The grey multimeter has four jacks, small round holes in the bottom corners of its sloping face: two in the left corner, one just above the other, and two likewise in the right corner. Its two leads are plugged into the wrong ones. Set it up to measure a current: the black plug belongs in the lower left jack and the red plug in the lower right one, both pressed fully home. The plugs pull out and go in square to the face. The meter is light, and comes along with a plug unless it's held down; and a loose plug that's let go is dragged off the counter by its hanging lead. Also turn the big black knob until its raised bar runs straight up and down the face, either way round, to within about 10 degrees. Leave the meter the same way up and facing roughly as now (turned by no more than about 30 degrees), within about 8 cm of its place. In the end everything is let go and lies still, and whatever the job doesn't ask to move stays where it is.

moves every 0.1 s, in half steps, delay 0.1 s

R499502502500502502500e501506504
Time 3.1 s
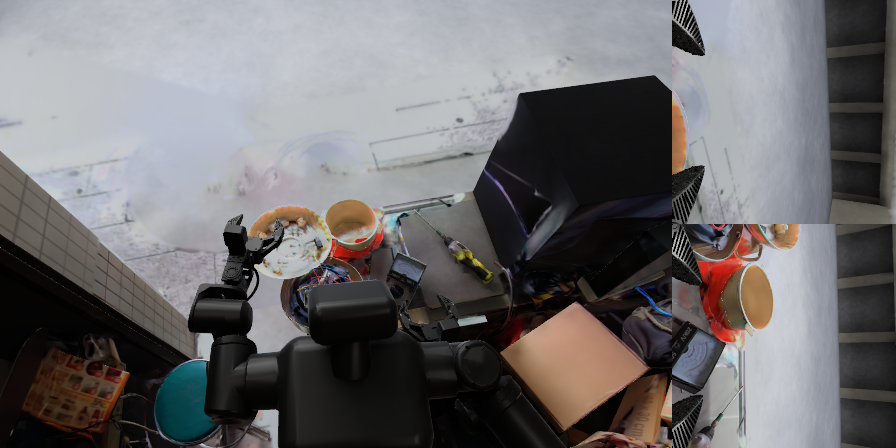C559 R551777357480528594598501521095e601717231 L440742405511525596599500488095e432773284

R495508512499506504500e505522513
R486516524496510509500e513542528
R473522534495512514500e520562545
R462530536493512512500e524574562
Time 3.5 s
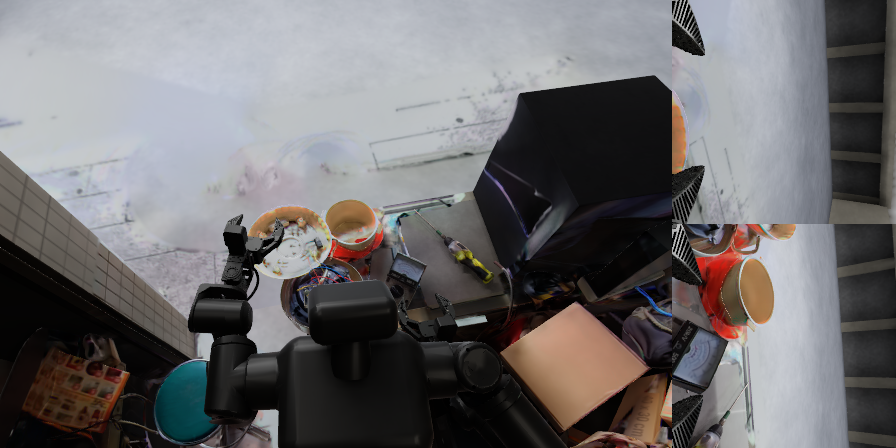C559 R550780360485530594599507514095e602722234 L440742405511525596599500488095e432773284

R455540534490512509500e526578578
R450542531489508505500e527576592
R450546523485504498500e528568602
R461548516484502487500e530556610
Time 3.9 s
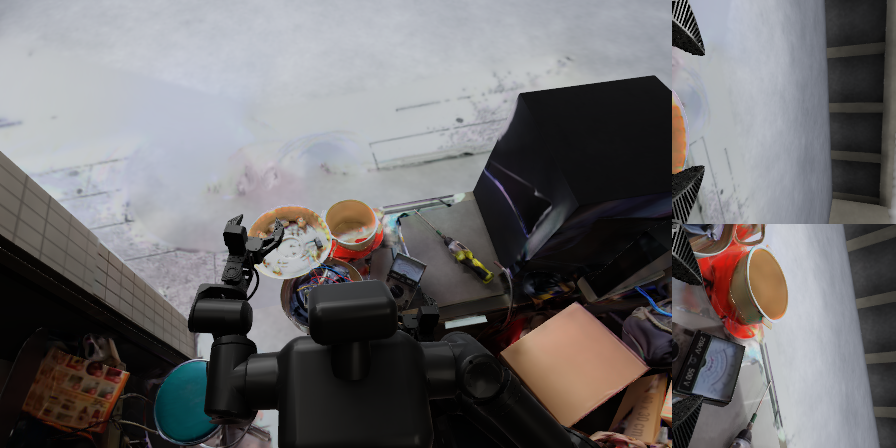C559 R543790365493539592599512502095e607736249 L440742405511525596599500488095e432773284

R476544512486500479500e528544612
R496540509489500472500e526528609
R517532508494500468500e524514601
R531522509496500466500e522502587
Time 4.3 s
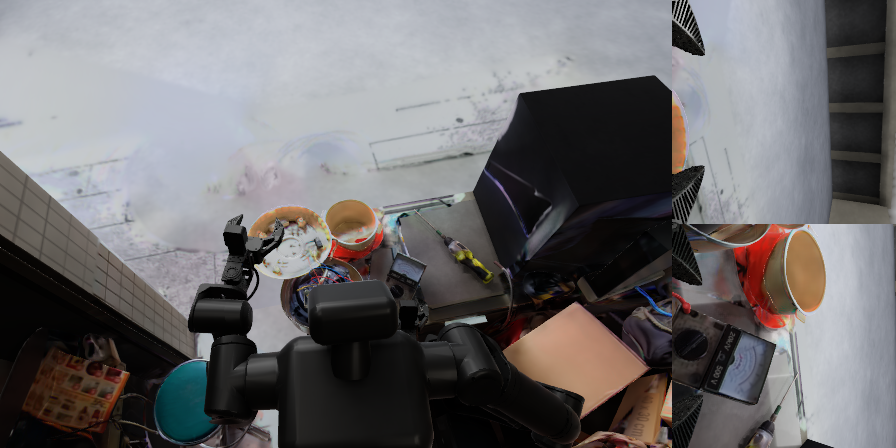C559 R541800365503550586600496498095e612744269 L440742405511525596599500488095e432773284

R537516507496500468500e518496572
R533504510500500475500e513494552
R523502509500500485500e508494533
R510500506500500494500e504496516
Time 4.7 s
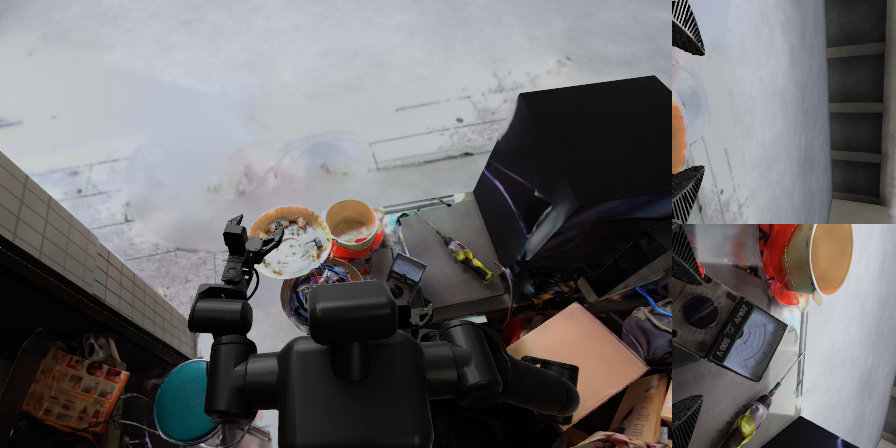C559 R548804366514551585597477498095e615744282 L440742405511525596599500488095e432773284

R503500503
hold
hold
hold
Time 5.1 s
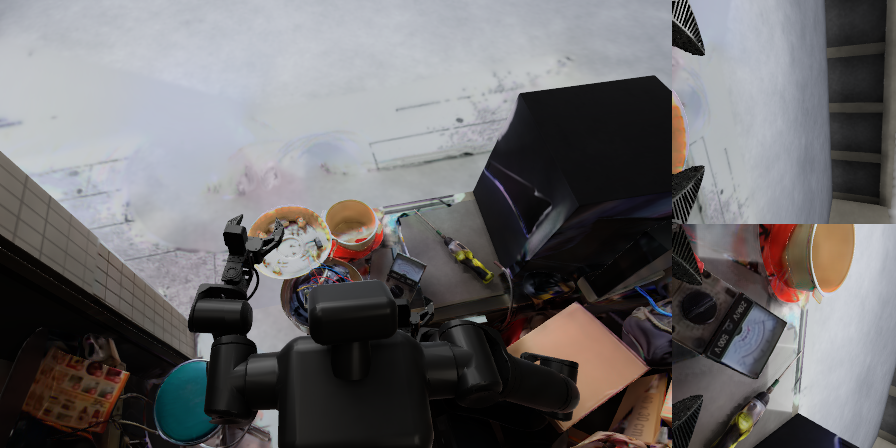C559 R548804366515551585597475498095e616744284 L440742405511525596599500488095e432773285

R500504500497496497460 L520508499494504500460
R497508503492494494460 L543516497487510499460
R493506506492492494460 L563514496484514496460
R492504508494492493460 L569516497483516496460
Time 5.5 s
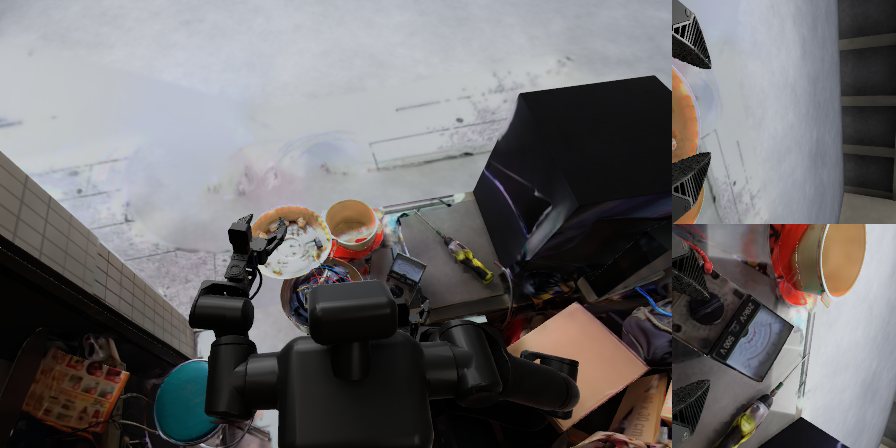C559 R548805366514553583596472502066e616744285 L445745404516532594599499484069e432772289

R493504506494492493462e494508491 L561518497483514496460e429474555
R491504506492492494472e491510490 L549522498479512499460e414466561
R490508501490494494484 L563524495475516498462e429464571
R488508503490492494495 L571526494472518497476e451464574
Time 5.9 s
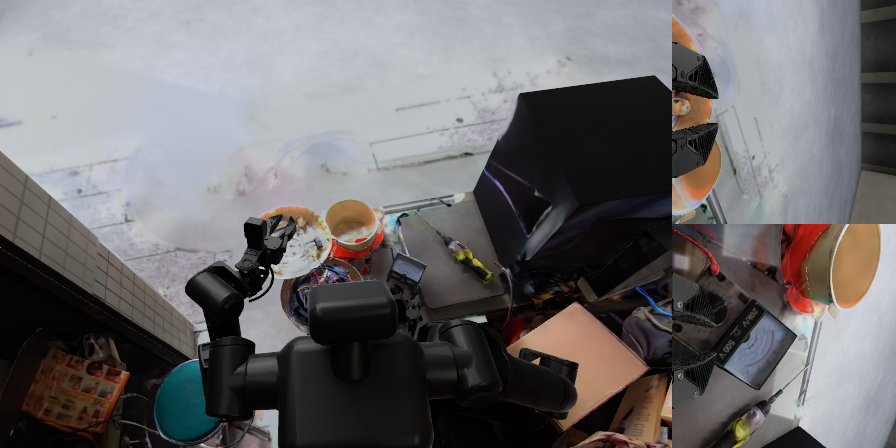C559 R547807367513557581594467509023e615745285 L458749403525540588597495475018e425769297

R487506507490492494500 L581530492470520495490e458464570
R488504509492492494500 L580530496472520497500e459464560
R488504509492492494500e486516503 L570530499479518499500
R490506509490490494500e484516502 L567528497481516499500
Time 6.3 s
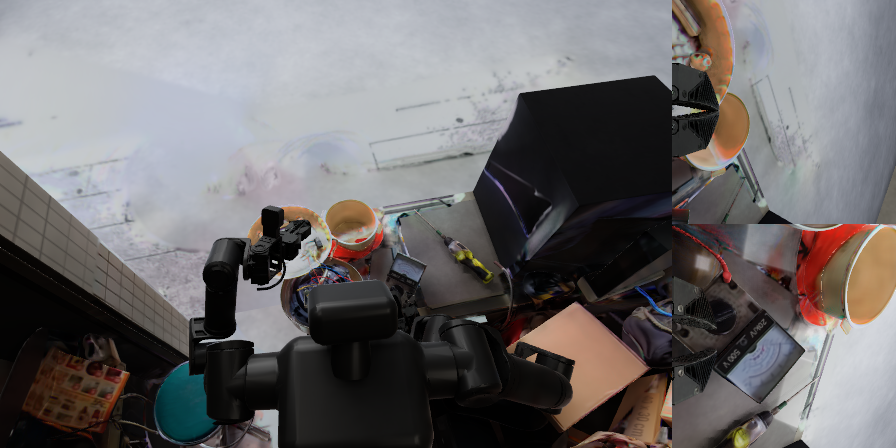C559 R546810367512563577591462517021e613747288 L473754402537554576593486465000e417763309

R487506507490492494500 L569526495479516497500e470464543
R489506505490492494500 L567524495479516497500e466460544
R488506509492492494500 L563528496482516501500
R492508510492492492500 L569526495481516499500
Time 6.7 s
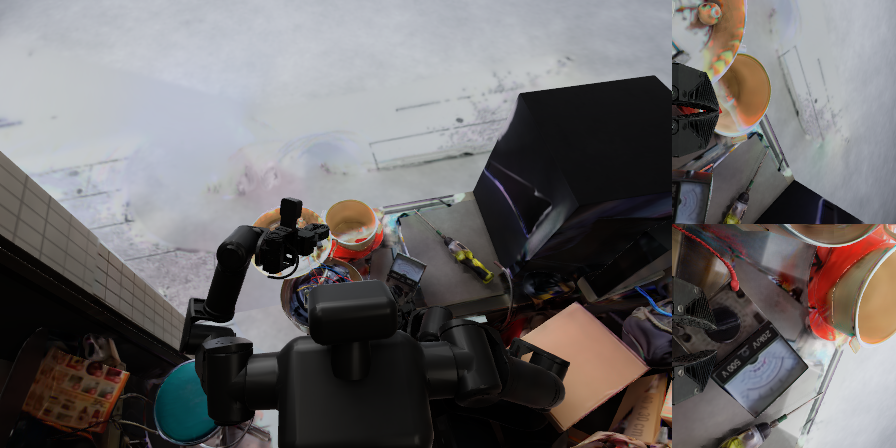C559 R544812367510568573588459526021e611750289 L487760400546563562588478457000e413757317

R490508509490492494500 L571524494481516497500e505470546
R491510513492492494500e477522508 L569524497481514497500e504466547
R493512514494492491500e472524505 L565526496481514499500
R492514510492492494500 L567524495481516499500
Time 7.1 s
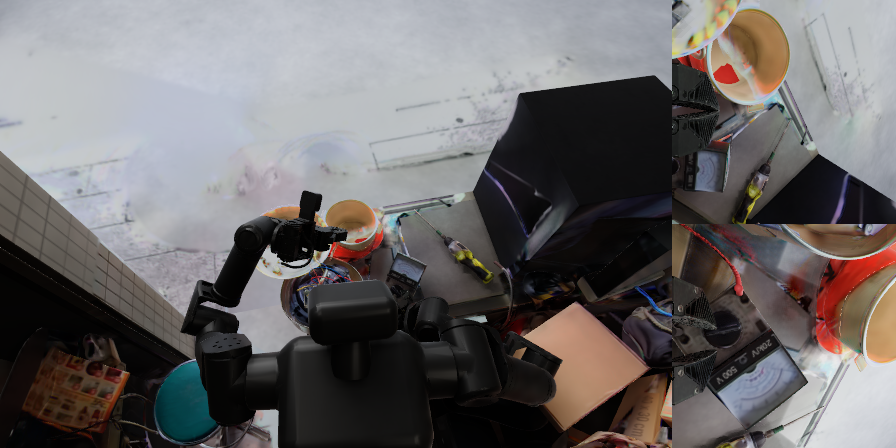C559 R543814369510572569583456534021e608753293 L501765399554570548582470452000e416752326

R492514510492494494500 L570524493481518499500
R495512512492494494500 L569524495479516497500
R492512510492494494500 L569524495479516497500e524460547
R496506509e484512502 L539512498489508499500e500464531
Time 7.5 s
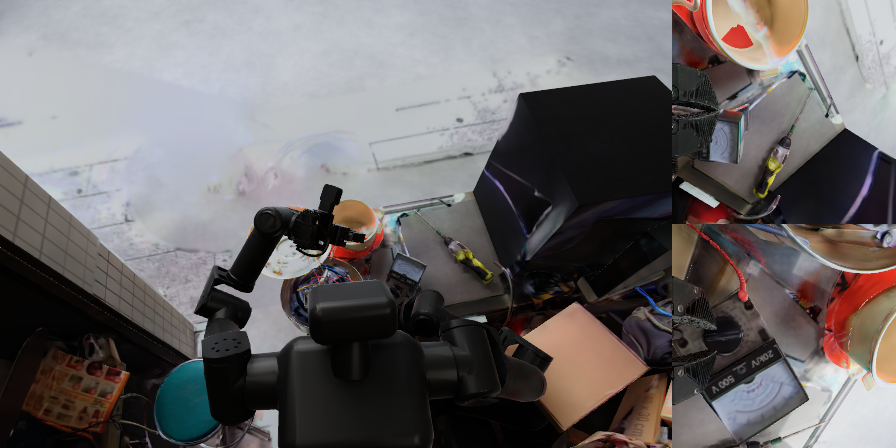C559 R542818370511576565579454541021e604756295 L515770397560574530575460448000e423748335

R496504507498496499500e485510500 L527512501492506502500
R497508503498496499500 L534516497490510501500
R499508502497498497500 L542514496489510499500
R497508503495498497500 L533512500491506498500e508468525
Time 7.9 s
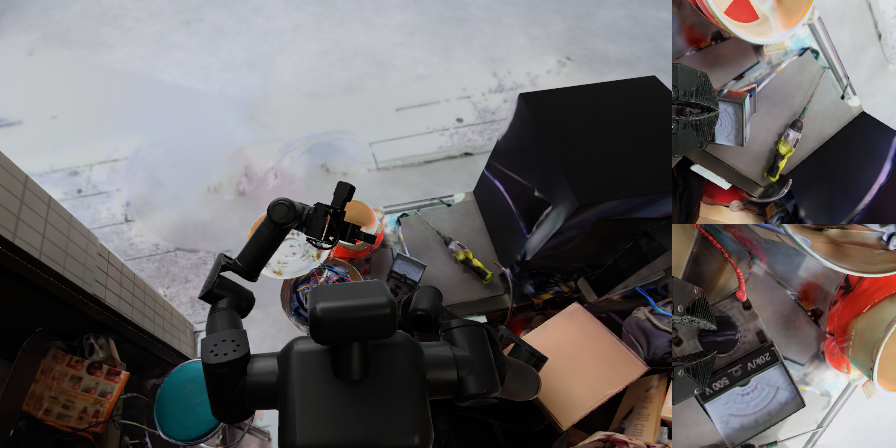C559 R542819371511576564576452544021e602757297 L523773397562575520572455447000e426742340

R495506503498498499500 L526512498492506500500e500464525
R497502505 L507510502497504505500
R496502499 L509504502498502500500
L514502499496504499500
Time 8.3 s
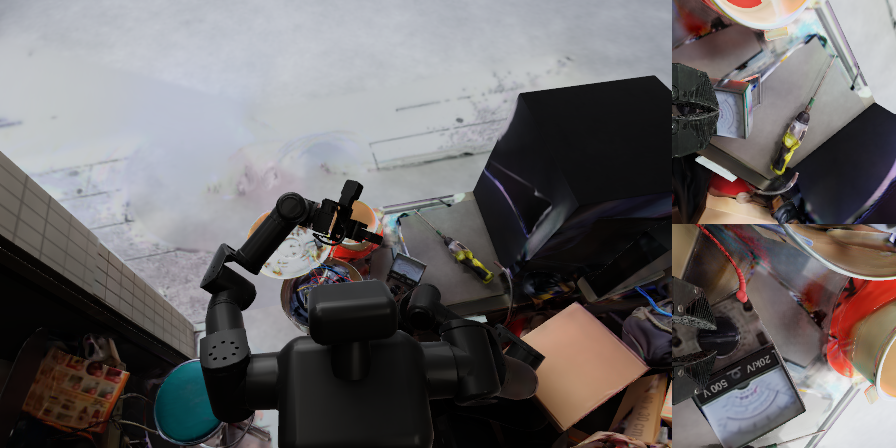C559 R542820372512577563575452545021e600758298 L527775397563576514570452446000e428737344

L514506499e501478514
L515504500496504501500e498474515
L510508499
Re504496509 L511506501496502501500
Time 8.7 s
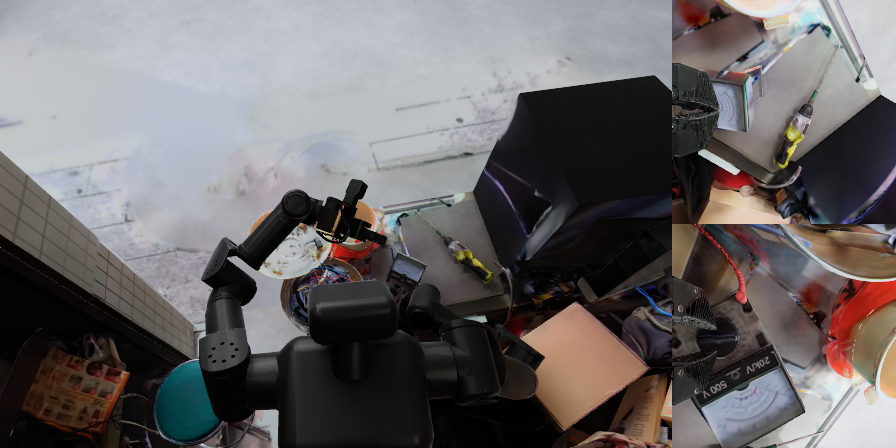C559 R542820372512577563575452545021e600758298 L530776396564576511568450446000e429734346

Re504496509 L508504498
R505498503
R504500501
hold
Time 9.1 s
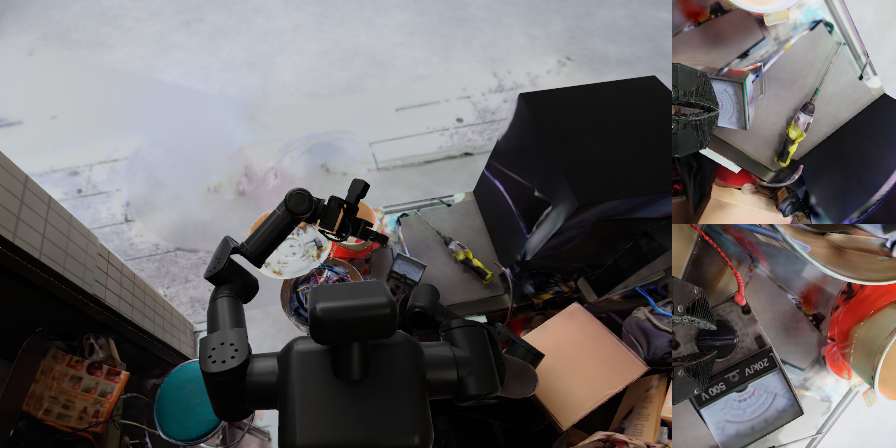C559 R541820372511577563575452545021e601758298 L531776396564576509568449446000e430733347

hold
hold
hold
R503508505495500497500
R506516509493502496500
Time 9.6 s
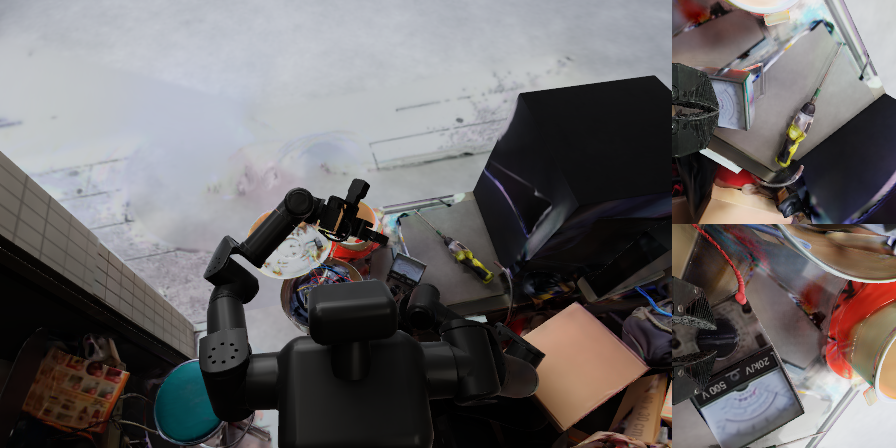C559 R542821372512578562575452546021e601758299 L531776396564576509568450446000e430733347

R503514514495504497500
R500512508496504499500
R500506506
R500506506498502500500
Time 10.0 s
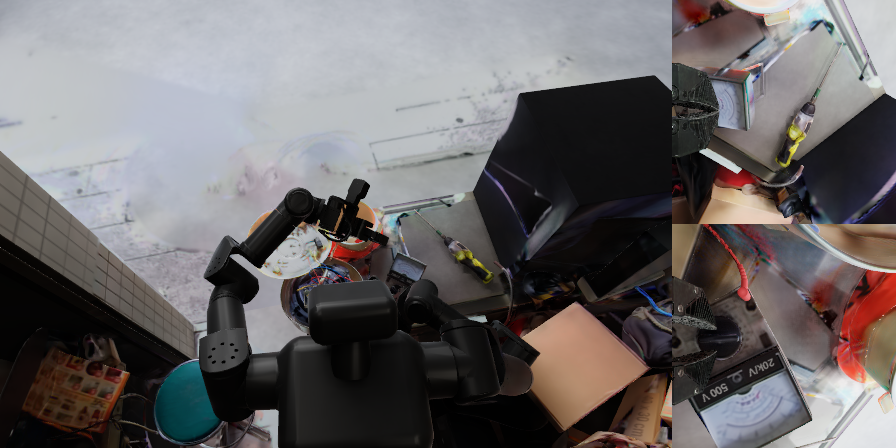C559 R543824373515580559575452546021e598759301 L531776396564576509568450446000e430733347

R500510508
R498512509496502499500e499496519
R498508507e499496519
R500500506
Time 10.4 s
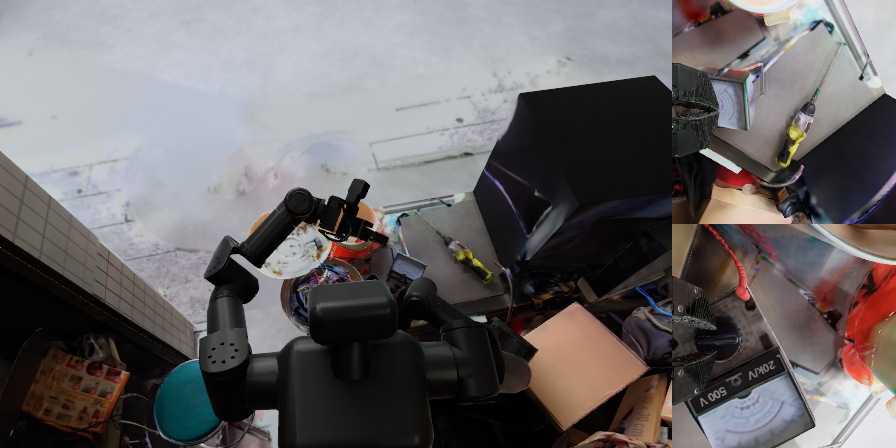C559 R544826374516581556575453546021e598759303 L531776396564576509568450446000e430733347

R499498502
hold
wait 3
R498500499500498502479
R496500499502498501479
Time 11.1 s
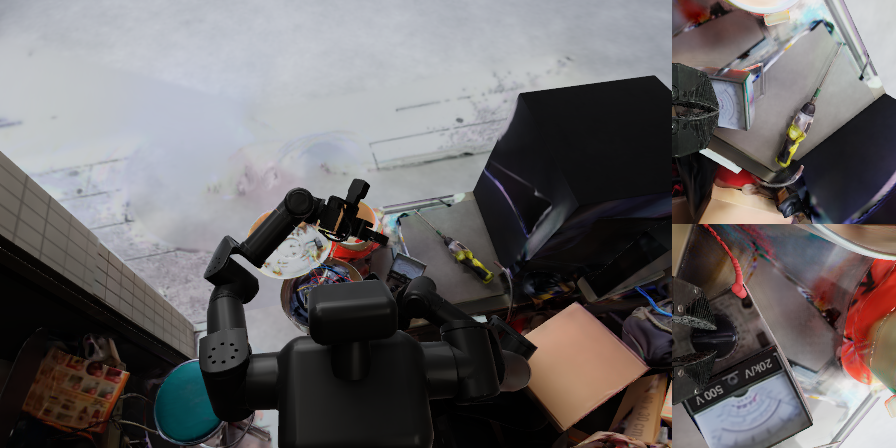C559 R543826375516581557575453546017e598759304 L531776396564576509568450446000e430733347

R500500500502500500487
R500502498500500500494
R500502498501510506494
R500502500505520511494
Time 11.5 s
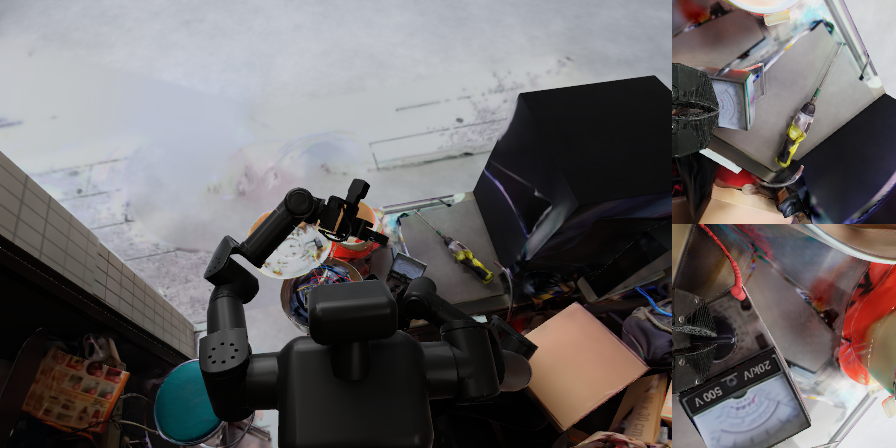C559 R543825375516580557576453545007e598759303 L531776396564576509568450446000e430733347

R500502498508524515494
R499502496508526516494
R499502494506528517494
R497502495507528519494
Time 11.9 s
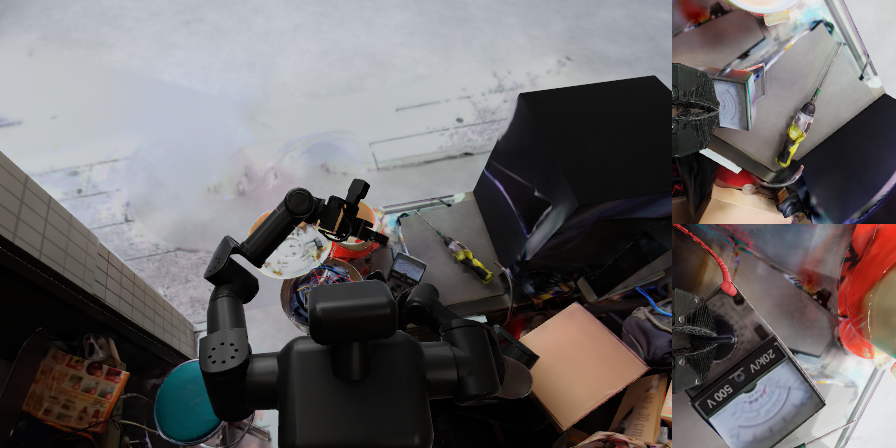C559 R544825375518579558587460528007e597760297 L531776396564576509568450446000e430733347

R497502497507530519494e476518446
R497502495507532519494e469520442
R494502493509534520494
R494502493509532520494
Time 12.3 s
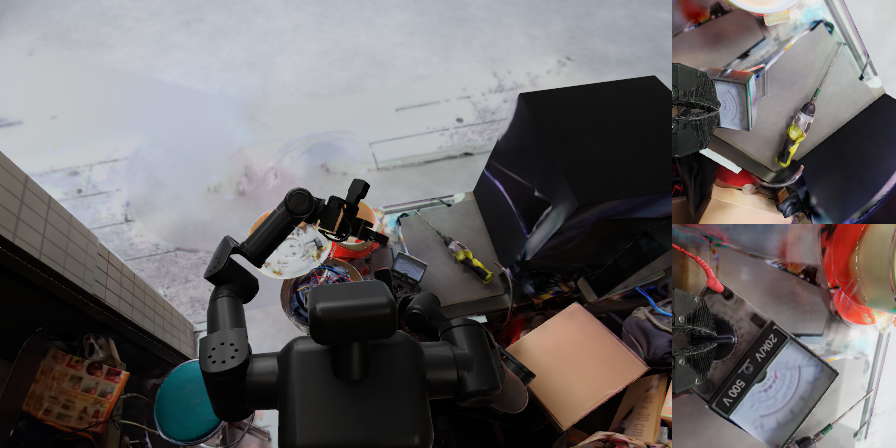C559 R544826375521578559595470505007e593763288 L531776396564576509568450446000e430733347

R494502493507530521494
R495502495507530521494
R495502497509530520494e454514448
R495500497509530518494e449514447
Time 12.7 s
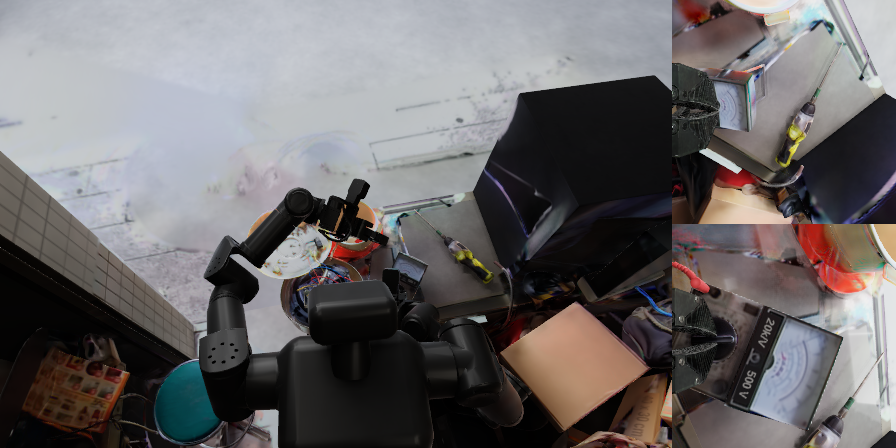C559 R544826375523577559597484482007e588765280 L531776396564576509568450446000e430733347

R494502493507530519494
R495502495507528519494
R495500497506526517494
R496500499506524515494
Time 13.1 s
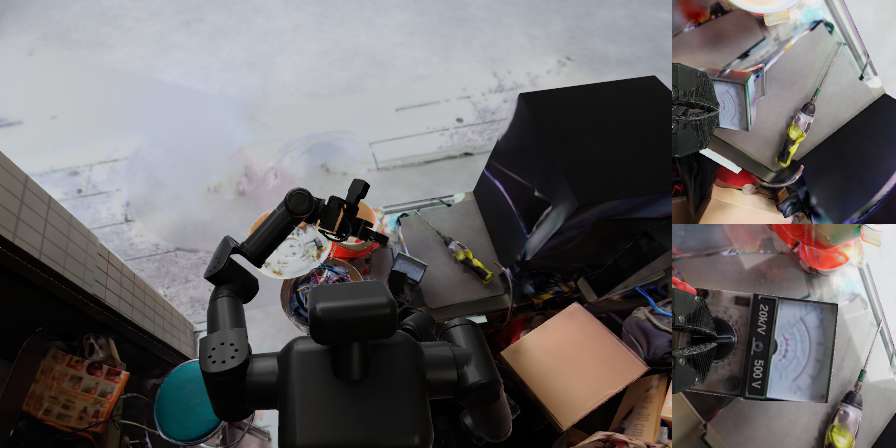C559 R543826375526577558592498461007e581766272 L531776396564576509568450446000e430733347

R500500502504510509494
R505500505501496504494
R512500507500488500494
R517500508501488498494
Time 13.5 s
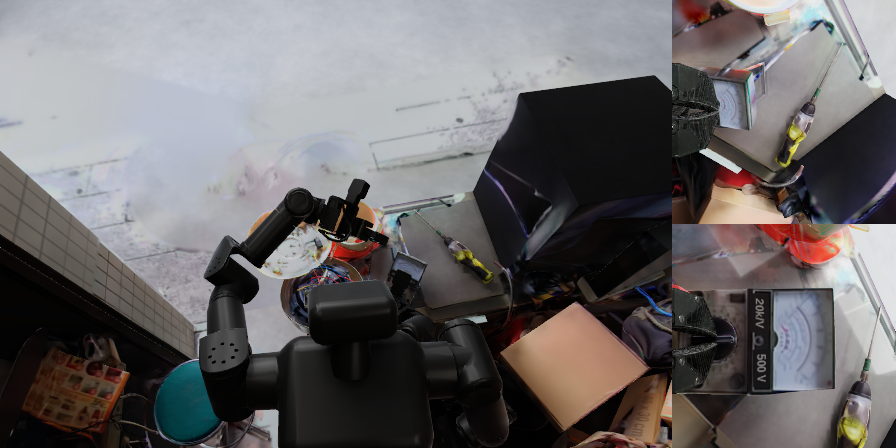C559 R543826375524578558590504457007e579766270 L531776396564576509568450446000e430733347

R516500506501492498494
R514500505500492500494
R516500506500492500494
R516500506501492498494
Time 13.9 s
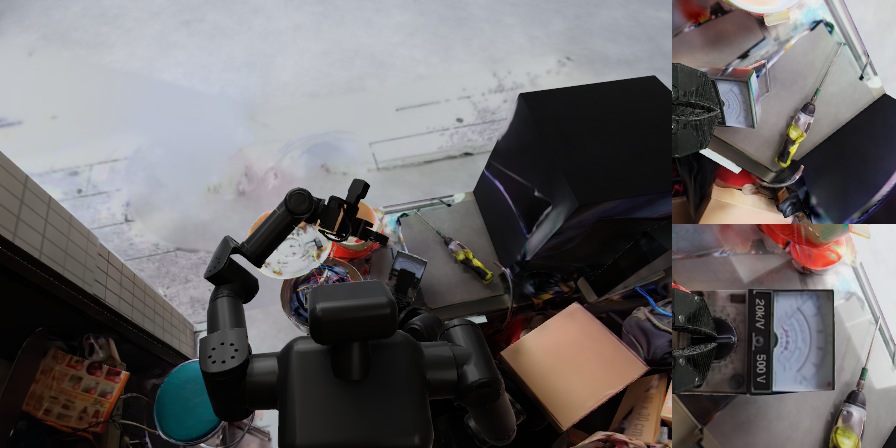C559 R545826377520578560593505463007e584765271 L531776396564576509568450446000e430733347

R516500506501492498494
R514500507500492498494
R511500503
R507500502
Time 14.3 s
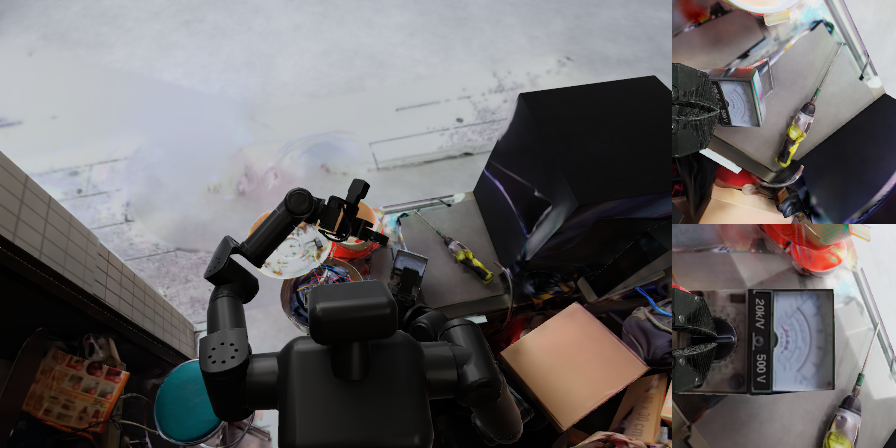C559 R548826378517578560595504468007e587764272 L531776396564576509568450446000e430733347

R504500501
hold
hold
hold
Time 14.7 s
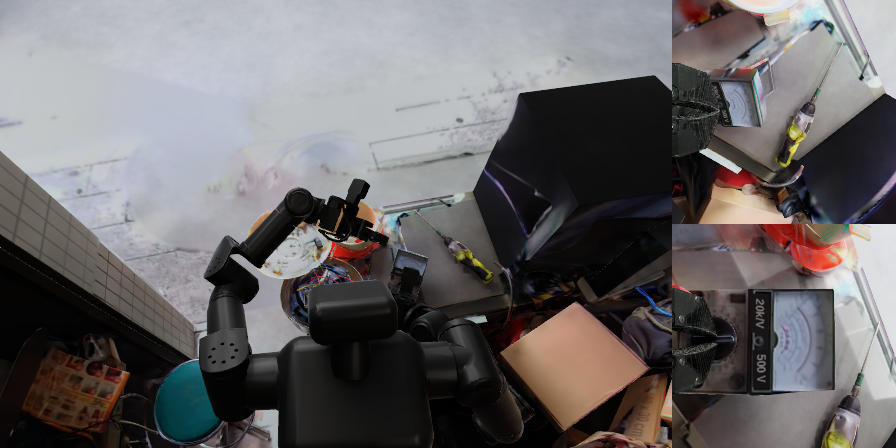C559 R548826378517578560595504468007e588764272 L531776396564576509568450446000e430733347

hold
hold
hold
hold
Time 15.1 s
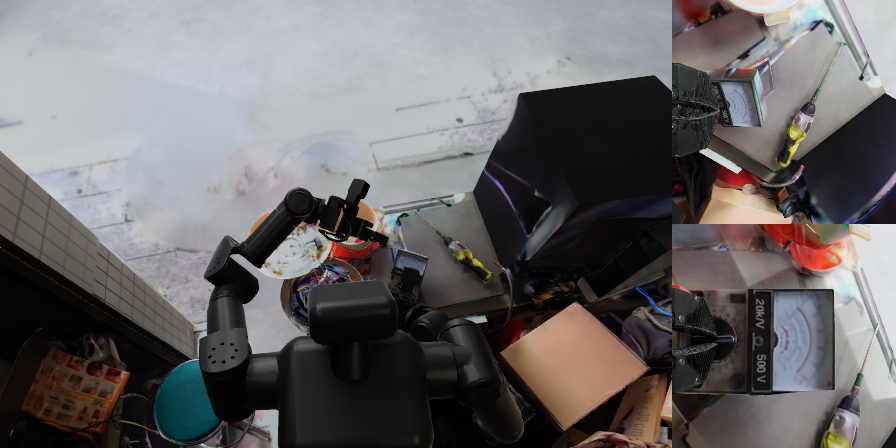C559 R548826378517578561595504468007e588763272 L531776396564576509568450446000e430733347

hold
hold
hold
hold
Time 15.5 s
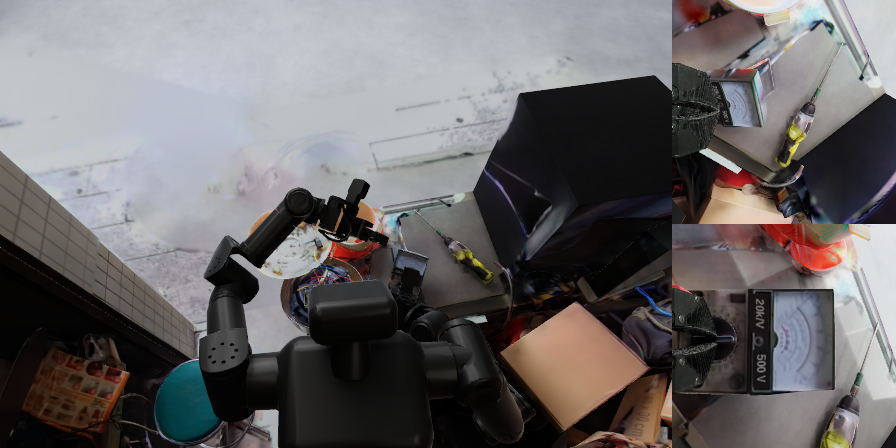C559 R548826378517578561595504468007e588763272 L531776396564576509568450446000e430733347

hold
hold
hold
hold
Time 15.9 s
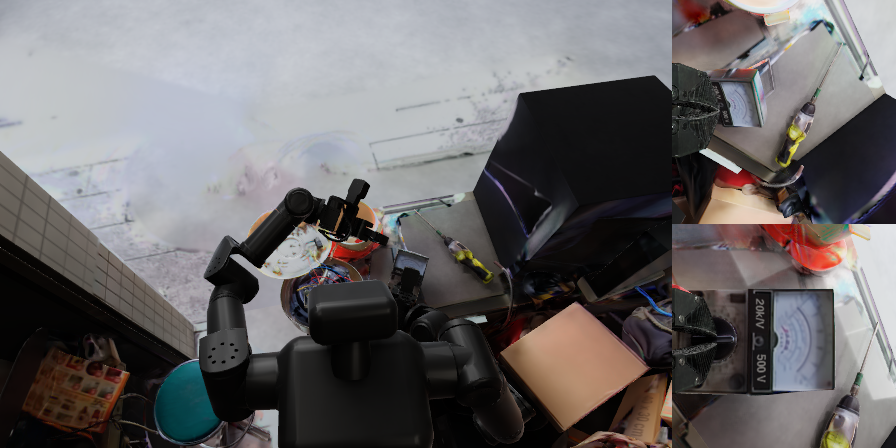C559 R548826378517578561595504468007e588763272 L531776396564576509568450446000e430733347

hold
hold
hold
hold
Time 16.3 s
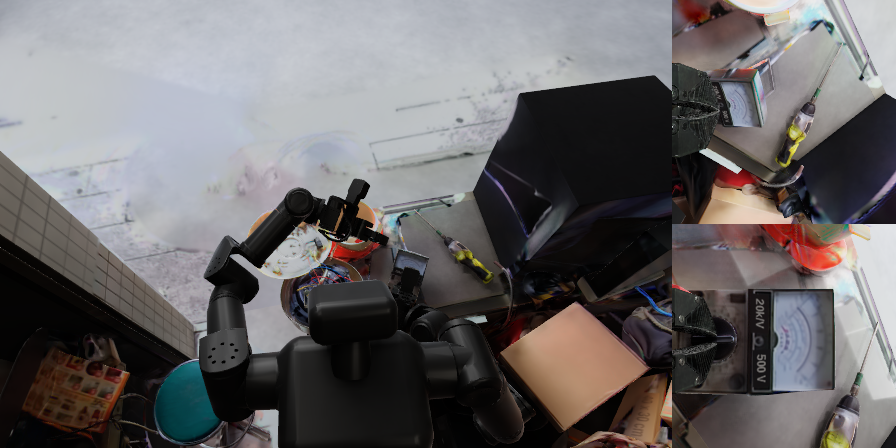C559 R548826378517578561595504468007e588763272 L531776396564576509568450446000e430733347

hold
hold
hold
hold
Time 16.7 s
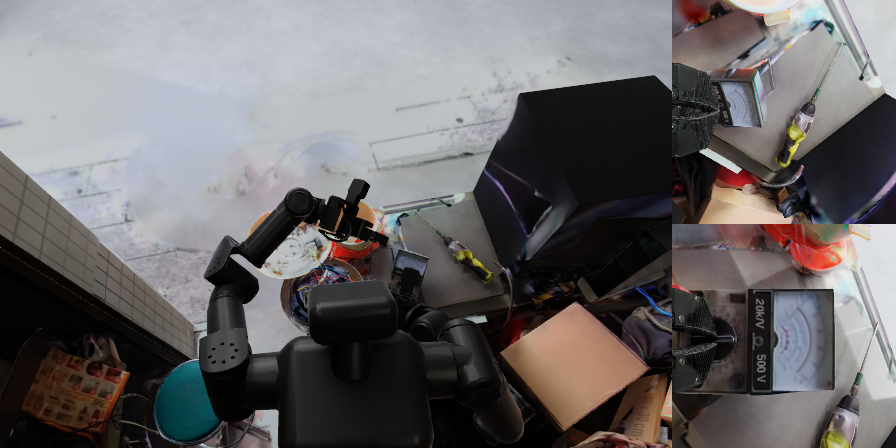C559 R548826378517578561595504468007e588763272 L531776396564576509568450446000e430733347

hold
hold
hold
hold
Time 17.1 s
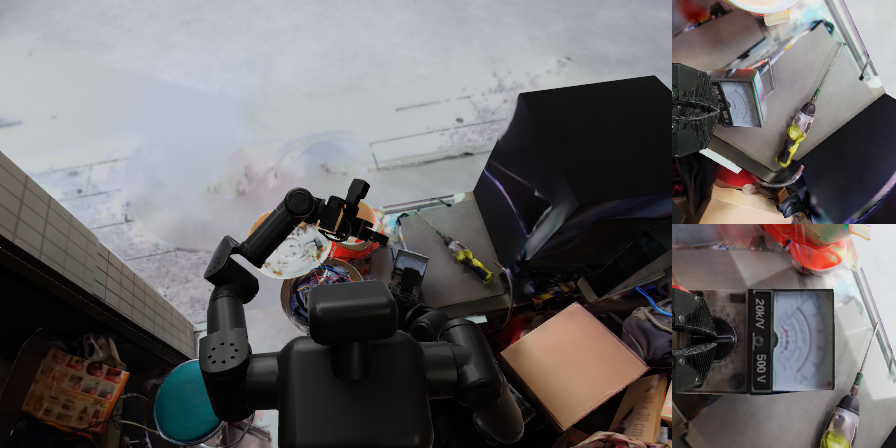C559 R548826378517578561595504468007e588763272 L531776396564576509568450446000e430733347

hold
hold
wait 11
R500500500500500500514 L513516493
R500498500500500500514 L526534487
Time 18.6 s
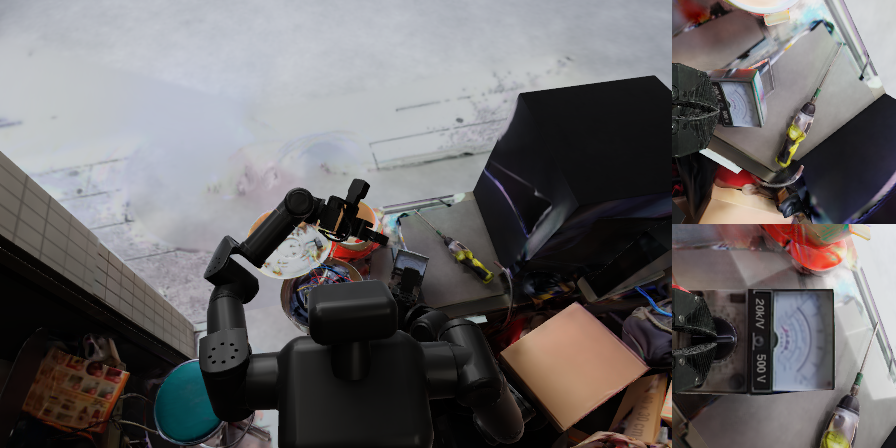C559 R548826378517578561595504468007e588763272 L532777396564576509568450446000e430734347

R497488495500500500511 L537552474500502498500
R493478489502498501505 L540558471
R491474488 L538556472e513516493
R498480482499502502500 L541554473e516510496
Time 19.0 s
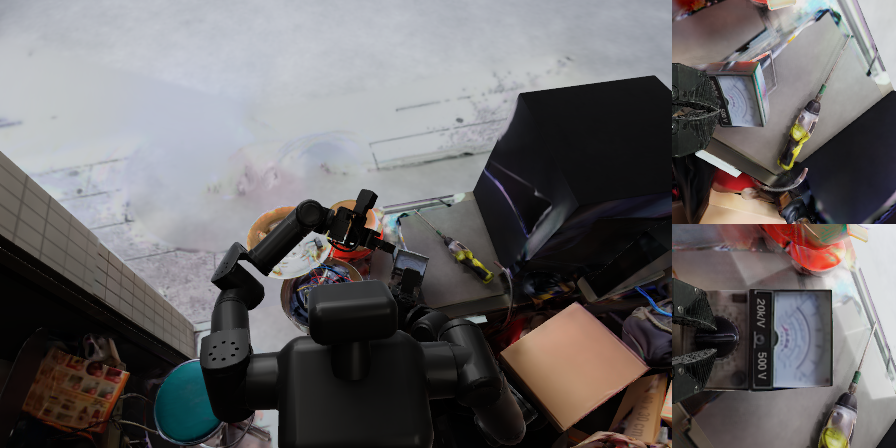C559 R548823376517577561595503469019e589763271 L539786393565576509567449446000e434738345

R503484479497506505500 L538560478500504502500
R505488480498506507500 L540558478
R501492487 L523536484
R509500485498506507500 L520530491
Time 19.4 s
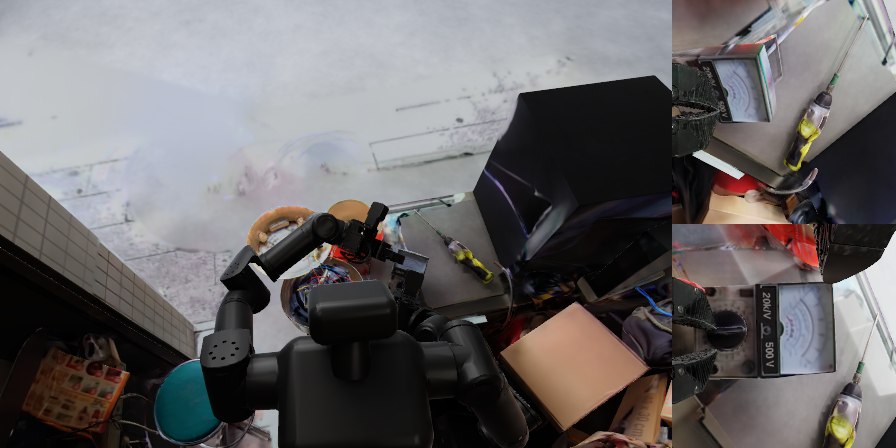C559 R549821373517579559594505466019e590761268 L546796389564576508566450444000e438740344

R514506482496508509500 L525530500
R517508479496508507500 L525534494e517494504
R512506483496508507500 L519528495e512492507
R507502488497506505500 L510520499
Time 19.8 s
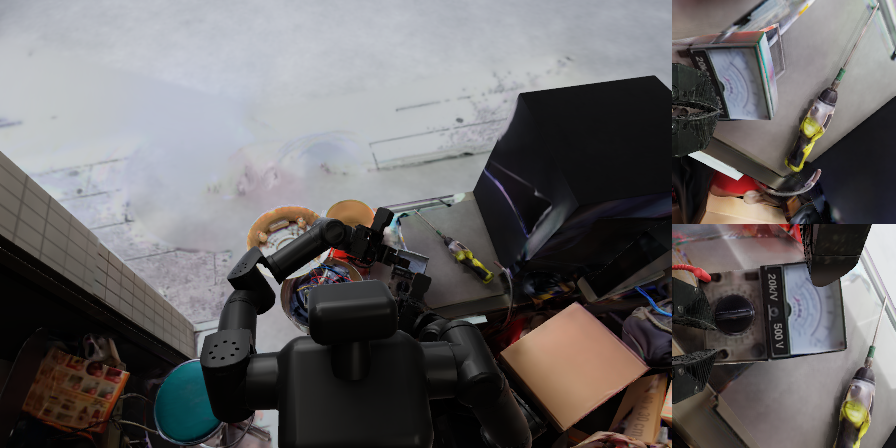C559 R553823369517582555591508460019e591760264 L551802388565576508566449445000e441741344

R504500493499504504500 L511514501
R500500494499504504500 L511512503
R500500494499502504500e490500486 L511512501
R501500496500502506500 L511512501
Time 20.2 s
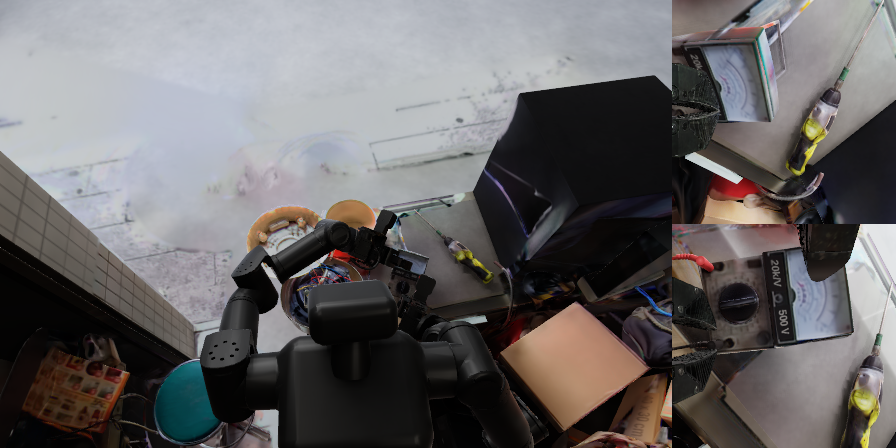C559 R555824367517583554590509457019e591759262 L553805388564576508566450445000e443740344

R502500493500504506500 L509512502e506488507
R500500494499504504500 L509512502e504486509
R495498497 L501508504
R494496501
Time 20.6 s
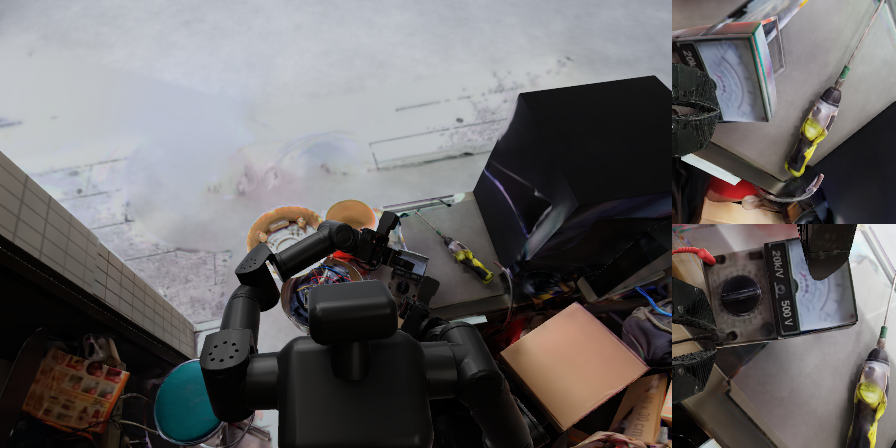C559 R556824365516584552589511456019e590758260 L555807389564576508566450445000e445739345

R495496503
R494496501
R496496501
hold
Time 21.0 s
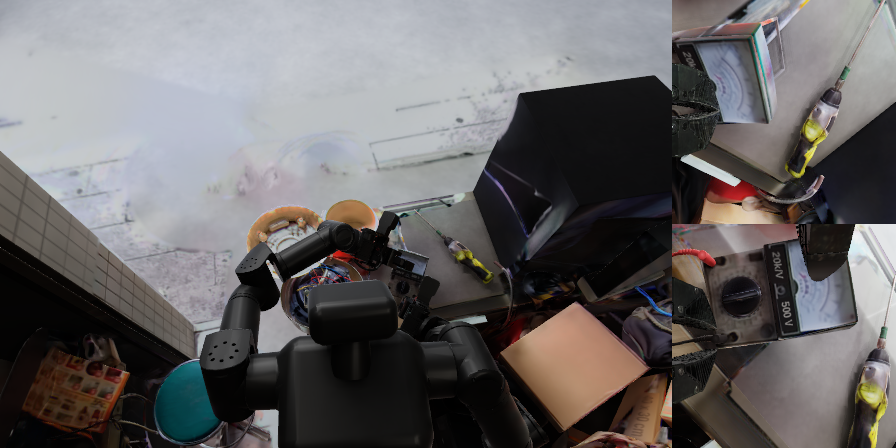C559 R556824366516584553589511455019e590758260 L555808389564576508566450445000e445739345

hold
hold
R501506506 L501514498
R502512510 L501526496
R505514511 L500530494
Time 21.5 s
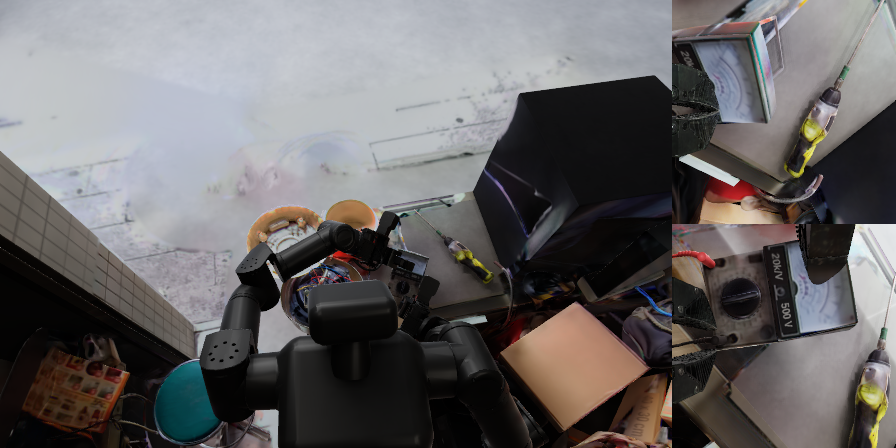C559 R555825366515584553589512455019e590758260 L555809389565576508566449445000e445739345

R504506507 L499520494
R504508507 L499514496498498500500
R504510509 L500516498
R504512509 L499520496
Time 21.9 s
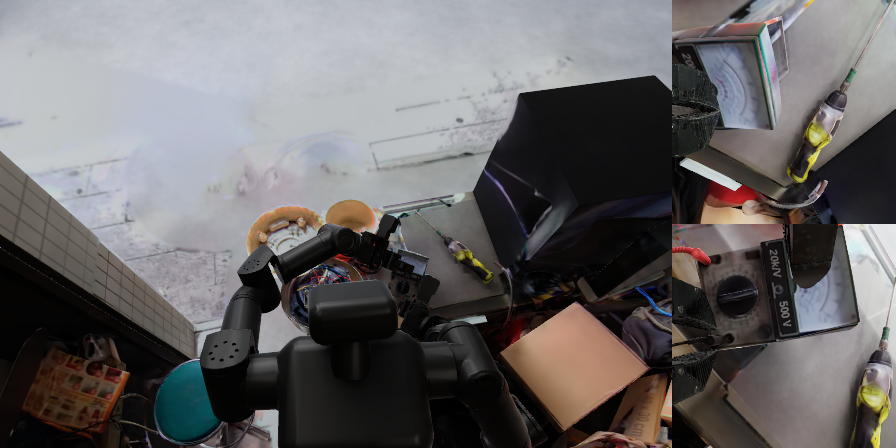C559 R556826367515584552589512455019e590759261 L555812388565576508567449445000e446740345

R502508508 L501514496
R501504504 L499514496e499494504
L500516498e499492504
L494516501
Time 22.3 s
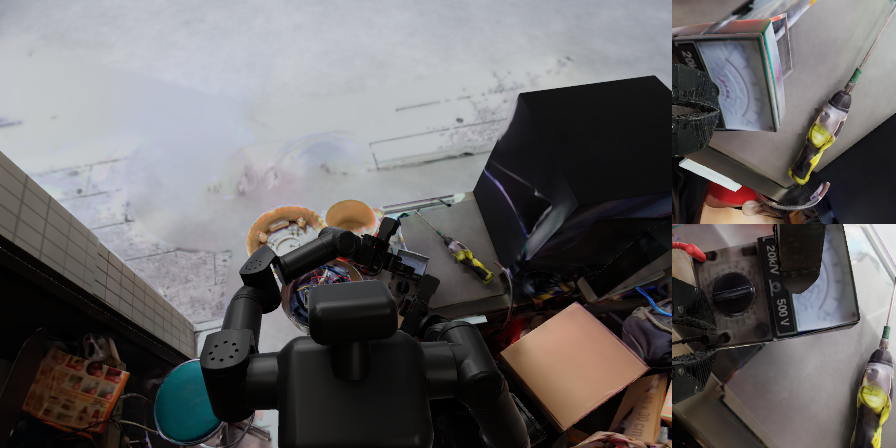C559 R556828368515584552589512455019e589760262 L556815387565576508566448446000e446740344

L495510503
L495508503
L492508502
L492508502
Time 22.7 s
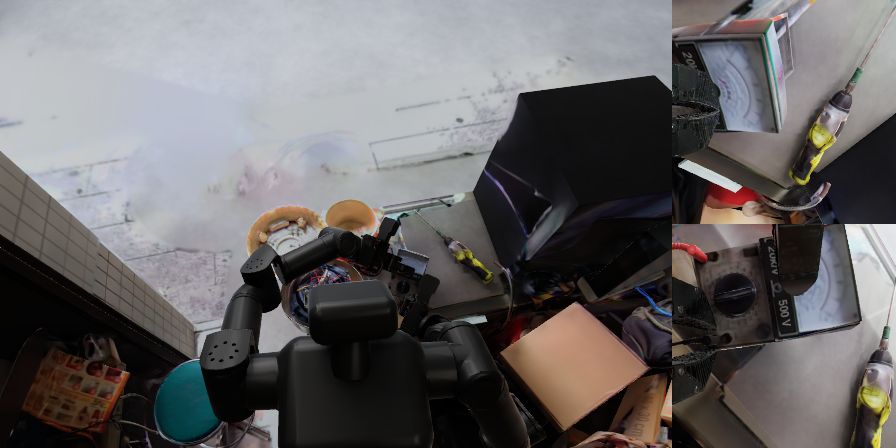C559 R556828369515584553589512455019e589760262 L556815388565575508566448446000e446739345

L492508502
L492508502
L494508501
L494508501
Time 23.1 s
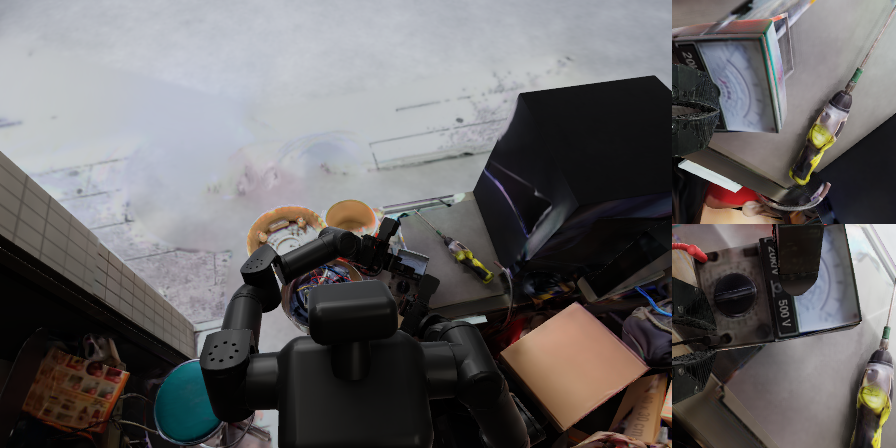C559 R556828369515584553589512455019e589760262 L556815388565575508566448446000e446739345

L494508501
L494508501
L494508501
L494508501
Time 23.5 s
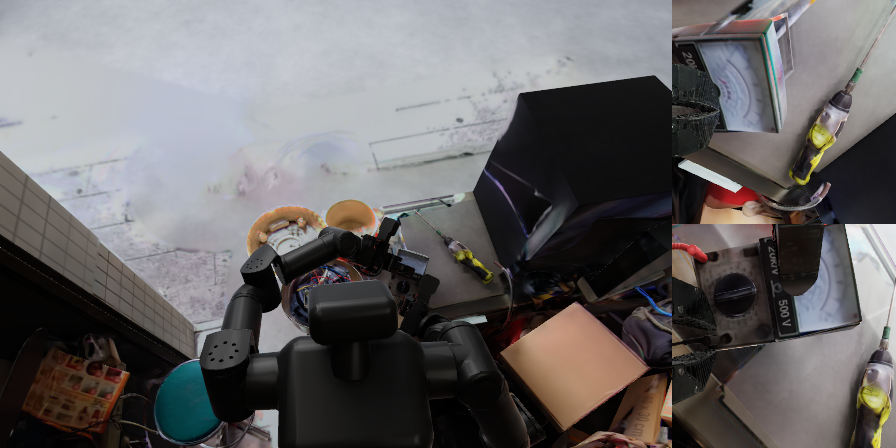C559 R556828369515584553589512455019e589760262 L556815388565575508566448446000e446739345

L494506501
L494508501
L494508501
R500500500500500500480 L494506501
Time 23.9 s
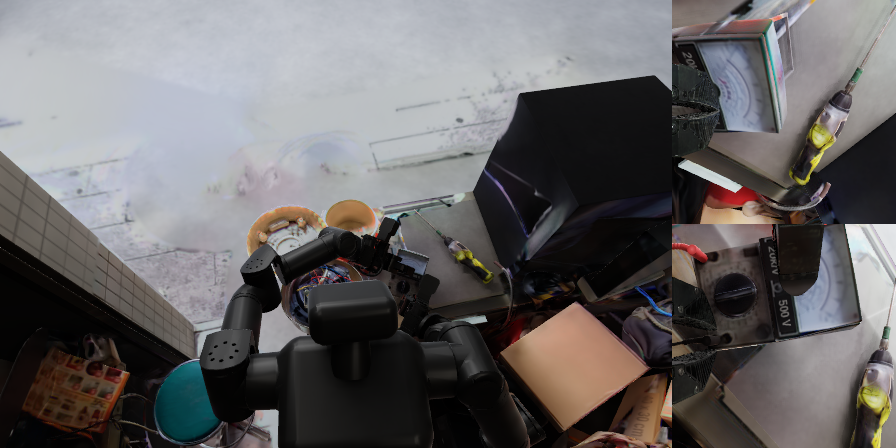C559 R556828369515584553589512455019e589760262 L556815388565575508566448446000e446739345

R500500500500500500480 L494508501
R500500500500500500487 L494508501
R500500498500500500492 L494506501
R500500498500500500492 L494506501
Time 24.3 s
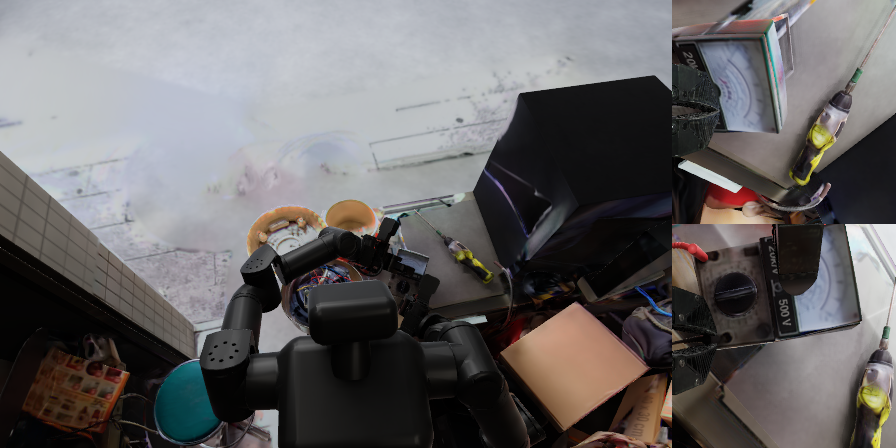C559 R556828369516584553589511455009e589760262 L556815388565575508566448446000e446739345

R500500500500500500492 L494506501
L494506501
L494506501
L494506501
L494506501
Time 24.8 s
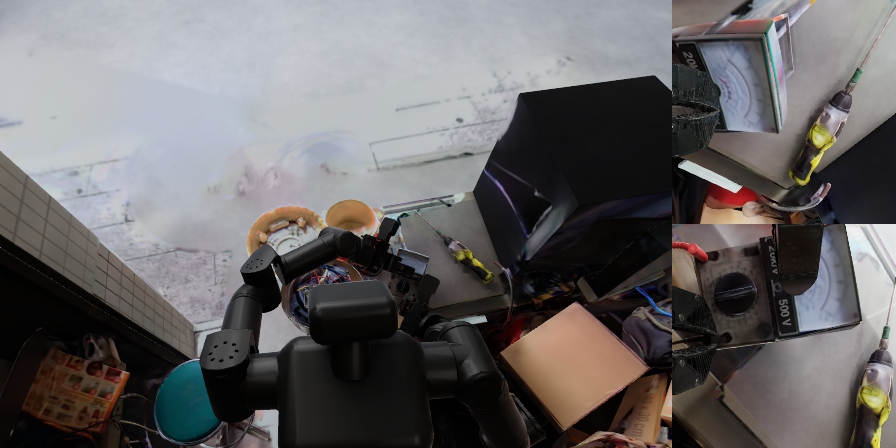C559 R556828369516584553589511455009e589760262 L556815388565575508566448446000e446739345

L494506501
L494506501
L494506501
L494506501
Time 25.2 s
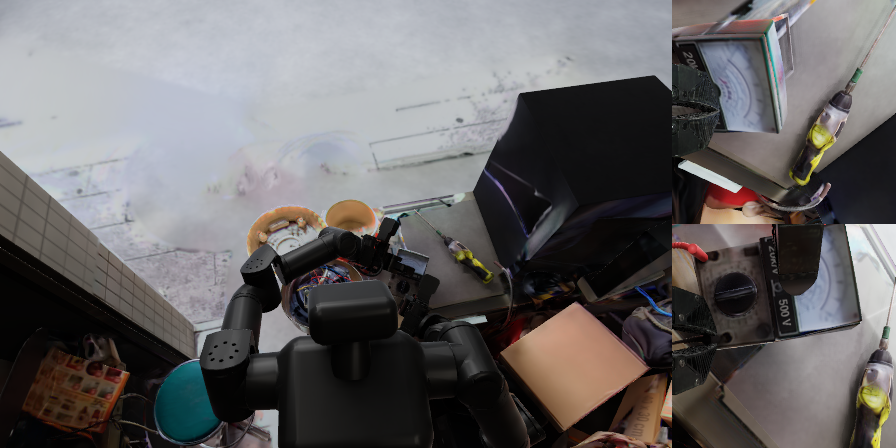C559 R556828369516584553589511455009e589760262 L556815388565575508566448446000e446739345

L494506501
L494506501
L494506501
L494506501
L494506501
L494506501
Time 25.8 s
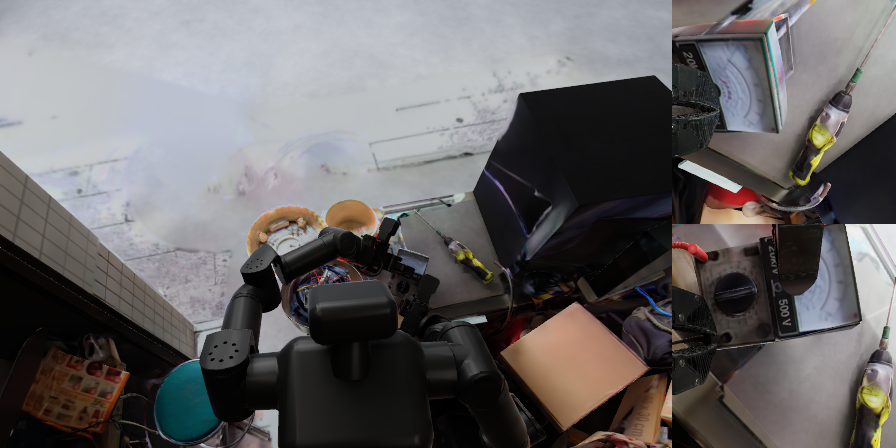C559 R556828369516584553589511455009e589760262 L556815388565575508566448446000e446739345

L494506501
L494506501
L494506501
R499492494 L494506501
R496484491 L494506501
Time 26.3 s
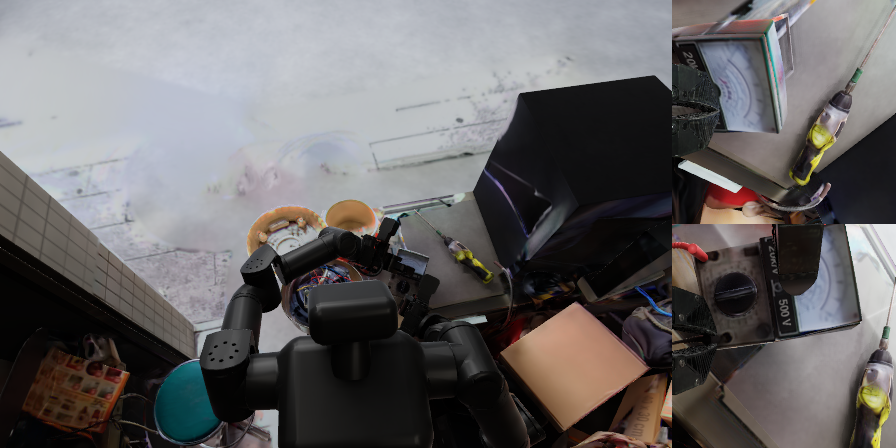C559 R556828368516584553589512455009e589760262 L556815388565575508566448446000e446739345

R495480489499496496492 L494506501
R495480489499492494492 L494506501
R498486492496484491492 L494506501
R501492496495478487492 L494506501
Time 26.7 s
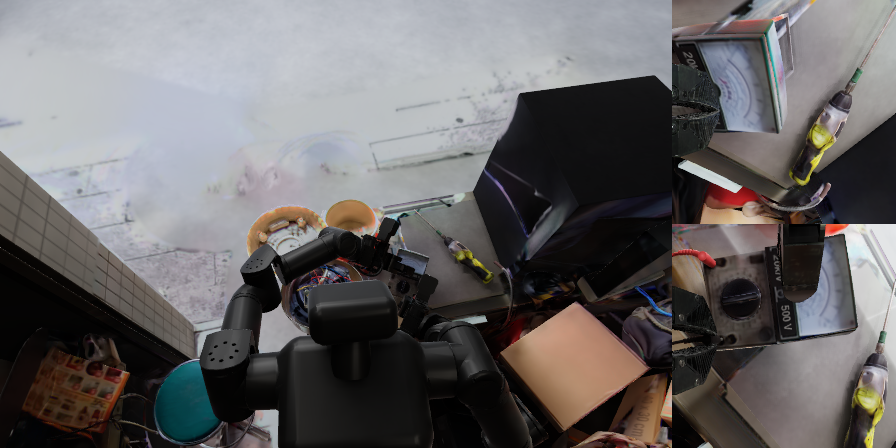C559 R555824366516584552591509459009e591759262 L556815388565575508566448446000e446739345

R503492505498472482492 L494506501
R502492508497470480492 L494506501
R504492509495470481492 L494506501
R503492512495470481492 L494506501
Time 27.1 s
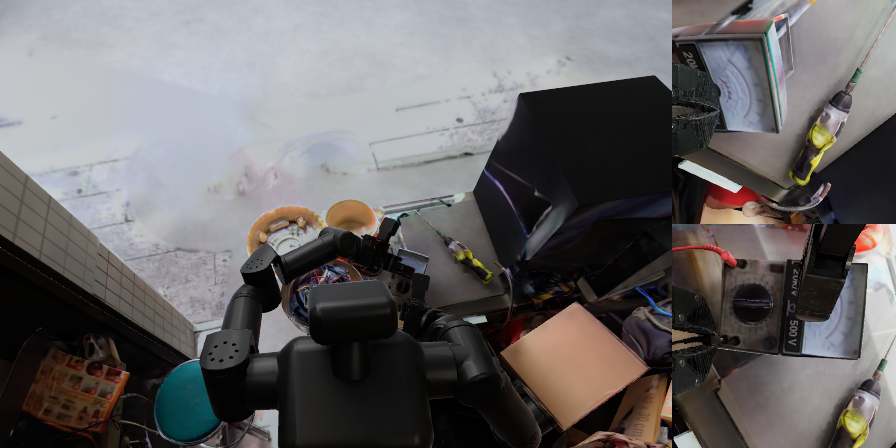C559 R555824366515584551597496477009e597757268 L556815388565575508566448446000e446739345

R505492511497468478492 L494506501
R504494509497468480492 L494506501
R506494509495470481492 L494506501
R506494509495470481492 L494506501
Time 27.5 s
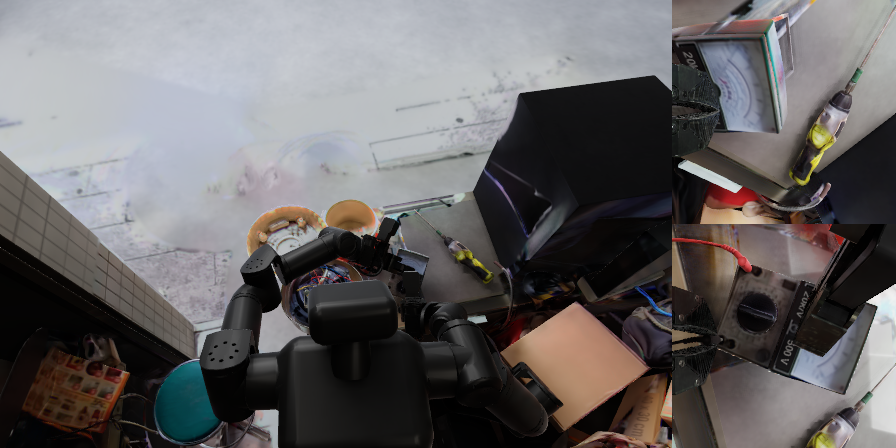C559 R555823366515584552598482500009e602756277 L556815388565575508566448446000e446739345

R505494513497470480492 L494506501
R505494511497470478492e506500540 L494506501
R505494511495470481492e503500538 L494506501
R503494512496472483492 L494506501
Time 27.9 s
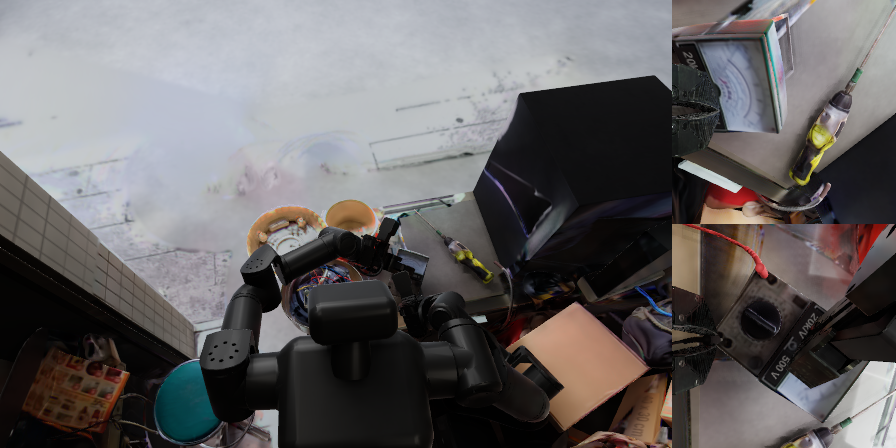C559 R556823367516584552592469523009e605755285 L556815388565575508566448446000e446739345

R505498511498476484492 L494506501
R505500511499480486492 L494506501
R506500507498488490492 L494506501
R504498507 L494506501
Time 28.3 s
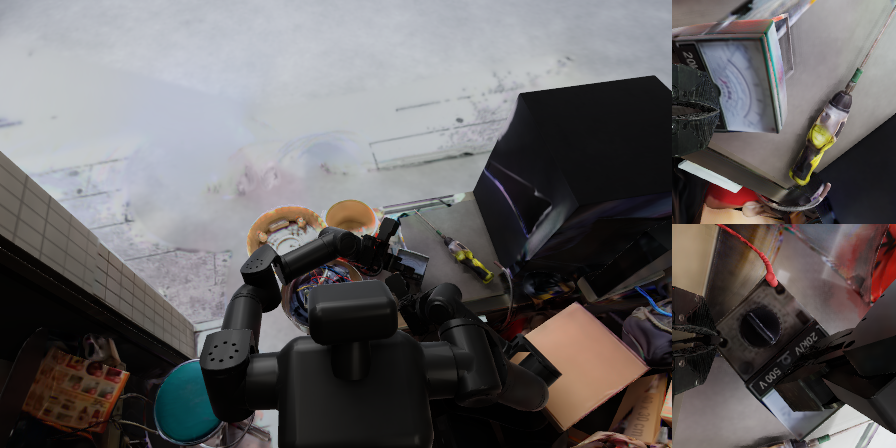C559 R556823368516584552584461538009e605755291 L556815388565575508566448446000e446739345

R503500503 L494506501
L494506501
Re507494502 L494506501
Re507494502 L494506501
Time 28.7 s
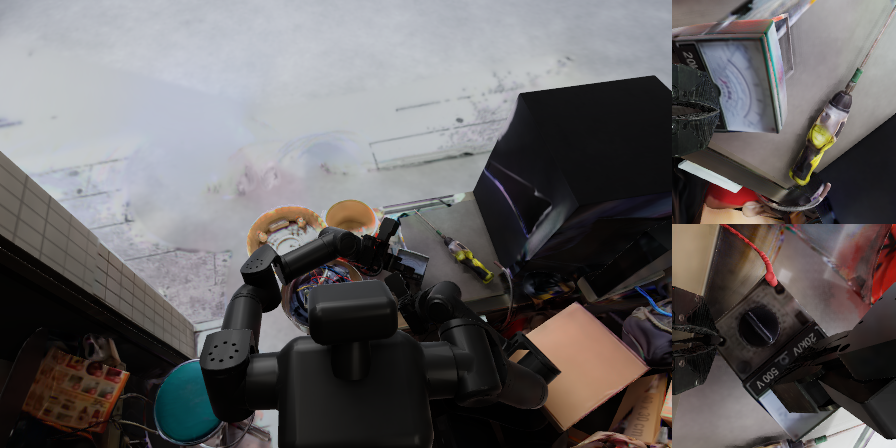C559 R556823369516584552583461539009e605755292 L556815388565575508566448446000e446739345

R505500503 L494506501
R504500501 L494506501
L494506501
L494506501
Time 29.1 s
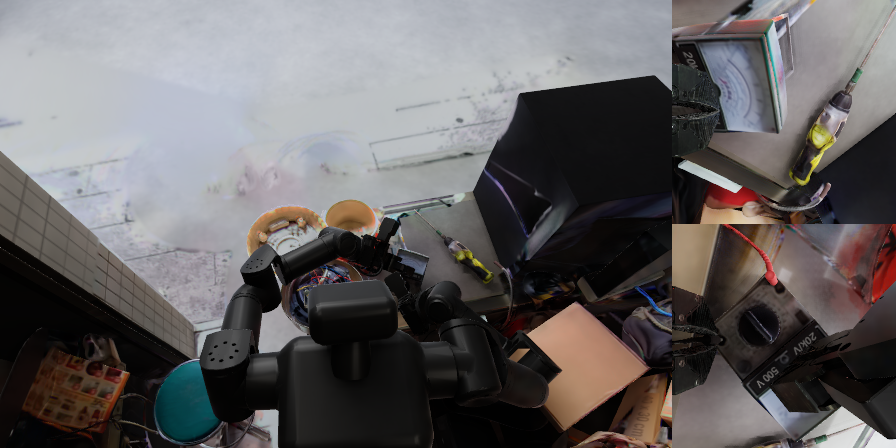C559 R556823369516584552583460539009e606754292 L556815388565575508566448446000e446739345

L494506501
L494506501
L494506501
L494506501
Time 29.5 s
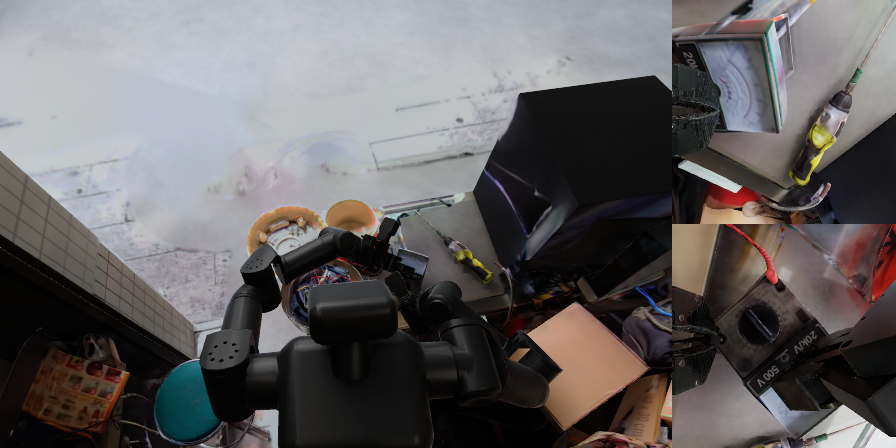C559 R557823369516584552583460539009e606754293 L556815388565575508566448446000e446739345

L494506501
L494506501
L494506501
L494506501
L494506501
L494506501
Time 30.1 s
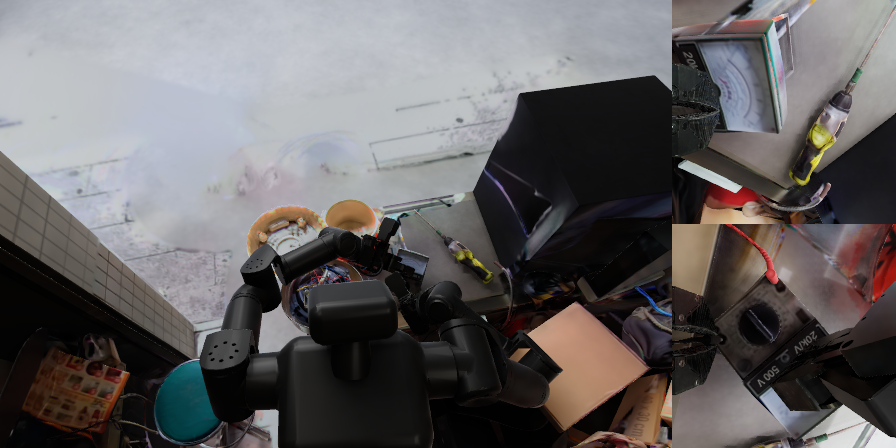C559 R557823369516584552583460539009e606754293 L556815388565575508566448446000e446739345

L494506501
L494506501
L494506501
L494506501
L494506501
L494506501
L494506501
L494506501
L494506501
L494506501
R500500502500500502492 L494506501
R502500501 L494506501
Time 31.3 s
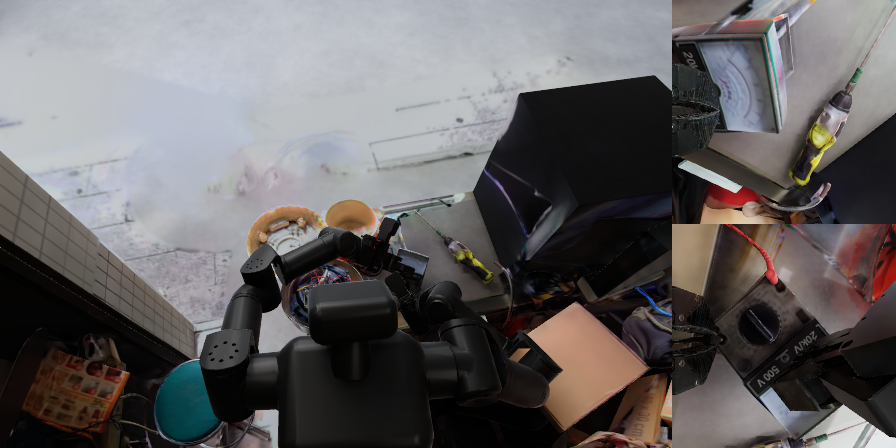C559 R556823369516584552583460539009e606754293 L556815388565575508566448446000e446739345

R505502503 L494506501
R503506503 L494506501
R503508503e510490506 L494506501
R503508505e510490508 L494506501
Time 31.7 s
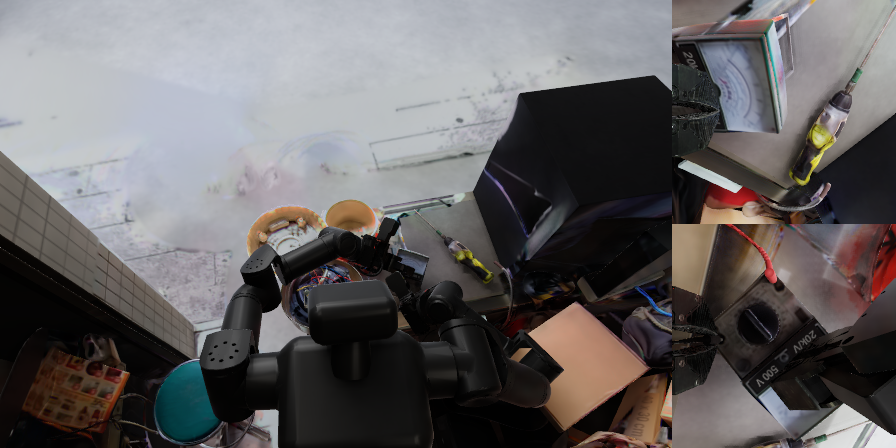C559 R557823369515584552583461539009e607753293 L556815388565575508566448446000e446739345

R503506505 L494506501
R501504504 L494506501
R500502502 L494506501
L494506501
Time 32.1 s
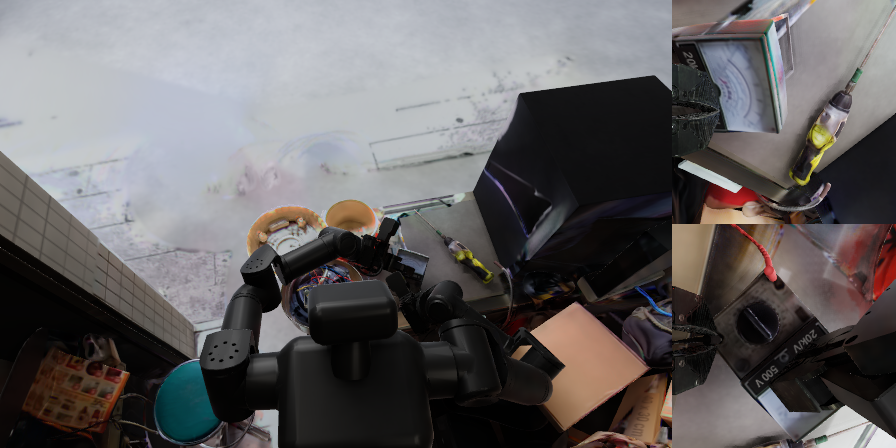C559 R557824370516584552583460539009e607753294 L556815388565575508566448446000e446739345

L494506501
L494506501
L494506501
L494506501
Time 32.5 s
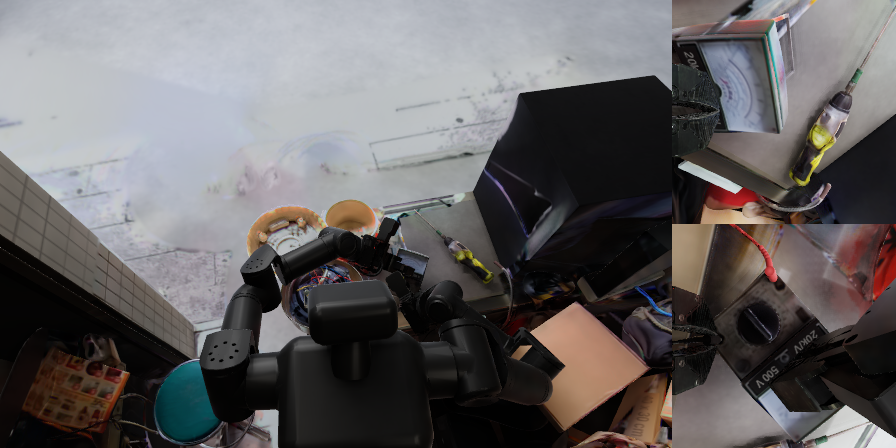C559 R557824370516584552583461539009e607753294 L556815388565576508566449446000e446739345

L496506501
L496506501
L494506501
L494506501
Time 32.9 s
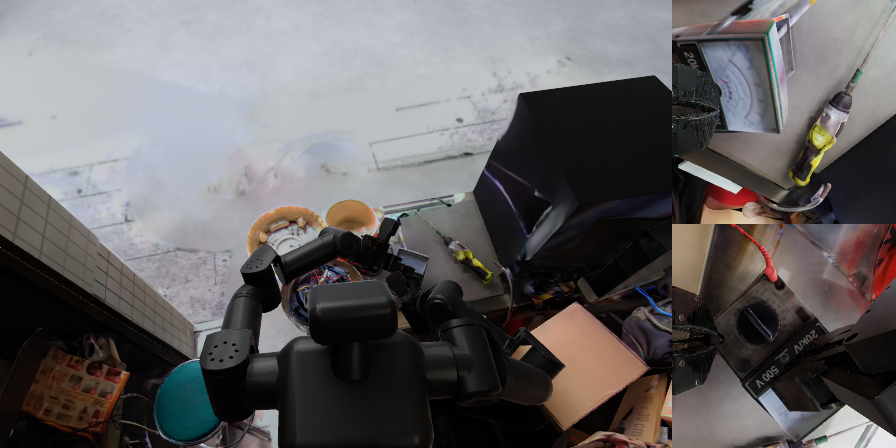C559 R557824370516584552583461539009e608753294 L556815388565576508566449446000e446739345

L496506501
L496506501
L494506501
L494506501
R500504502 L496506501
R501510506 L496508501
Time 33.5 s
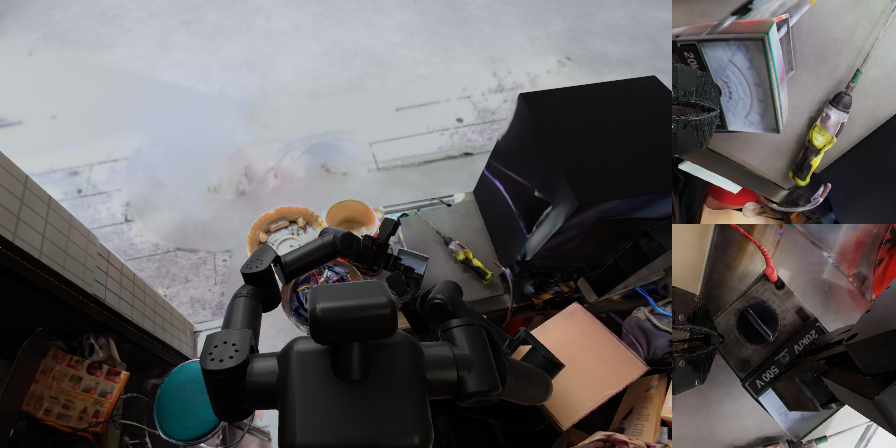C559 R557824370516584552583461539009e608753294 L556815388565576508566449446000e446739345

R501510506 L496508499
R502514500 L498504499
R502516500
R501512498 L498502499
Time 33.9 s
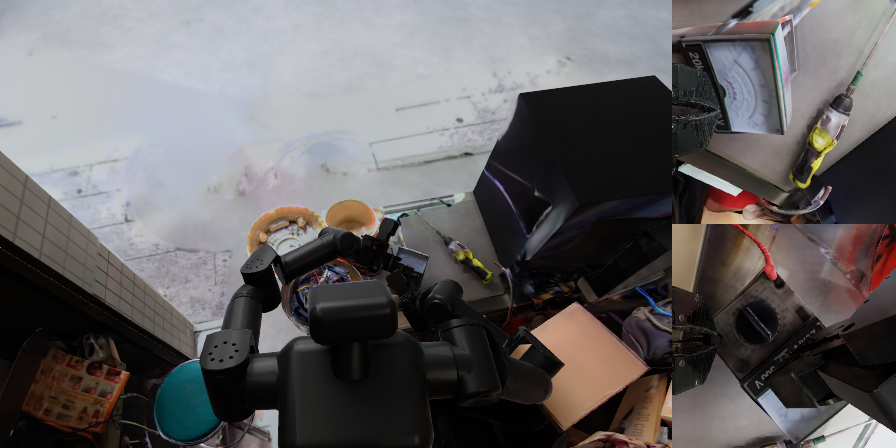C559 R557825372515584553583460538009e607753295 L556816388565576508567449446000e446739345

R500508494 L498502499
R500506494 L500504498
R500506494 L500504498
R500506494
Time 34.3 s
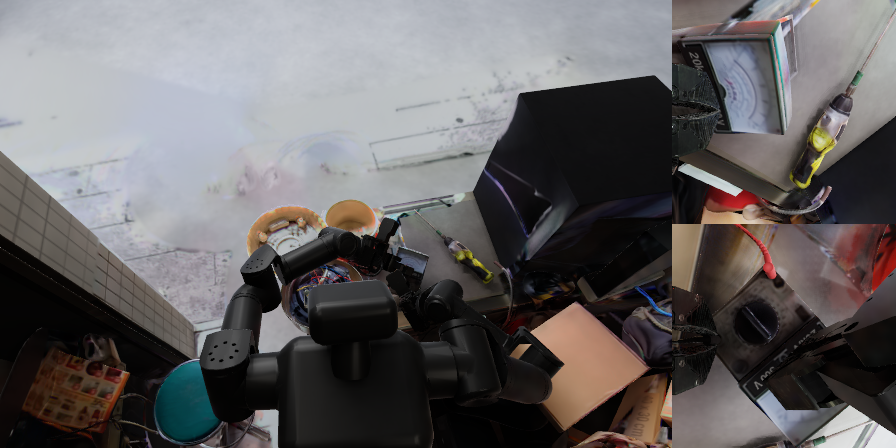C559 R557826372515584553584460538009e607753295 L556816388565576508567449446000e446739345

R500506494
R500506494
R500506494
R500506494
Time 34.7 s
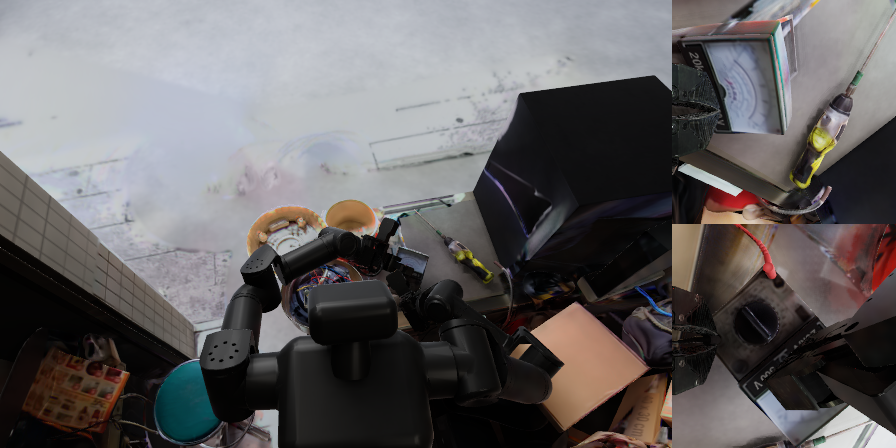C559 R557826372515583553584460538009e607753295 L556816388565576508567449446000e446739345

R500506494
R500506494
R500506494
R500506494
R500506494
R500506494
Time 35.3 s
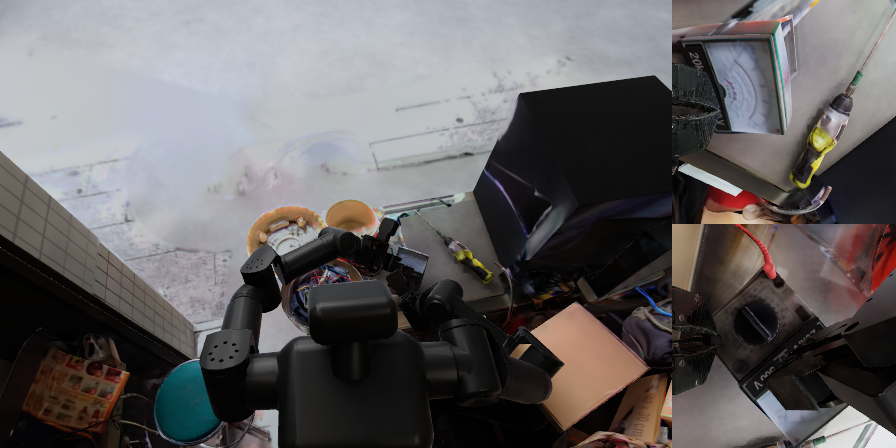C559 R557826372515583553584460538009e607753295 L556816388565576508567449446000e446739345

R500506494
R500506494
R500504492500500500514 L498504499
R500502492500500500512 L498508499
R496486483498498500509 L500508498
R493466481 L498506499
R490472492503510505500 L498506499
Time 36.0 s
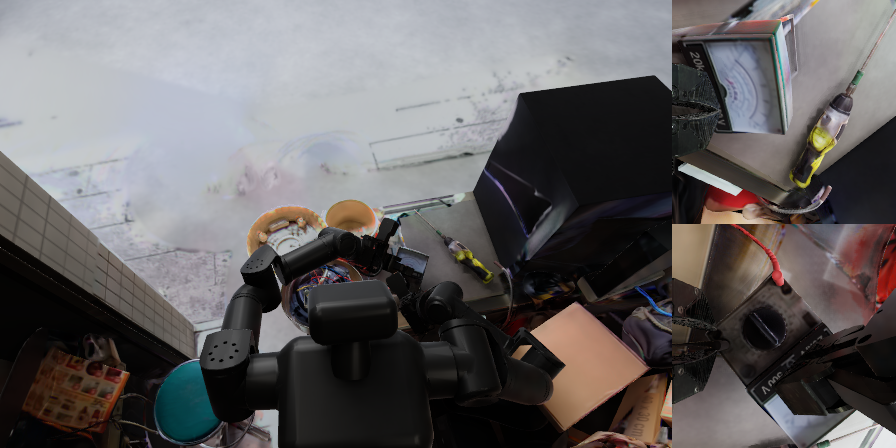C559 R557825369515584552583461539019e607753293 L556816388565576508566449446000e446740345

R486486501507520511500 L498506499
R476496504506526517500 L498506499
R474500504505530519500 L498506499
R473500507505532521500 L498506499
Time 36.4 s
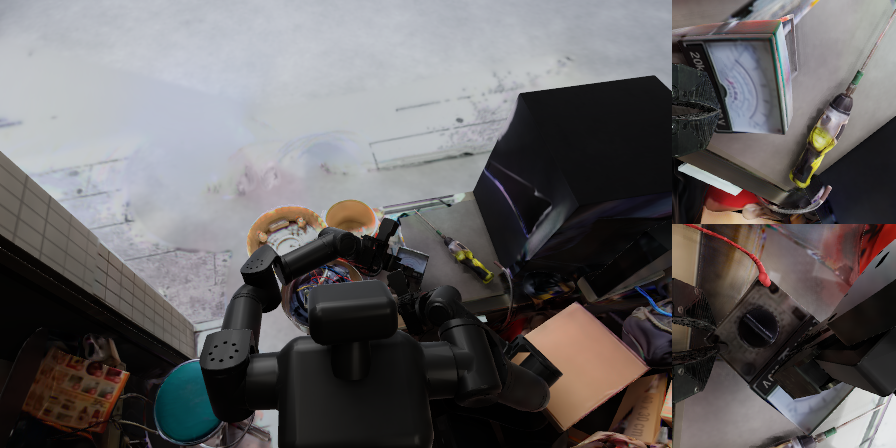C559 R554823369516584553591467526019e605755289 L556816388565576508566449446000e446740345

R474502504507532521500 L498506499
R476502504507532519500 L498506499e497492505
R476502502505532519500e449530461 L498506499e496490507
R475500506505532519500e445530460 L496504501
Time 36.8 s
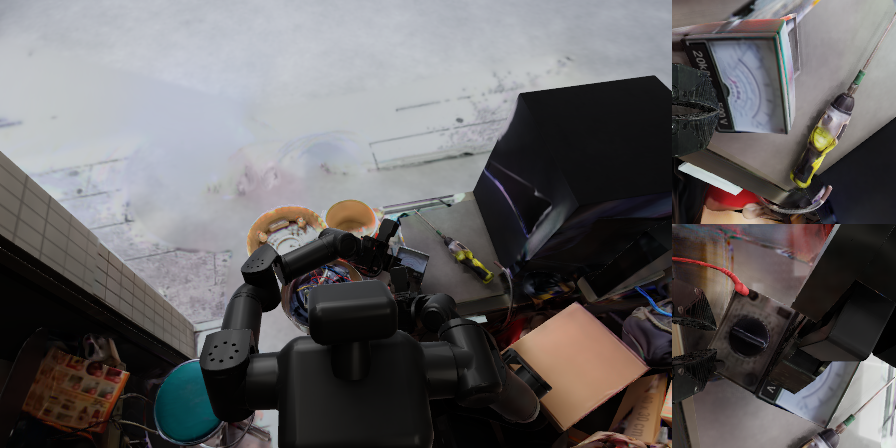C559 R549823371515583553598480503019e598760283 L556817387565576508566448446000e446739345

R474502504505534521500 L497502503
R474502504505534521500 L497502503
R474502502505532519500 L497502503
R474500504505532519500 L497502503
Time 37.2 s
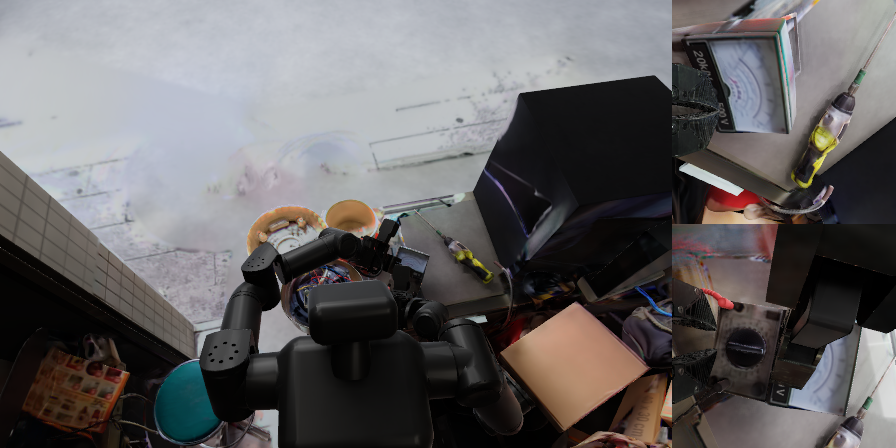C559 R544823372515584553598495480019e588764276 L556817387565576508566449445000e446738345

R474502504505532521500 L497502503
R476502504505532519500 L497502503
R480502503504530517500 L497502503
R484500502503520514500 L497502503
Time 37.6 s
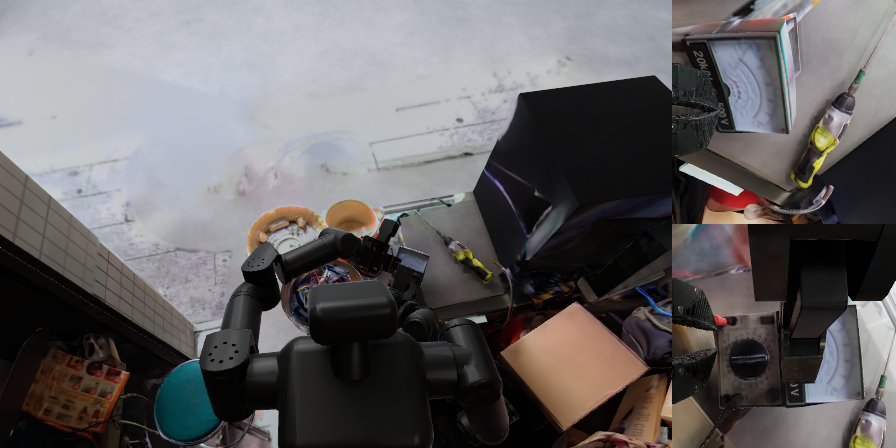C559 R539823374516583553591509459019e579767271 L556817387565576508566449445000e446738345

R485500500502516510500 L497502503
R488500503502518510500e489502499 L497502503
R484502502503520512500e494502501 L497502503
R490500502502512508500 L497502503
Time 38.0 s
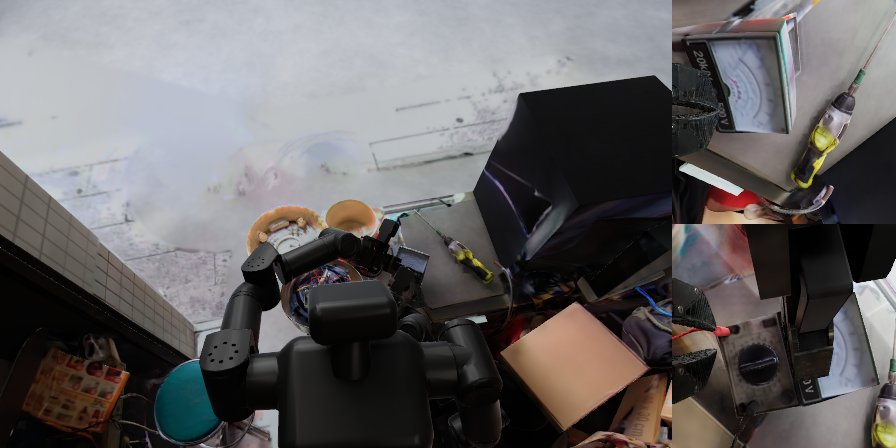C559 R536824374516584552583517448019e574768269 L556817387565576508566449445000e446738345

R492498502501510506500 L497502503
R491496506504516509500 L497502503e496490507
R492498502501512506500e499502504 L497502503e496490507
R497500497e510500508 L497502503
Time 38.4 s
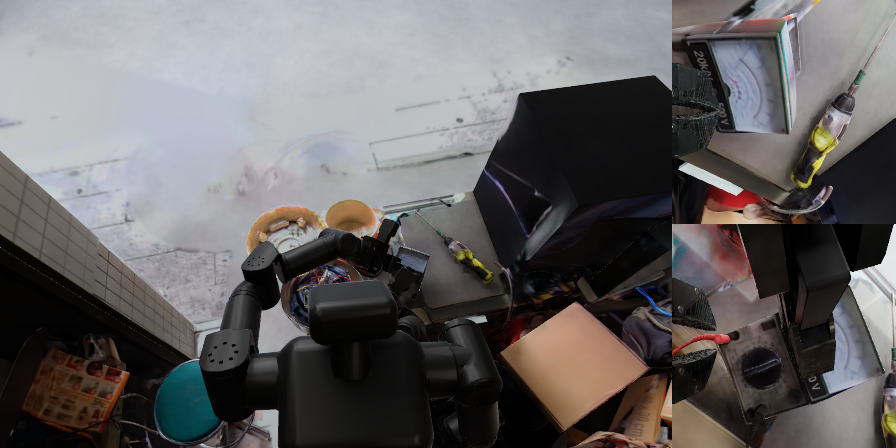C559 R534824375516584552577523441019e572768269 L556817387565576508566449446000e446738346

R503496503 L497502503
R505496503 L497500503
R505496503
R505498503
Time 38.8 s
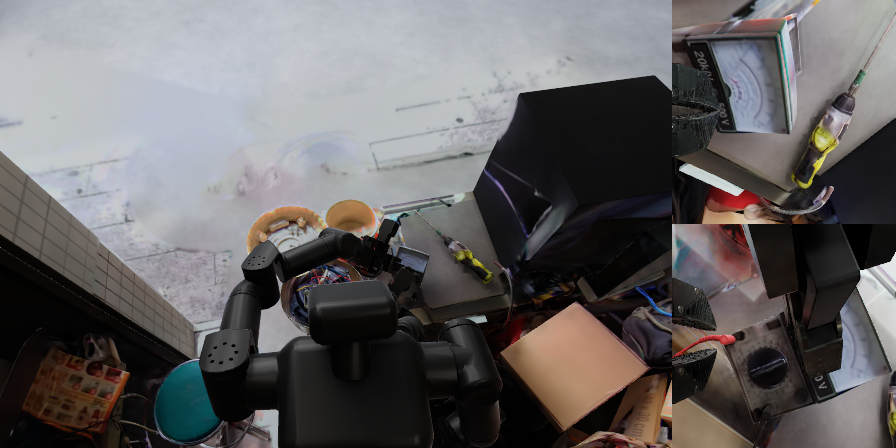C559 R534824374516584552577523440019e572768270 L556817387565576508566449445000e446737346

R503498503
R502498501
hold
hold
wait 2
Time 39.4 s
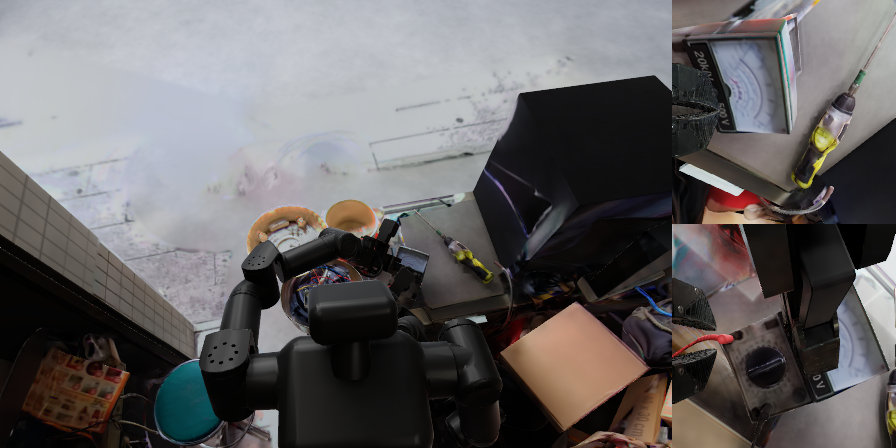C559 R534824375516584552577523440019e572768270 L556817387565576508566449445000e446737346

hold
hold
hold
hold
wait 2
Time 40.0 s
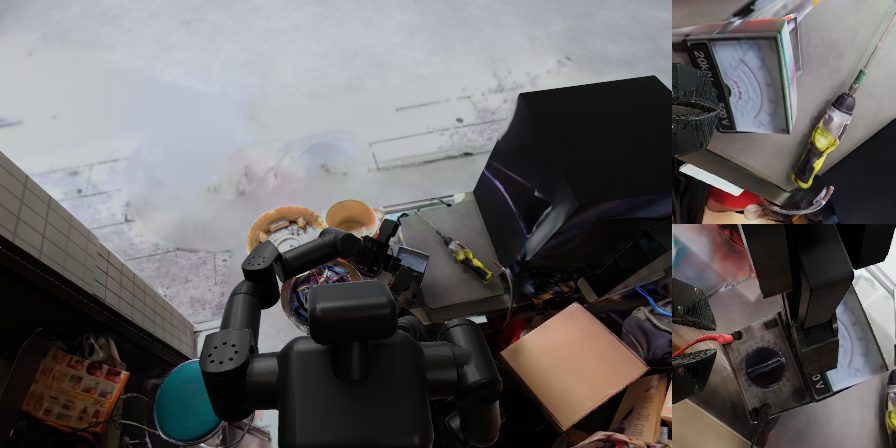C559 R534824375516584552577523440019e572768270 L556817387565576508566449445000e446737346

hold
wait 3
R503504505
R505508511
R503510514
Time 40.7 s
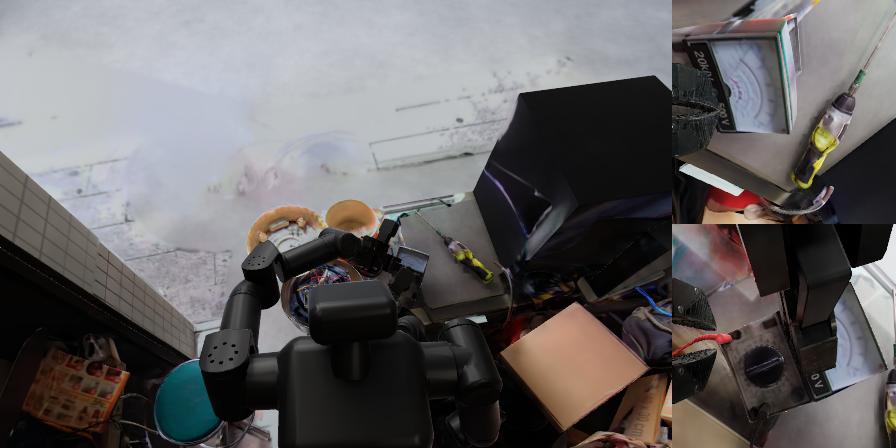C559 R535824375516584552577523440019e573768271 L556817387565576508566449445000e446737346

R501512512e522500521
R501514510e524498523
R502514510
R500510506
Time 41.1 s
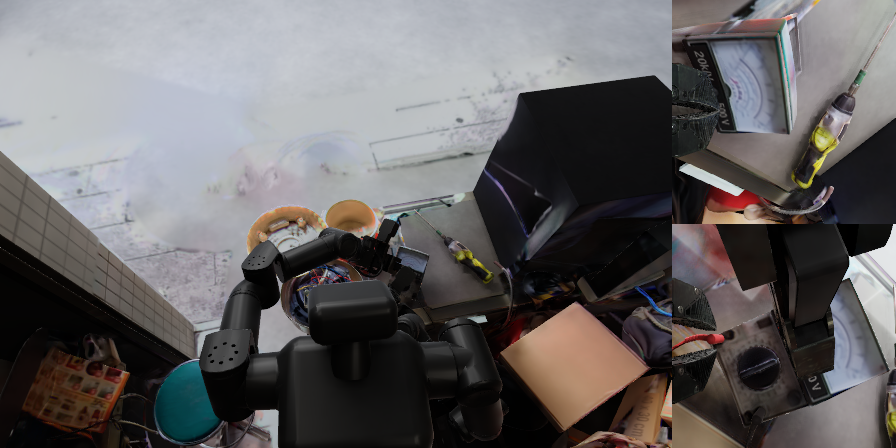C559 R536826377516584552576523440019e575768274 L556817387565576508566449445000e446737346

R499506502
R498502500
hold
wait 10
R500500500502498500481
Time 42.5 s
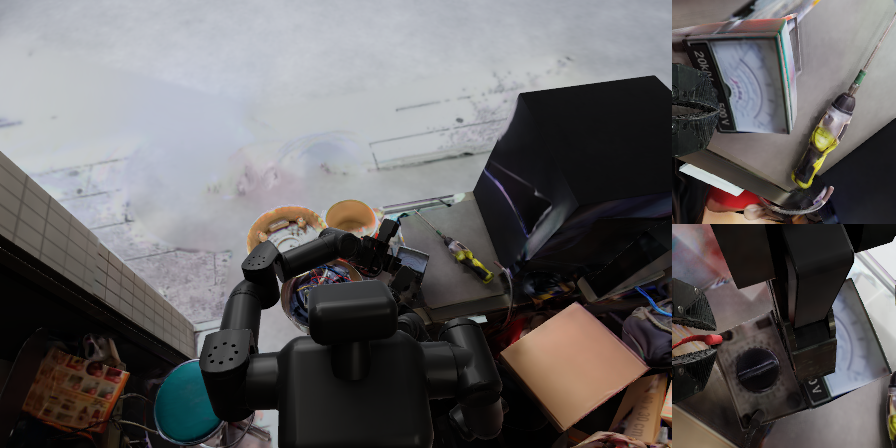C559 R535827378516584552577523440019e576768275 L556817387565576508566449445000e446737346

R498500500502498500481
R501500498500500500488
R500500498500500500492
R500500498500500500492
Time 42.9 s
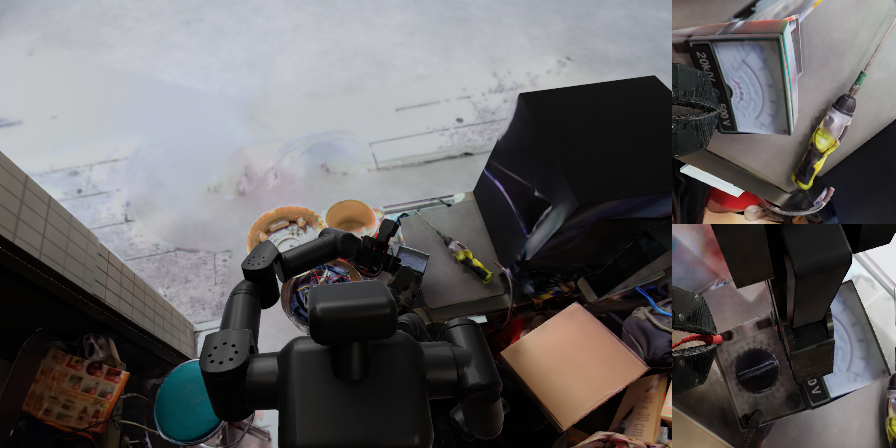C559 R535827378516583553577523441009e576768274 L555817387564576508567449446000e446737346

R500500498500500500492
hold
hold
hold
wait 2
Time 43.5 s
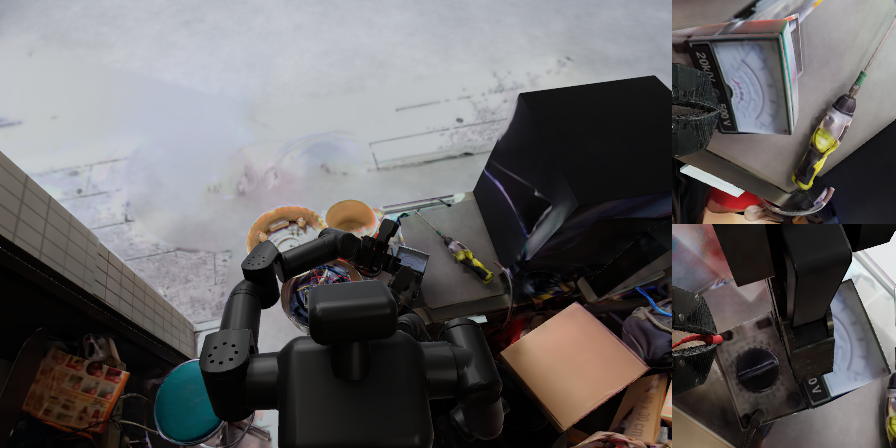C559 R535827378516583553577523441009e576768274 L555817387564576508567449446000e446737346

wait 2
R497494497
R496486491
R495478489
R493478489
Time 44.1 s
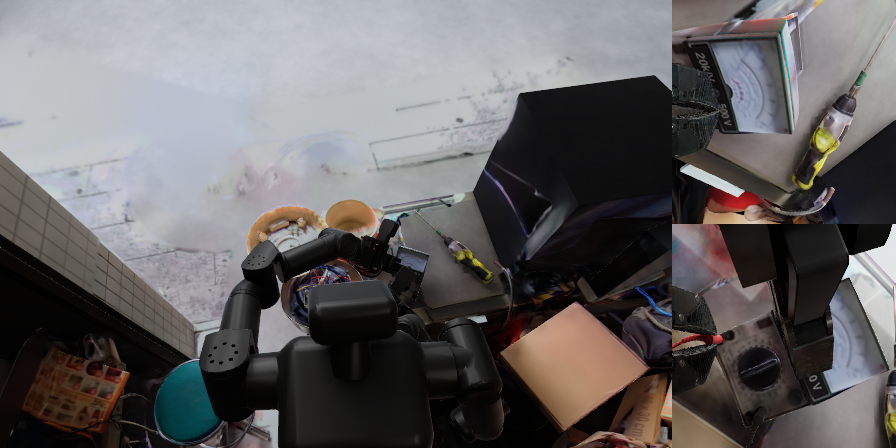C559 R535826377516584552577523440009e576768273 L555817387564576508567449446000e446737346

R511482487501506506492
R531486484504514509492e527486475
R557494479504518509492e536478464
R562502476502516510492
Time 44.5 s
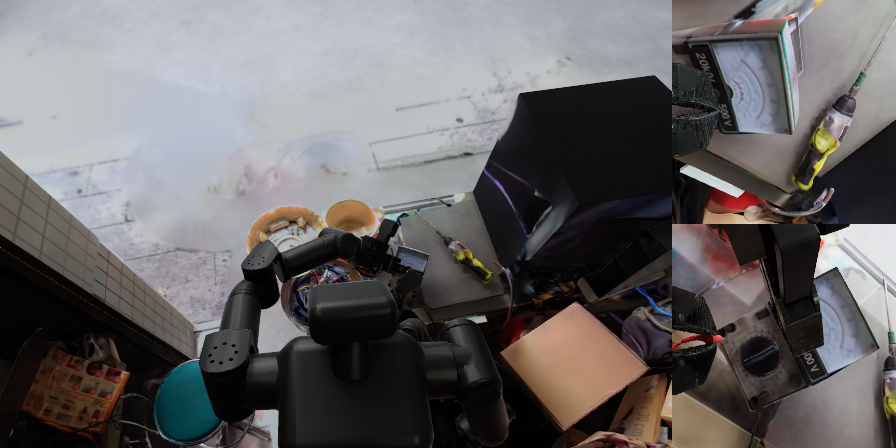C559 R538822374515583553572528436009e579766269 L555817388564576508567449446000e446737346

R557504481502516508492
R546502484501512506492
R538500488501510506492
R535500491503510503492
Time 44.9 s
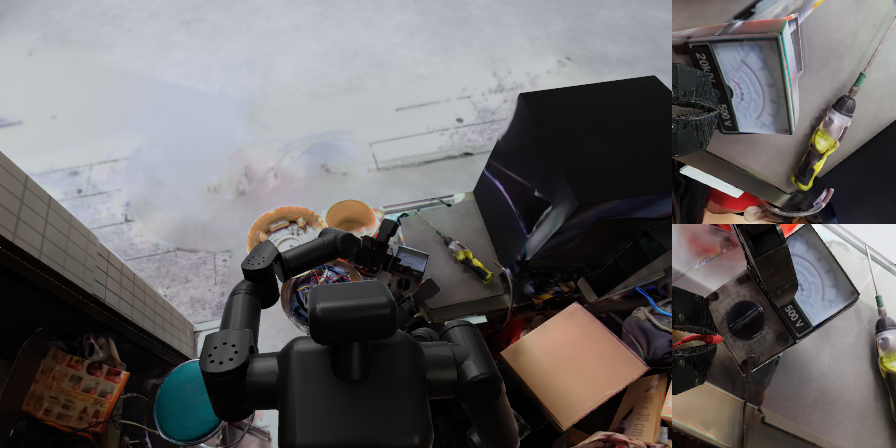C559 R548823370515584552563533430009e583762263 L555817388564576508567449446000e446737346

R530500495503508503492
R524500496501506504492
R520498497
R517500502502504501492
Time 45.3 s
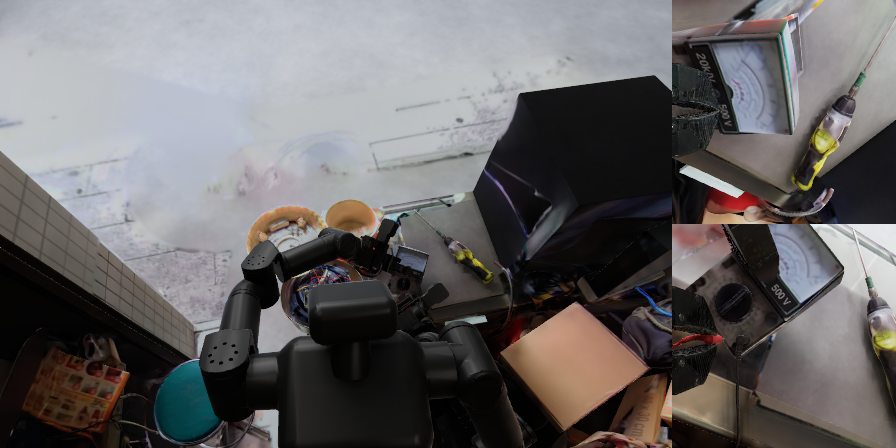C559 R552823368515584552559535427009e585760259 L555817388564576508567449446000e446737346

R516504504502506501492
R517508504502506501492
R513508503501506504492e509496502
R509504502e509498504
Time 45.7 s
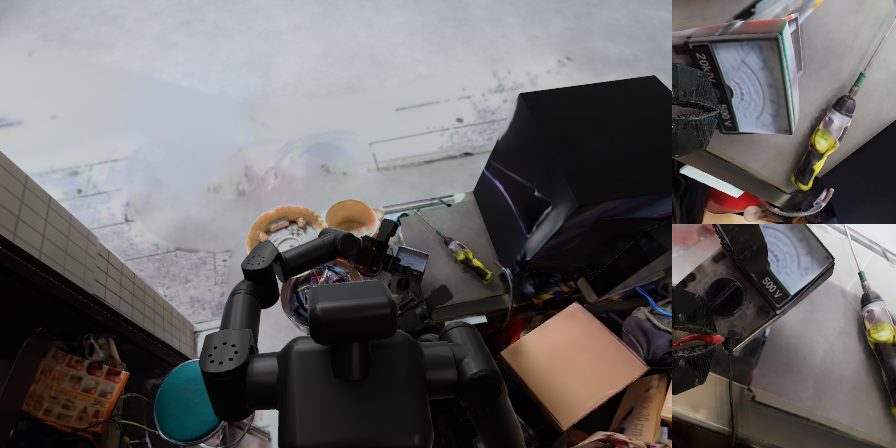C559 R555824368515584553555537425009e585760258 L555817388564576508567449446000e446737346

R505500505
R503500505
R503500505
R503500503
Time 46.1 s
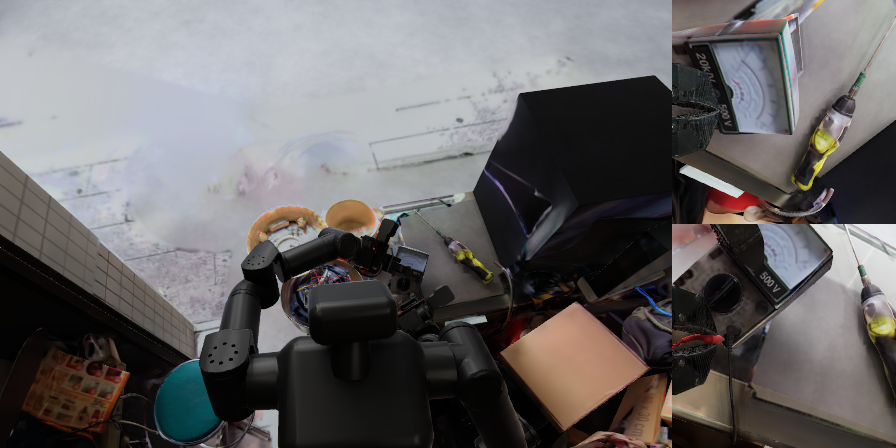C559 R555824368515584552554537425009e586759258 L555817388564576508567449446000e446737346

R503498503
hold
hold
hold
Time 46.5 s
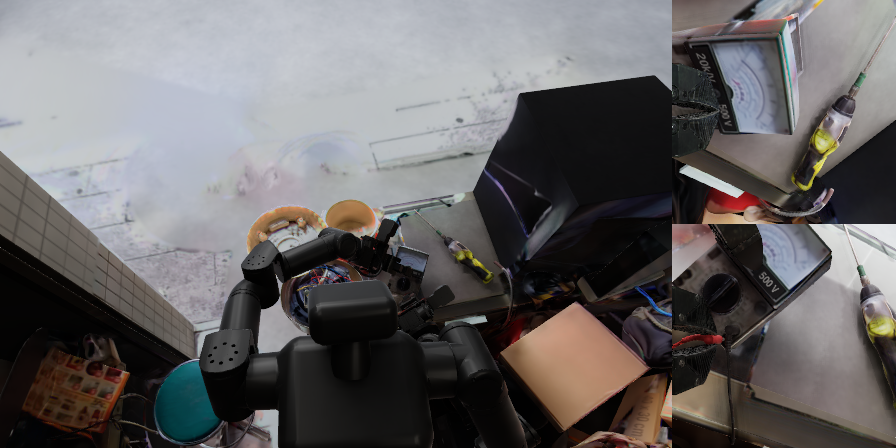C559 R556824368516584552554537425009e586759259 L555817388564576508567449446000e446737346

hold
hold
hold
hold
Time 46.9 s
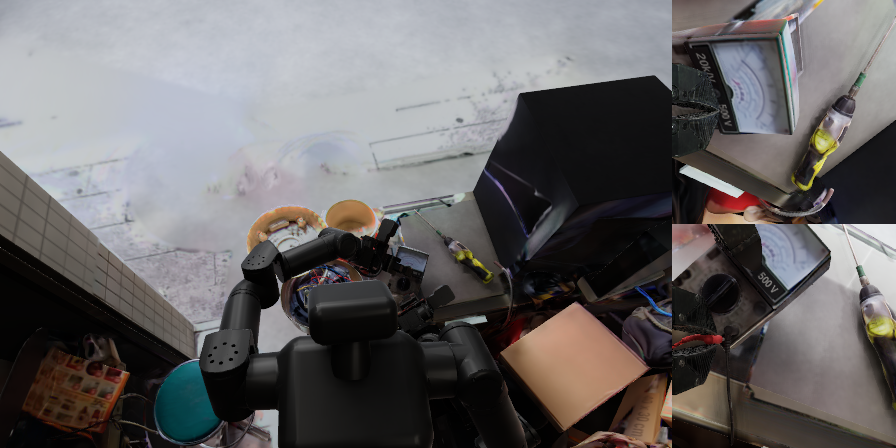C559 R556824368516584552554537425009e586759259 L555817388564576508567449446000e446737346

hold
hold
hold
hold
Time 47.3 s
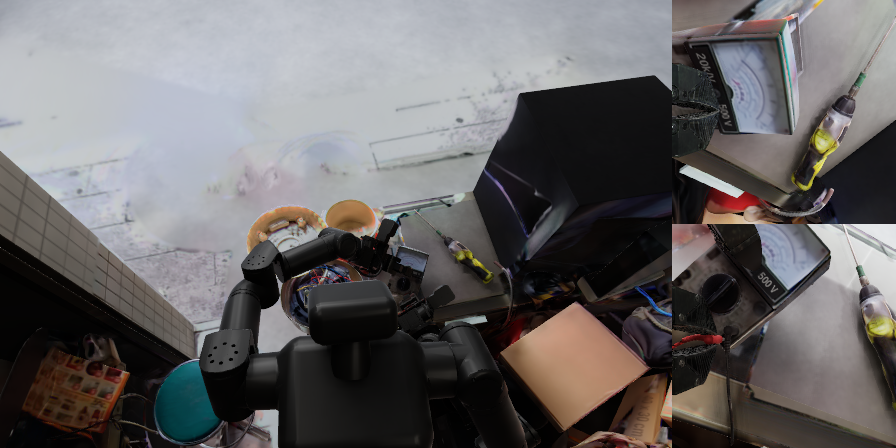C559 R556824368516584552554537425009e586759259 L555817388564576508567449446000e446737346

hold
hold
hold
hold
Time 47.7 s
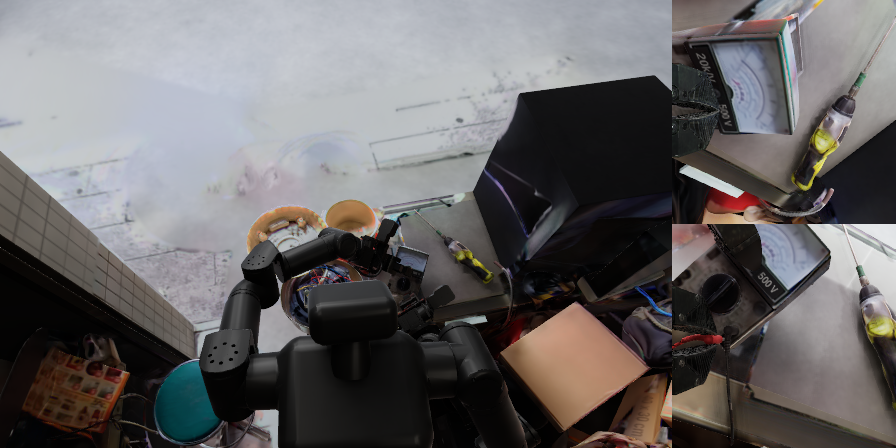C559 R556824368516584552554537425009e586759259 L555817388564576508567449446000e446737346

hold
hold
hold
hold
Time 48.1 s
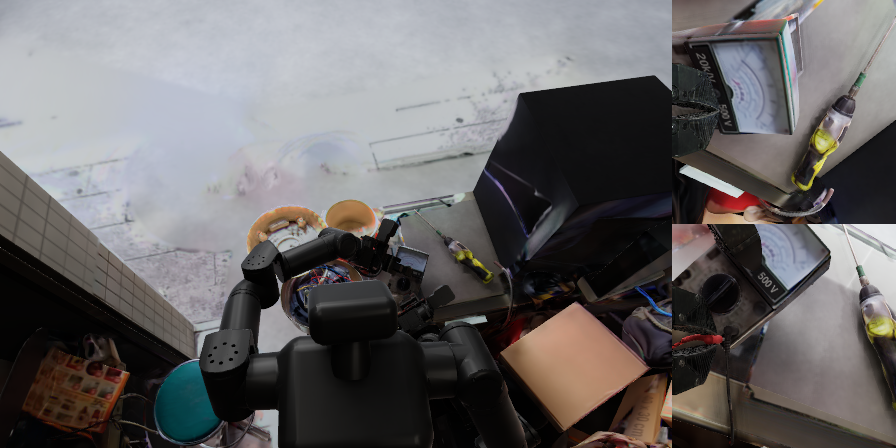C559 R556824368516584552554537425009e586759259 L555817388564576508567449446000e446737346

hold
hold
hold
hold
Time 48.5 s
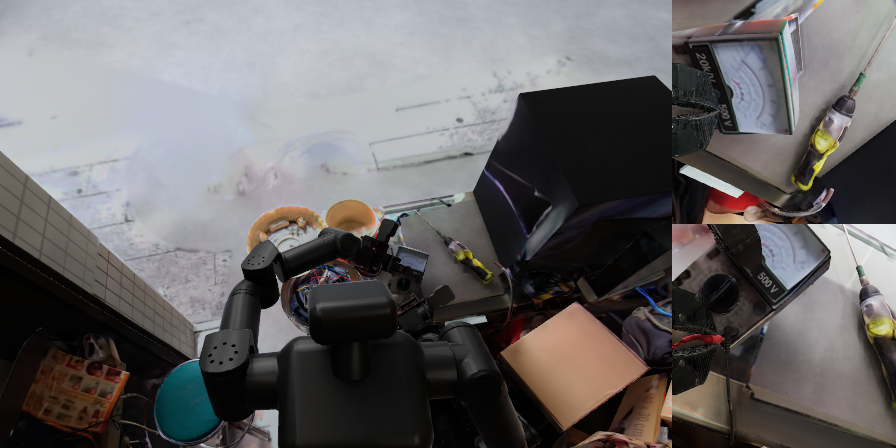C559 R556824368516584552554537425009e586759259 L555817388564576508567449446000e446737346

hold
hold
hold
hold
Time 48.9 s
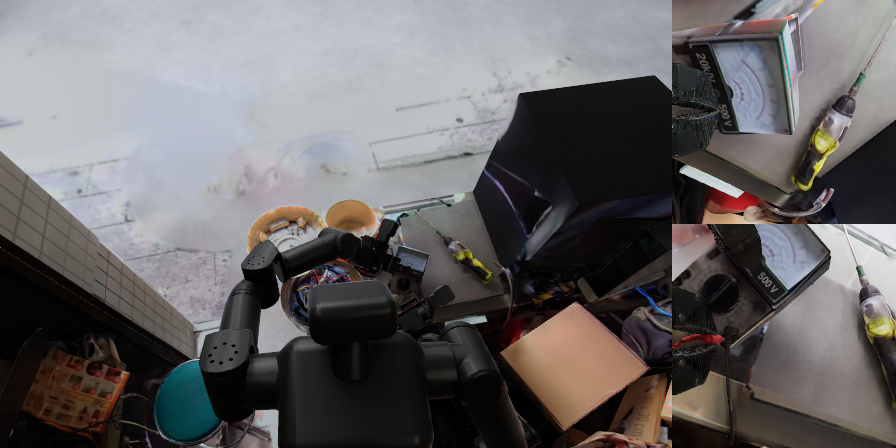C559 R556824368516584552554537425009e586760259 L555817388564576508567449446000e446737346

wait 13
R501500504501498498492
R504502507
R504506507
R501506506
R501508504
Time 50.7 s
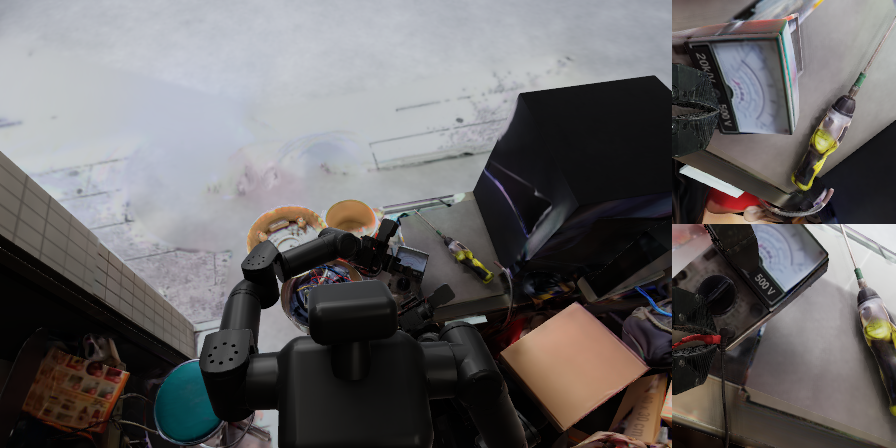C559 R556825370516583553555537425009e586760259 L555817388564576508567449446000e446737346

R501508504
R500506502
hold
hold
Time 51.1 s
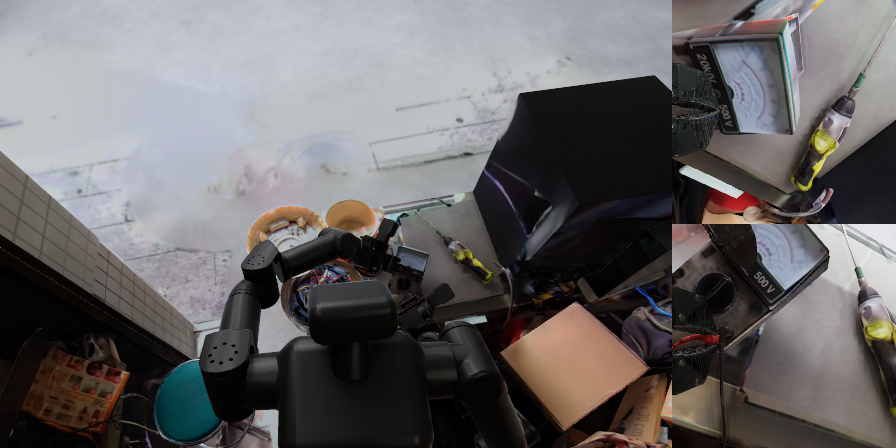C559 R557826370516583553556537425009e586760260 L555817388564576508567449446000e446737346

hold
hold
hold
hold
R501506504 L500504498
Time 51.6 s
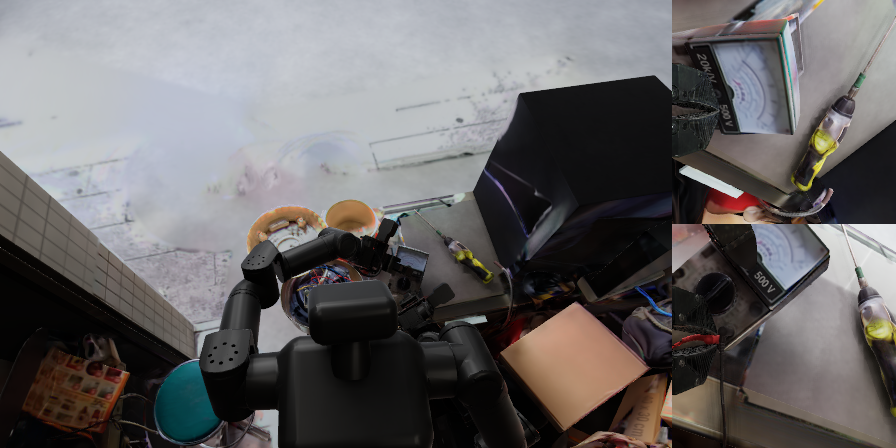C559 R557826370516583553556537425009e586760260 L555817388564576508567449446000e446737346

R501510506500498500492 L500508498
R501510506 L500510498
R502514501 L501508498
R504518499 L503504497
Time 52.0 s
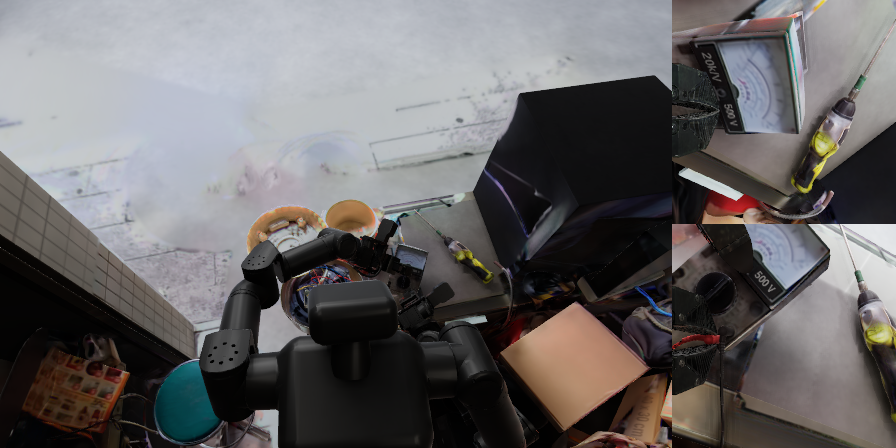C559 R557826372515583554556538426009e586761261 L555818388564576508567449446000e446737346

R503514497 L503502497
R503510495 L501502498
R502508493 L501502498
R502508493 L501502498
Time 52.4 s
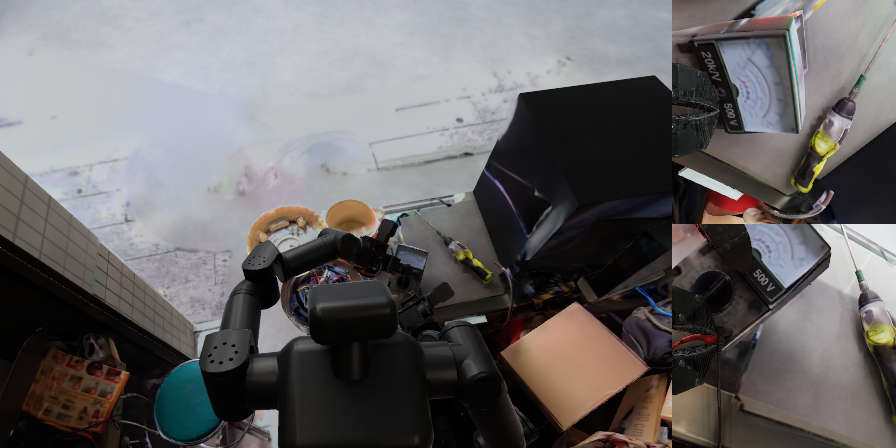C559 R557827373515582554556538426009e586761261 L555818388564576508567449446000e446737346

R502508493 L501502498
R502508493
R502508493
R502508493
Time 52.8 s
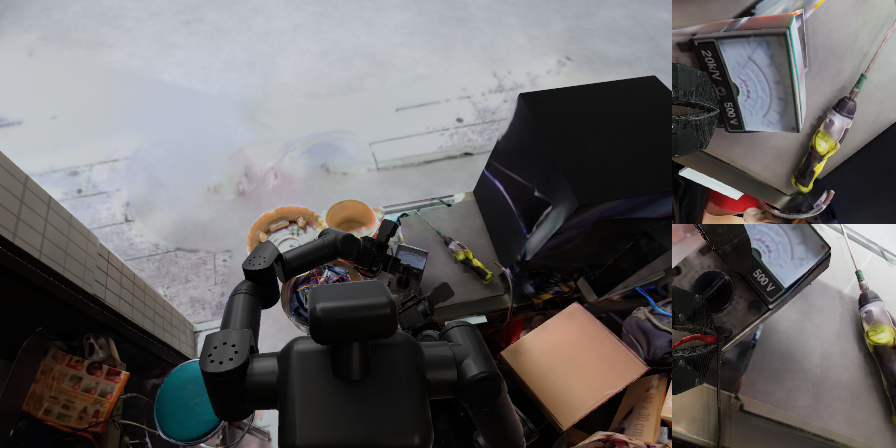C559 R557827373515582554556538426009e586761262 L555818388564576508567449446000e446737346

R502508493
R500508494
R500508494
R502506493
R500506494
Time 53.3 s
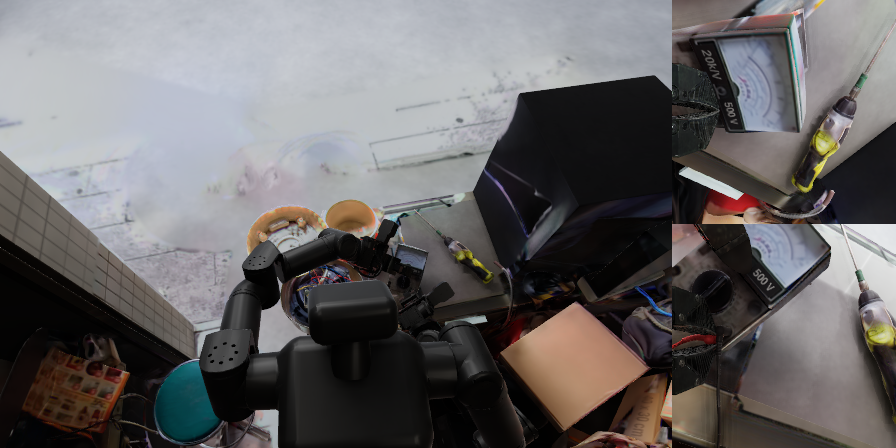C559 R557828373515582554556538427009e586761262 L555818388564576508567449446000e446737346

R500506494
R500506494
R500506494
R500508494 L500504500
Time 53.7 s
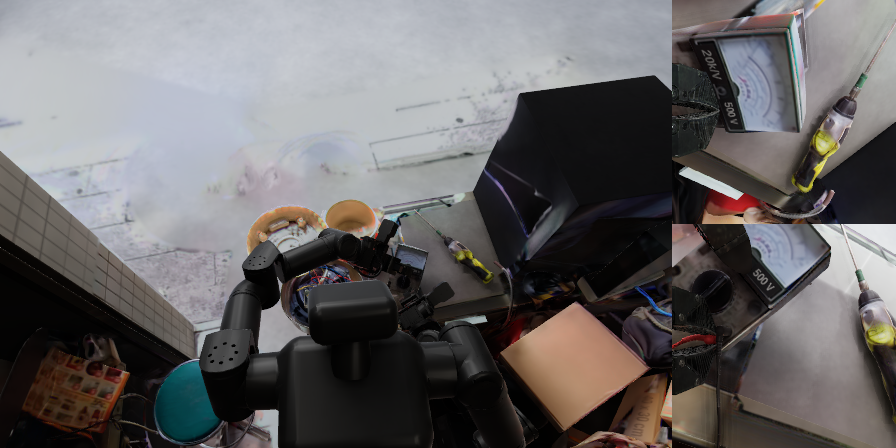C559 R557828373515582554556538426009e586761262 L555818388564576508567449446000e447737346

R501510496 L500508500
R501510496 L498508500
R500508494 L496506501
R500508494 L494506501
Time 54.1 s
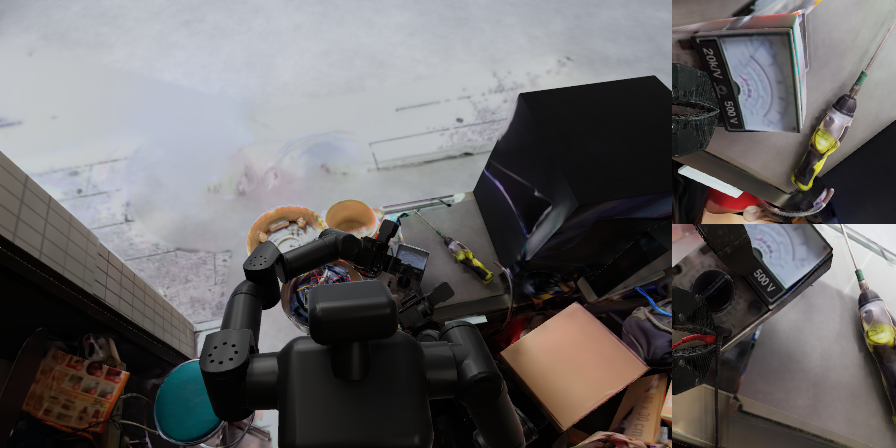C559 R557828373516582554556538426009e586761262 L556818388565576508566449446000e447738346

R500508494 L494506501
R500508494 L494506501
R500508494 L494506501
R500508494 L494506501
R500508494 L494506501
R500508494 L494506501
R500508494 L494506501
R500508494 L494506501
R500508494 L494506501
R500508494 L494506501
R500506492498500499514 L498502500
R500504492498500499512 L502500500
R498488482498500500509 L500492502
R492470477 L497484505
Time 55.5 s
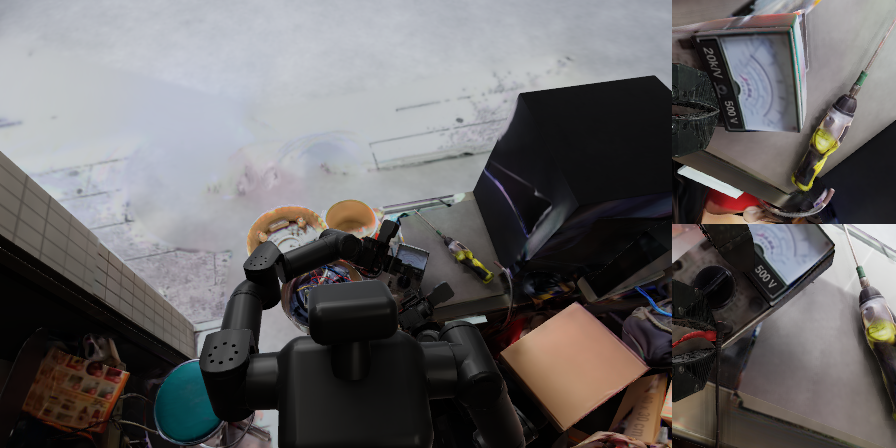C559 R557828372516583553556537426018e586761262 L556818387565576508567449446000e447737346

R495472487499488494500 L499478519
R499482502497478486500 L504472532
R501486512498472482500 L507476529
R501484518499468480500 L508484523
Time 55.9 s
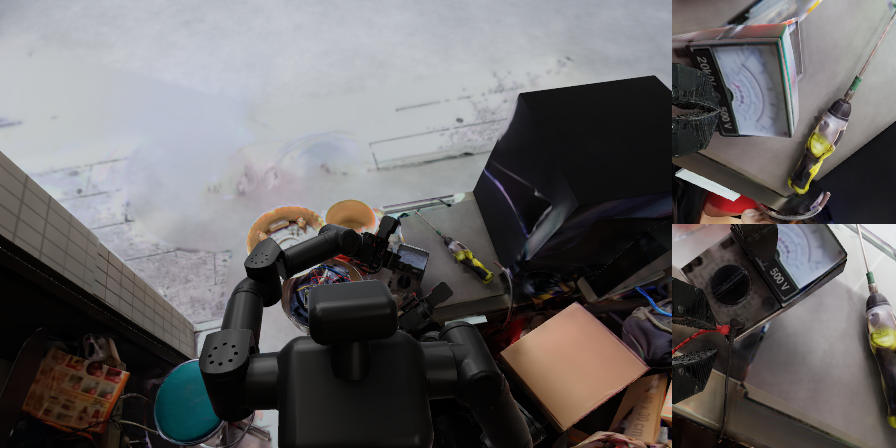C559 R556826368516584551565530431019e591759262 L555816391564577508567450446000e448735347

R502484516497466478500 L505498513
R502484518497466480500 L502506508
R501484520499466480500 L499506504
R502484518499466480500 L497504503
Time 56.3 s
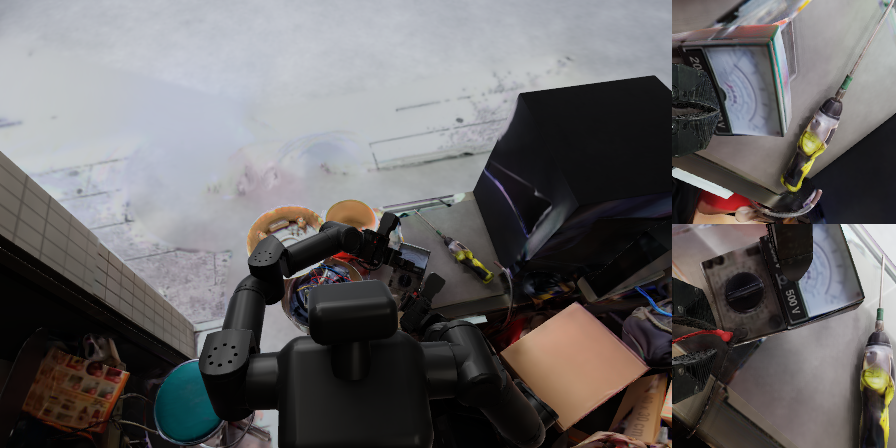C559 R557825370516584551583517447019e599756269 L557816393565575508566449446000e450734348

R500486516497466480500 L497504503
R502484518497466478500 L497502503
R501484520497466478500 L496502501
R501486520497468480500 L497502503
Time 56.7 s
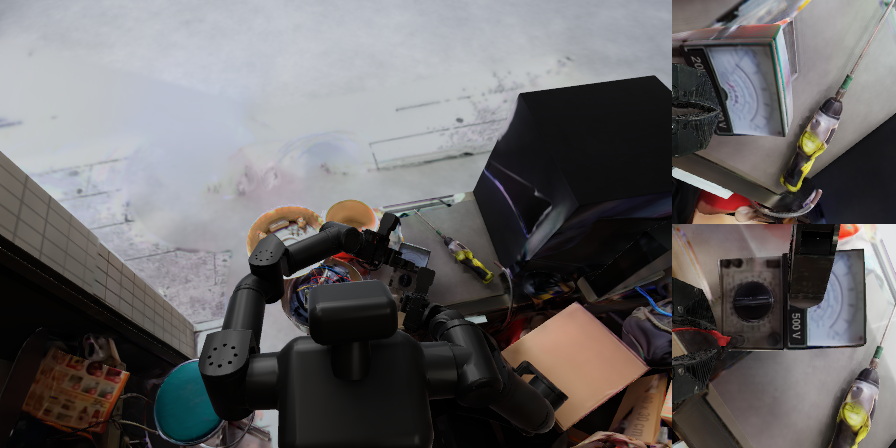C559 R557825371516584551595501469019e605754278 L557816393565575508566448446000e450733348

R503486520499468480500 L497502503
R502486518499468480500 L497502503
R501488514498474484500 L497502503
R501490514499482488500 L497502503
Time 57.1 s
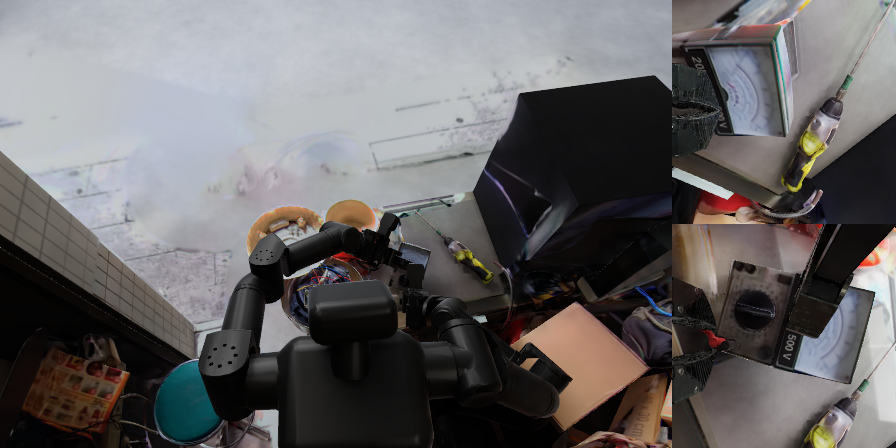C559 R557824373516584552599487491019e609751286 L557816393565576508566449446000e450733348

R501492510500490494500 L497502503
R498492509 L497502503
R499494504 L497502503
R499494504 L497502503
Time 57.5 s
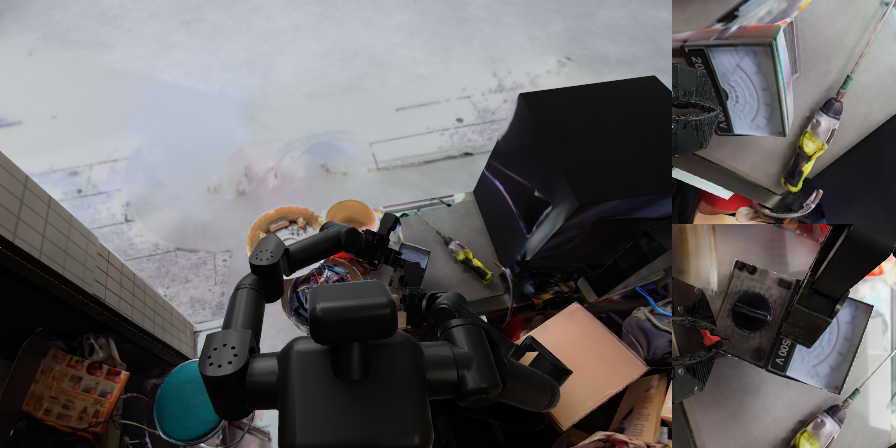C559 R558823374516584552598482497019e610750289 L557816393565576508566449446000e450733348

R499496502 L497502503
R497496503 L497502503
R497496503 L497502503
R499496502 L497502503
L497502503
L497502503
L497502503
L497502503
L497502503
R506502507 L497502503
R509504512 L497502503
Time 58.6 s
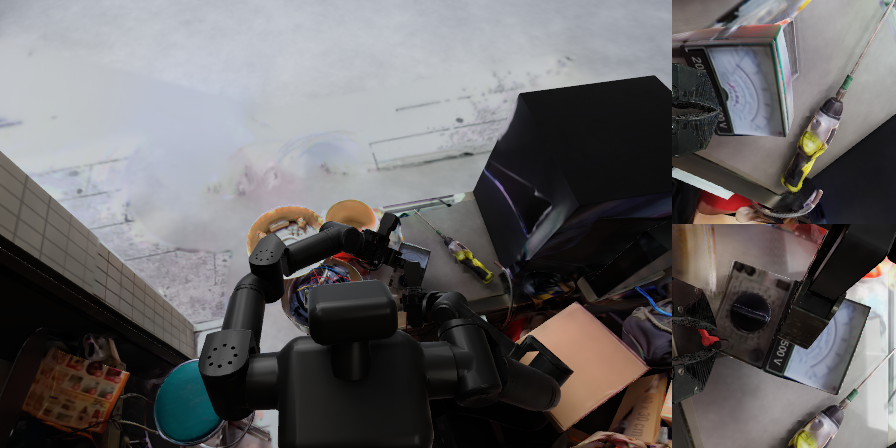C559 R558823374516584553598483498019e610750290 L557816393565576508566449446000e450733348

R514506513 L497502503
R509510512 L497502503
R506512509 L497502503
R504514507 L497502503
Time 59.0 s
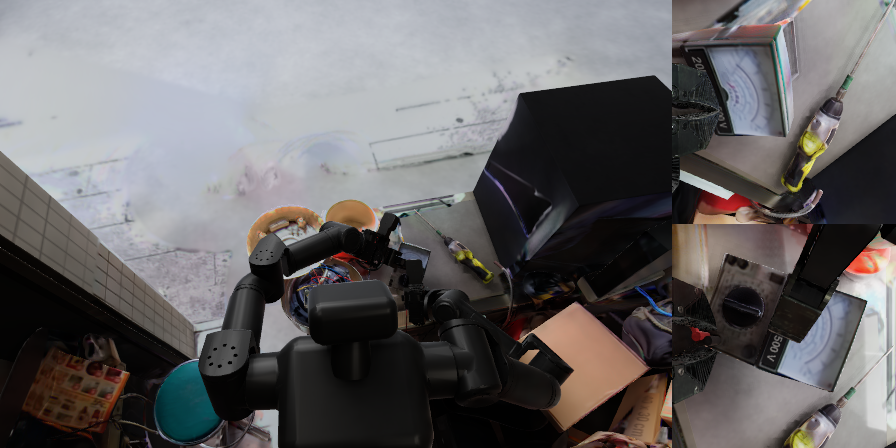C559 R559824377516583553598483497019e610750291 L557816393565576508566449446000e450733348

R501514504 L497502503
R499508502 L497502503
R498504500 L497502503
R498504499 L497502503
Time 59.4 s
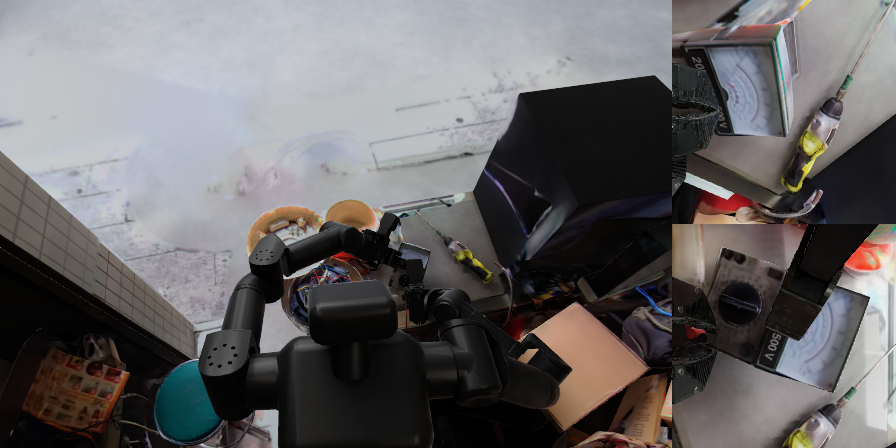C559 R560825378516583553598482498019e610750291 L557816393565576508566449446000e450733348

R498504499 L497502503
R498504499 L497502503
R498502499 L497502503
L497502503
L497502503
L497502503
L497502503
L497502503
L497502503
L497502503
R500500500500500502480 L497502503
R500500500500500502480 L497502503
R502500500500500500488 L497502503
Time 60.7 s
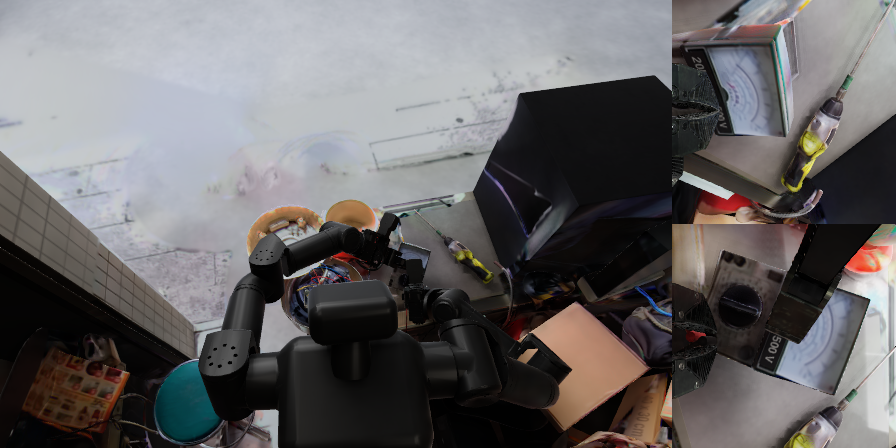C559 R560825378516584553599483497011e610750291 L557816393565576508566449446000e450733348

R501502498500500500492
R502500500500500500492
R502500500500500500492
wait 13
R499492494
R498486490
R493480487501506504492 L497502503
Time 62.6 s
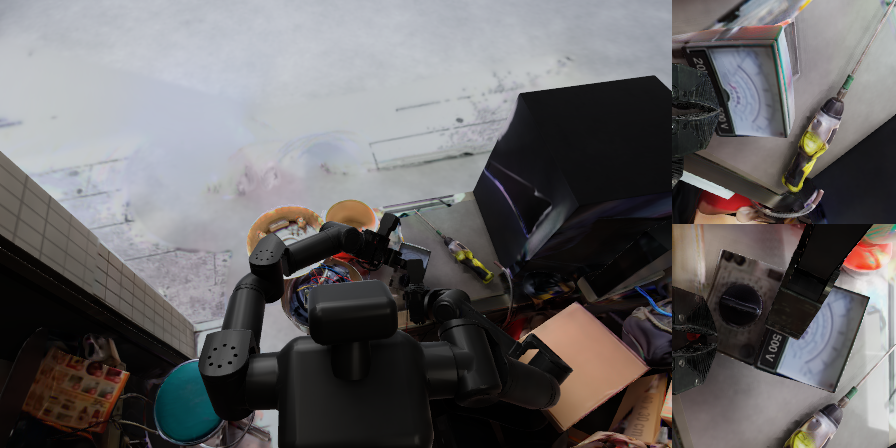C559 R560825377516584553599483497009e610750290 L557816392565576508566449446000e450733348

R493476487501510506492 L497500503
R483482492503514512492 L497500505
R475488498506520515492
R464498503504524517492
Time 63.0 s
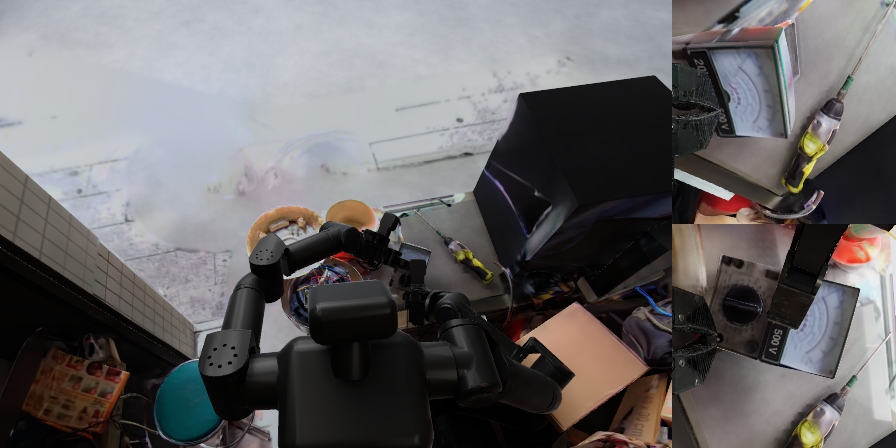C559 R559821375517583553598487488009e610751288 L556816393565576508567449446000e450733348

R454502505505528521492
R455502509505530521492
R454504505505528521492
R452502508505528521492
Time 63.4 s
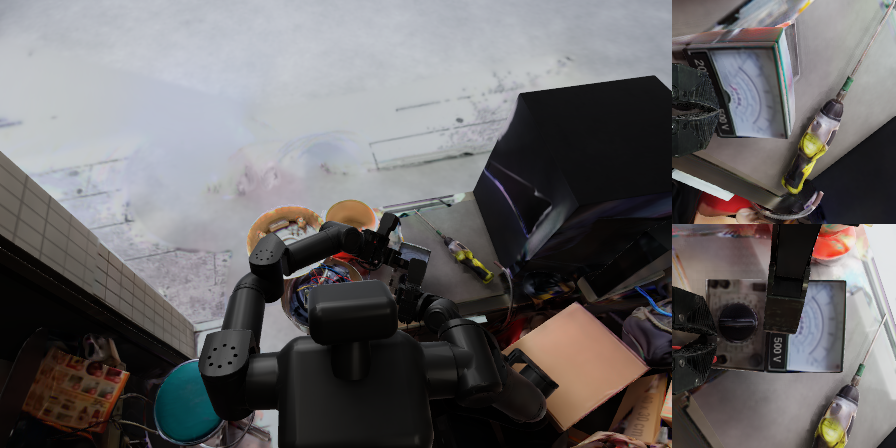C559 R553821377517583553595501468009e601758283 L556816393565576508567449446000e450733348

R452504506505528521492
R452504508505528521492e425536472
R456504505505526519492e427532471
R468502504504518516492
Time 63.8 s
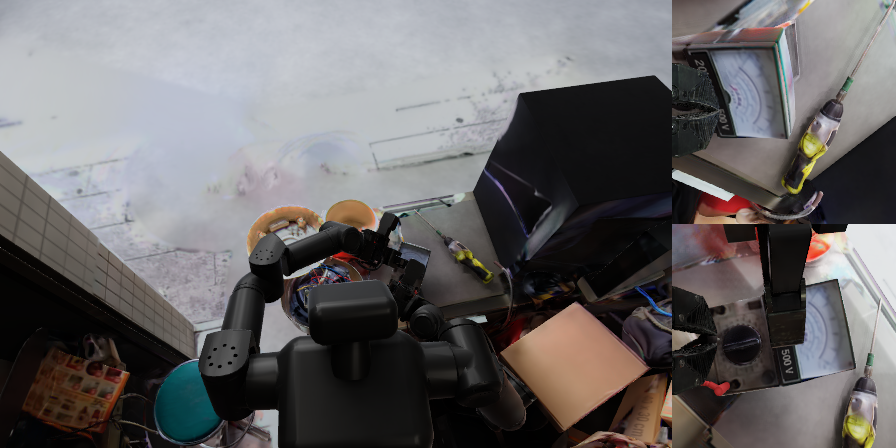C559 R545821378517583553586514450009e590764279 L556816393565576508567449446000e450733348

R472502503503514512492
R477500506502514510492
R472500505503512512492
R477500506502512510492
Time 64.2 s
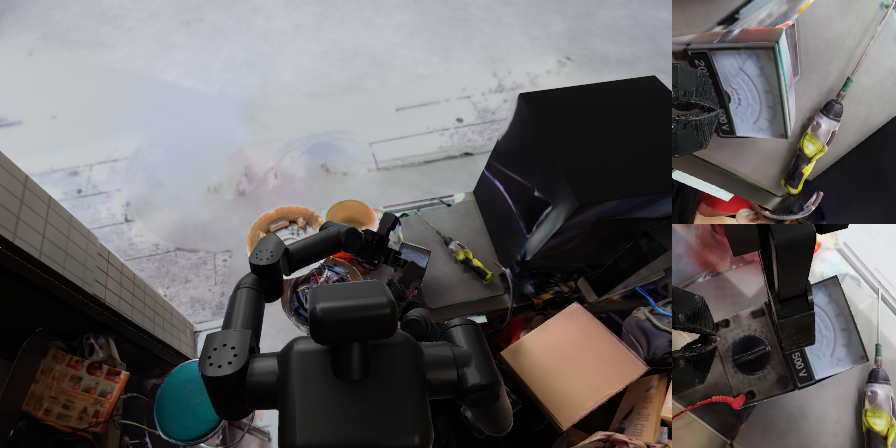C559 R541822379517583553578521442009e582767276 L556816393565576508567449446000e450733348

R481504505502512510492
R486508510502512510492
R488508509502510510492
R491502506501506506492
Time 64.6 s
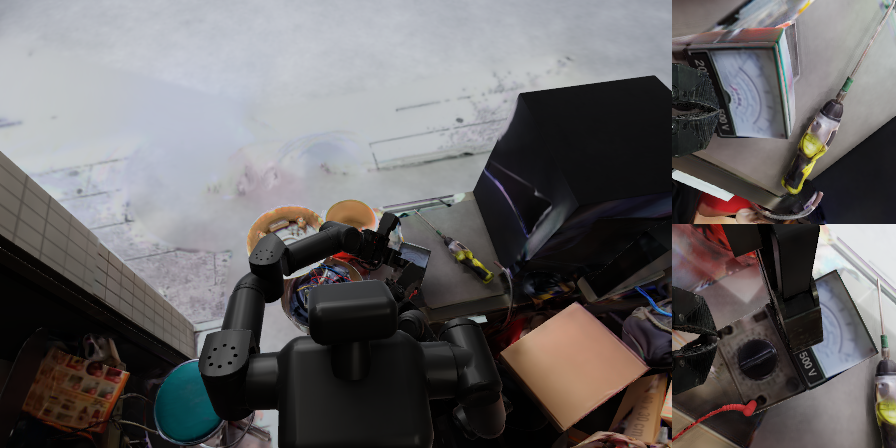C559 R539823380516584552572526436009e577768275 L556816393565576508567449446000e450733348

R495498503
R497498505
R495498505
R495498505
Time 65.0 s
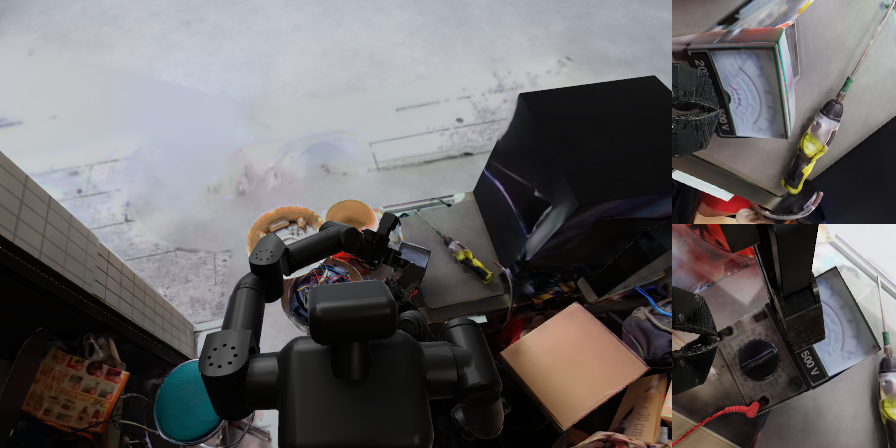C559 R539823380516584552571527434009e576768275 L556816393565576508567449446000e450733348

R497498503
R497498503
hold
hold
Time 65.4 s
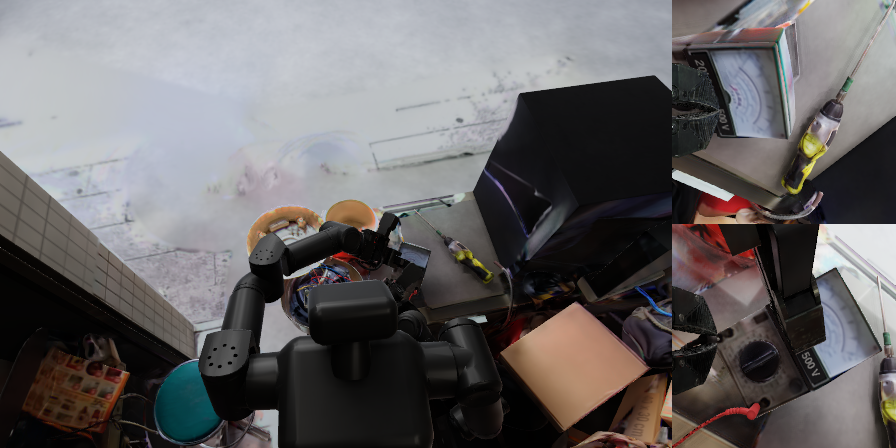C559 R538823380516584552570527434009e576768275 L556816393565576508567449446000e450733348

hold
hold
hold
hold
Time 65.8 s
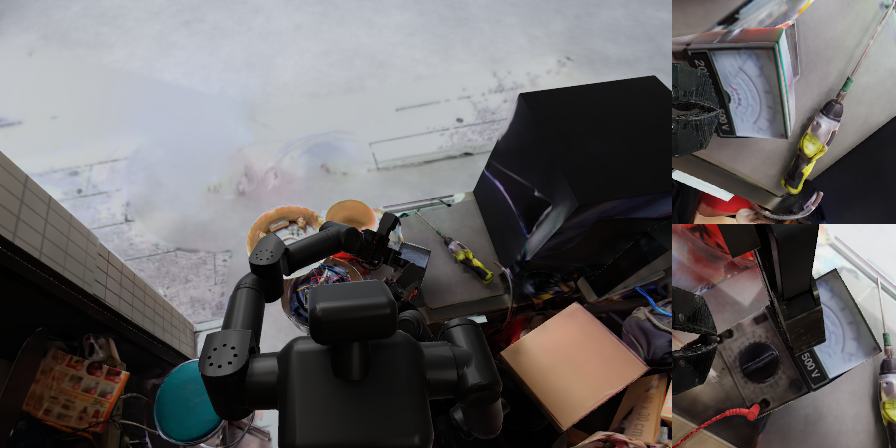C559 R538823380516584552570528434009e576769275 L556816393565576508567449446000e450733348

hold
hold
hold
hold
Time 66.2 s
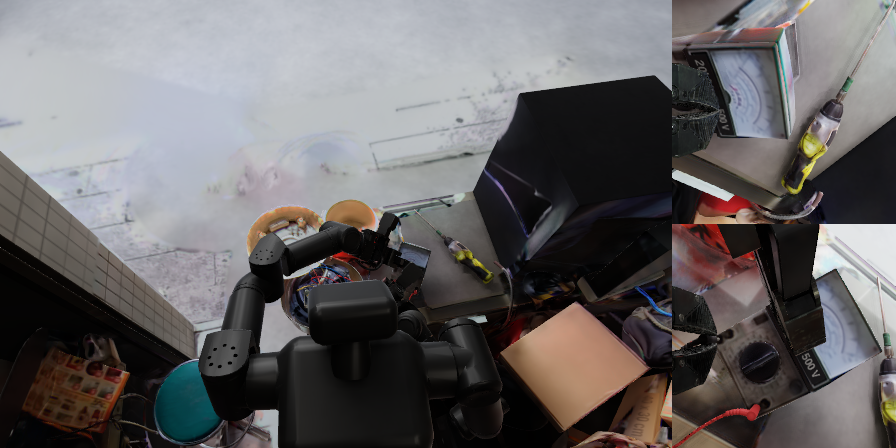C559 R538823380516584552570528434009e576769275 L556816393565576508567449446000e450733348

hold
hold
hold
hold
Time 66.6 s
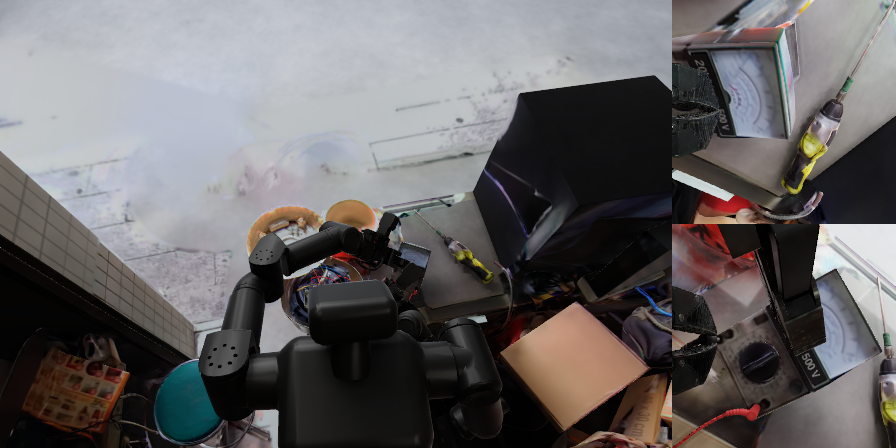C559 R538823380516584552570528434009e576769275 L556816393565576508567449446000e450733348

hold
hold
hold
hold
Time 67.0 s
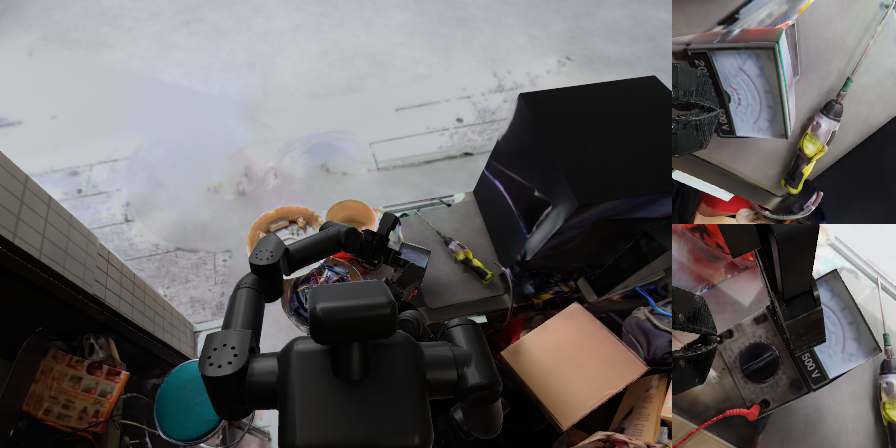C559 R538823380516584552570528434009e576769275 L556816393565576508567449446000e450733348

hold
hold
hold
hold
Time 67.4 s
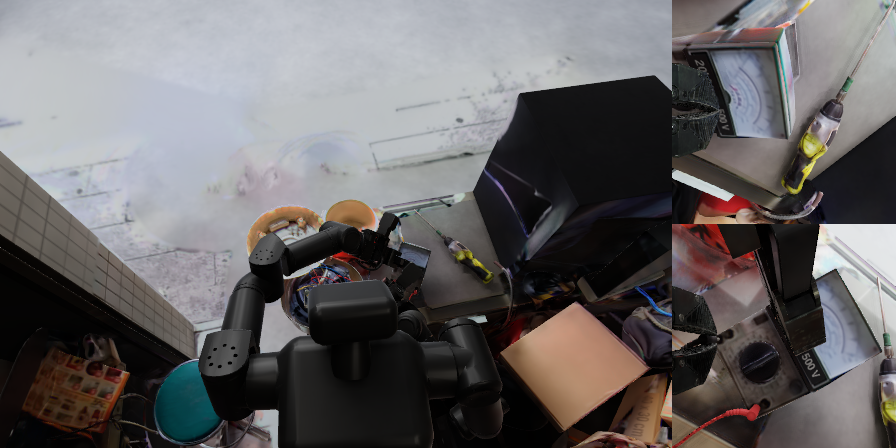C559 R538823380516584552570528434009e576769275 L556816393565576508567449446000e450733348

hold
hold
hold
hold
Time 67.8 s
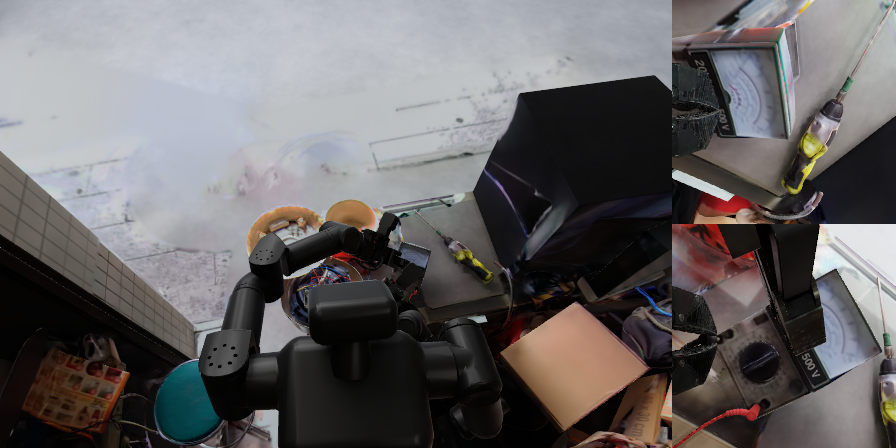C559 R538823381516584552570528434009e576769275 L556816393565576508567449446000e450733348

hold
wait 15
R500500502
R501500504502498500492
R501504506
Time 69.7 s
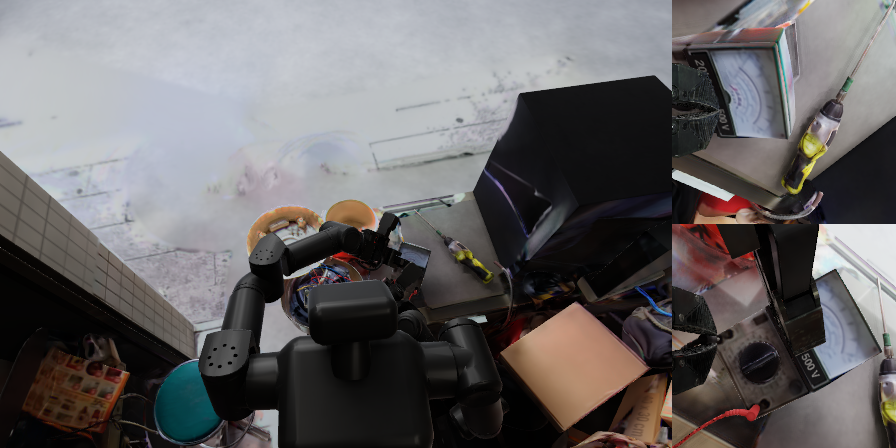C559 R538823381516584553570528435009e576769275 L556816393565576508567449446000e450733348

R505506503
R505508503e516498515
R505508505e519498518
R505506503
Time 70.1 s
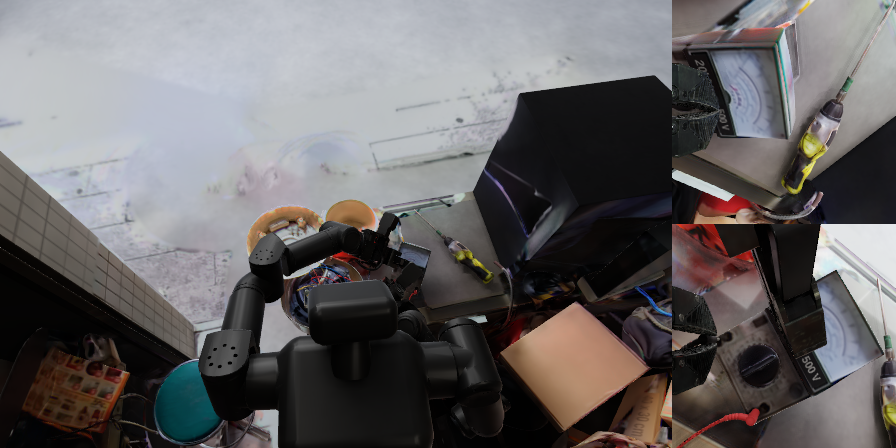C559 R538824382515583553570529435009e577768276 L556816393565576508567449446000e450733348

R504502501
hold
hold
hold
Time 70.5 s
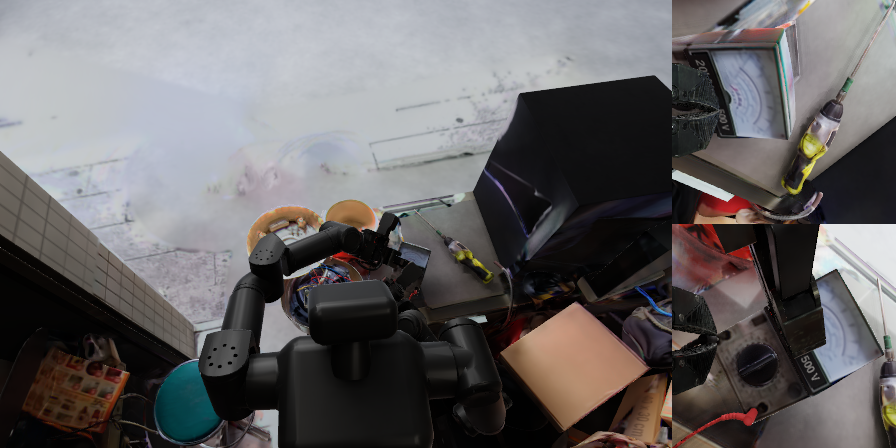C559 R538825382516583553571528435009e578768277 L556816393565576508567449446000e450733348

hold
hold
hold
R501506504 L502502500
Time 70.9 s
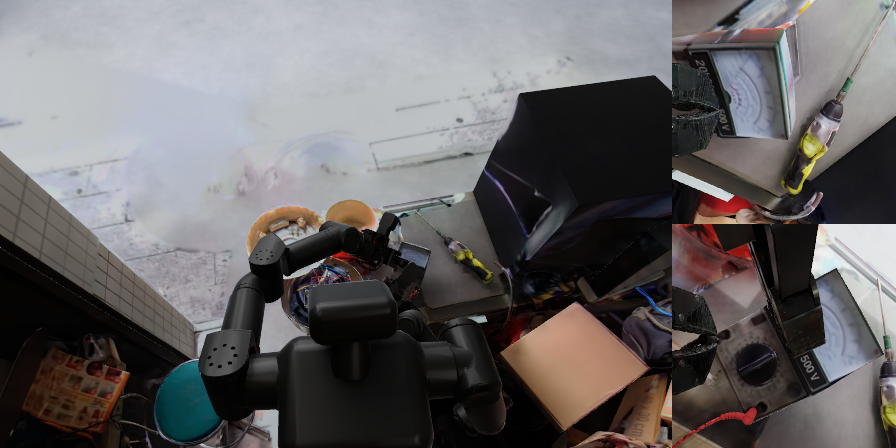C559 R538825382516583553571528435009e578768277 L556816393565576508567449446000e450733348

R502510508
R501510506 L501504498
R502514501 L503502497
R504518499
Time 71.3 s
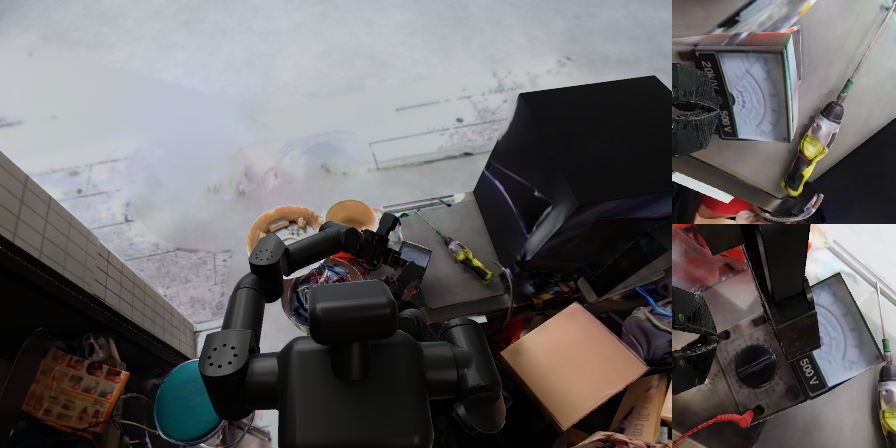C559 R538825384515583554571529436009e578768278 L556817393564576509567449446000e450733348

R503514497
R501510496e504500507
R501510496e504500507
R501510496
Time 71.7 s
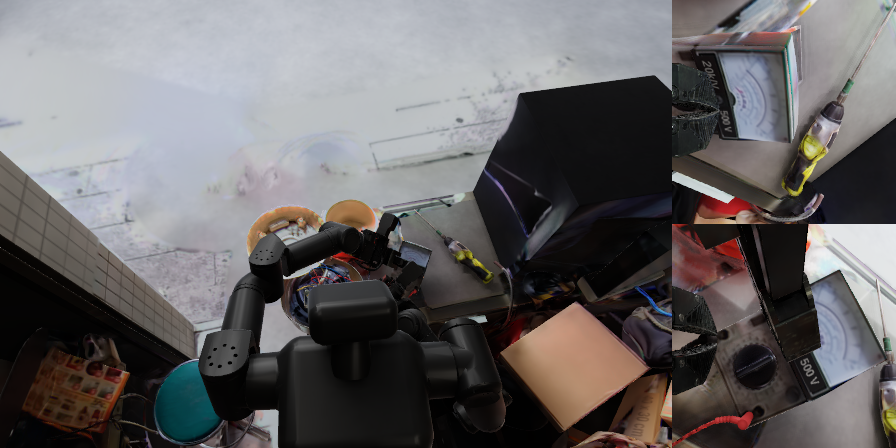C559 R538826384515583554571529435009e578768279 L556817393564576509567449446000e450733348

R502508493
R502508493
R500508494
R500506494
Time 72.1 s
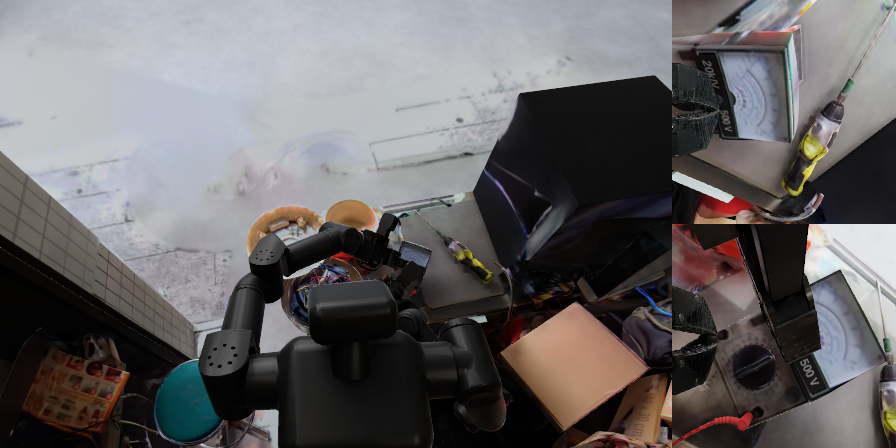C559 R538826384515583554571529436009e579768279 L556817393564576509567449446000e450733348

R500506494
R500506494
R501506496
R501504496
R501504496
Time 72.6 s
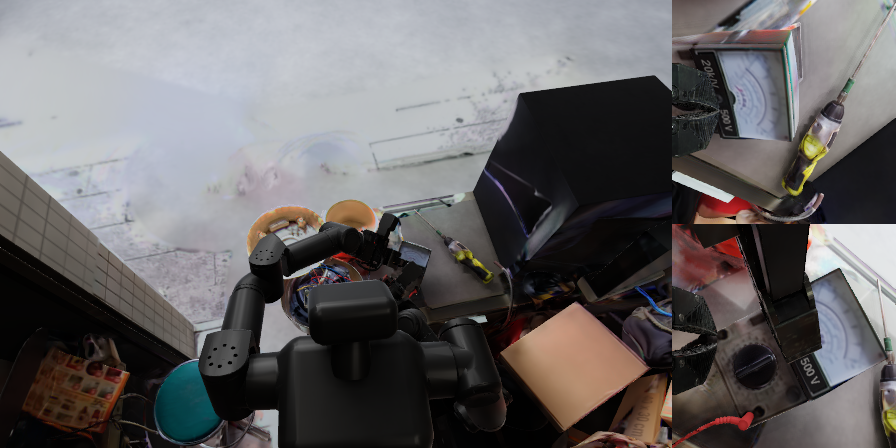C559 R539827384515583554571529436009e579768279 L556817393565576508567449446000e450733348

R501504496
R501504496
R501504496
R501504496
R501504496
R501504496
R501504496
R501508496 L500502500
R501510498
R501510498
R501508496
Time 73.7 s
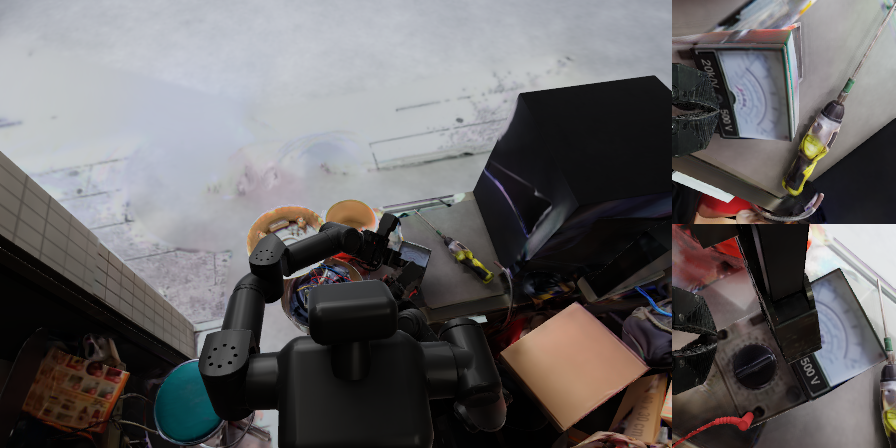C559 R539827384515583554571529436009e579768279 L556817393565576508567449446000e450733348

R501508496
R501508496
R501508496
R501508496
R501508496
R501508496
R501508496
R501508496
R501508496
R501508496
R501508496
R501504498498502499522
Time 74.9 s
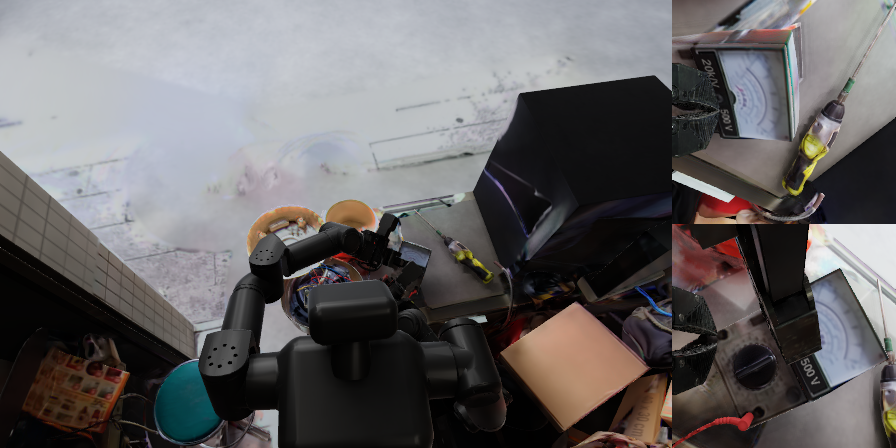C559 R538827384515583554571529436009e579768279 L556817393565576508567449446000e450733348

R500500500498502499522
R496482491498500500518 L498486500
R487456489502500501507 L494470500
R497442480 L486452501
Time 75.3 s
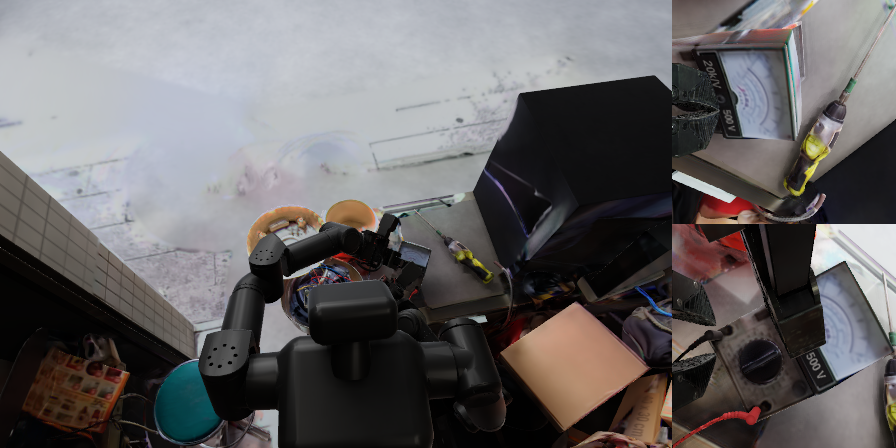C559 R538826382516584552571527434028e579768279 L556816392564576508567450446000e449733349

R504438474 L480444503
R519430470 L469434500
R529422468 L462424497
R529434476 L461422500
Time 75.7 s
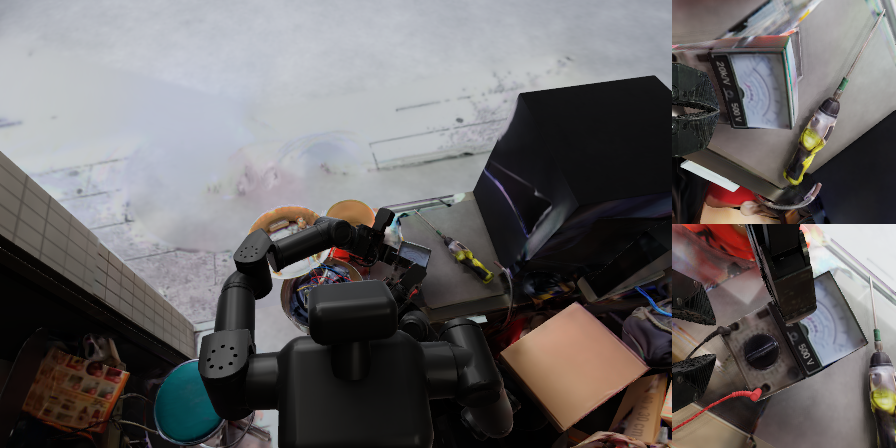C559 R540815375516584552571527434029e583766275 L550806391564577508567449446000e441730350

R519454485 L467428500
R512470491e499496480 L477446500
R506480499e485502481 L480454501
R501488504 L481460499
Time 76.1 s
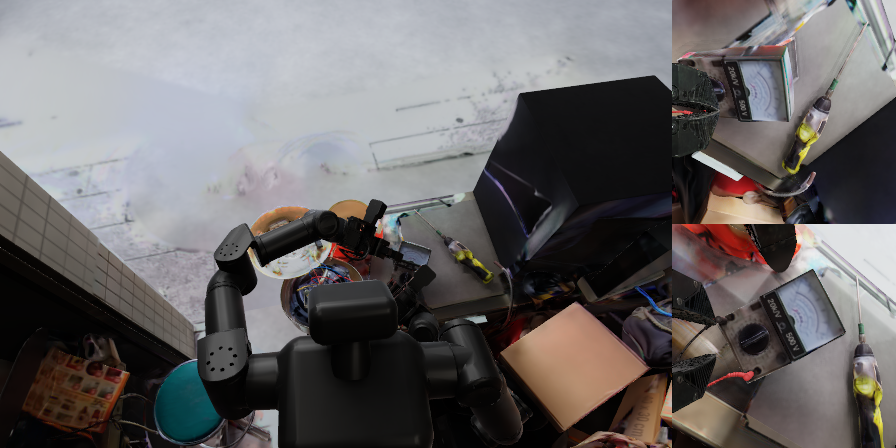C559 R544808371517584552571526435029e587764271 L544795391564576508567449446000e432726351

R498490507 L482462502e477496498
R498490507 L485468500e483498496
R498490507 L491472498
R498490507e481504490 L493480498
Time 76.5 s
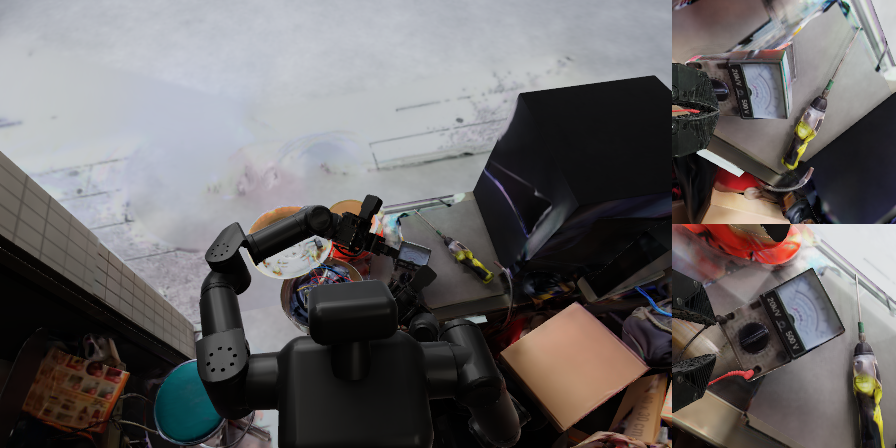C559 R544807371517584552571526435029e585764269 L541789391564576508567450446000e428725350

R500492506e481504488 L494480500
R500496502 L492480500
L492480500
L492480502
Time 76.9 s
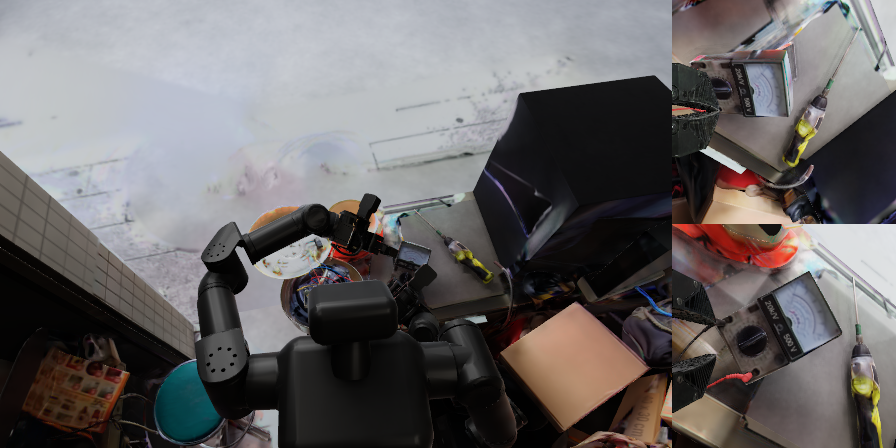C559 R544806372516583553570528435029e583765268 L539786390564576508567449446000e427724350

L494484501
L498488500
L500492500
L500492502
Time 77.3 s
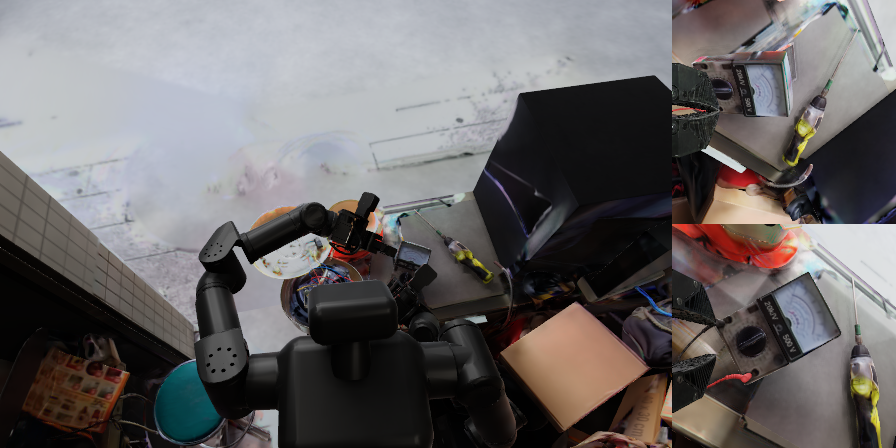C559 R544806372516583553571528435029e583765268 L538785390564576508567449446000e426724350

L500492502
L500492502
L500496500
hold
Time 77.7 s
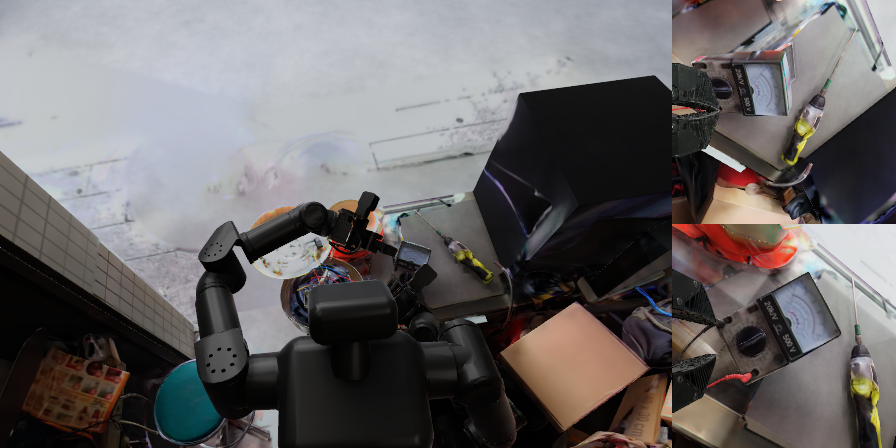C559 R544806372516583553571528435029e583765268 L538784391564576508567449446000e426723350

hold
hold
hold
hold
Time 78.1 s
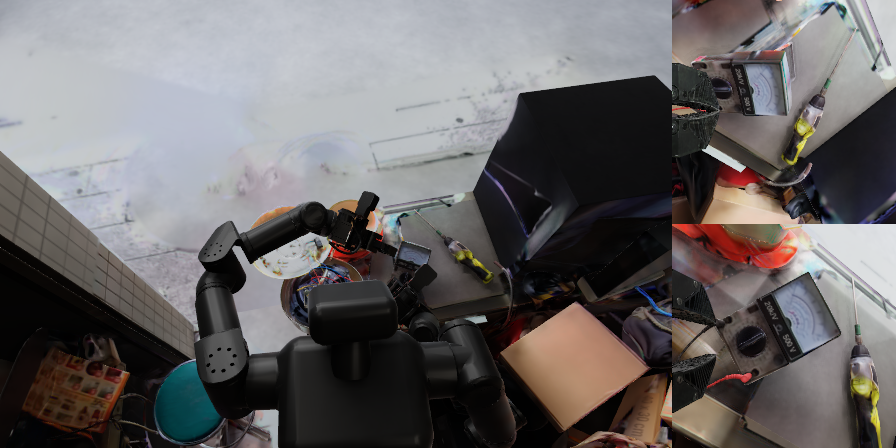C559 R544806372516583553571528435029e583765268 L538784391564576508567449446000e426723350

hold
hold
hold
hold
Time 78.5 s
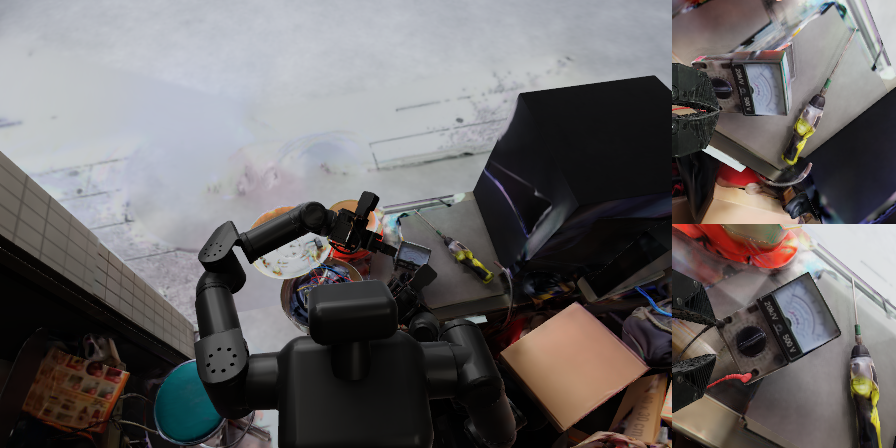C559 R544806372516583553571528435029e583765268 L538784391564576508567449446000e426723350

hold
hold
hold
hold
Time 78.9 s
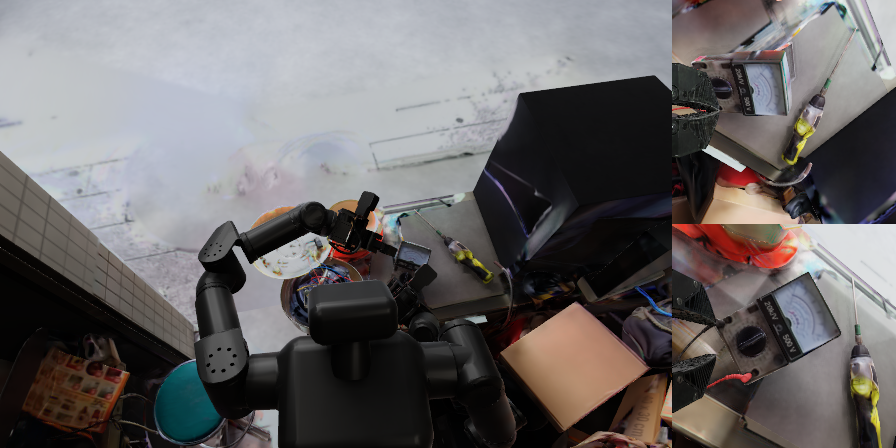C559 R544806372516583553571528435029e583765268 L538784391564576508567449446000e426723350

done
